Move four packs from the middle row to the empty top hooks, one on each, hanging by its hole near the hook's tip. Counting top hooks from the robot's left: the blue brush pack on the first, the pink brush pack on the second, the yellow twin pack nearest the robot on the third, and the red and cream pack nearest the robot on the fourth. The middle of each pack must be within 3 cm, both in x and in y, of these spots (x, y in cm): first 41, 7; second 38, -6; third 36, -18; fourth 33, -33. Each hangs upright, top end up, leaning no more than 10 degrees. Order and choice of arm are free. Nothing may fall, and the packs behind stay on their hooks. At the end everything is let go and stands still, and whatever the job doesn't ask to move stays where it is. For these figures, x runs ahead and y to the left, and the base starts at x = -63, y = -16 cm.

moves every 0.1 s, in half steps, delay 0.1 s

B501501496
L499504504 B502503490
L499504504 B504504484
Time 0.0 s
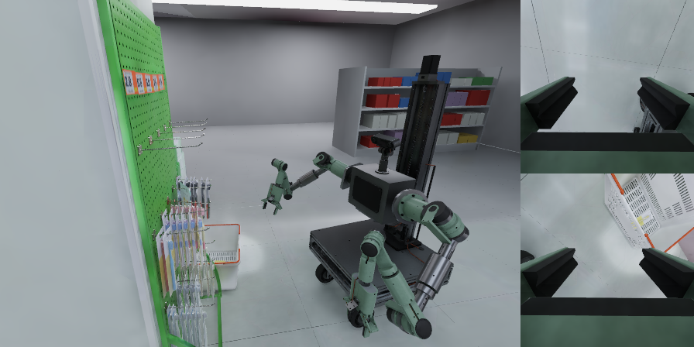C520 R517713635471595490419482555077e554698681 L590711420501600498471502596076e630688404 E500515

L501504503 B505506482
L501504503 B505506480
B505506479
B505506479
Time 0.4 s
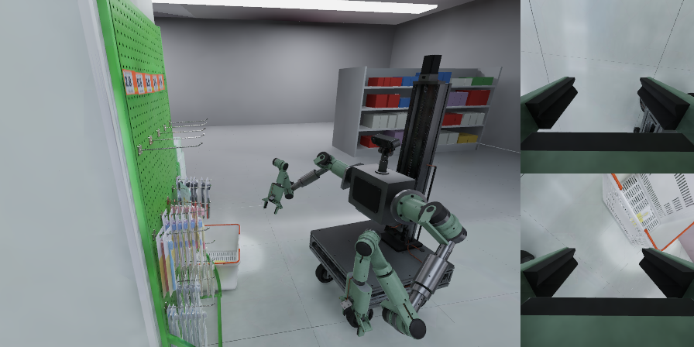C520 R518713639471595491420482557077e557698683 L585711421500600498473502596076e626688404 E500515

B505506479
B505506479
B505507478
B505507478
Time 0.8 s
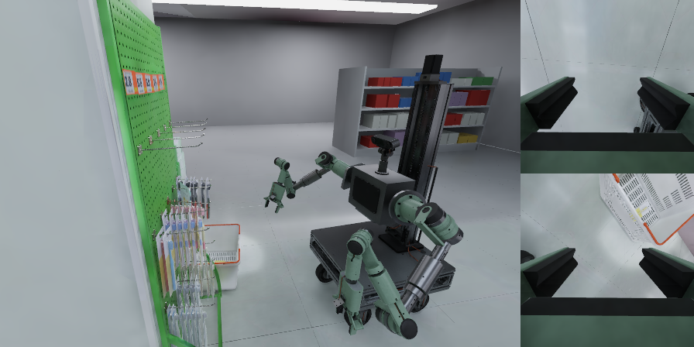C520 R520713643471595492422482560077e561698685 L579712423501600498477502597076e619688404 E500515

B505507478
B505506478
B505506478
B505506478
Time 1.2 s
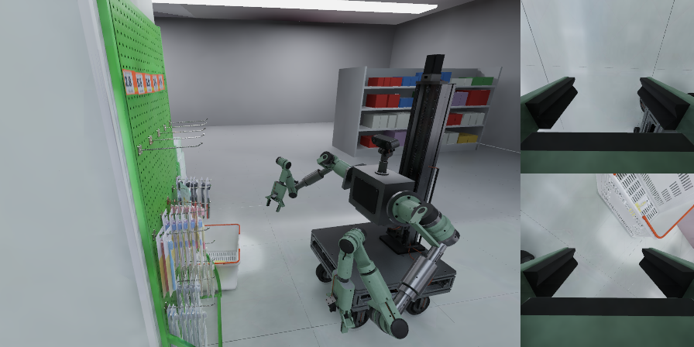C520 R523713647471595493425482563077e565698688 L573712425500600498481502598076e612689404 E500515

B505506479
B505506479
B505506479
B505506479
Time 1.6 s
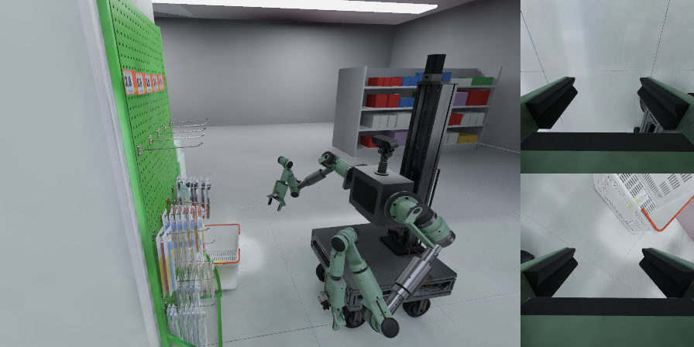C520 R525713651470595494428482566077e569698690 L567712427500600498485502599076e605689405 E500515

B505506478
B505507478
B505507478
B504507478
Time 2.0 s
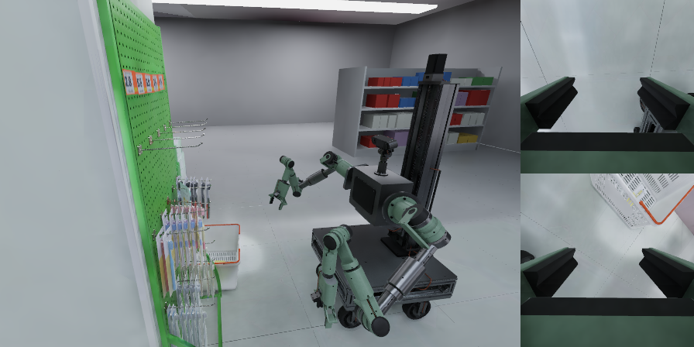C520 R529713655470595495431482570077e574698693 L560712430500600498489502599076e597689406 E500515

B504506479
B505506479
B505506479
B505507479
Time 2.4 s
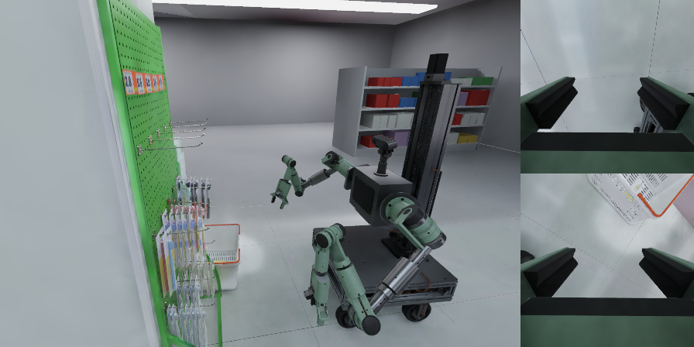C520 R532713659470595497433482572077e578698695 L554712433500600498493502600076e590689407 E500515

B505507478
B505507478
B505506478
B505506478
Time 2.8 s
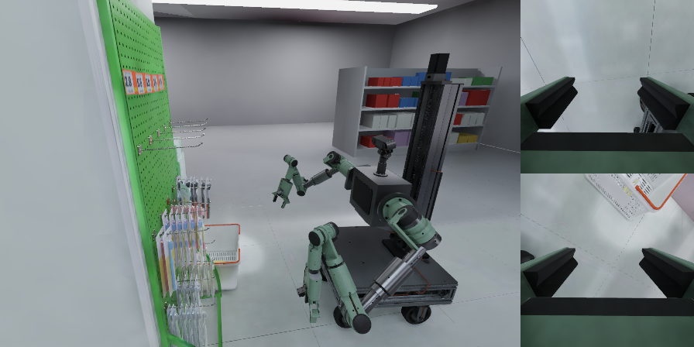C520 R534713662470595498436482574077e582698696 L549712435500600498497502600076e584689409 E500515

B505506478
B505506478
B503505484
B502504490
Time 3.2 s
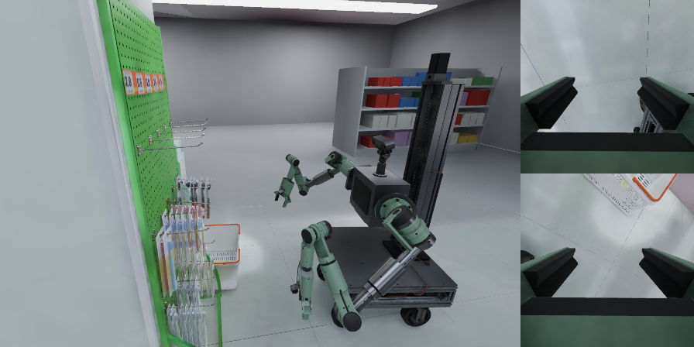C520 R538713666470595499439482577077e586698698 L543712439500600498501502600076e577689411 E500515

B501502495
hold
hold
hold
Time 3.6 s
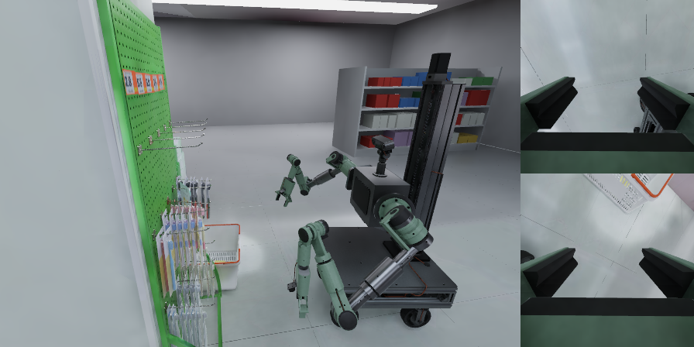C520 R539713667470595499440482578077e589698699 L541712440500600498502502600076e575688411 E500515

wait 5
L498500498500498500500e500500498
L490502492496492502500e502498496
L480506486492486506500e502496492
L472508478490478510500e504496486
L462508468488472514500e506494482
L454508458484468518500e506492480
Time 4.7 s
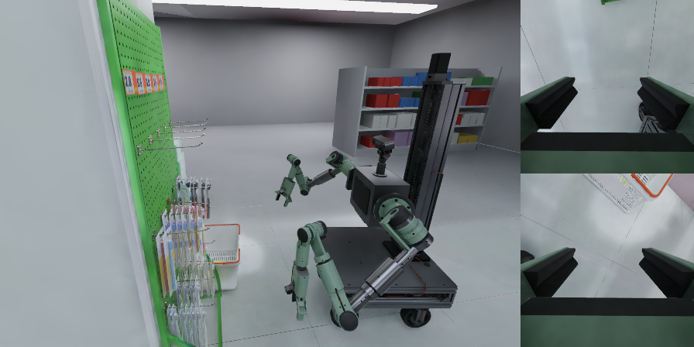C520 R539713667470595499440482578077e589698699 L536713437495600493489507599076e575688410 E500515

L448506448480464522500e506490478
L440504438478462526500e508488474
L434498430476460530500e508486474
L430488422474462536500e510486472
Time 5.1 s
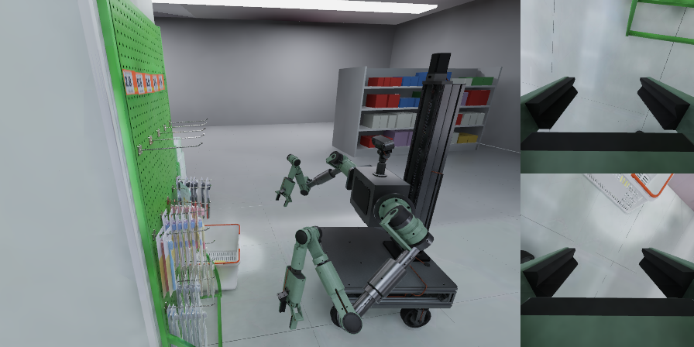C520 R539713667470595499440482578077e589698699 L524714425482595475460516590076e577685405 E500515

L426478416472464542500e512484470
L428468414472468546500e512484470
L426454414470472550500e512482468
L426440418468476552500e510480470
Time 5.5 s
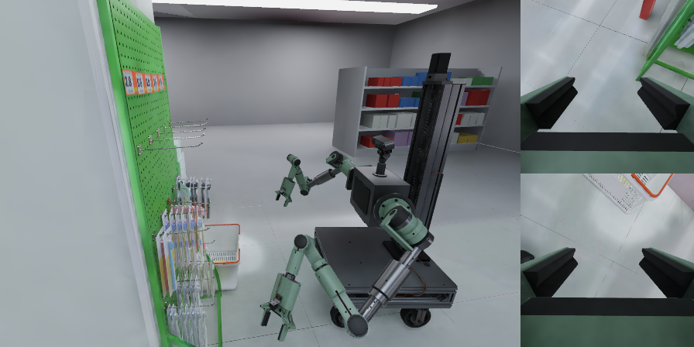C520 R539713667470595499440482578077e589698699 L506707406460575447430513570076e579682398 E500515

L428426428466484554500e512480470
L432416442466492556500e514480470
L438412460468500556500e516482470
L442408478468508554500e516480470
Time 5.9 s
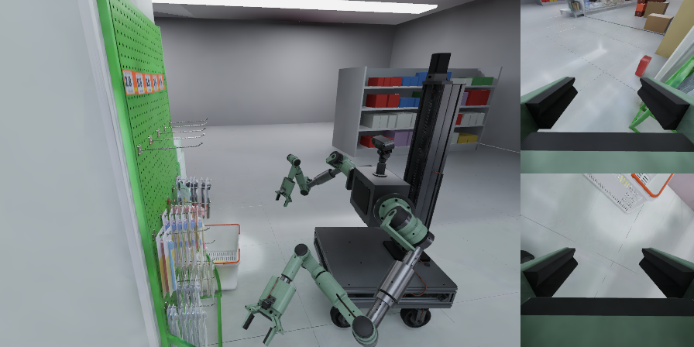C520 R539713667470595499440482578077e589698699 L493692395443544431422498563076e582678392 E500515

L450408500468514550500e514480472
L458416522470520546500e514482476
L466424542470526542500e514482476
L474436556470530536500e514482476
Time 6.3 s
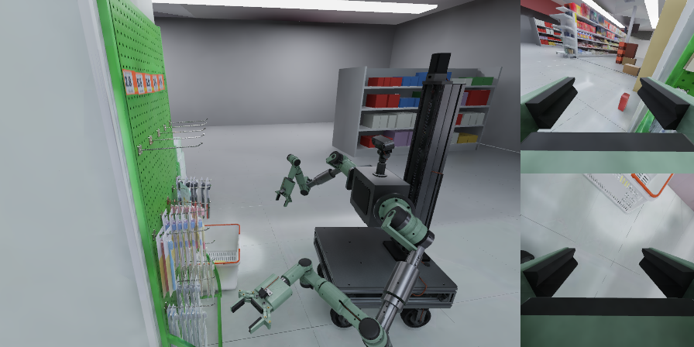C520 R539713667470595499440482578077e589698699 L482671398424498436436485576076e585674386 E500515

L482450568474532530500e514482478
L490466574476534526500e514484480
L496480578478534520500e514484480
L502492576480532514500e512486484
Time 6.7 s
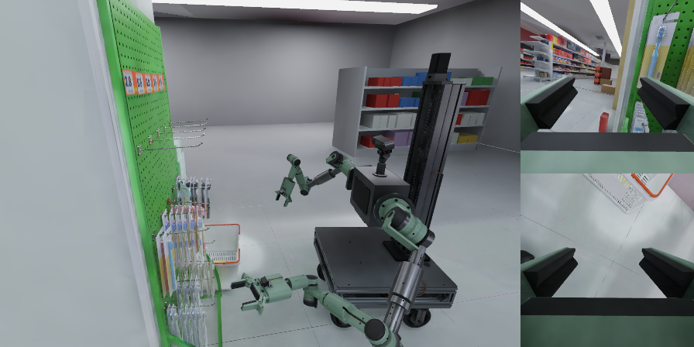C520 R539713667470595499440482578077e589698699 L479663414413472459460489591076e587670382 E500515

L508500570482530512500e512488484
L510506560486526508500e510490488
L510508548488520504500e506490490
L508508534492514502500e504494494
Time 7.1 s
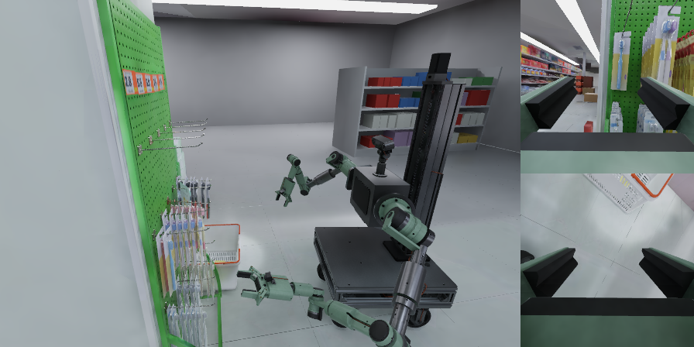C520 R539713667470595499440482578077e589698699 L481663427409463480479498598076e589668380 E500515

L504506518496508502500e502498496
L502502506e500500500
hold
hold
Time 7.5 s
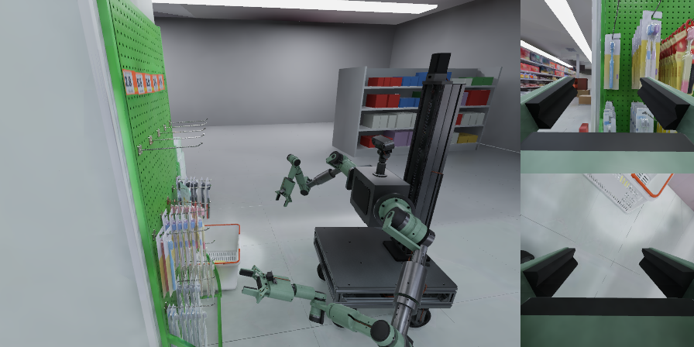C520 R539713667470595499440482578077e589698699 L482664430409462484483499598076e589667379 E500515

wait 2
L480486498500502500500
L460472494500504500500
L442458492498506500500
L432452492498506500500
L428446490498506500500
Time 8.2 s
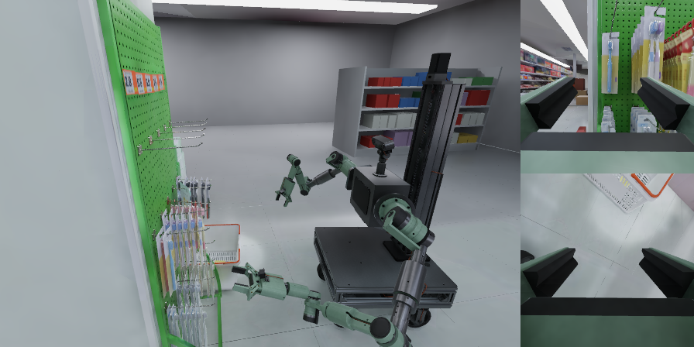C520 R539713667470595499440482578077e589698699 L471657428408462488487501599076e587662378 E500515

L428448492498506500500
L426446490500506500500
L428448492500508500500
L428446492498508502500
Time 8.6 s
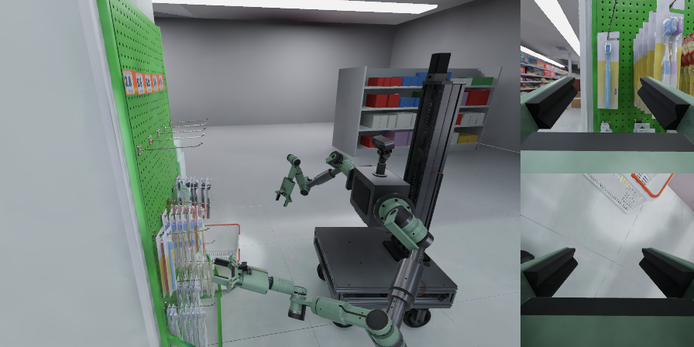C520 R539713667470595499440482578077e589698699 L455647427407463493492501600076e582655378 E500515

L428446494498506502500
L430450496498506500500
L430454500498508500500
L444462500
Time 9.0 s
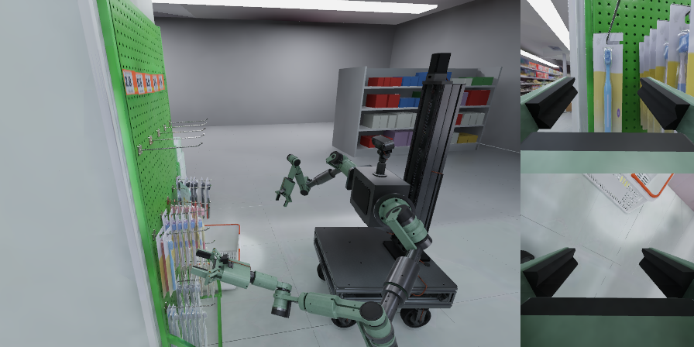C520 R539713667470595499440482578077e589698699 L439636425407462498497502600076e578650380 E500515

L460470498500504500500
L480484500
L494494500
hold
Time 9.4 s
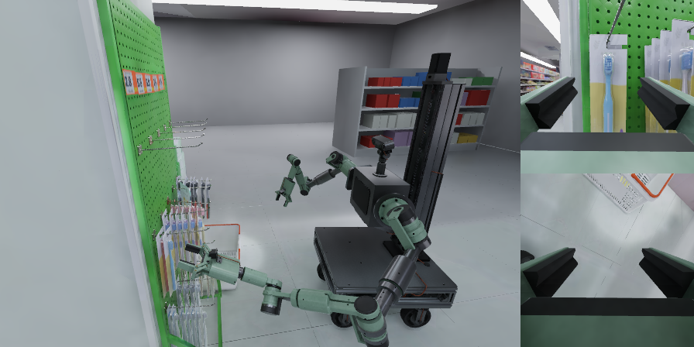C520 R539713667470595499440482578077e588698699 L434632425407462500499502600076e575648382 E500515

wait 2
L486490500
L470480500
L468476500
L470476500
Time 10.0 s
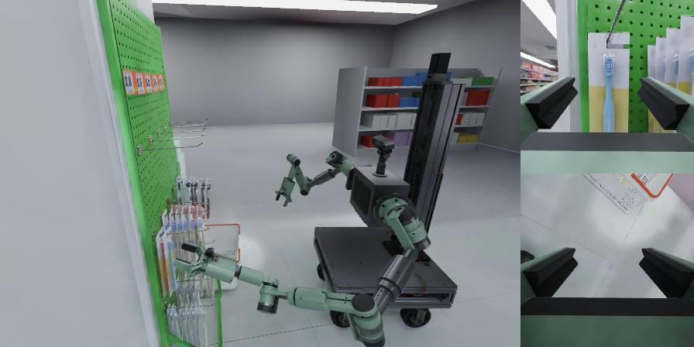C520 R539713667470595499440482578077e588698699 L430629424407462500499502600076e573647384 E500515

L472480502
L474482502
L484490500
L492496502
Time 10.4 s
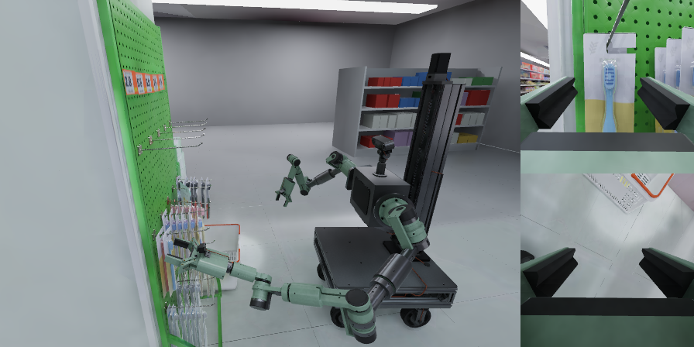C520 R539713667470595499440482578077e588698699 L425625424407462500499502600076e570646386 E500515

L494500502
L496500500
L496500500
L494500500
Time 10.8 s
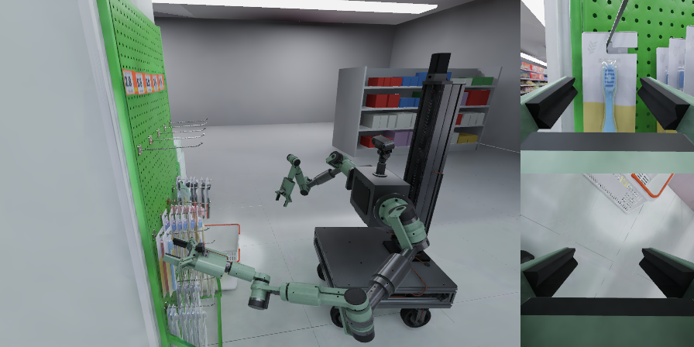C520 R539713667470595499440482578077e588698699 L424626424407462500499502600076e569646387 E500515

L496500500
L498500502500502500494
L500500500500502500494
L500500500500500500488
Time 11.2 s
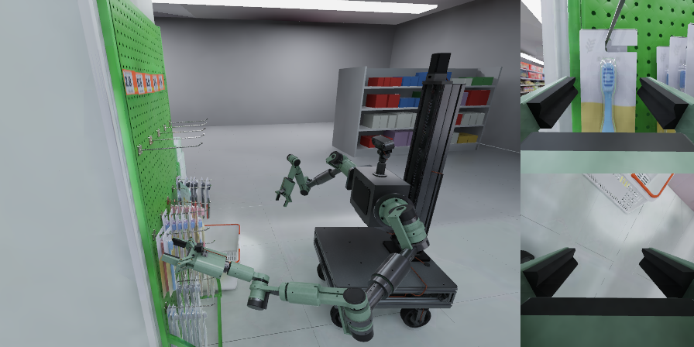C520 R539713667470595499440482578077e588698699 L423626425407462501500502600071e569646387 E500515

L500500502500500500488
L500500500500500500488
L500500498500500500488
L500500500500500500494
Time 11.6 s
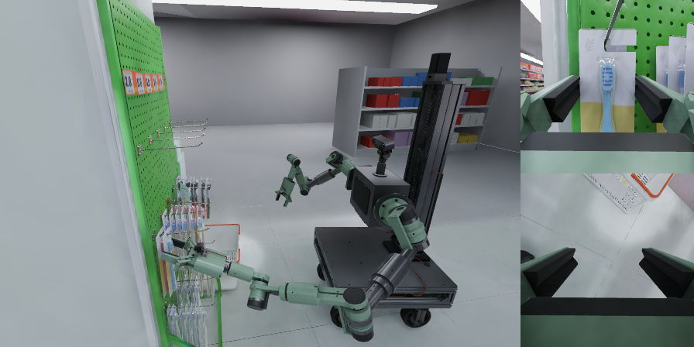C520 R539713667470595499440482578077e588698699 L423626425407462501500502600065e569646387 E500515

L500500502500500500494
L500500500500500500494
L500500500500500500504
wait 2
L510496498
L522490496
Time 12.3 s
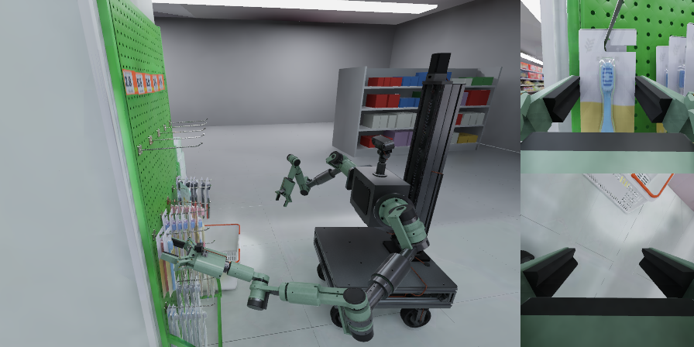C520 R539713667470595499440482578077e588698699 L423626425407462501500502600065e569646387 E500515

L526492498500496500500
L526498502500494500500
L526500506500494500500
L522500502502494500500
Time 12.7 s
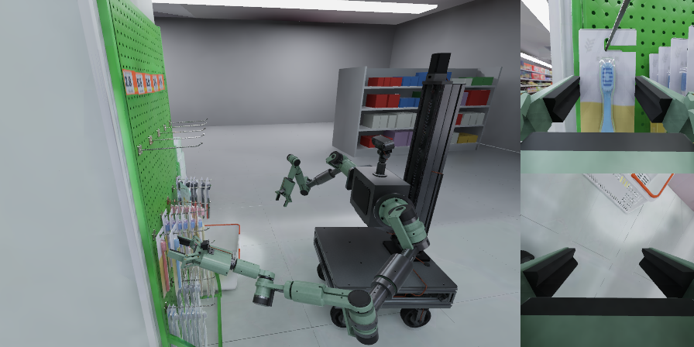C520 R539713667470595499440482578077e588698699 L428624426407462498497503600065e571645385 E500515

L522502504502494500500
L526502506500492500500
L526502506500492502500
L526502506502492502500
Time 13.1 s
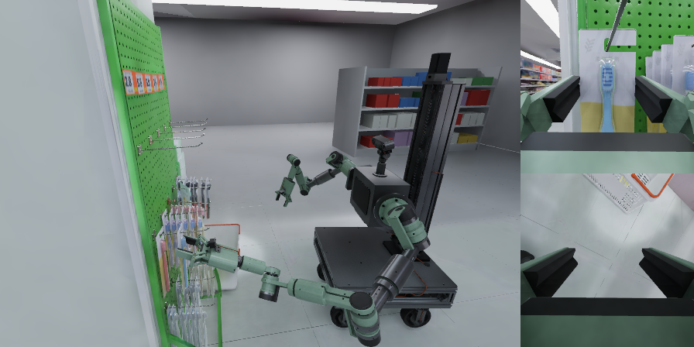C520 R539713667470595499440482578077e588698699 L435624426408462492490503599065e572647384 E500515

L526504508502492500500
L518504506
L518502504500496500500
L526502504500492500500
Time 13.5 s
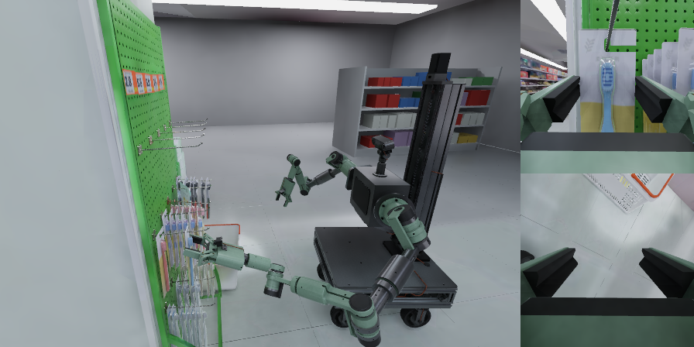C520 R539713667470595499440482578077e588698699 L439625427408462488486503599065e572649384 E500515

L528502506502492500500
L526502506502492500500
L526502506500492500500
L516502504
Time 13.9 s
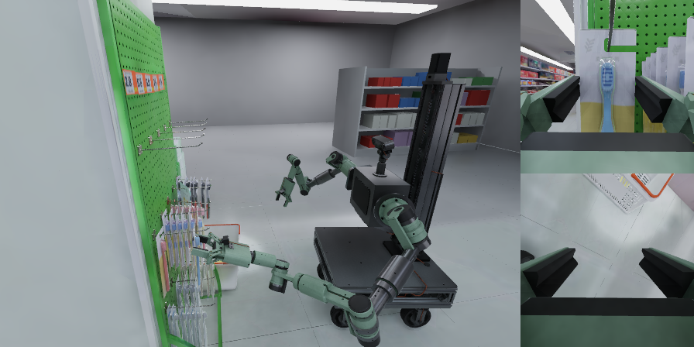C520 R539713667470595499440482578077e588698699 L444625428409461482480502598065e572650385 E500515

L516500504500498500500
L524500504500496500500
L522502504
L520500502
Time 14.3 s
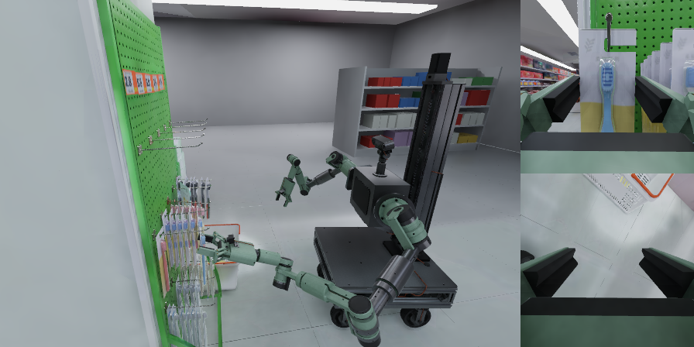C520 R539713667470595499440482578077e588698699 L449625429410461480478502597065e573651385 E500515

L522496500
L522492502
L520492504
L520490504
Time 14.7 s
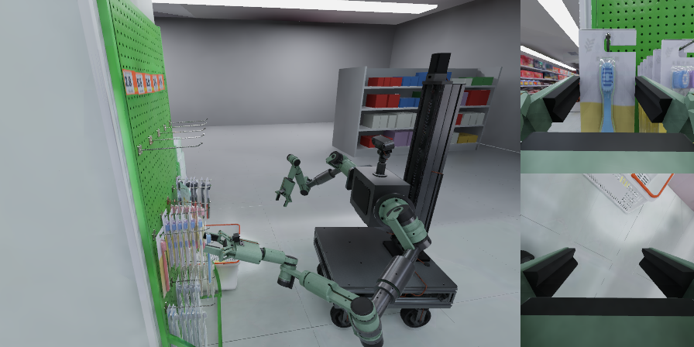C520 R539713667470595499440482578077e588698699 L454624431410462480478502597065e574651383 E500515

L520488504
L532478506
L546470508
L550454506
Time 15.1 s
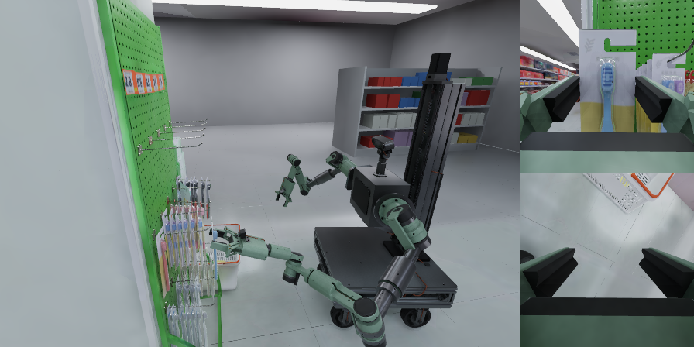C520 R539713667470595499440482578077e588698699 L461619432410462480478502597065e575649382 E500515

L546444506
L526422502
L510400498502504502500
L504392496502506502500
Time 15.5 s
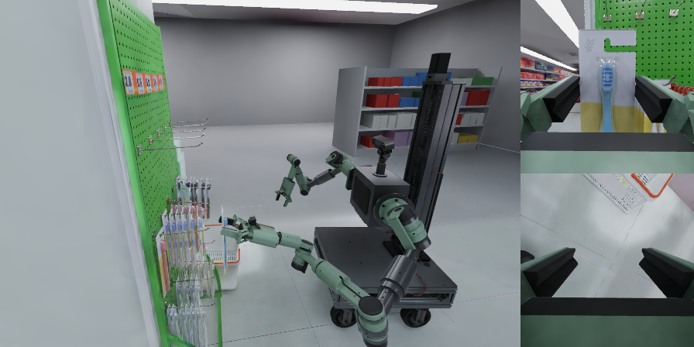C520 R539713667470595499440482578077e588698699 L467607432410462480478502598065e577645379 E500515

L500392494
L500388492500504500500
L500388492502506500500
L502390492502506502500
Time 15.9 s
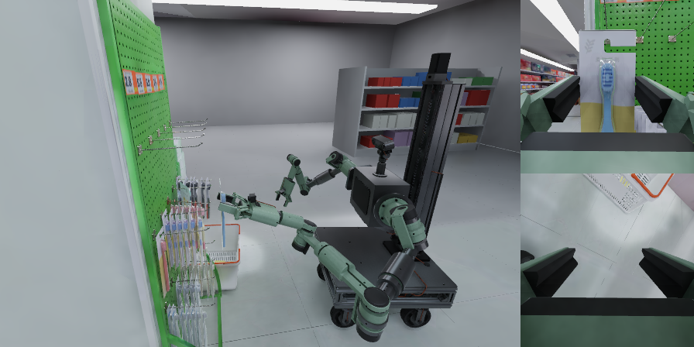C520 R539713667470595499440482578077e588698699 L467581431409462484482502598065e576634378 E500515

L502390494
L502388494500504500500
L502390496
L500400496502504502500
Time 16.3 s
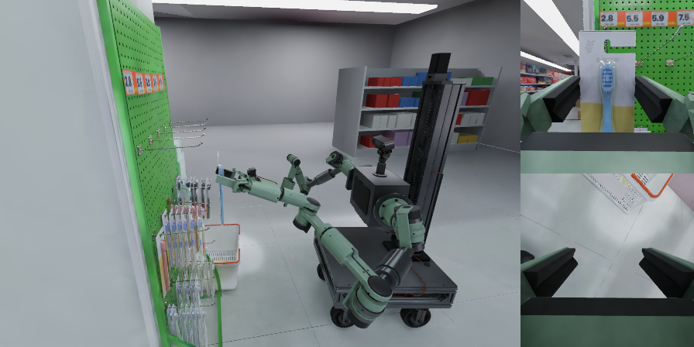C520 R539713667470595499440482578077e588698699 L467561429408462486484503599065e575626378 E500515

L498410500502506502500
L494452500
L490490500
L486506498
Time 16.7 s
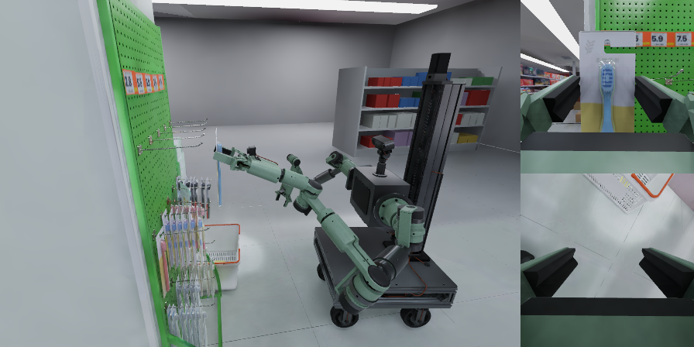C520 R539713667470595499440482578077e588698699 L466547428409462488486501599065e573620380 E500515

L488506498
L490506500
L490506500
L490504498
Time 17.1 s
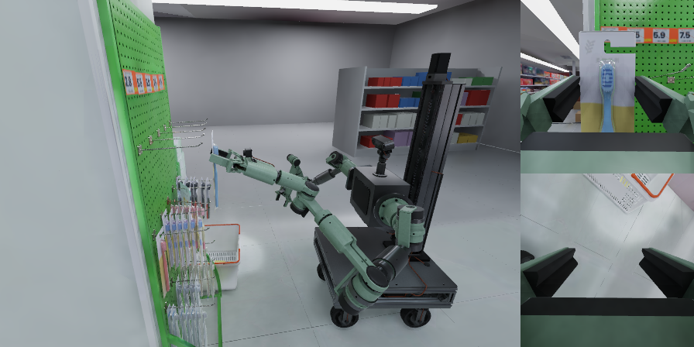C520 R539713667470595499440482578077e588698699 L464548428409462488486502599065e573621380 E500515

L492504500
L494504500
L494504500
L494504498
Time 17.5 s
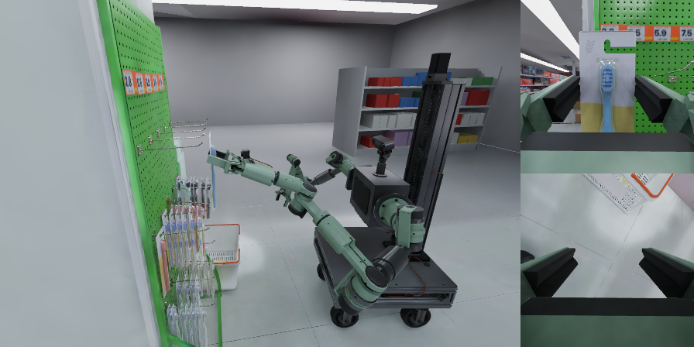C520 R539713667470595499440482578077e588698699 L462548428409462488486502599065e573621380 E500515

L496504500
L496504500
L496504500
L496504500
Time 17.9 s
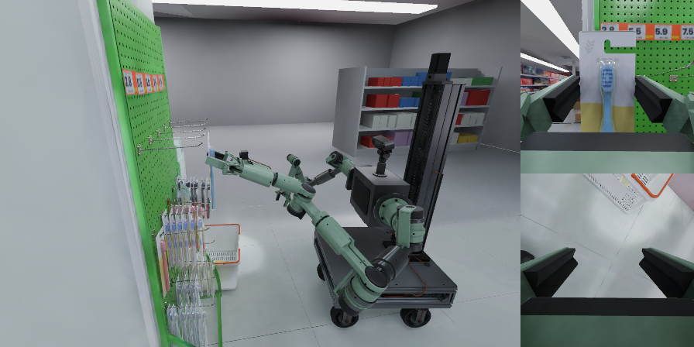C520 R539713667470595499440482578077e588698699 L461549428409462488486502599065e573621380 E500515

L496502500
L496502500
L496502500
L496504500
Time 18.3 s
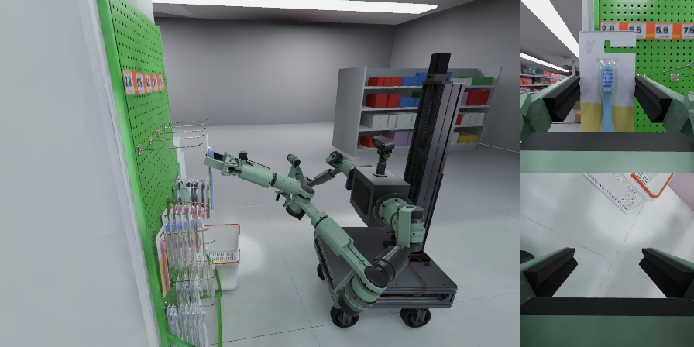C520 R539713667470595499440482578077e588698699 L460549428409462488486502599065e572622381 E500515

L496504500
L496502500
L496502500
L496502500
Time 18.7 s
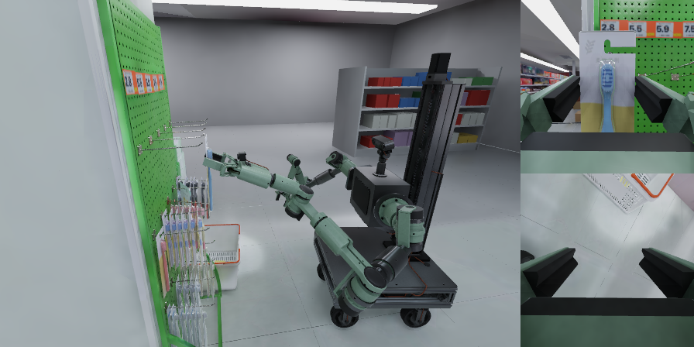C520 R539713667470595499440482578077e588698699 L459550427409461488486501599065e572622381 E500515

hold
hold
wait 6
L492502502
L484502502500502500500
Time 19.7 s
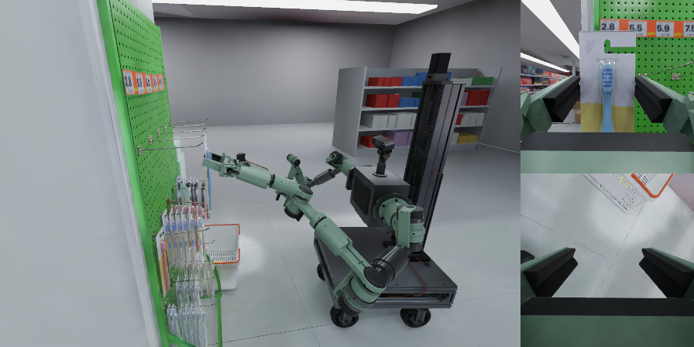C520 R539713667470595499440482578077e588698699 L458550427409461488486501599065e572622381 E500515

L490502502
L492502500
L488502498
L490502498
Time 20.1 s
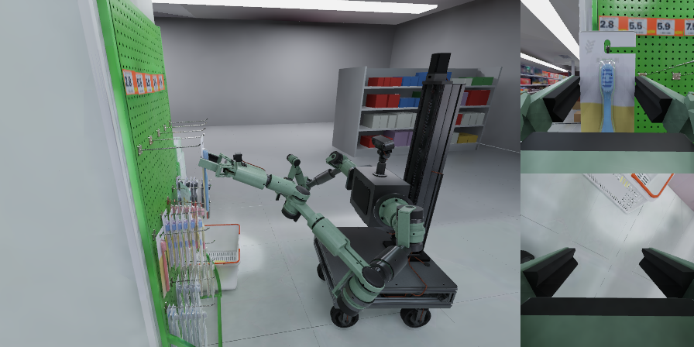C520 R539713667470595499440482578077e588698699 L456551428408462489487501599065e571622382 E500515

L492504500
L490506500
L490506498
L492506498
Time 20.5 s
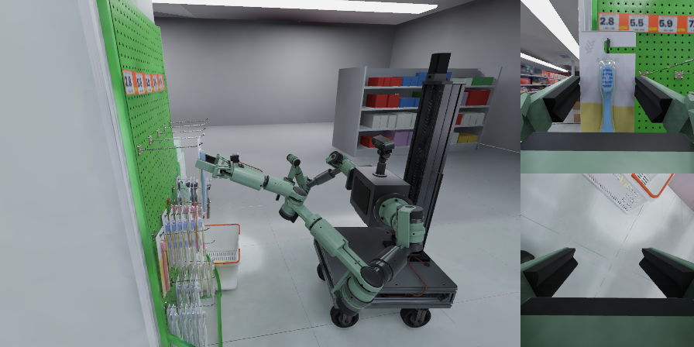C520 R539713667470595499440482578077e588698699 L454551427408461489487501599065e571623382 E500515

L492504500
L492504500
L494504498
L494504498
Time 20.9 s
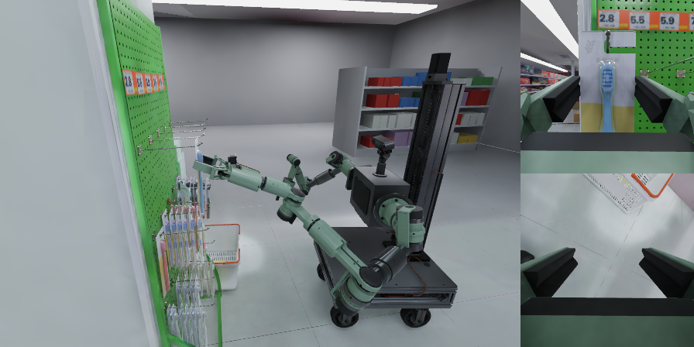C520 R539713667470595499440482578077e588698699 L452552427408461489487501599065e570623382 E500515

L494504500
L496504500
L496504500
L496502500
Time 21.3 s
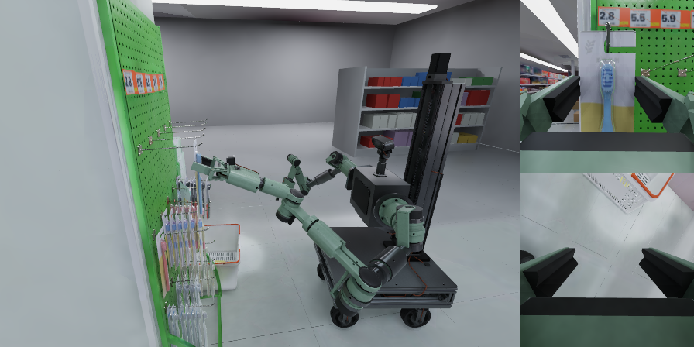C520 R539713667470595499440482578077e588698699 L451553427408461489487501599065e570624383 E500515

L496502500
L496502500
L496502500
L496502498
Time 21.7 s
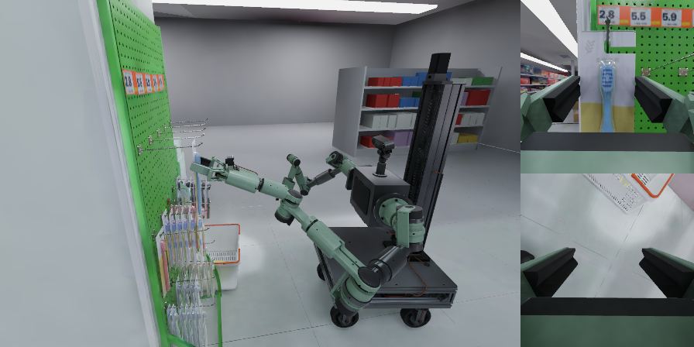C520 R539713667470595499440482578077e588698699 L450553427408461489487501599065e570624383 E500515

L496504498
L496504500
L496502500
L496502500
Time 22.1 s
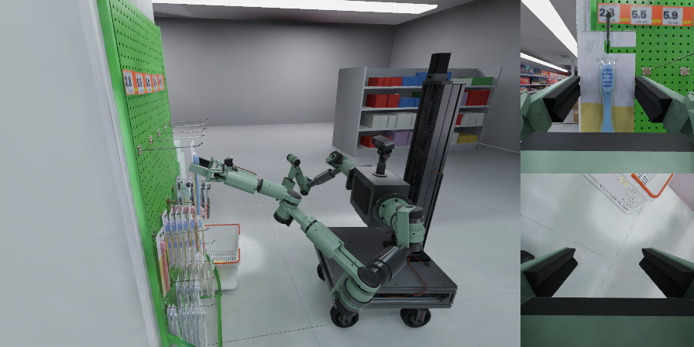C520 R539713667470595499440482578077e588698699 L449554427408461489487501599065e570624383 E500515

hold
hold
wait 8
L500500500498500500514
L500500500498500500510
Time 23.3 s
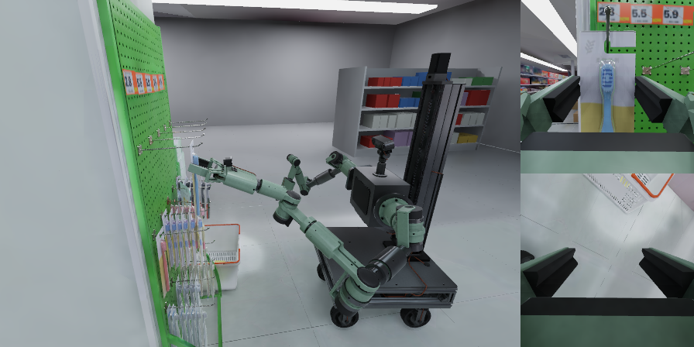C520 R539713667470595499440482578077e588698699 L449554427408461489487502599066e569624383 E500515

L500500500500500500509
hold
hold
hold
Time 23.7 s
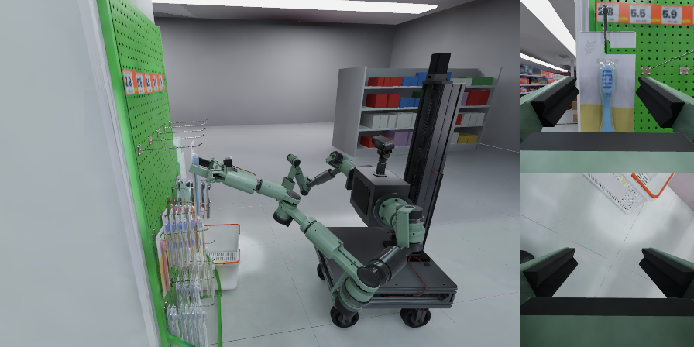C520 R539713667470595499440482578077e588698699 L449554427408461489488502599073e570624383 E500515

hold
L518488500
L534474498
L546466502
L554464504
L562460508
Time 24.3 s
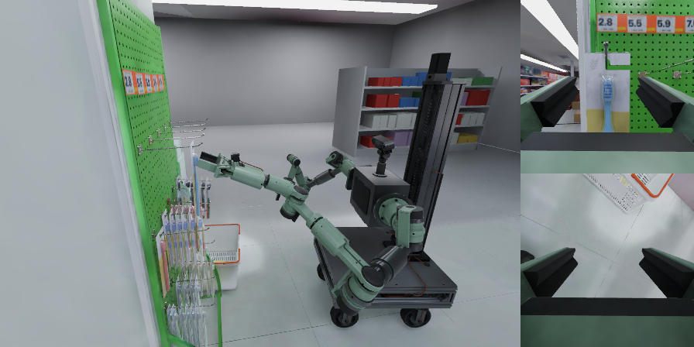C520 R539713667470595499440482578077e588698699 L458549428408462490488503599073e572621381 E500515

L570456508
L556464506
L540474504
L520486502
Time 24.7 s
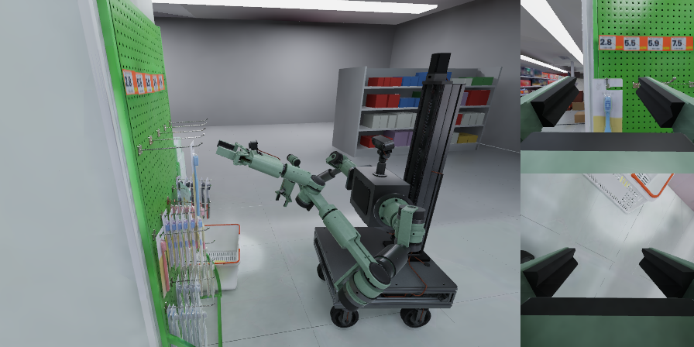C520 R539713667470595499440482578077e588698699 L470541430408462489488503599073e574617380 E500515

L504496500
hold
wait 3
L496508498e500504500
L488530490502498500500e502514496
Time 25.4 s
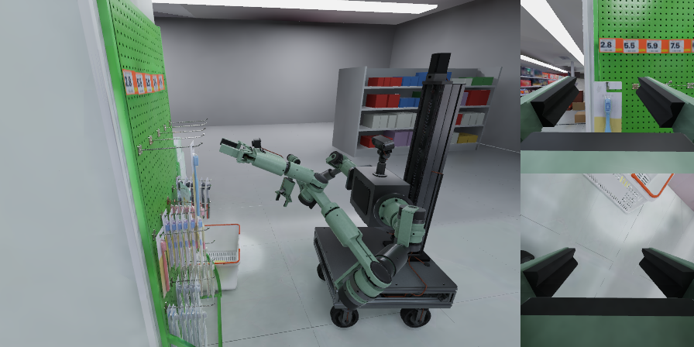C520 R539713667470595499440482578077e588698699 L470541429408462489488502599073e574618379 E500515

L478560480504494500500e504528492
L470588474504492500500e510540490
L468612470502492502500e516552484
L472630470500494502500e524558480
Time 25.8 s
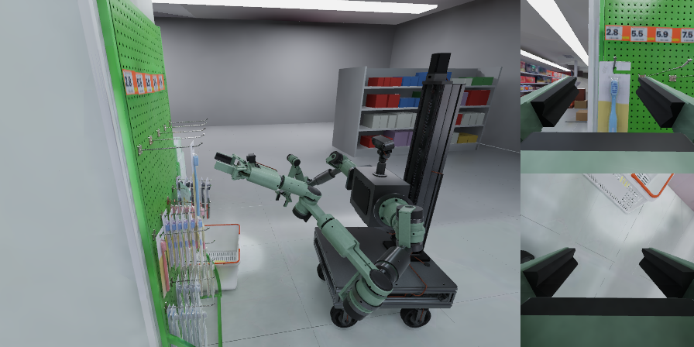C520 R539713667470595499440482578077e588698699 L466554425409461485484498599073e576623378 E500515

L476652476e532560478
L490660484498500500500e536560476
L502664492496504502500e542558476
L512662500494508500500e546550476
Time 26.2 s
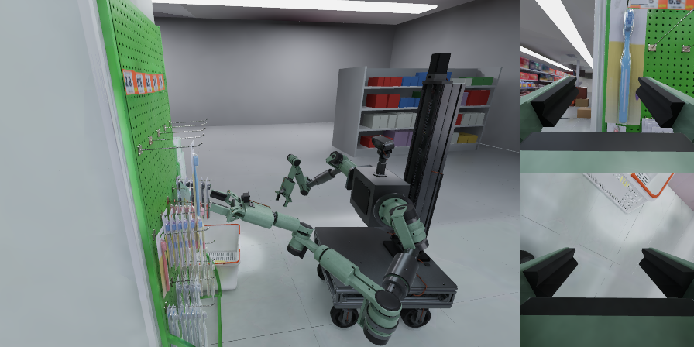C520 R539713667470595499440482578077e588698699 L463589421410458485484497599073e584637372 E500515

L522662508492510496500e548544476
L528650514494512496500e546536480
L534636516496514496500e544528482
L534612516496514494500e540520484
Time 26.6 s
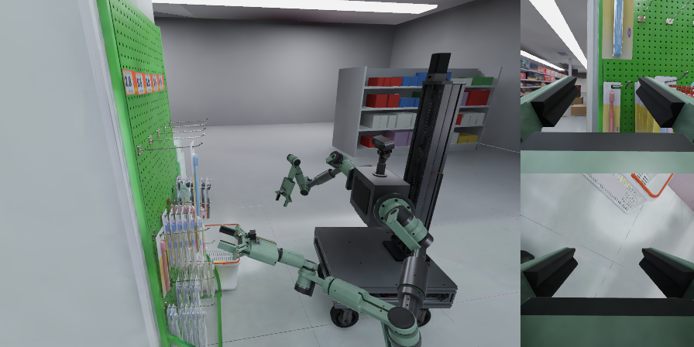C520 R539713667470595499440482578077e589698699 L467617424409460493493500600073e592644368 E500515

L530586514496510494500e532514488
L518552506498506496500e518508494
L506520502e508502496
L502504500
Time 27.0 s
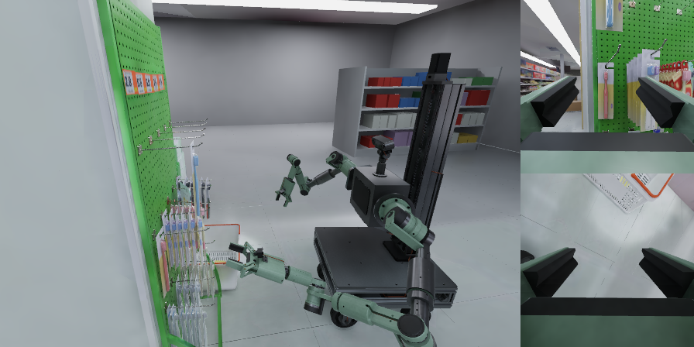C520 R539713667470595499440482578077e588698699 L472632425407462500499502600073e598647366 E500515

hold
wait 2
L490502500e494504504
L464504496500498502500e480514514
L432508494e462524526
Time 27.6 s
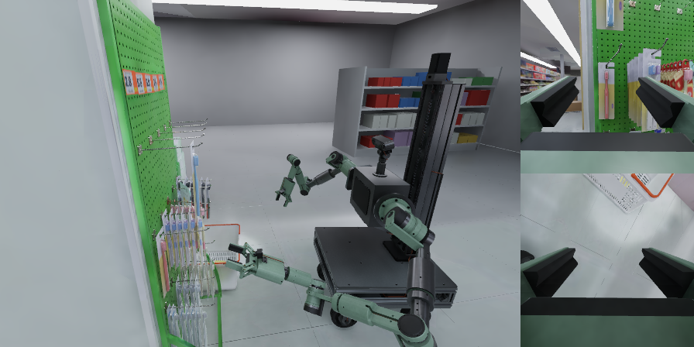C520 R539713667470595499440482578077e588698699 L471632424408462500498502600073e596648367 E500515

L406508494500496500500e448528538
L390504494500494502500e434528548
L388500498500496502500e430524556
L392494500500496500500e434518556
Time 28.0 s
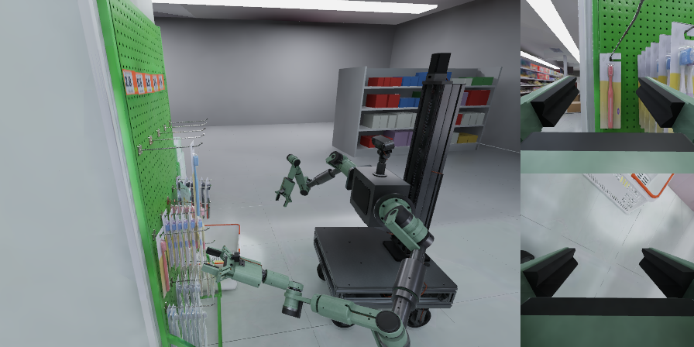C520 R539713667470595499440482578077e588698698 L447634422408461496495503600073e584653376 E500515

L404490504500496498500e440510554
L428488508e452504546
L456492506502498500500e470502530
L484496502e486502514
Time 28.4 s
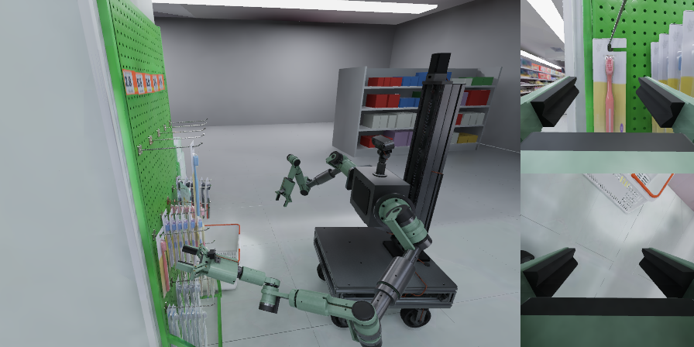C520 R539713667470595499440482578077e588698699 L432632423408462494493502600073e575655384 E500515

hold
hold
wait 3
L484490500
L468480500
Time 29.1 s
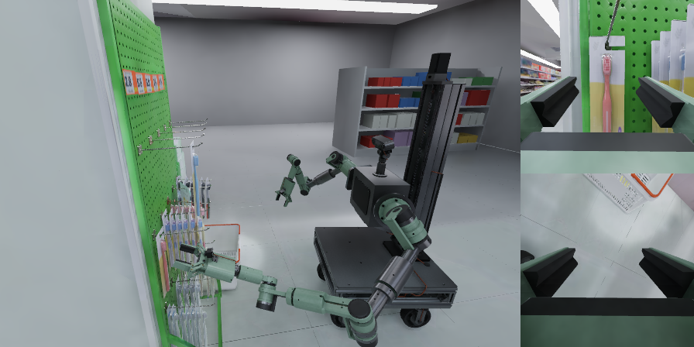C520 R539713667470595499440482578077e589698699 L430632424408462494493502600073e572655387 E500515

L464476500
L464476498
L468478498
L472480500
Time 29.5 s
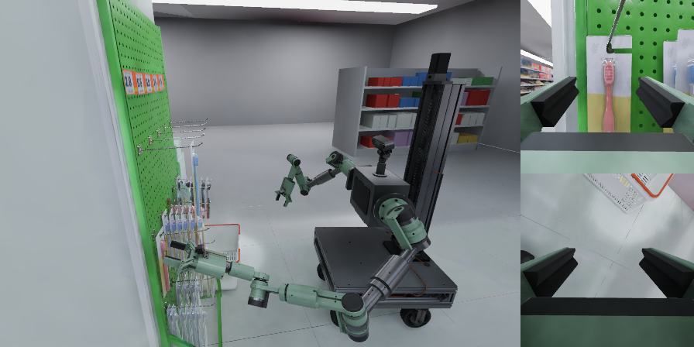C520 R539713667470595499440482578077e589698699 L423627423408462494492502600073e568653390 E500515

L482488502
L492496502
L496500500
L496500500
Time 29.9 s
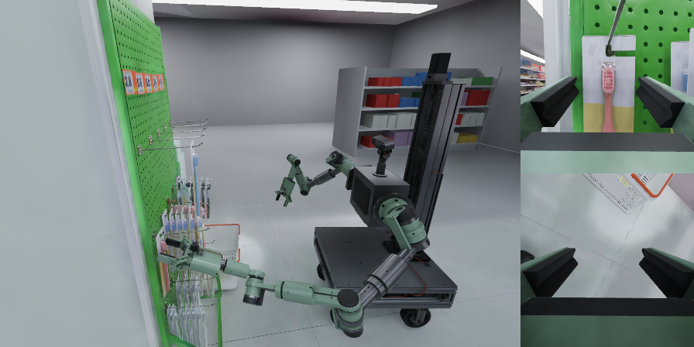C520 R539713667470595499440482578077e589698699 L419625423408462494492502600073e566652392 E500515

L496500500
L494500500
L494500500
L498500502500500500494
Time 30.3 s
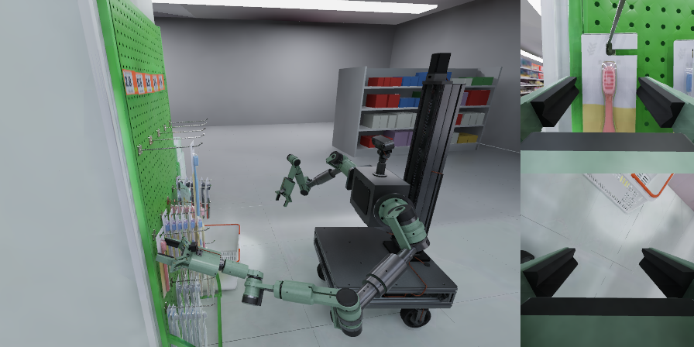C520 R539713667470595499440482578077e589698699 L418625423408462494492502600073e566652393 E500515

L500500500500500500494
L500500500500500500494
L500500500500500500488
L500500500500500500488
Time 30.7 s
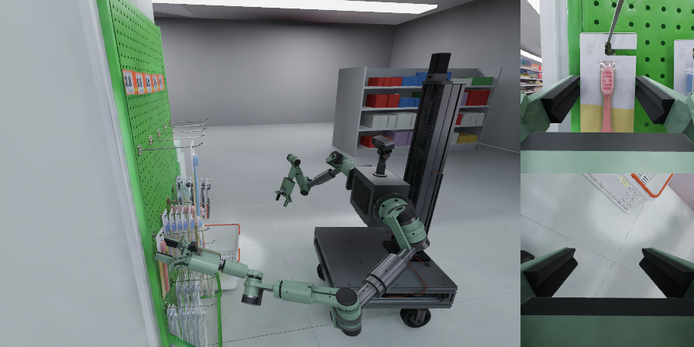C520 R539713667470595499440482578077e589698699 L418625423408462494492502600066e565652393 E500515

L500500500500500500488
L500500500500500500494
L500500500500500500494
L500500500500500500494
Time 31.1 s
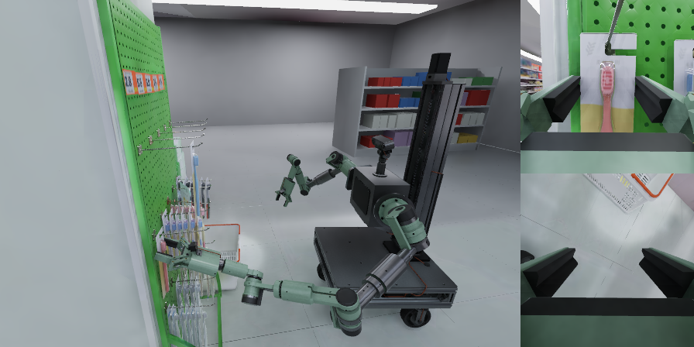C520 R539713667470595499440482578077e589698699 L418625423408462494492502600065e566652393 E500515

L500500500500500500504
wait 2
L512494498
L522486496
L526490500
L526498504500496500500
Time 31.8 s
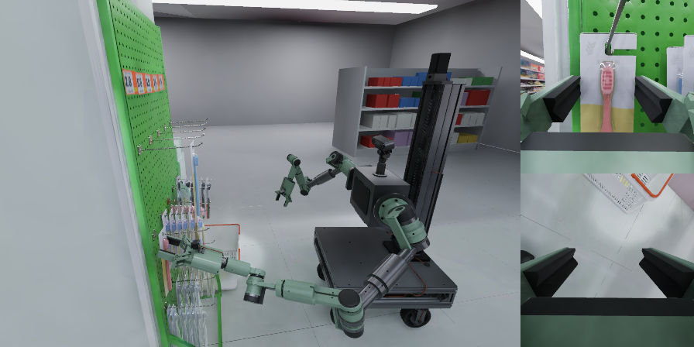C520 R539713667470595499440482578077e589698699 L422623424408462494493502600065e567652391 E500515

L526500504
L522500504502496500500
L524502504
L526502506502496500500
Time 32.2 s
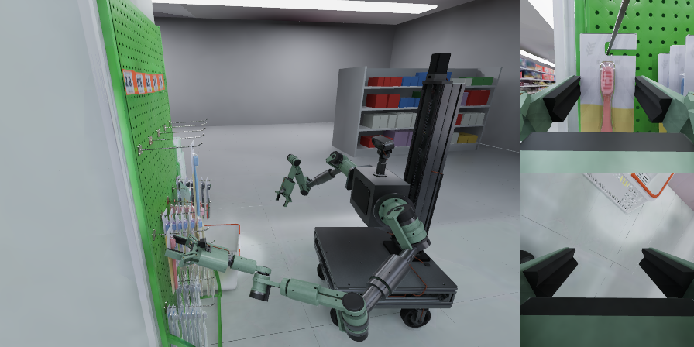C520 R539713667470595499440482578077e589698699 L426623425408462492490502599065e569653389 E500515

L526504506500494500500
L526502504
L526502504502496500500
L518502502
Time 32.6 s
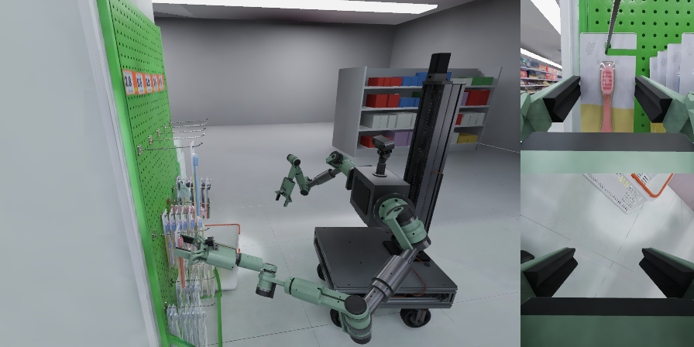C520 R539713667470595499440482578077e589698699 L433623426408462488486502599065e571654388 E500515

L518502506500496500500
L524502506
L526502506502496500500
L528504506
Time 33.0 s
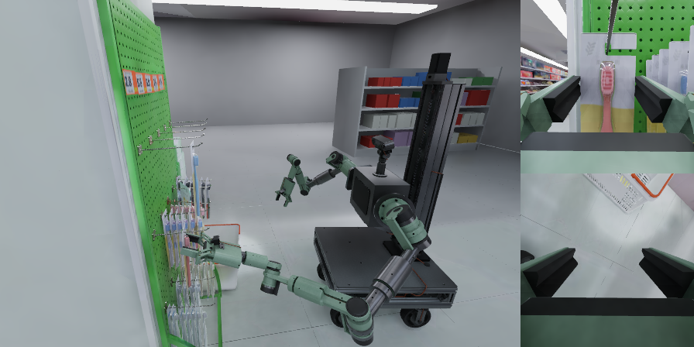C520 R539713667470595499440482578077e589698699 L437623427409462485484502599065e572655387 E500515

L526502508502496500500
L518502504
L520502506500496500500
L526502506500494500500
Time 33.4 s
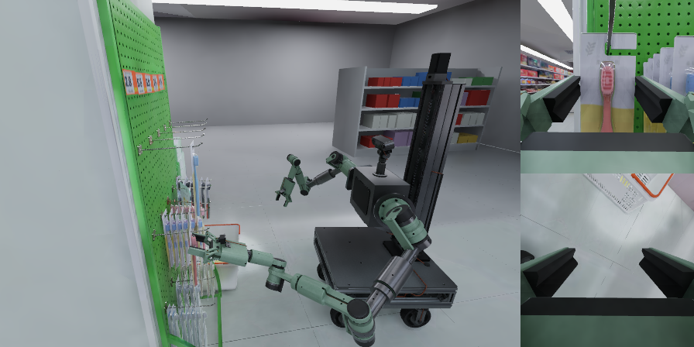C520 R539713667470595499440482578077e589698699 L442623428409462482481501598065e573657387 E500515

L528502506
L526502504500496500500
L520502504
L520500504
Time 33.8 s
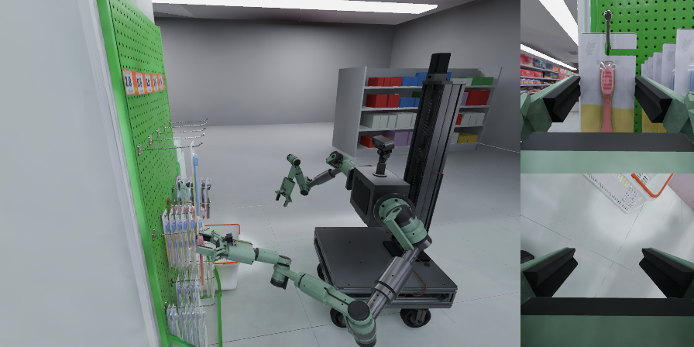C520 R539713667470595499440482578077e589698699 L448624429410462479477501597065e574658387 E500515

L526500502
L526498504
L522494504
L520492504
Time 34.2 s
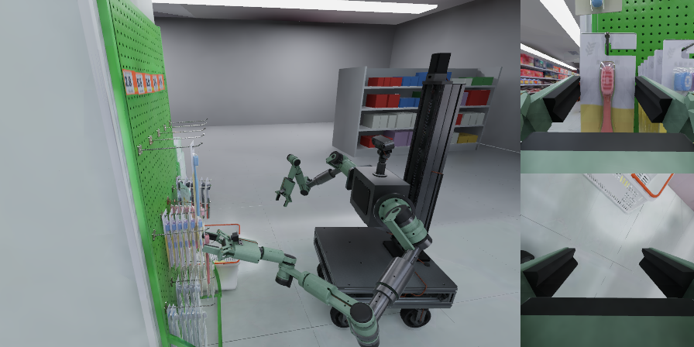C520 R539713667470595499440482578077e589698699 L452623430410462479477501597065e575658386 E500515

L520490504
L524488504
L526484504
L540472506
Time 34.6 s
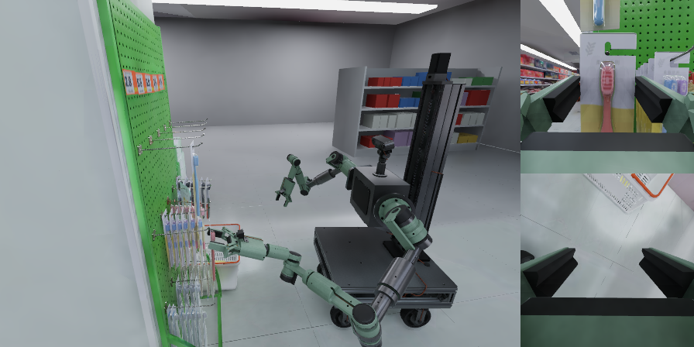C520 R539713667470595499440482578077e589698699 L457621432410462479477501597065e576658384 E500515

L554464510
L542444520
L528428530
L510410536
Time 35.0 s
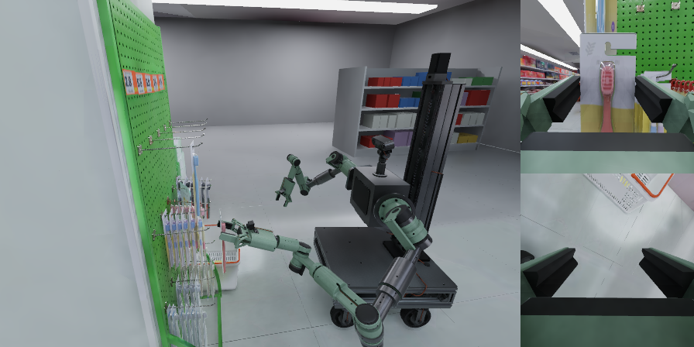C520 R539713667470595499440482578077e588698699 L467610435410462479477502597065e575655384 E500515

L496402540502502502500
L494398540502504502500
L492396540
L492396542502504500500
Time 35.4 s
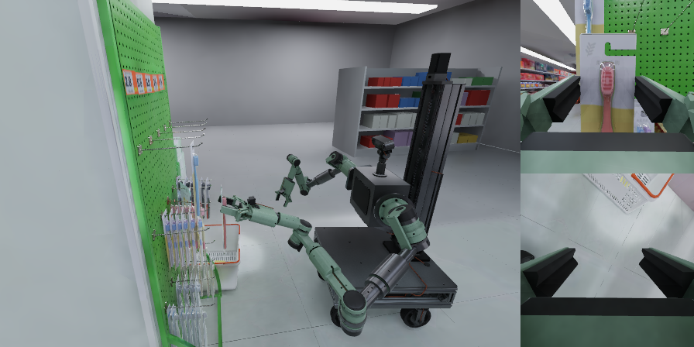C520 R539713667470595499440482578077e588698698 L466592442410462480478501597065e567648390 E500515

L494396544
L496394542502504502500
L494394542
L494396544500504500500
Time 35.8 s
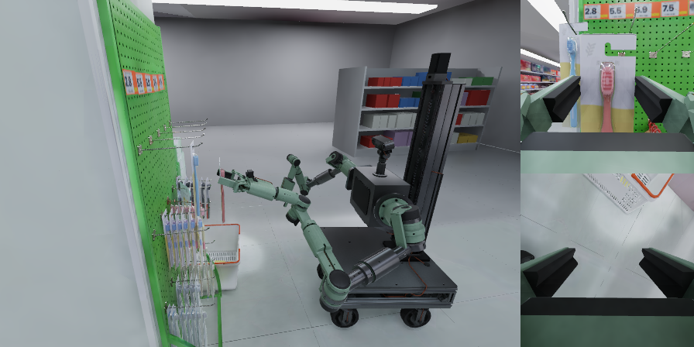C520 R539713667470595499440482578077e588698698 L464567452409462482480501598065e557636401 E500515

L496396546
L496404542502504502500
L492416538
L490454522
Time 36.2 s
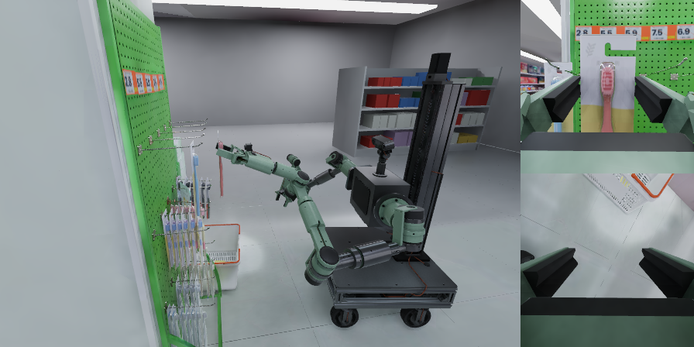C520 R539713667470595499440482578077e588698699 L462548460409462483482500598065e551625410 E500515

L488494506
L486506500
L488506500
L490506500
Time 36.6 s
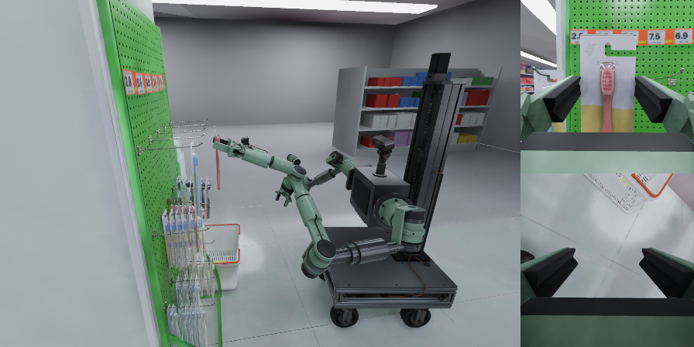C520 R539713667470595499440482578077e589698699 L460546461409462484482500598065e550623412 E500515

L490504500
L490504500
L494504500
L494504500
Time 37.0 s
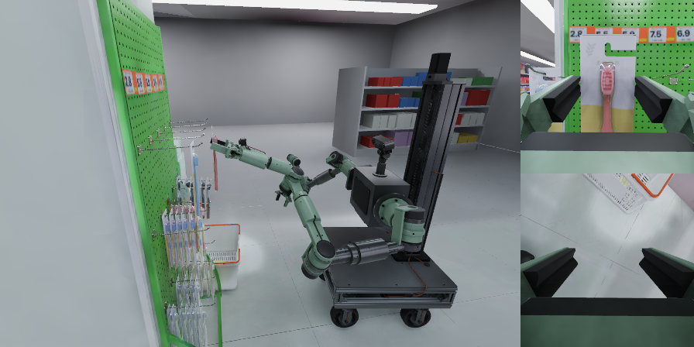C520 R539713667470595499440482578077e589698699 L458547461409462484482500598066e550623413 E500515

L494504500
L494504500
L496504500
L496504498
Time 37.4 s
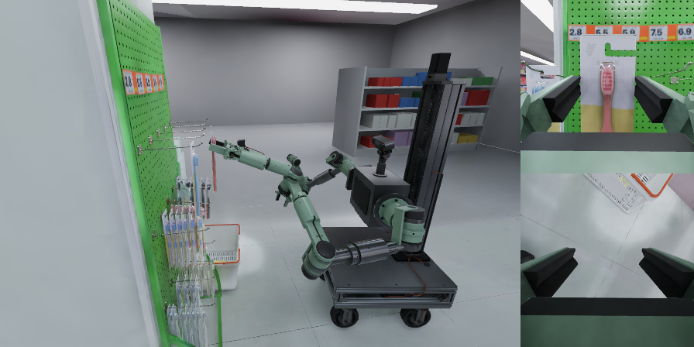C520 R539713667470595499440482578077e589698699 L457548461409462484482500598066e549624413 E500515

L496502498
L496502498
L496504500
L496504500
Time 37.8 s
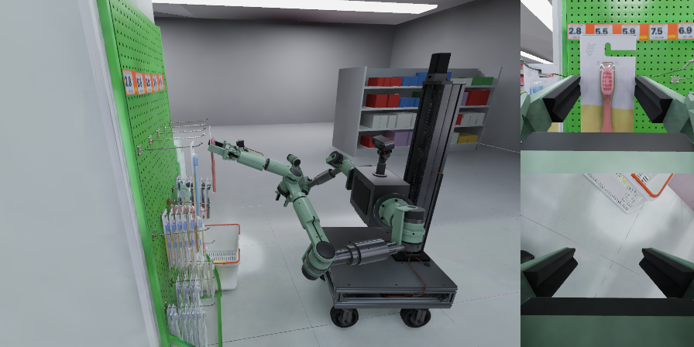C520 R539713667470595499440482578077e589698699 L456549461409462484482500598066e550624413 E500515

L496502500
L496502500
L496502500
L496504500
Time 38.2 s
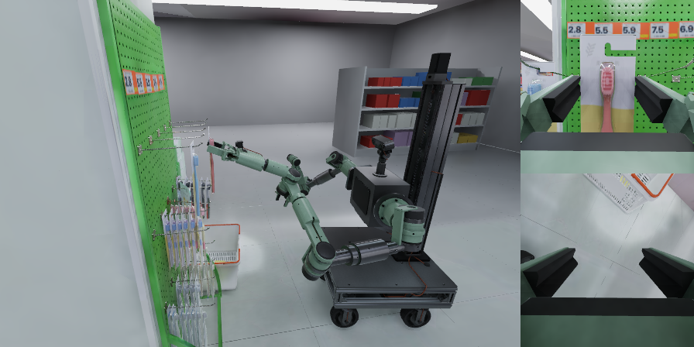C520 R539713667470595499440482578077e589698699 L455549461409462484482500598066e550625412 E500515

L496504498
hold
hold
hold
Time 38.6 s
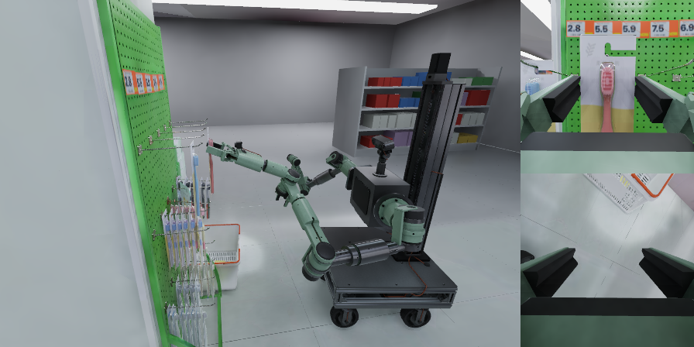C520 R539713667470595499440482578077e589698699 L455550461409462484482500598066e550625412 E500515

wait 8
L494502496498502502500
L486502492
L484502494
L486502498
L490502498
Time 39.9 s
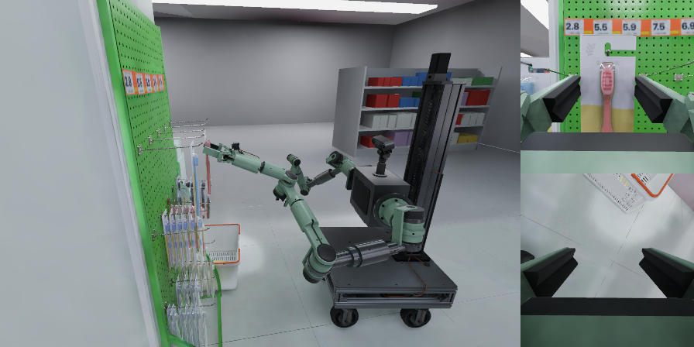C520 R539713667470595499440482578077e589698699 L451550460409461485483501599066e550626411 E500515

L490504500
L490506502
L490506500
L492504500
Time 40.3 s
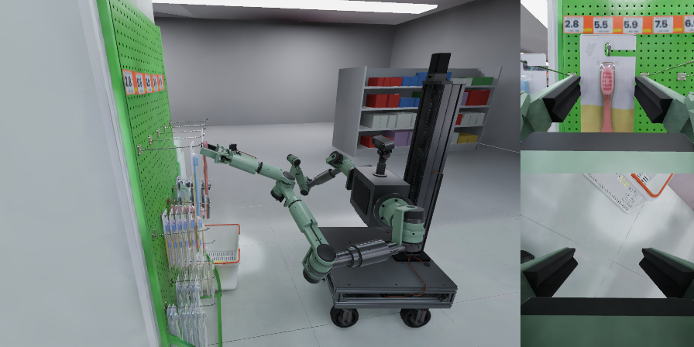C520 R539713667470595499440482578077e589698699 L450551459409461485483501599066e550626411 E500515

L492504500
L492506500
L494506500
L494504500
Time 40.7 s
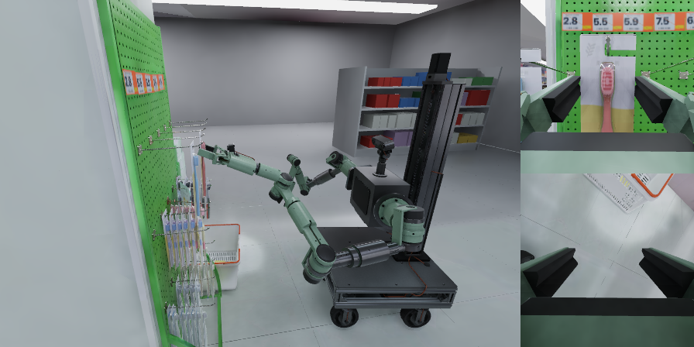C520 R539713667470595499440482578077e589698699 L448552459409461485483501599066e550627412 E500515

L494504500
L496504500
L496502500
L496502498
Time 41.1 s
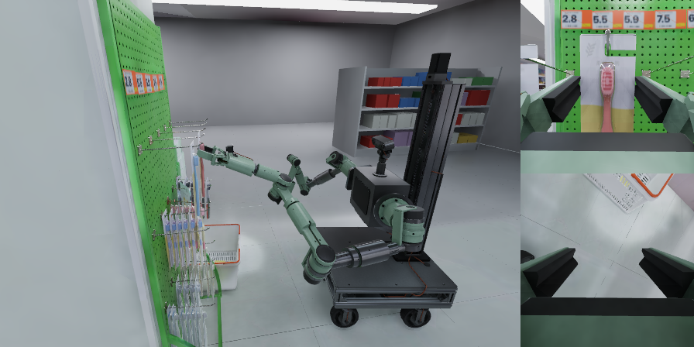C520 R539713667470595499440482578077e589698699 L447552459409461485483501599066e550627412 E500515

L496502500
L496502500
L496502500
L496502500
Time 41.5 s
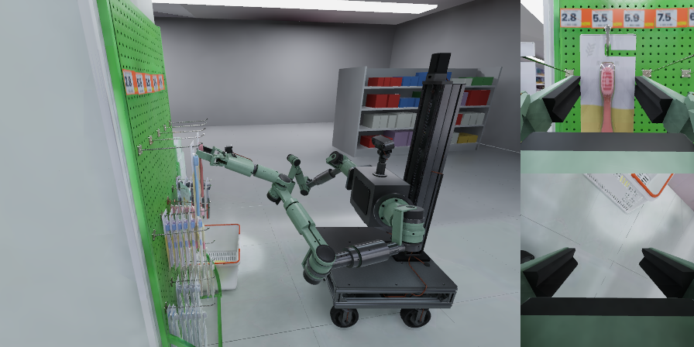C520 R539713667470595499440482578077e589698699 L446553459409461485483501599066e550627412 E500515

L496502500
L496502500
L496504500
L496504500
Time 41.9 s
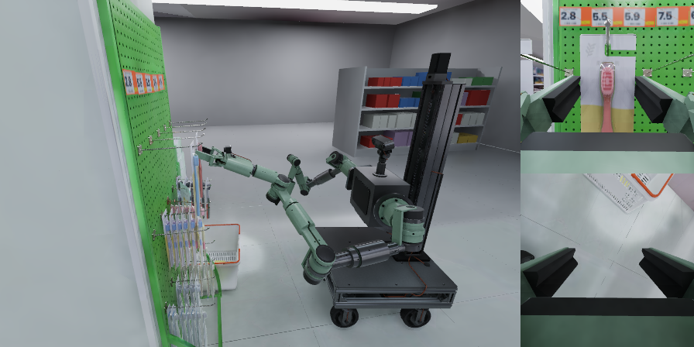C520 R539713667470595499440482578077e589698699 L445553459409461485483501599066e550627412 E500515

hold
hold
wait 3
L500500500500500500514
L500500500500500500510
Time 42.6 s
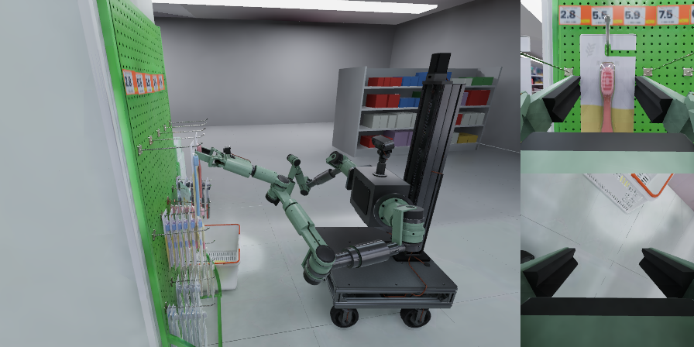C520 R539713667470595499440482578077e589698699 L445554459409461485483501599066e550627412 E500515

L500500500500500500509
hold
hold
hold
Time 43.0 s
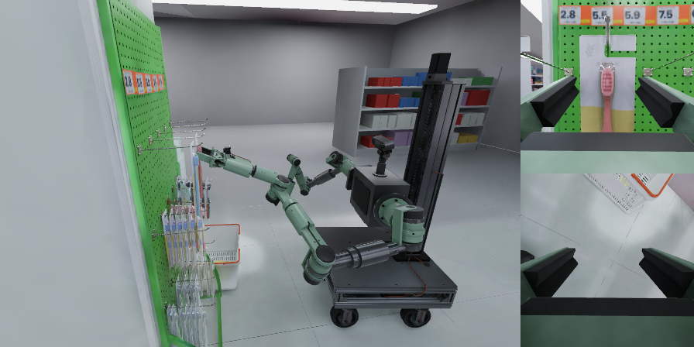C520 R539713667470595499440482578077e589698699 L445554459409461485483501599073e550627412 E500515

hold
L516488498
L532476498
L544470504
L552466506
L562460510
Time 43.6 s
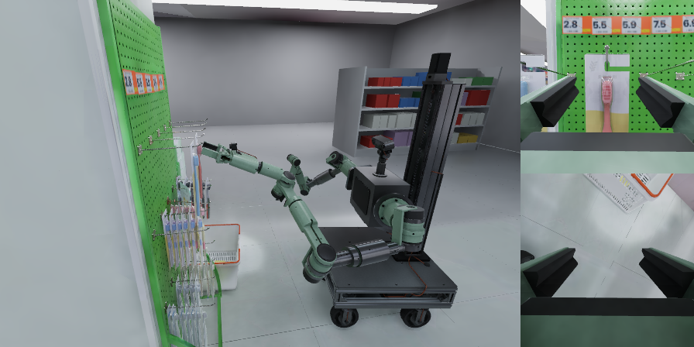C520 R539713667470595499440482578077e589698699 L452549460409461485484501599073e550625411 E500515

L566458512
L540472506
L514490502
L506496500
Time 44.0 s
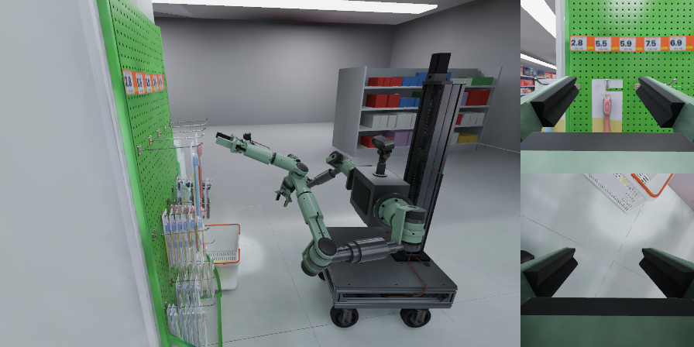C520 R539713667470595499440482578077e589698699 L462542462409461485484501599073e550620412 E500515

L506496502
L506498502
L504498502
L504498502
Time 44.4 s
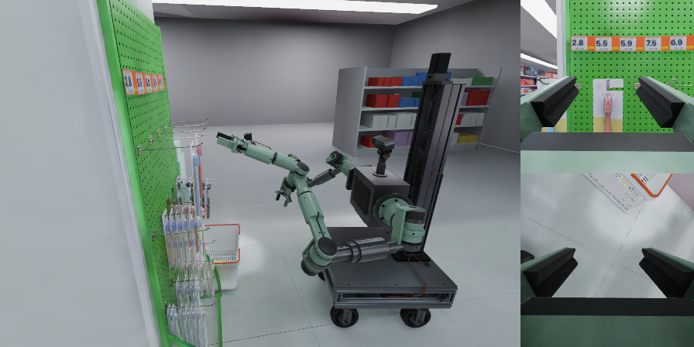C520 R539713667470595499440482578077e589698699 L463542462409461485483501599073e550620412 E500515

L504498500
L504498500
L504498502
L504498502
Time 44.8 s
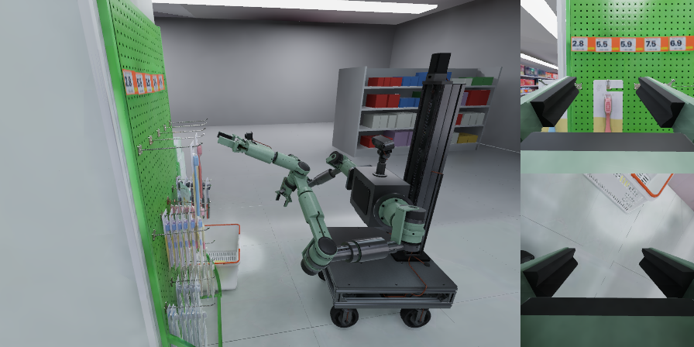C520 R539713667470595499440482578077e589698699 L464542462409461485483501599073e550620412 E500515

L504498500
L504498500
L504498502
L504496502
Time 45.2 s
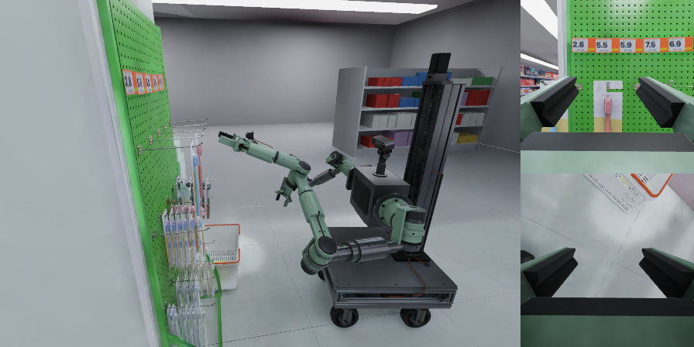C520 R539713667470595499440482578077e589698699 L465541462409461485483501599073e550619412 E500515

hold
hold
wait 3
L492524498500498500500e500512498
L472586496500492496500e500538496
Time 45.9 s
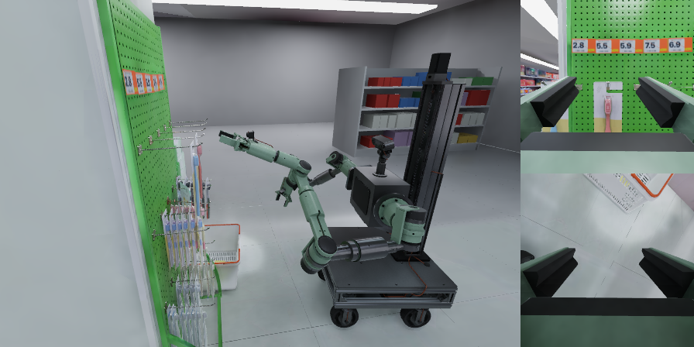C520 R539713667470595499440482578077e589698699 L465541462409461485483501599073e550621412 E500515

L454666492500484494500e502570496
L456724492500482494500e508598492
L472768496496486496500e516618488
L500780502494492498500e528626484
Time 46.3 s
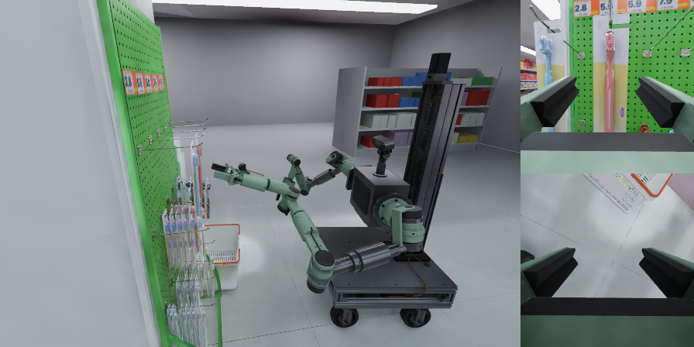C520 R539713668470595499440482578077e589698699 L457585461411463474473500596073e552638411 E500515

L530770508496498500500e536620486
L550738512498504500500e542606486
L554686512496508500500e538582486
L540610508498506500500e526550490
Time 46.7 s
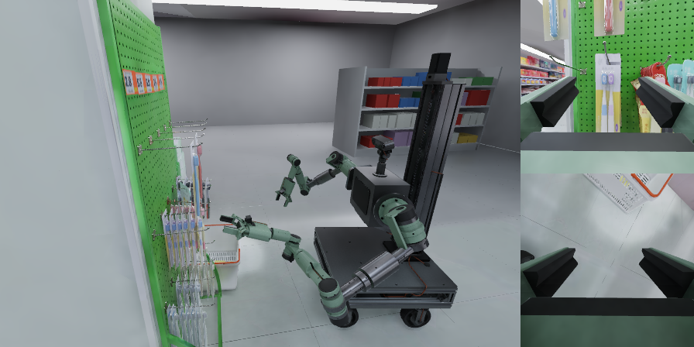C520 R539713668470595499440482578077e589698699 L465635463410462477475502597073e558658408 E500515

L516542502e510520498
L502508500
hold
hold
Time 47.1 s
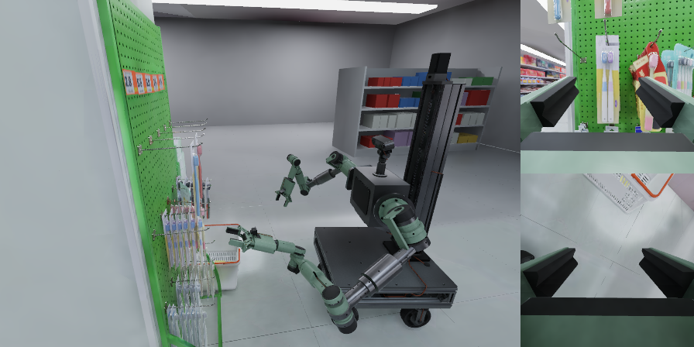C520 R539713667470595499440482578077e589698699 L467640463410462478475502597073e561662407 E500515

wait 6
L482488494
L464478488
L452468486500502502500
L444460484
L442458484
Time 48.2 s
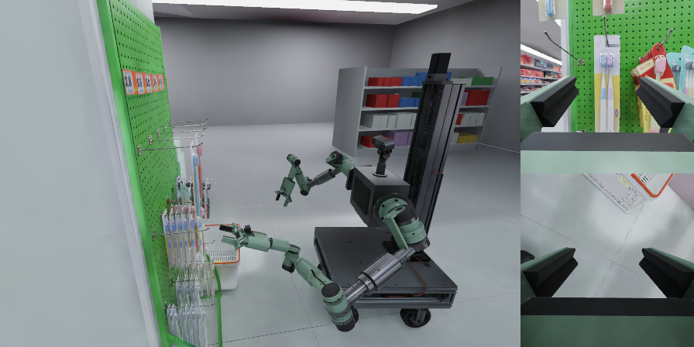C520 R539713667470595499440482578077e589698699 L460635461410462479476502597073e559659406 E500515

L444460486502502500500
L450464486
L456468488
L462474492
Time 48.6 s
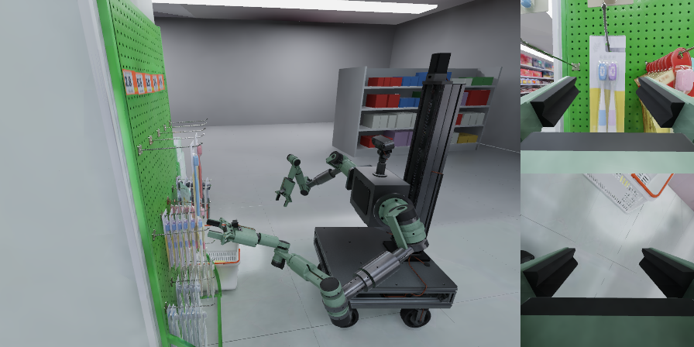C520 R539713667470595499440482578077e589698699 L447626458410462479477501597073e557653406 E500515

L468476492
L480486494
L492496498
L496500500
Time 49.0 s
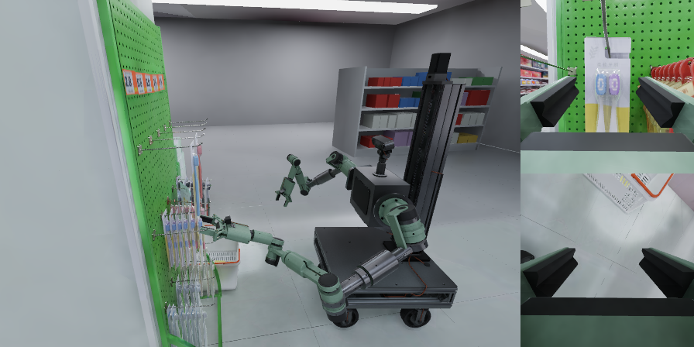C520 R539713667470595499440482578077e589698699 L442623457410462479477501597073e556651407 E500515

L496500500
L496500500
L496500500
L494500498
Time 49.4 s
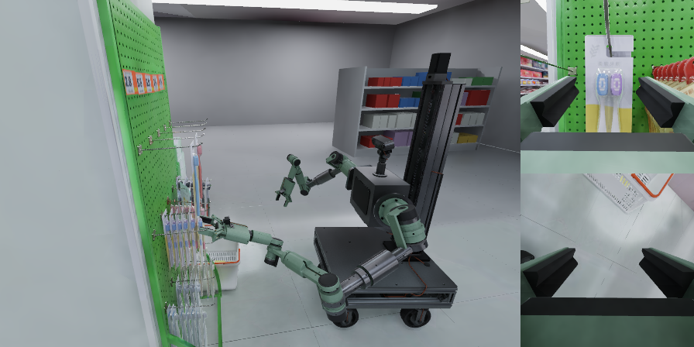C520 R539713667470595499440482578077e589698699 L442623456410461479477501597073e556650407 E500515

L496500498
L498500500500502500494
L500500500500502500494
L500500500500500500494
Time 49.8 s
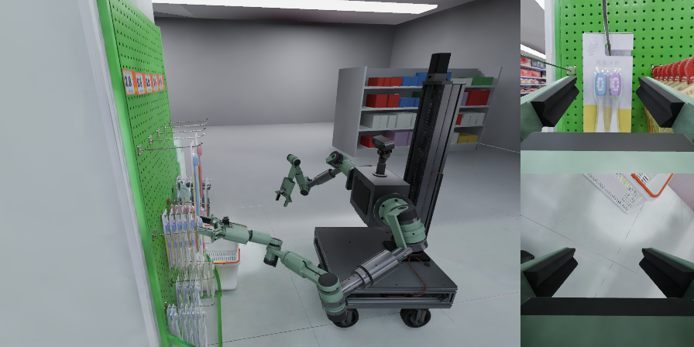C520 R539713667470595499440482578077e589698699 L441623456410462479478501597069e556650407 E500515

L500500500500500500488
L500500500500500500488
L500500500500500500488
L500500500500500500488
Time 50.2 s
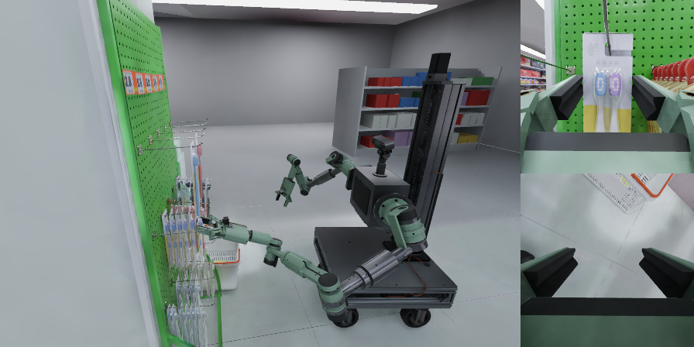C520 R539713667470595499440482578077e589698699 L441623456410462480478501597060e556650407 E500515

L500500500500500500494
L500500500500500500494
L500500500500500500494
L500500500500500500504
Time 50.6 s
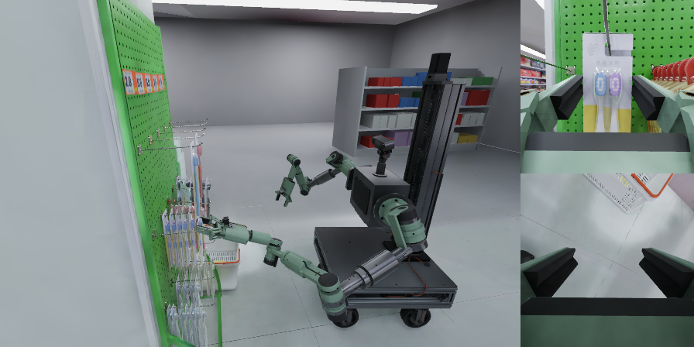C520 R539713667470595499440482578077e589698699 L441623456410462480478501597060e556650407 E500515

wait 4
L510492500
L520482498
L524490500
L524498502
L524500502
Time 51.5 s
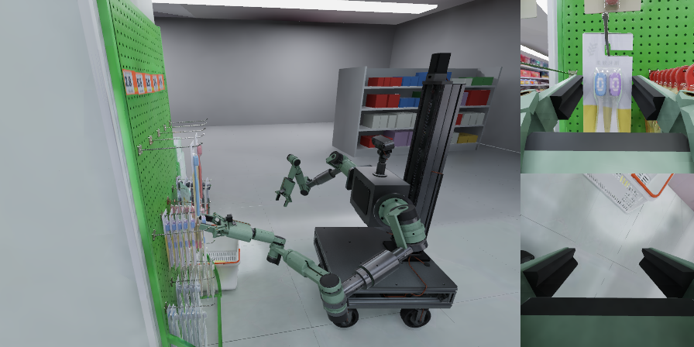C520 R539713667470595499440482578077e589698699 L445621457410462480478501598060e557650405 E500515

L524496502
L520488502
L516480502
L516482502
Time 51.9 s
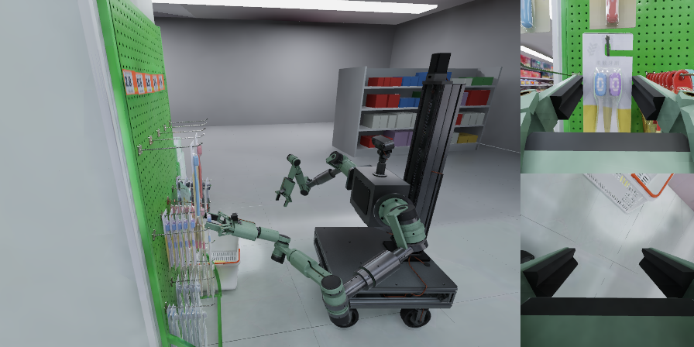C520 R539713667470595499440482578077e589698699 L450619458410462480478501598060e557649404 E500515

L516484502
L522482504
L530478504
L542470506
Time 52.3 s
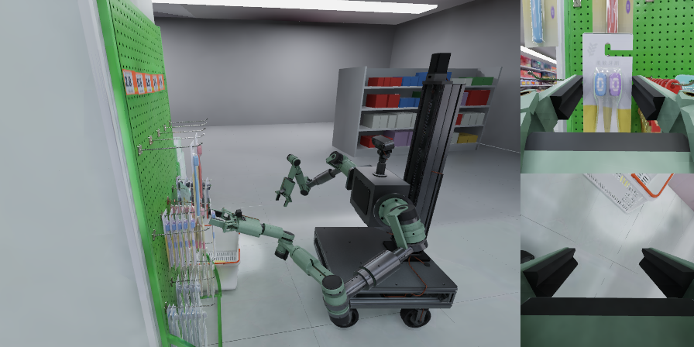C520 R539713667470595499440482578077e589698699 L454615458410462480478501598060e558648403 E500515

L552462510
L538444522
L520432532500502502500
L504418540500504502500
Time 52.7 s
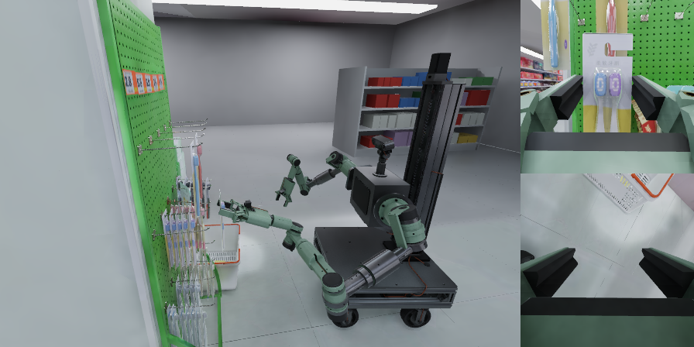C520 R539713667470595499440482578077e588698699 L462605461410462480478501597060e556645404 E500515

L494410546
L492402550502504502500
L494402550502506502500
L494404548
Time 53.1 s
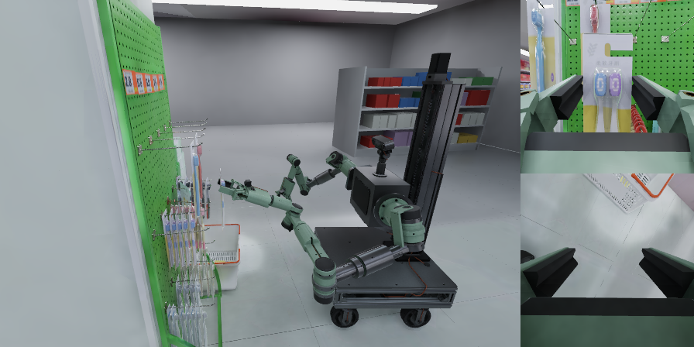C520 R539713667470595499440482578077e588698698 L461584472410461482480501598060e550635413 E500515

L494404546500504500500
L494402548500506500500
L494402548
L494404548500504502500
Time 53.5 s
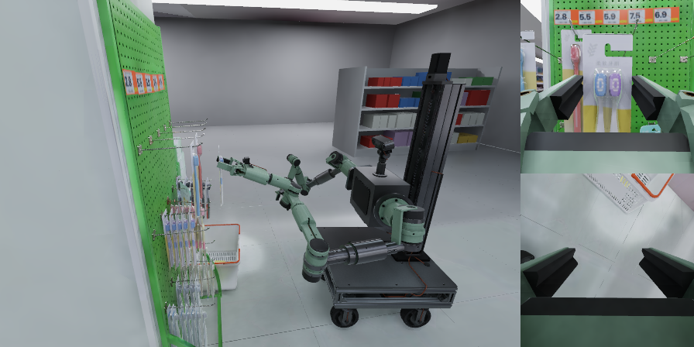C520 R539713667470595499440482578077e588698698 L460567480409461484483501598060e547625421 E500515

L494404548
L492414542500504502500
L490428536
L490464520
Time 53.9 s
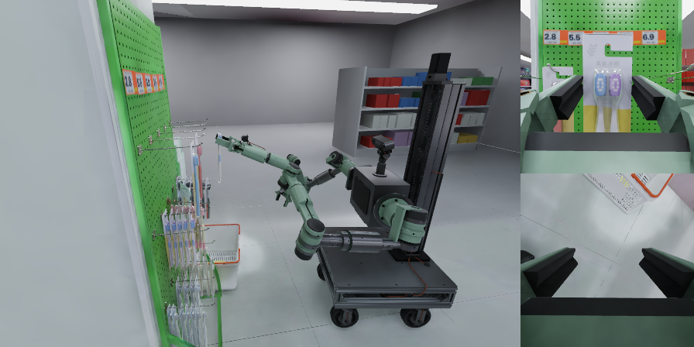C520 R539713667470595499440482578077e589698699 L457547490409460487485501599060e545613430 E500515

L490498508
L488508502
L488508500
L490506500
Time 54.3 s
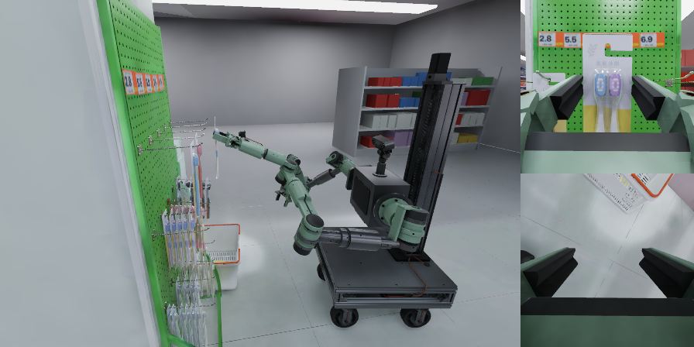C520 R539713667470595499440482578077e589698699 L455546491409460487485501599060e544612433 E500515

L490506500
L492506500
L492506500
L496502500
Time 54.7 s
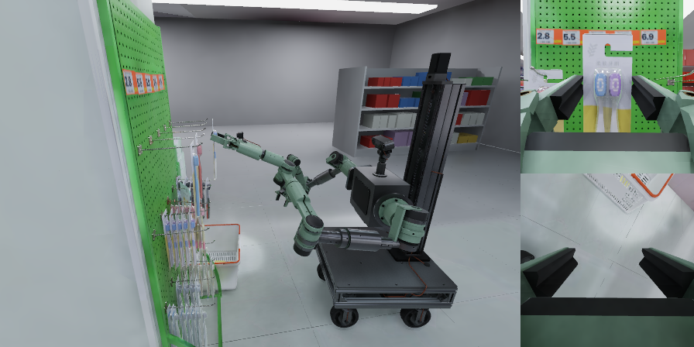C520 R539713667470595499440482578077e589698699 L454547491409460487485501599060e544613433 E500515

L496502500
L494504500
L496504500
L496502500
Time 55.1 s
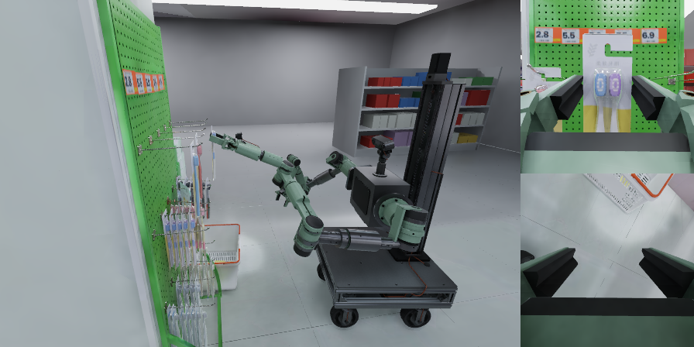C520 R539713667470595499440482578077e589698699 L453547491409460487485501599060e544613433 E500515

L496504500
L496504498
L496502500
L496502500
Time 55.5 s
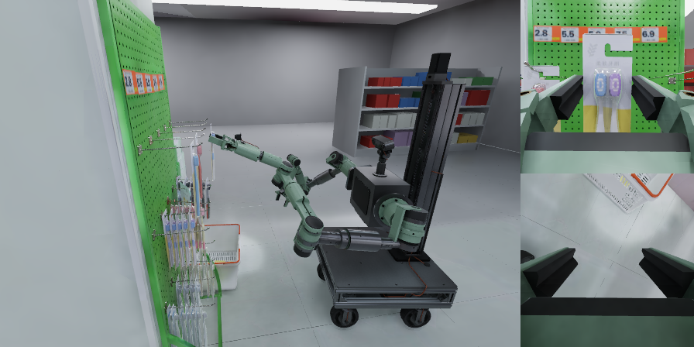C520 R539713667470595499440482578077e589698699 L452548491409460487485501599060e544613433 E500515

L496502500
L496504500
L496504500
L496502498
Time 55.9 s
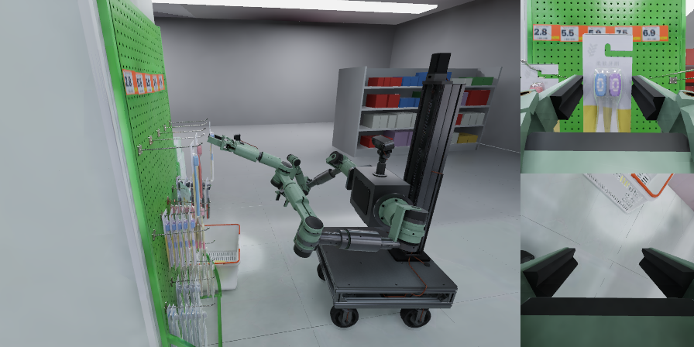C520 R539713667470595499440482578077e589698699 L451549491409460487485501599060e544614433 E500515

L496502498
L496504500
hold
hold
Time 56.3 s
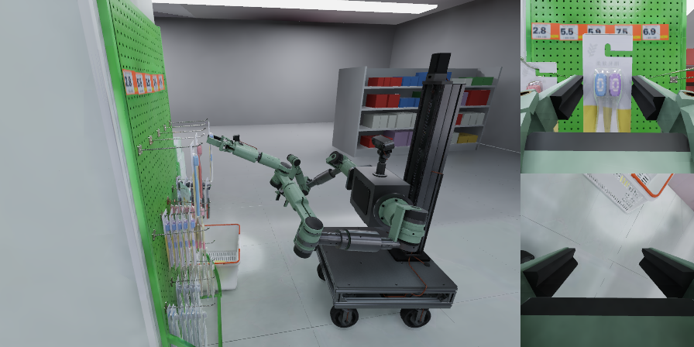C520 R539713667470595499440482578077e589698699 L450549490409460487486501599060e544614432 E500515

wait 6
L492500496500502500500
L486502494
L484504496
L484506500
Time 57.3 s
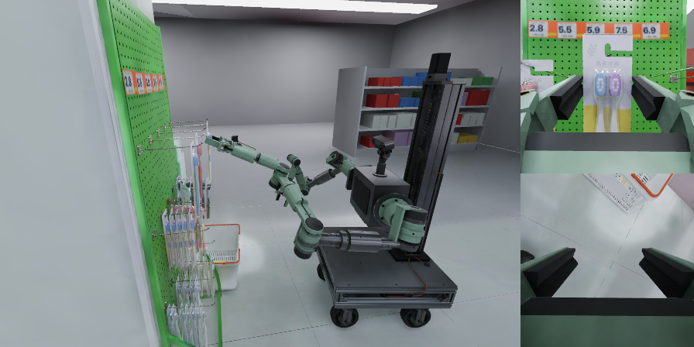C520 R539713667470595499440482578077e589698699 L448549490409460488487501599060e544614432 E500515

L490504500
L492504500
L490506500
L490506500
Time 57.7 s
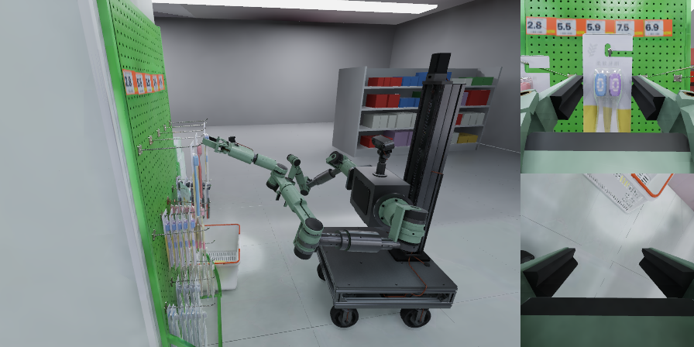C520 R539713667470595499440482578077e589698699 L445550490409460488486501599060e544615432 E500515

L492506500
L494506502
L494506500
L494504500
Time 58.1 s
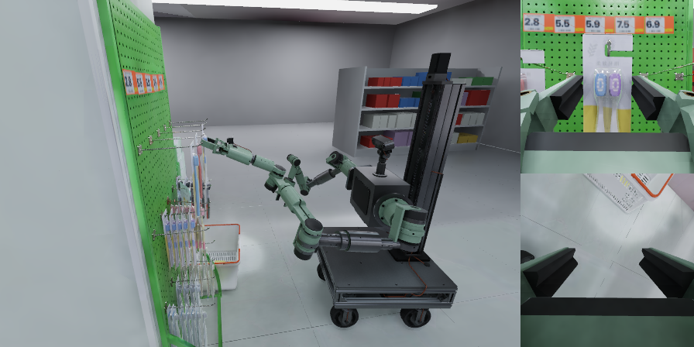C520 R539713667470595499440482578077e589698699 L444551490409460488486501599060e544615432 E500515

L494504498
L494504500
L494504500
L496502500
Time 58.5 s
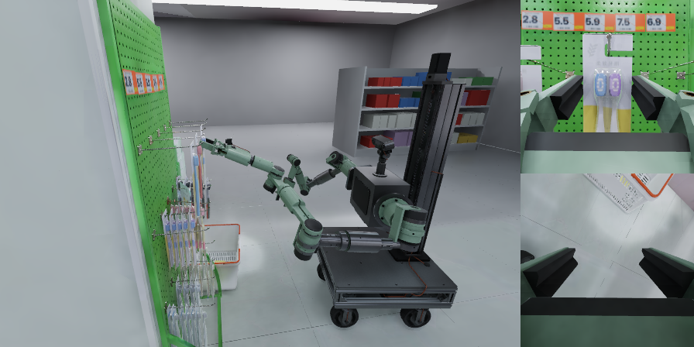C520 R539713667470595499440482578077e589698699 L443552489409460488486501599060e544616432 E500515

L496502500
L496502500
L496502500
L496504500
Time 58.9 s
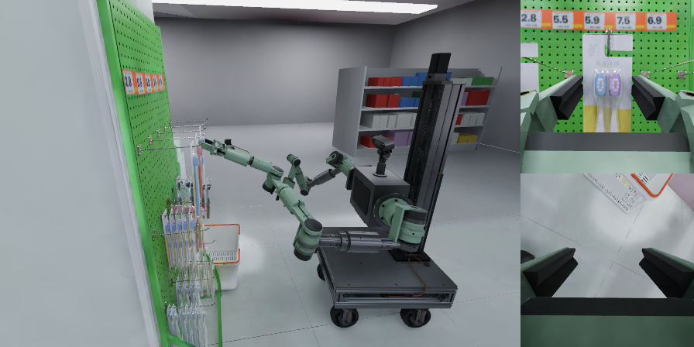C520 R539713667470595499440482578077e589698699 L442553489409460488486501599060e544616433 E500515

L496504500
L496502500
L496502500
L496504498
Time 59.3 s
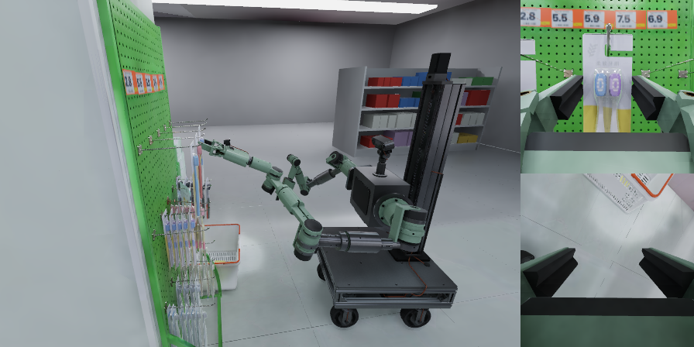C520 R539713667470595499440482578077e589698699 L441553489409460488486501599060e544616433 E500515

L496502500
L496502500
hold
hold
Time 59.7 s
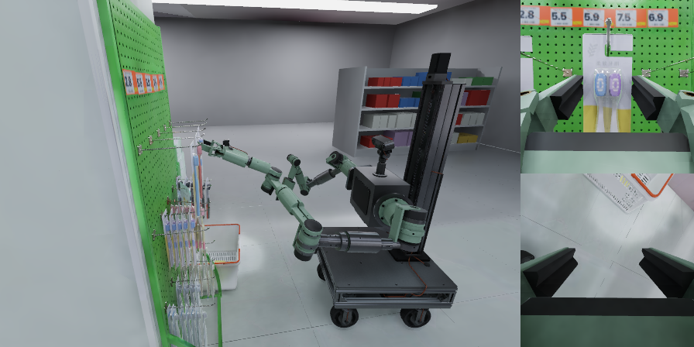C520 R539713667470595499440482578077e589698699 L440553489409460488486501599060e544617433 E500515

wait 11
L500500500500500500516
L500500500500500500516
L500500500500500500513
L500500500500500500505
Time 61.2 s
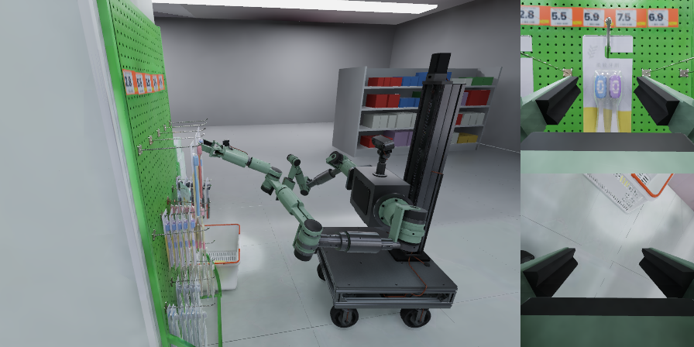C520 R539713667470595499440482578077e589698699 L440553489409460488486501599074e544617433 E500515

hold
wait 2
L516488498
L532474496
L544468502
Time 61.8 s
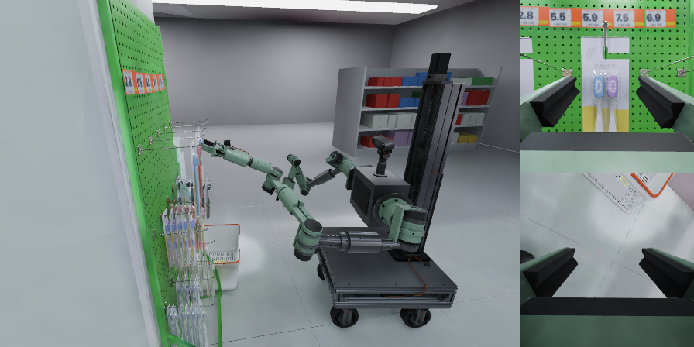C520 R539713667470595499440482578077e589698699 L443552490409460489487502599074e544615432 E500515

L550466504
L558462510
L566458512
L552466512
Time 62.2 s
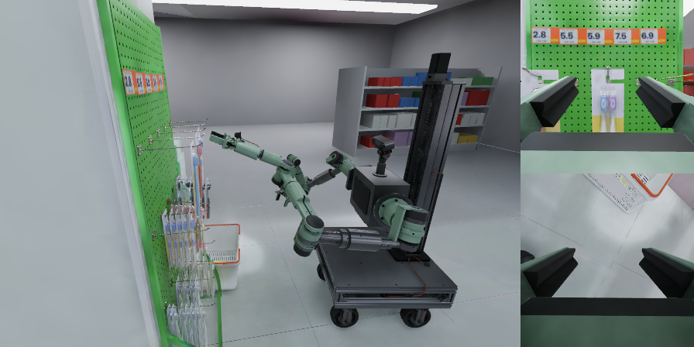C520 R539713667470595499440482578077e589698699 L453545491409460488486502599074e545612432 E500515

L538474510
L520488504
L506496500
hold
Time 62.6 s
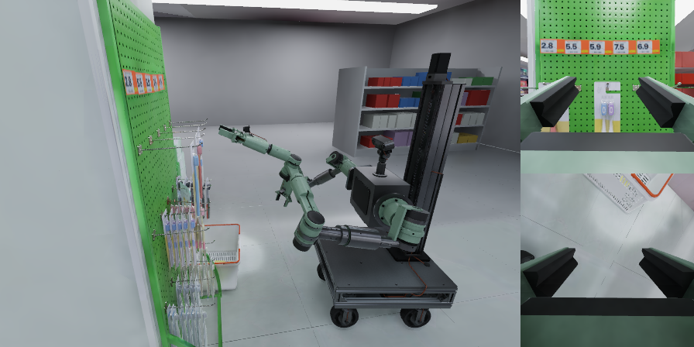C520 R539713667470595499440482578077e589698699 L460541492409460488487501599074e545609433 E500515

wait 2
L492524500e498510500
L476588500500492496500e494532502
L460666500498486492500e490560508
L462726498498484494500e492586506
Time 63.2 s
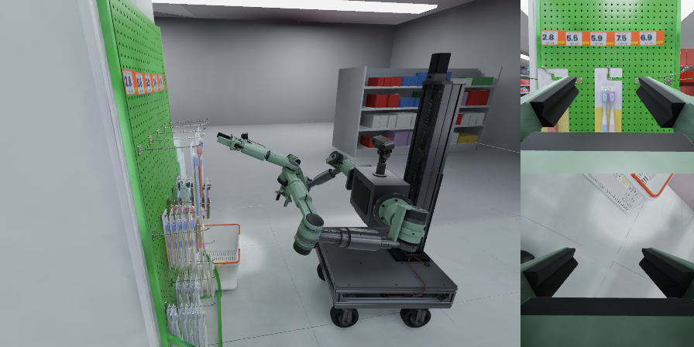C520 R539713667470595499440482578077e589698699 L456558492409462483482501598074e544616433 E500515

L476764496496486496500e494604506
L500778496494490496500e502614502
L524766494494496498500e508612502
L540732494494500500500e514600498
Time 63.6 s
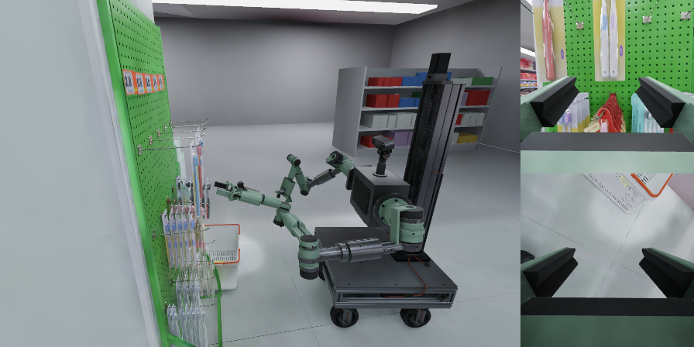C520 R539713667470595499440482578077e589698699 L455614491410463478475503597074e544636434 E500515

L546676496496502502500e514578500
L534608498e510550498
L514542498e506520496
L502508500
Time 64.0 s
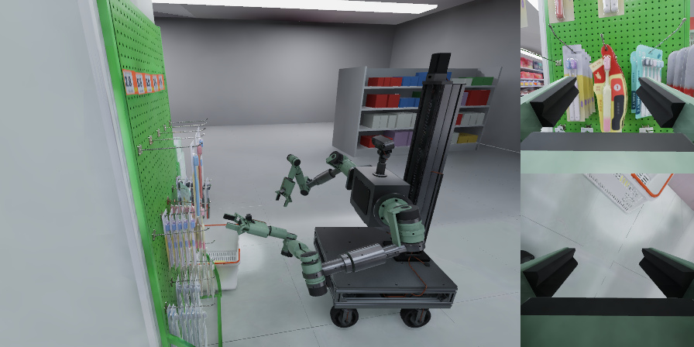C520 R539713667470595499440482578077e589698699 L461640490410462479476505597074e546649434 E500515

hold
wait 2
L482488496500504500493
L466474490500504500493
L454462484500502500486
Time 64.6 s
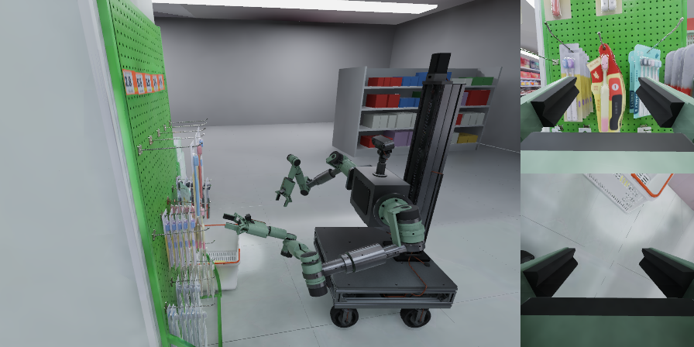C520 R539713667470595499440482578077e589698699 L458637490409462481478505597068e546647433 E500515

L448458486500504500486
L450460488500504502486
L458466490500502502486
L464472492500500500486
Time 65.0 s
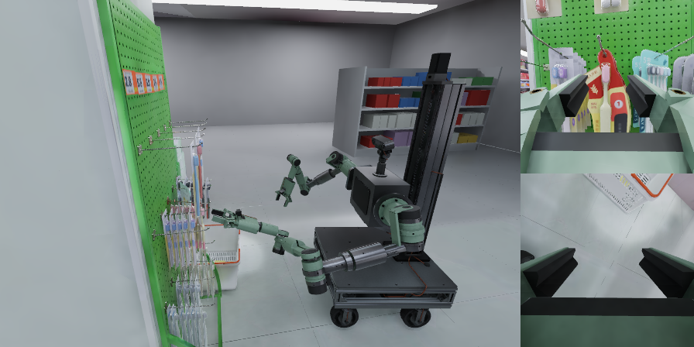C520 R539713667470595499440482578077e589698699 L449630488409462483480505598049e545642430 E500515

L468476492500500500490
L482488496
L492496498
L496500500
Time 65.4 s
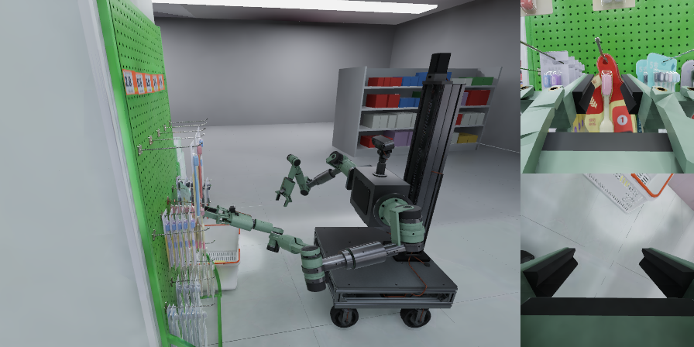C520 R539713667470595499440482578077e589698699 L444626486409461483480505598036e545639430 E500515

L496500500
L494500500
L494500498
L496502498
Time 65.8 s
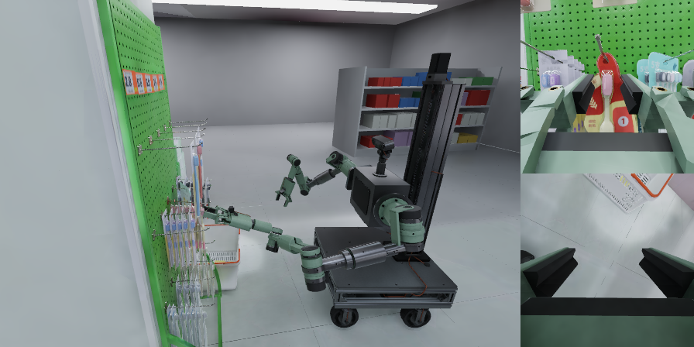C520 R539713667470595499440482578077e589698699 L443626486409461483480505598036e545639430 E500515

L498500500
L498500500500500500493
L498500500500500500493
L500500500502500500486
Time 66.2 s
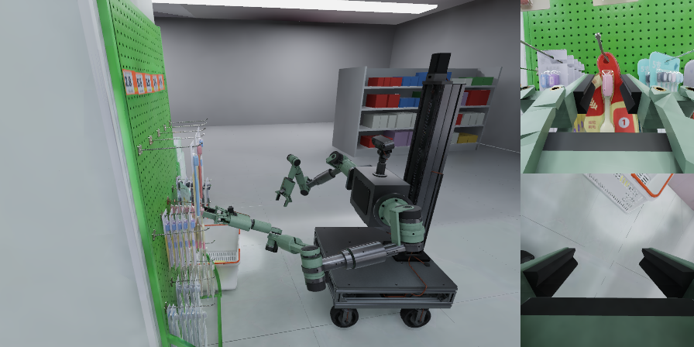C520 R539713667470595499440482578077e589698699 L442626486409461483480505598032e545639430 E500515

L500502500500500500486
L500502500500500500486
L500500500500500500488
L500500500500500500493
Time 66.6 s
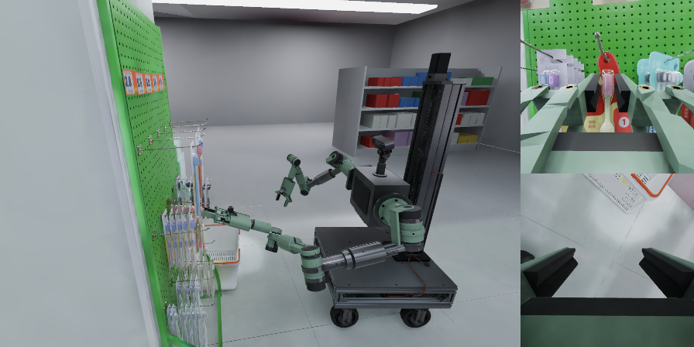C520 R539713667470595499440482578077e589698699 L442626486409461483480504598020e545639430 E500515

L500500500500500500493
L500500500500500500493
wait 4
L512496500
L522494498
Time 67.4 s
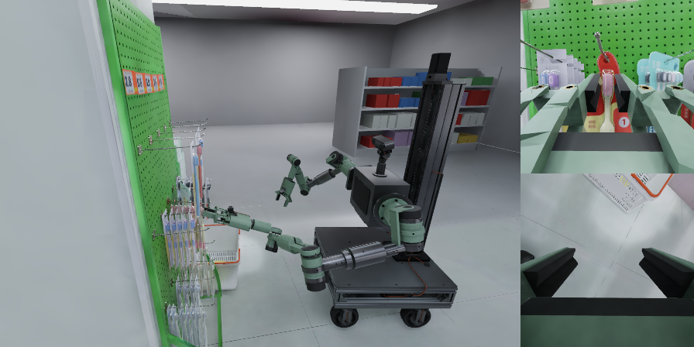C520 R539713667470595499440482578077e589698699 L443626486409462483480504598020e545639430 E500515

L516496500
L516500498
L522502500
L524498500
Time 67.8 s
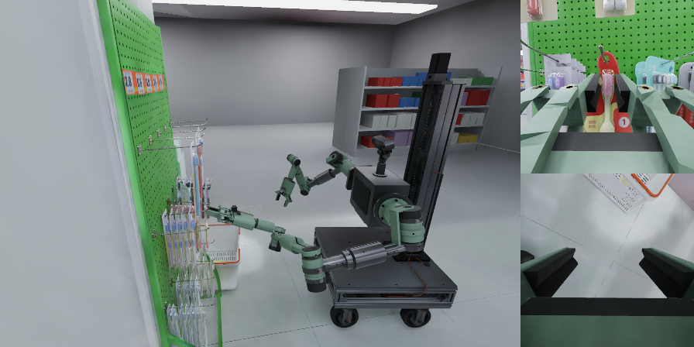C520 R539713667470595499440482578077e589698699 L447625486409461483480504598020e545639429 E500515

L522494500
L520490500
L520486500
L524484502
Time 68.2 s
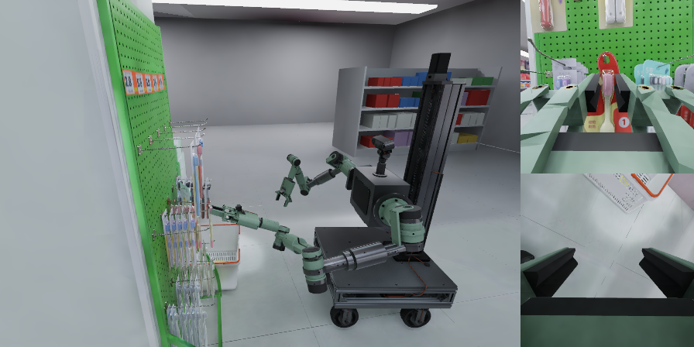C520 R539713667470595499440482578077e589698699 L451624486409462483480505598020e545638427 E500515

L526484502
L540474504
L552464508
L542448522
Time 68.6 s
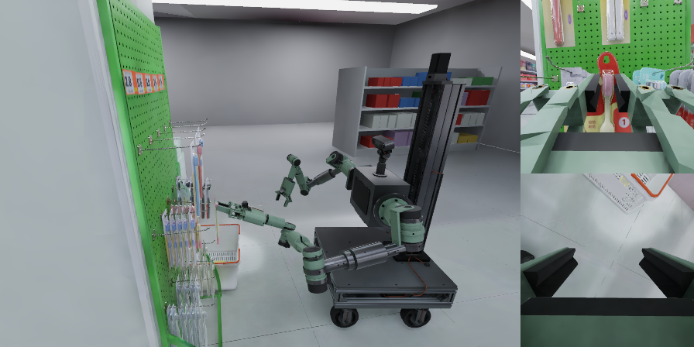C520 R539713667470595499440482578077e589698699 L459620487409462483480505598020e545636427 E500515

L530436534
L512420546
L494410552
L490404554
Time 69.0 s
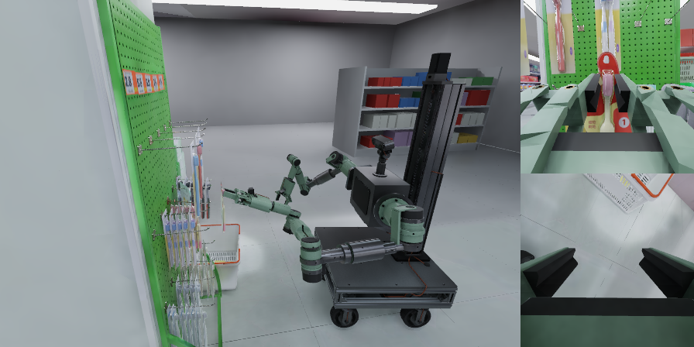C520 R539713667470595499440482578077e589698699 L463605494409462483479505598020e544629432 E500515

L492408554502500498490
L494406556
L494406554
L492410552
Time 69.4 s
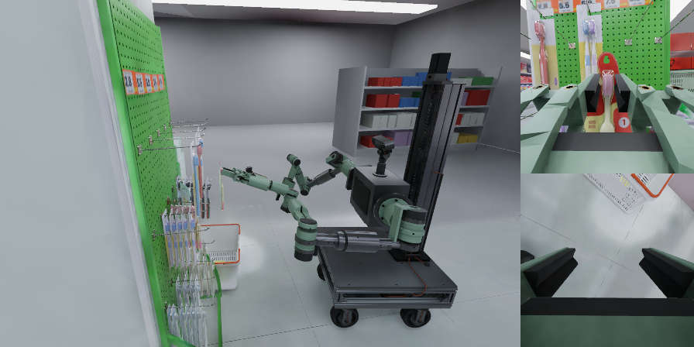C520 R539713667470595499440482578077e589698699 L461585505409463482479504598019e543618443 E500515

L494408554500498500490
L494408554
L494408554502500498490
L494408554
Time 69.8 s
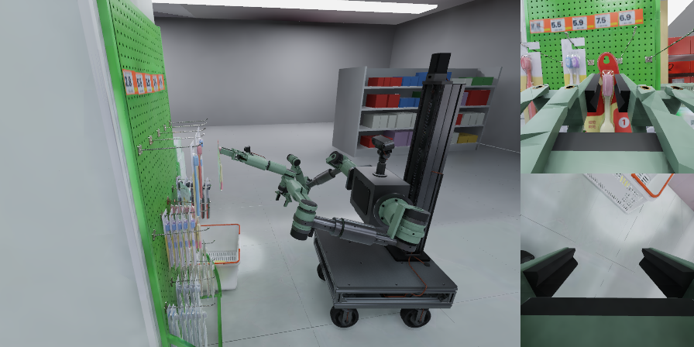C520 R539713667470595499440482578077e589698699 L459566516409463481478504597019e544606456 E500515

L492406554
L492418548
L492428544
L490466524
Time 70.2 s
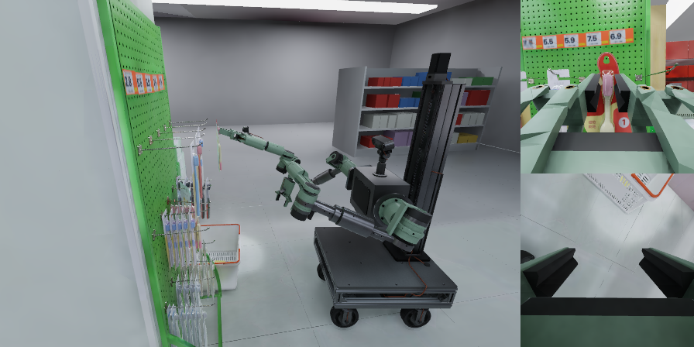C520 R539713667470595499440482578077e589698699 L457546527409464481478504597019e548596469 E500515

L490496508
L488508500
L488506500
L488506500
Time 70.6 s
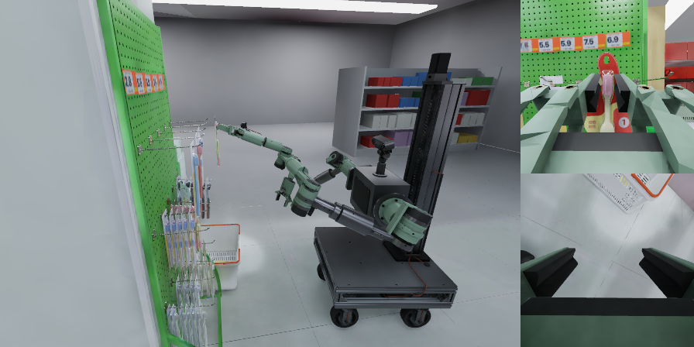C520 R539713667470595499440482578077e589698699 L455545529409464481478504598019e549595472 E500515

L492506500
L492506500
L492506502
L494504500
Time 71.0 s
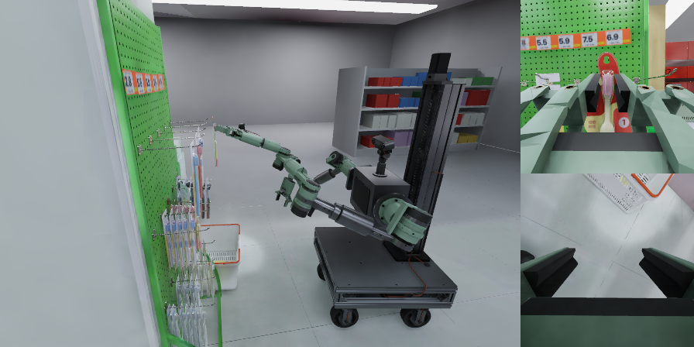C520 R539713667470595499440482578077e589698699 L453546529409464481478504598019e549596472 E500515

L494504500
L494504500
L496504500
L496502500
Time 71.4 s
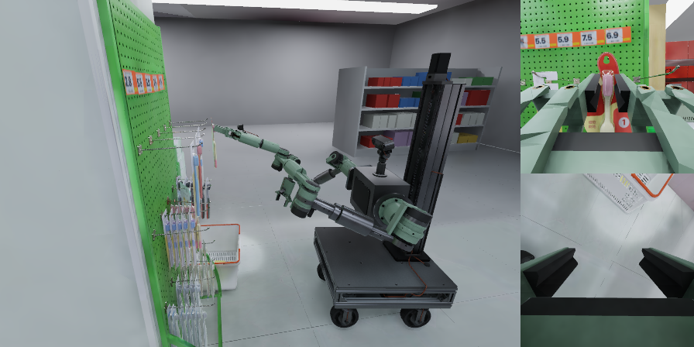C520 R539713667470595499440482578077e589698699 L452547528409464481478504598019e549596472 E500515

L496502500
L496504498
L496504500
L496502500
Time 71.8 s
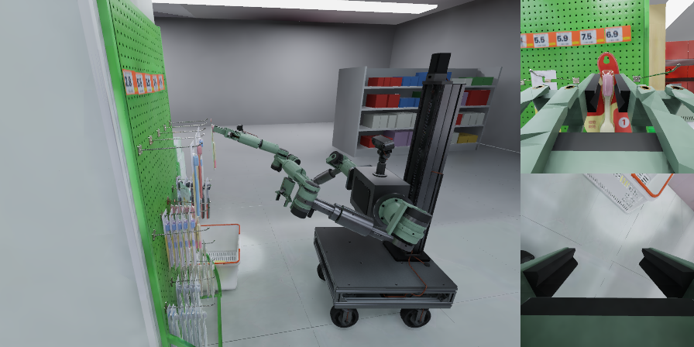C520 R539713667470595499440482578077e589698699 L451547528409464481478504598019e549597472 E500515

L498502500
L498504500
L496504498
L496502500
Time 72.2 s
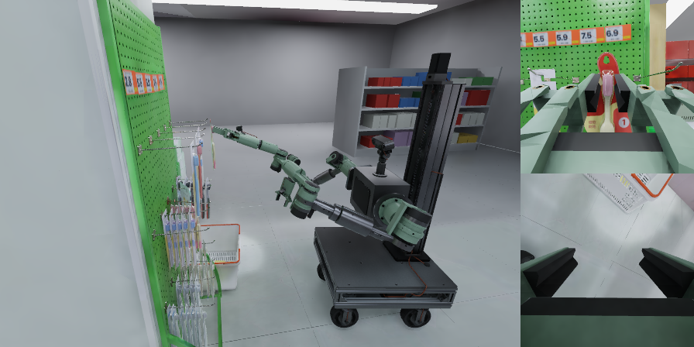C520 R539713667470595499440482578077e589698699 L450548528409464481478504598019e549597472 E500515

L496502500
hold
hold
hold
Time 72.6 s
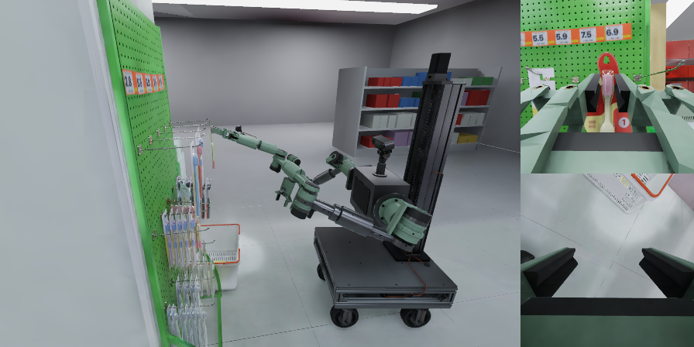C520 R539713667470595499440482578077e589698699 L450548528409464481478504598019e549597473 E500515

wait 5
L492502498500496498490
L484504496502494498490
L484506500
L486508500
L490506496
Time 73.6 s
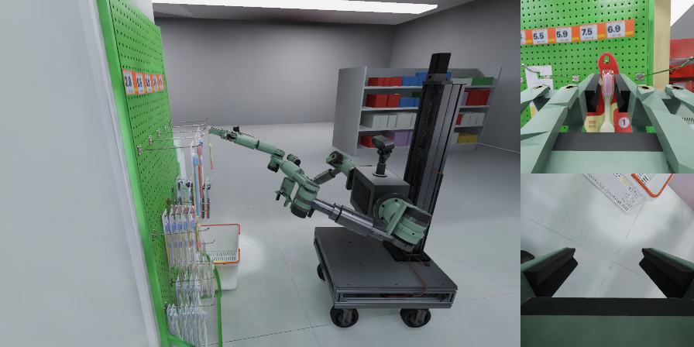C520 R539713667470595499440482578077e589698699 L446549528409465478476503597019e549598475 E500515

L490506496
L490506496
L490506498
L492504498
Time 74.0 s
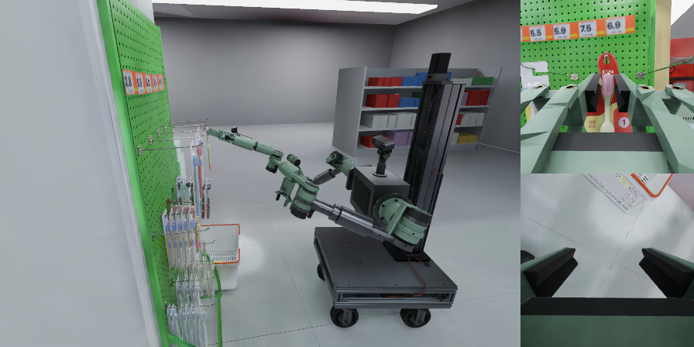C520 R539713667470595499440482578077e589698699 L445550527409465478476503597019e549599475 E500515

L494504498
L494504498
L494504498
L494504498
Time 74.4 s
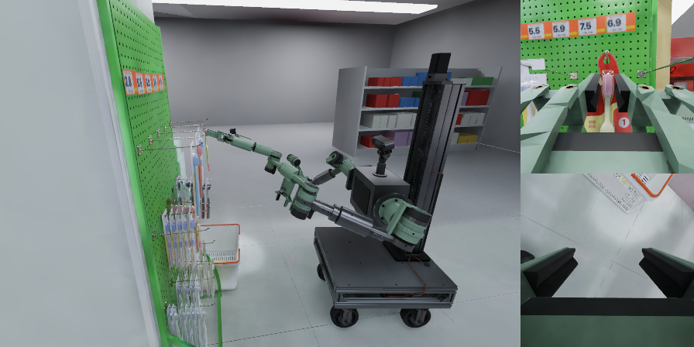C520 R539713667470595499440482578077e589698699 L443551527409465478476503597019e549599476 E500515

L494502498
L496502500
L496502500
L496502498
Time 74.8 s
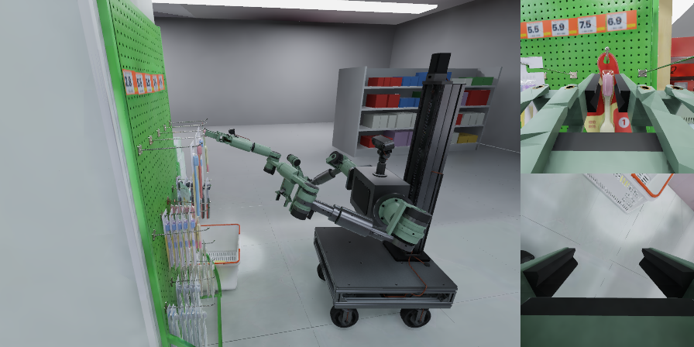C520 R539713667470595499440482578077e589698699 L442552526409465478476503597019e549600476 E500515

L496502498
L496502500
L496502498
L496502498
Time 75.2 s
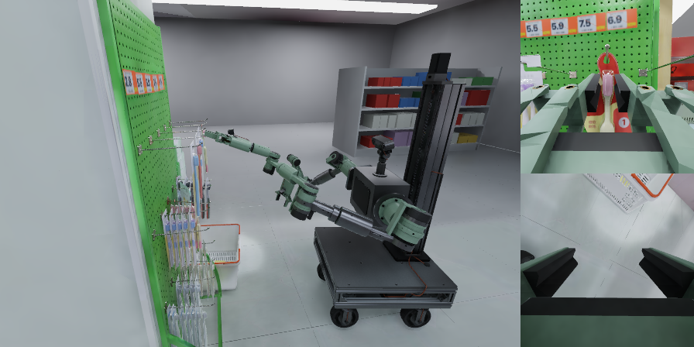C520 R539713667470595499440482578077e589698699 L441552526409465478476503597019e549600476 E500515

L496502498
L496502498
L496500500
L494500498
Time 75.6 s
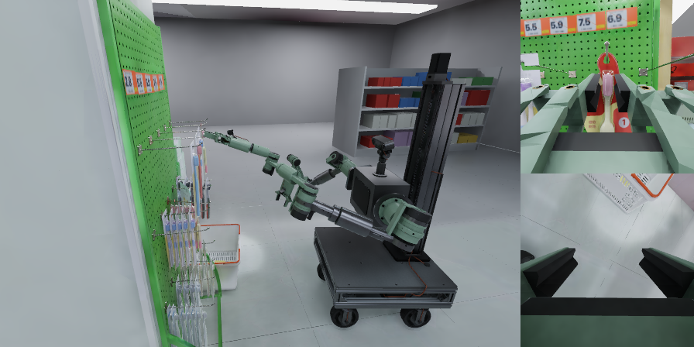C520 R539713667470595499440482578077e589698699 L440552526409465478476503597019e549600476 E500515

L496502498
hold
hold
hold
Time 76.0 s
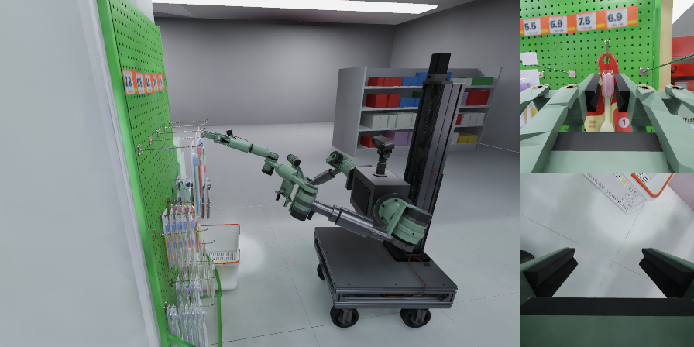C520 R539713667470595499440482578077e589698699 L440552526409465478476503597019e549601476 E500515

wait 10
L500500500500500500518
L500500500500500500518
L500500500500500500515
L500500500500500500505
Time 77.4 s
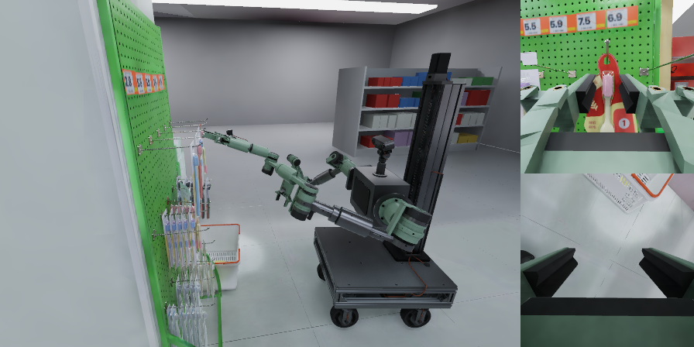C520 R539713667470595499440482578077e589698699 L440552526409465478476503597034e549601476 E500515

hold
hold
hold
L516488500500498500540
L530476500500498500540
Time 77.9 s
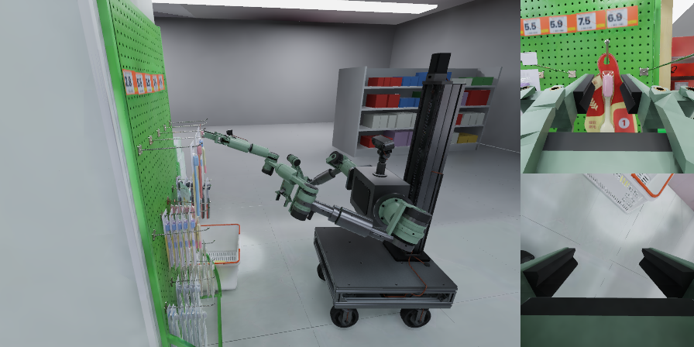C520 R539713667470595499440482578077e589698699 L440552526409465478475503597041e549600476 E500515

L544466508500500500529
L556462516500500500511
L538476512
L514490506
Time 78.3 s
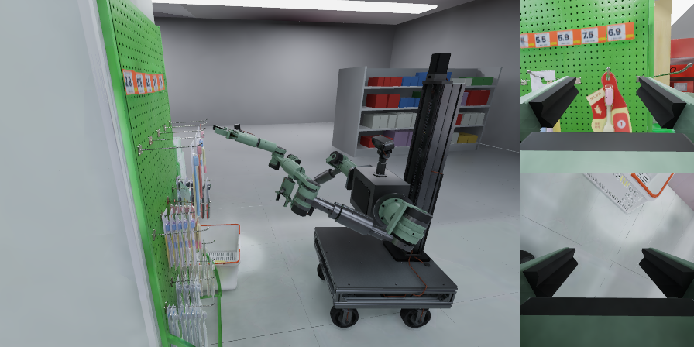C520 R539713667470595499440482578077e589698699 L449546528409465478475503597074e550596476 E500515

L506496502
L506498502
L506498502
L506496502
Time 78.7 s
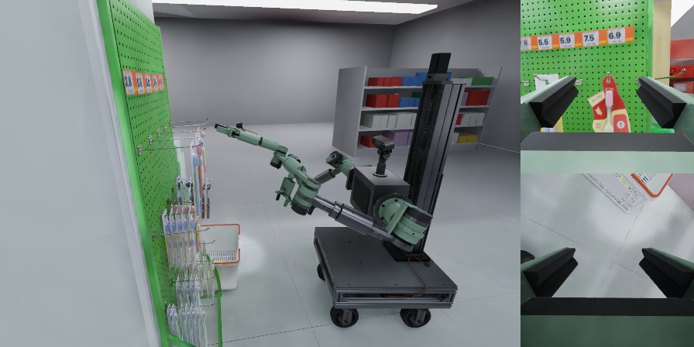C520 R539713667470595499440482578077e589698699 L451545528409465478475503597074e550595476 E500515

L506496504
L504498502
L504498502
L504498502
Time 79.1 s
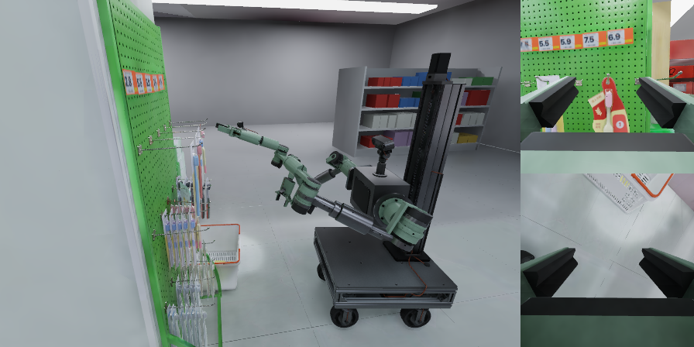C520 R539713667470595499440482578077e589698699 L452544529409465478475503597074e551595476 E500515

L504498502
L504500502
L504500502
L504498502
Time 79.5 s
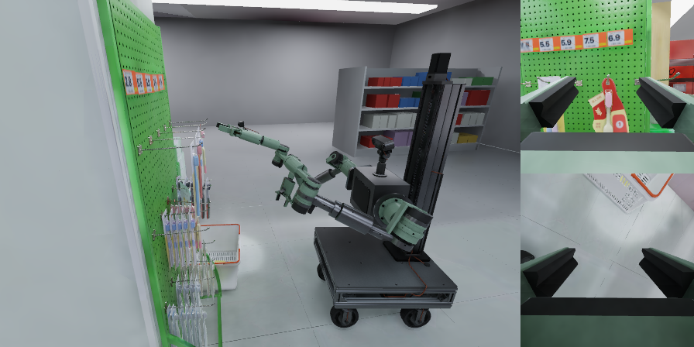C520 R539713667470595499440482578077e589698699 L453544529409465477475503597074e551594476 E500515

L504498502
L504498502
hold
hold
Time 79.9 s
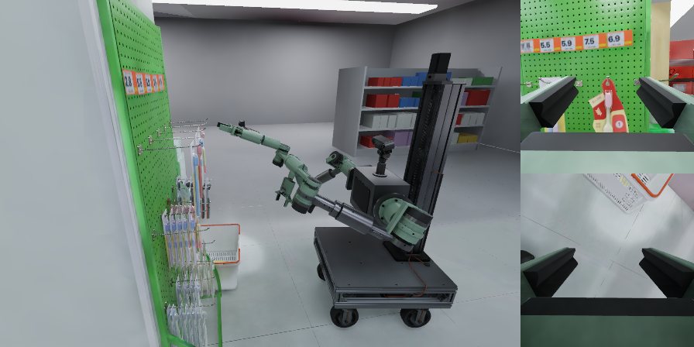C520 R539713667470595499440482578077e589698699 L454543529409465478475503597074e551594477 E500515

hold
hold
hold
hold
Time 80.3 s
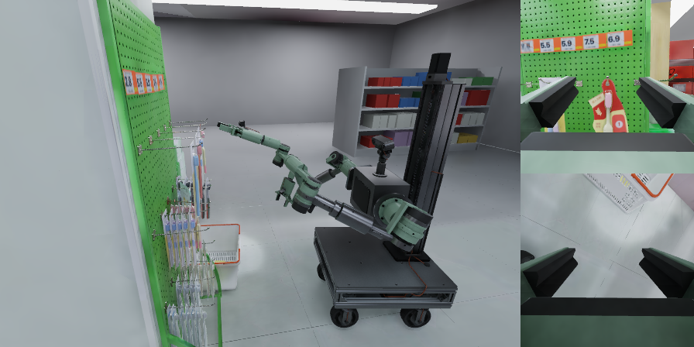C520 R539713667470595499440482578077e589698699 L454543529409465478475503597074e551594477 E500515

hold
hold
hold
hold
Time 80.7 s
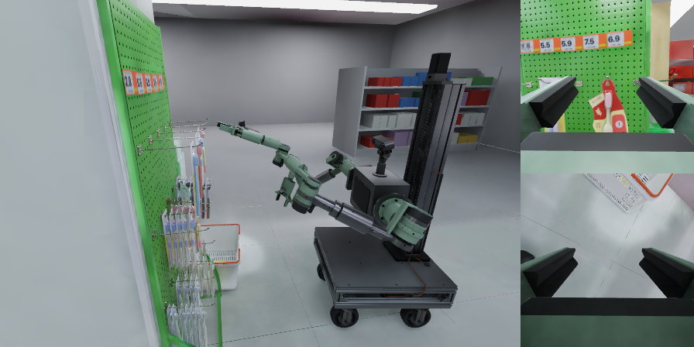C520 R539713667470595499440482578077e589698699 L454543529409465478475503597074e551594477 E500515

hold
hold
hold
hold
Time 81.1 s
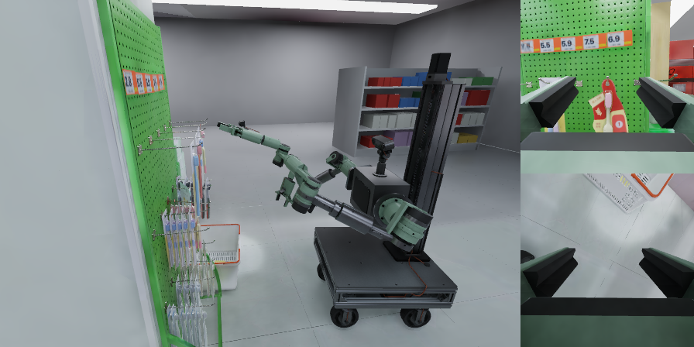C520 R539713667470595499440482578077e589698699 L454543529409465478475503597074e551594477 E500515

done
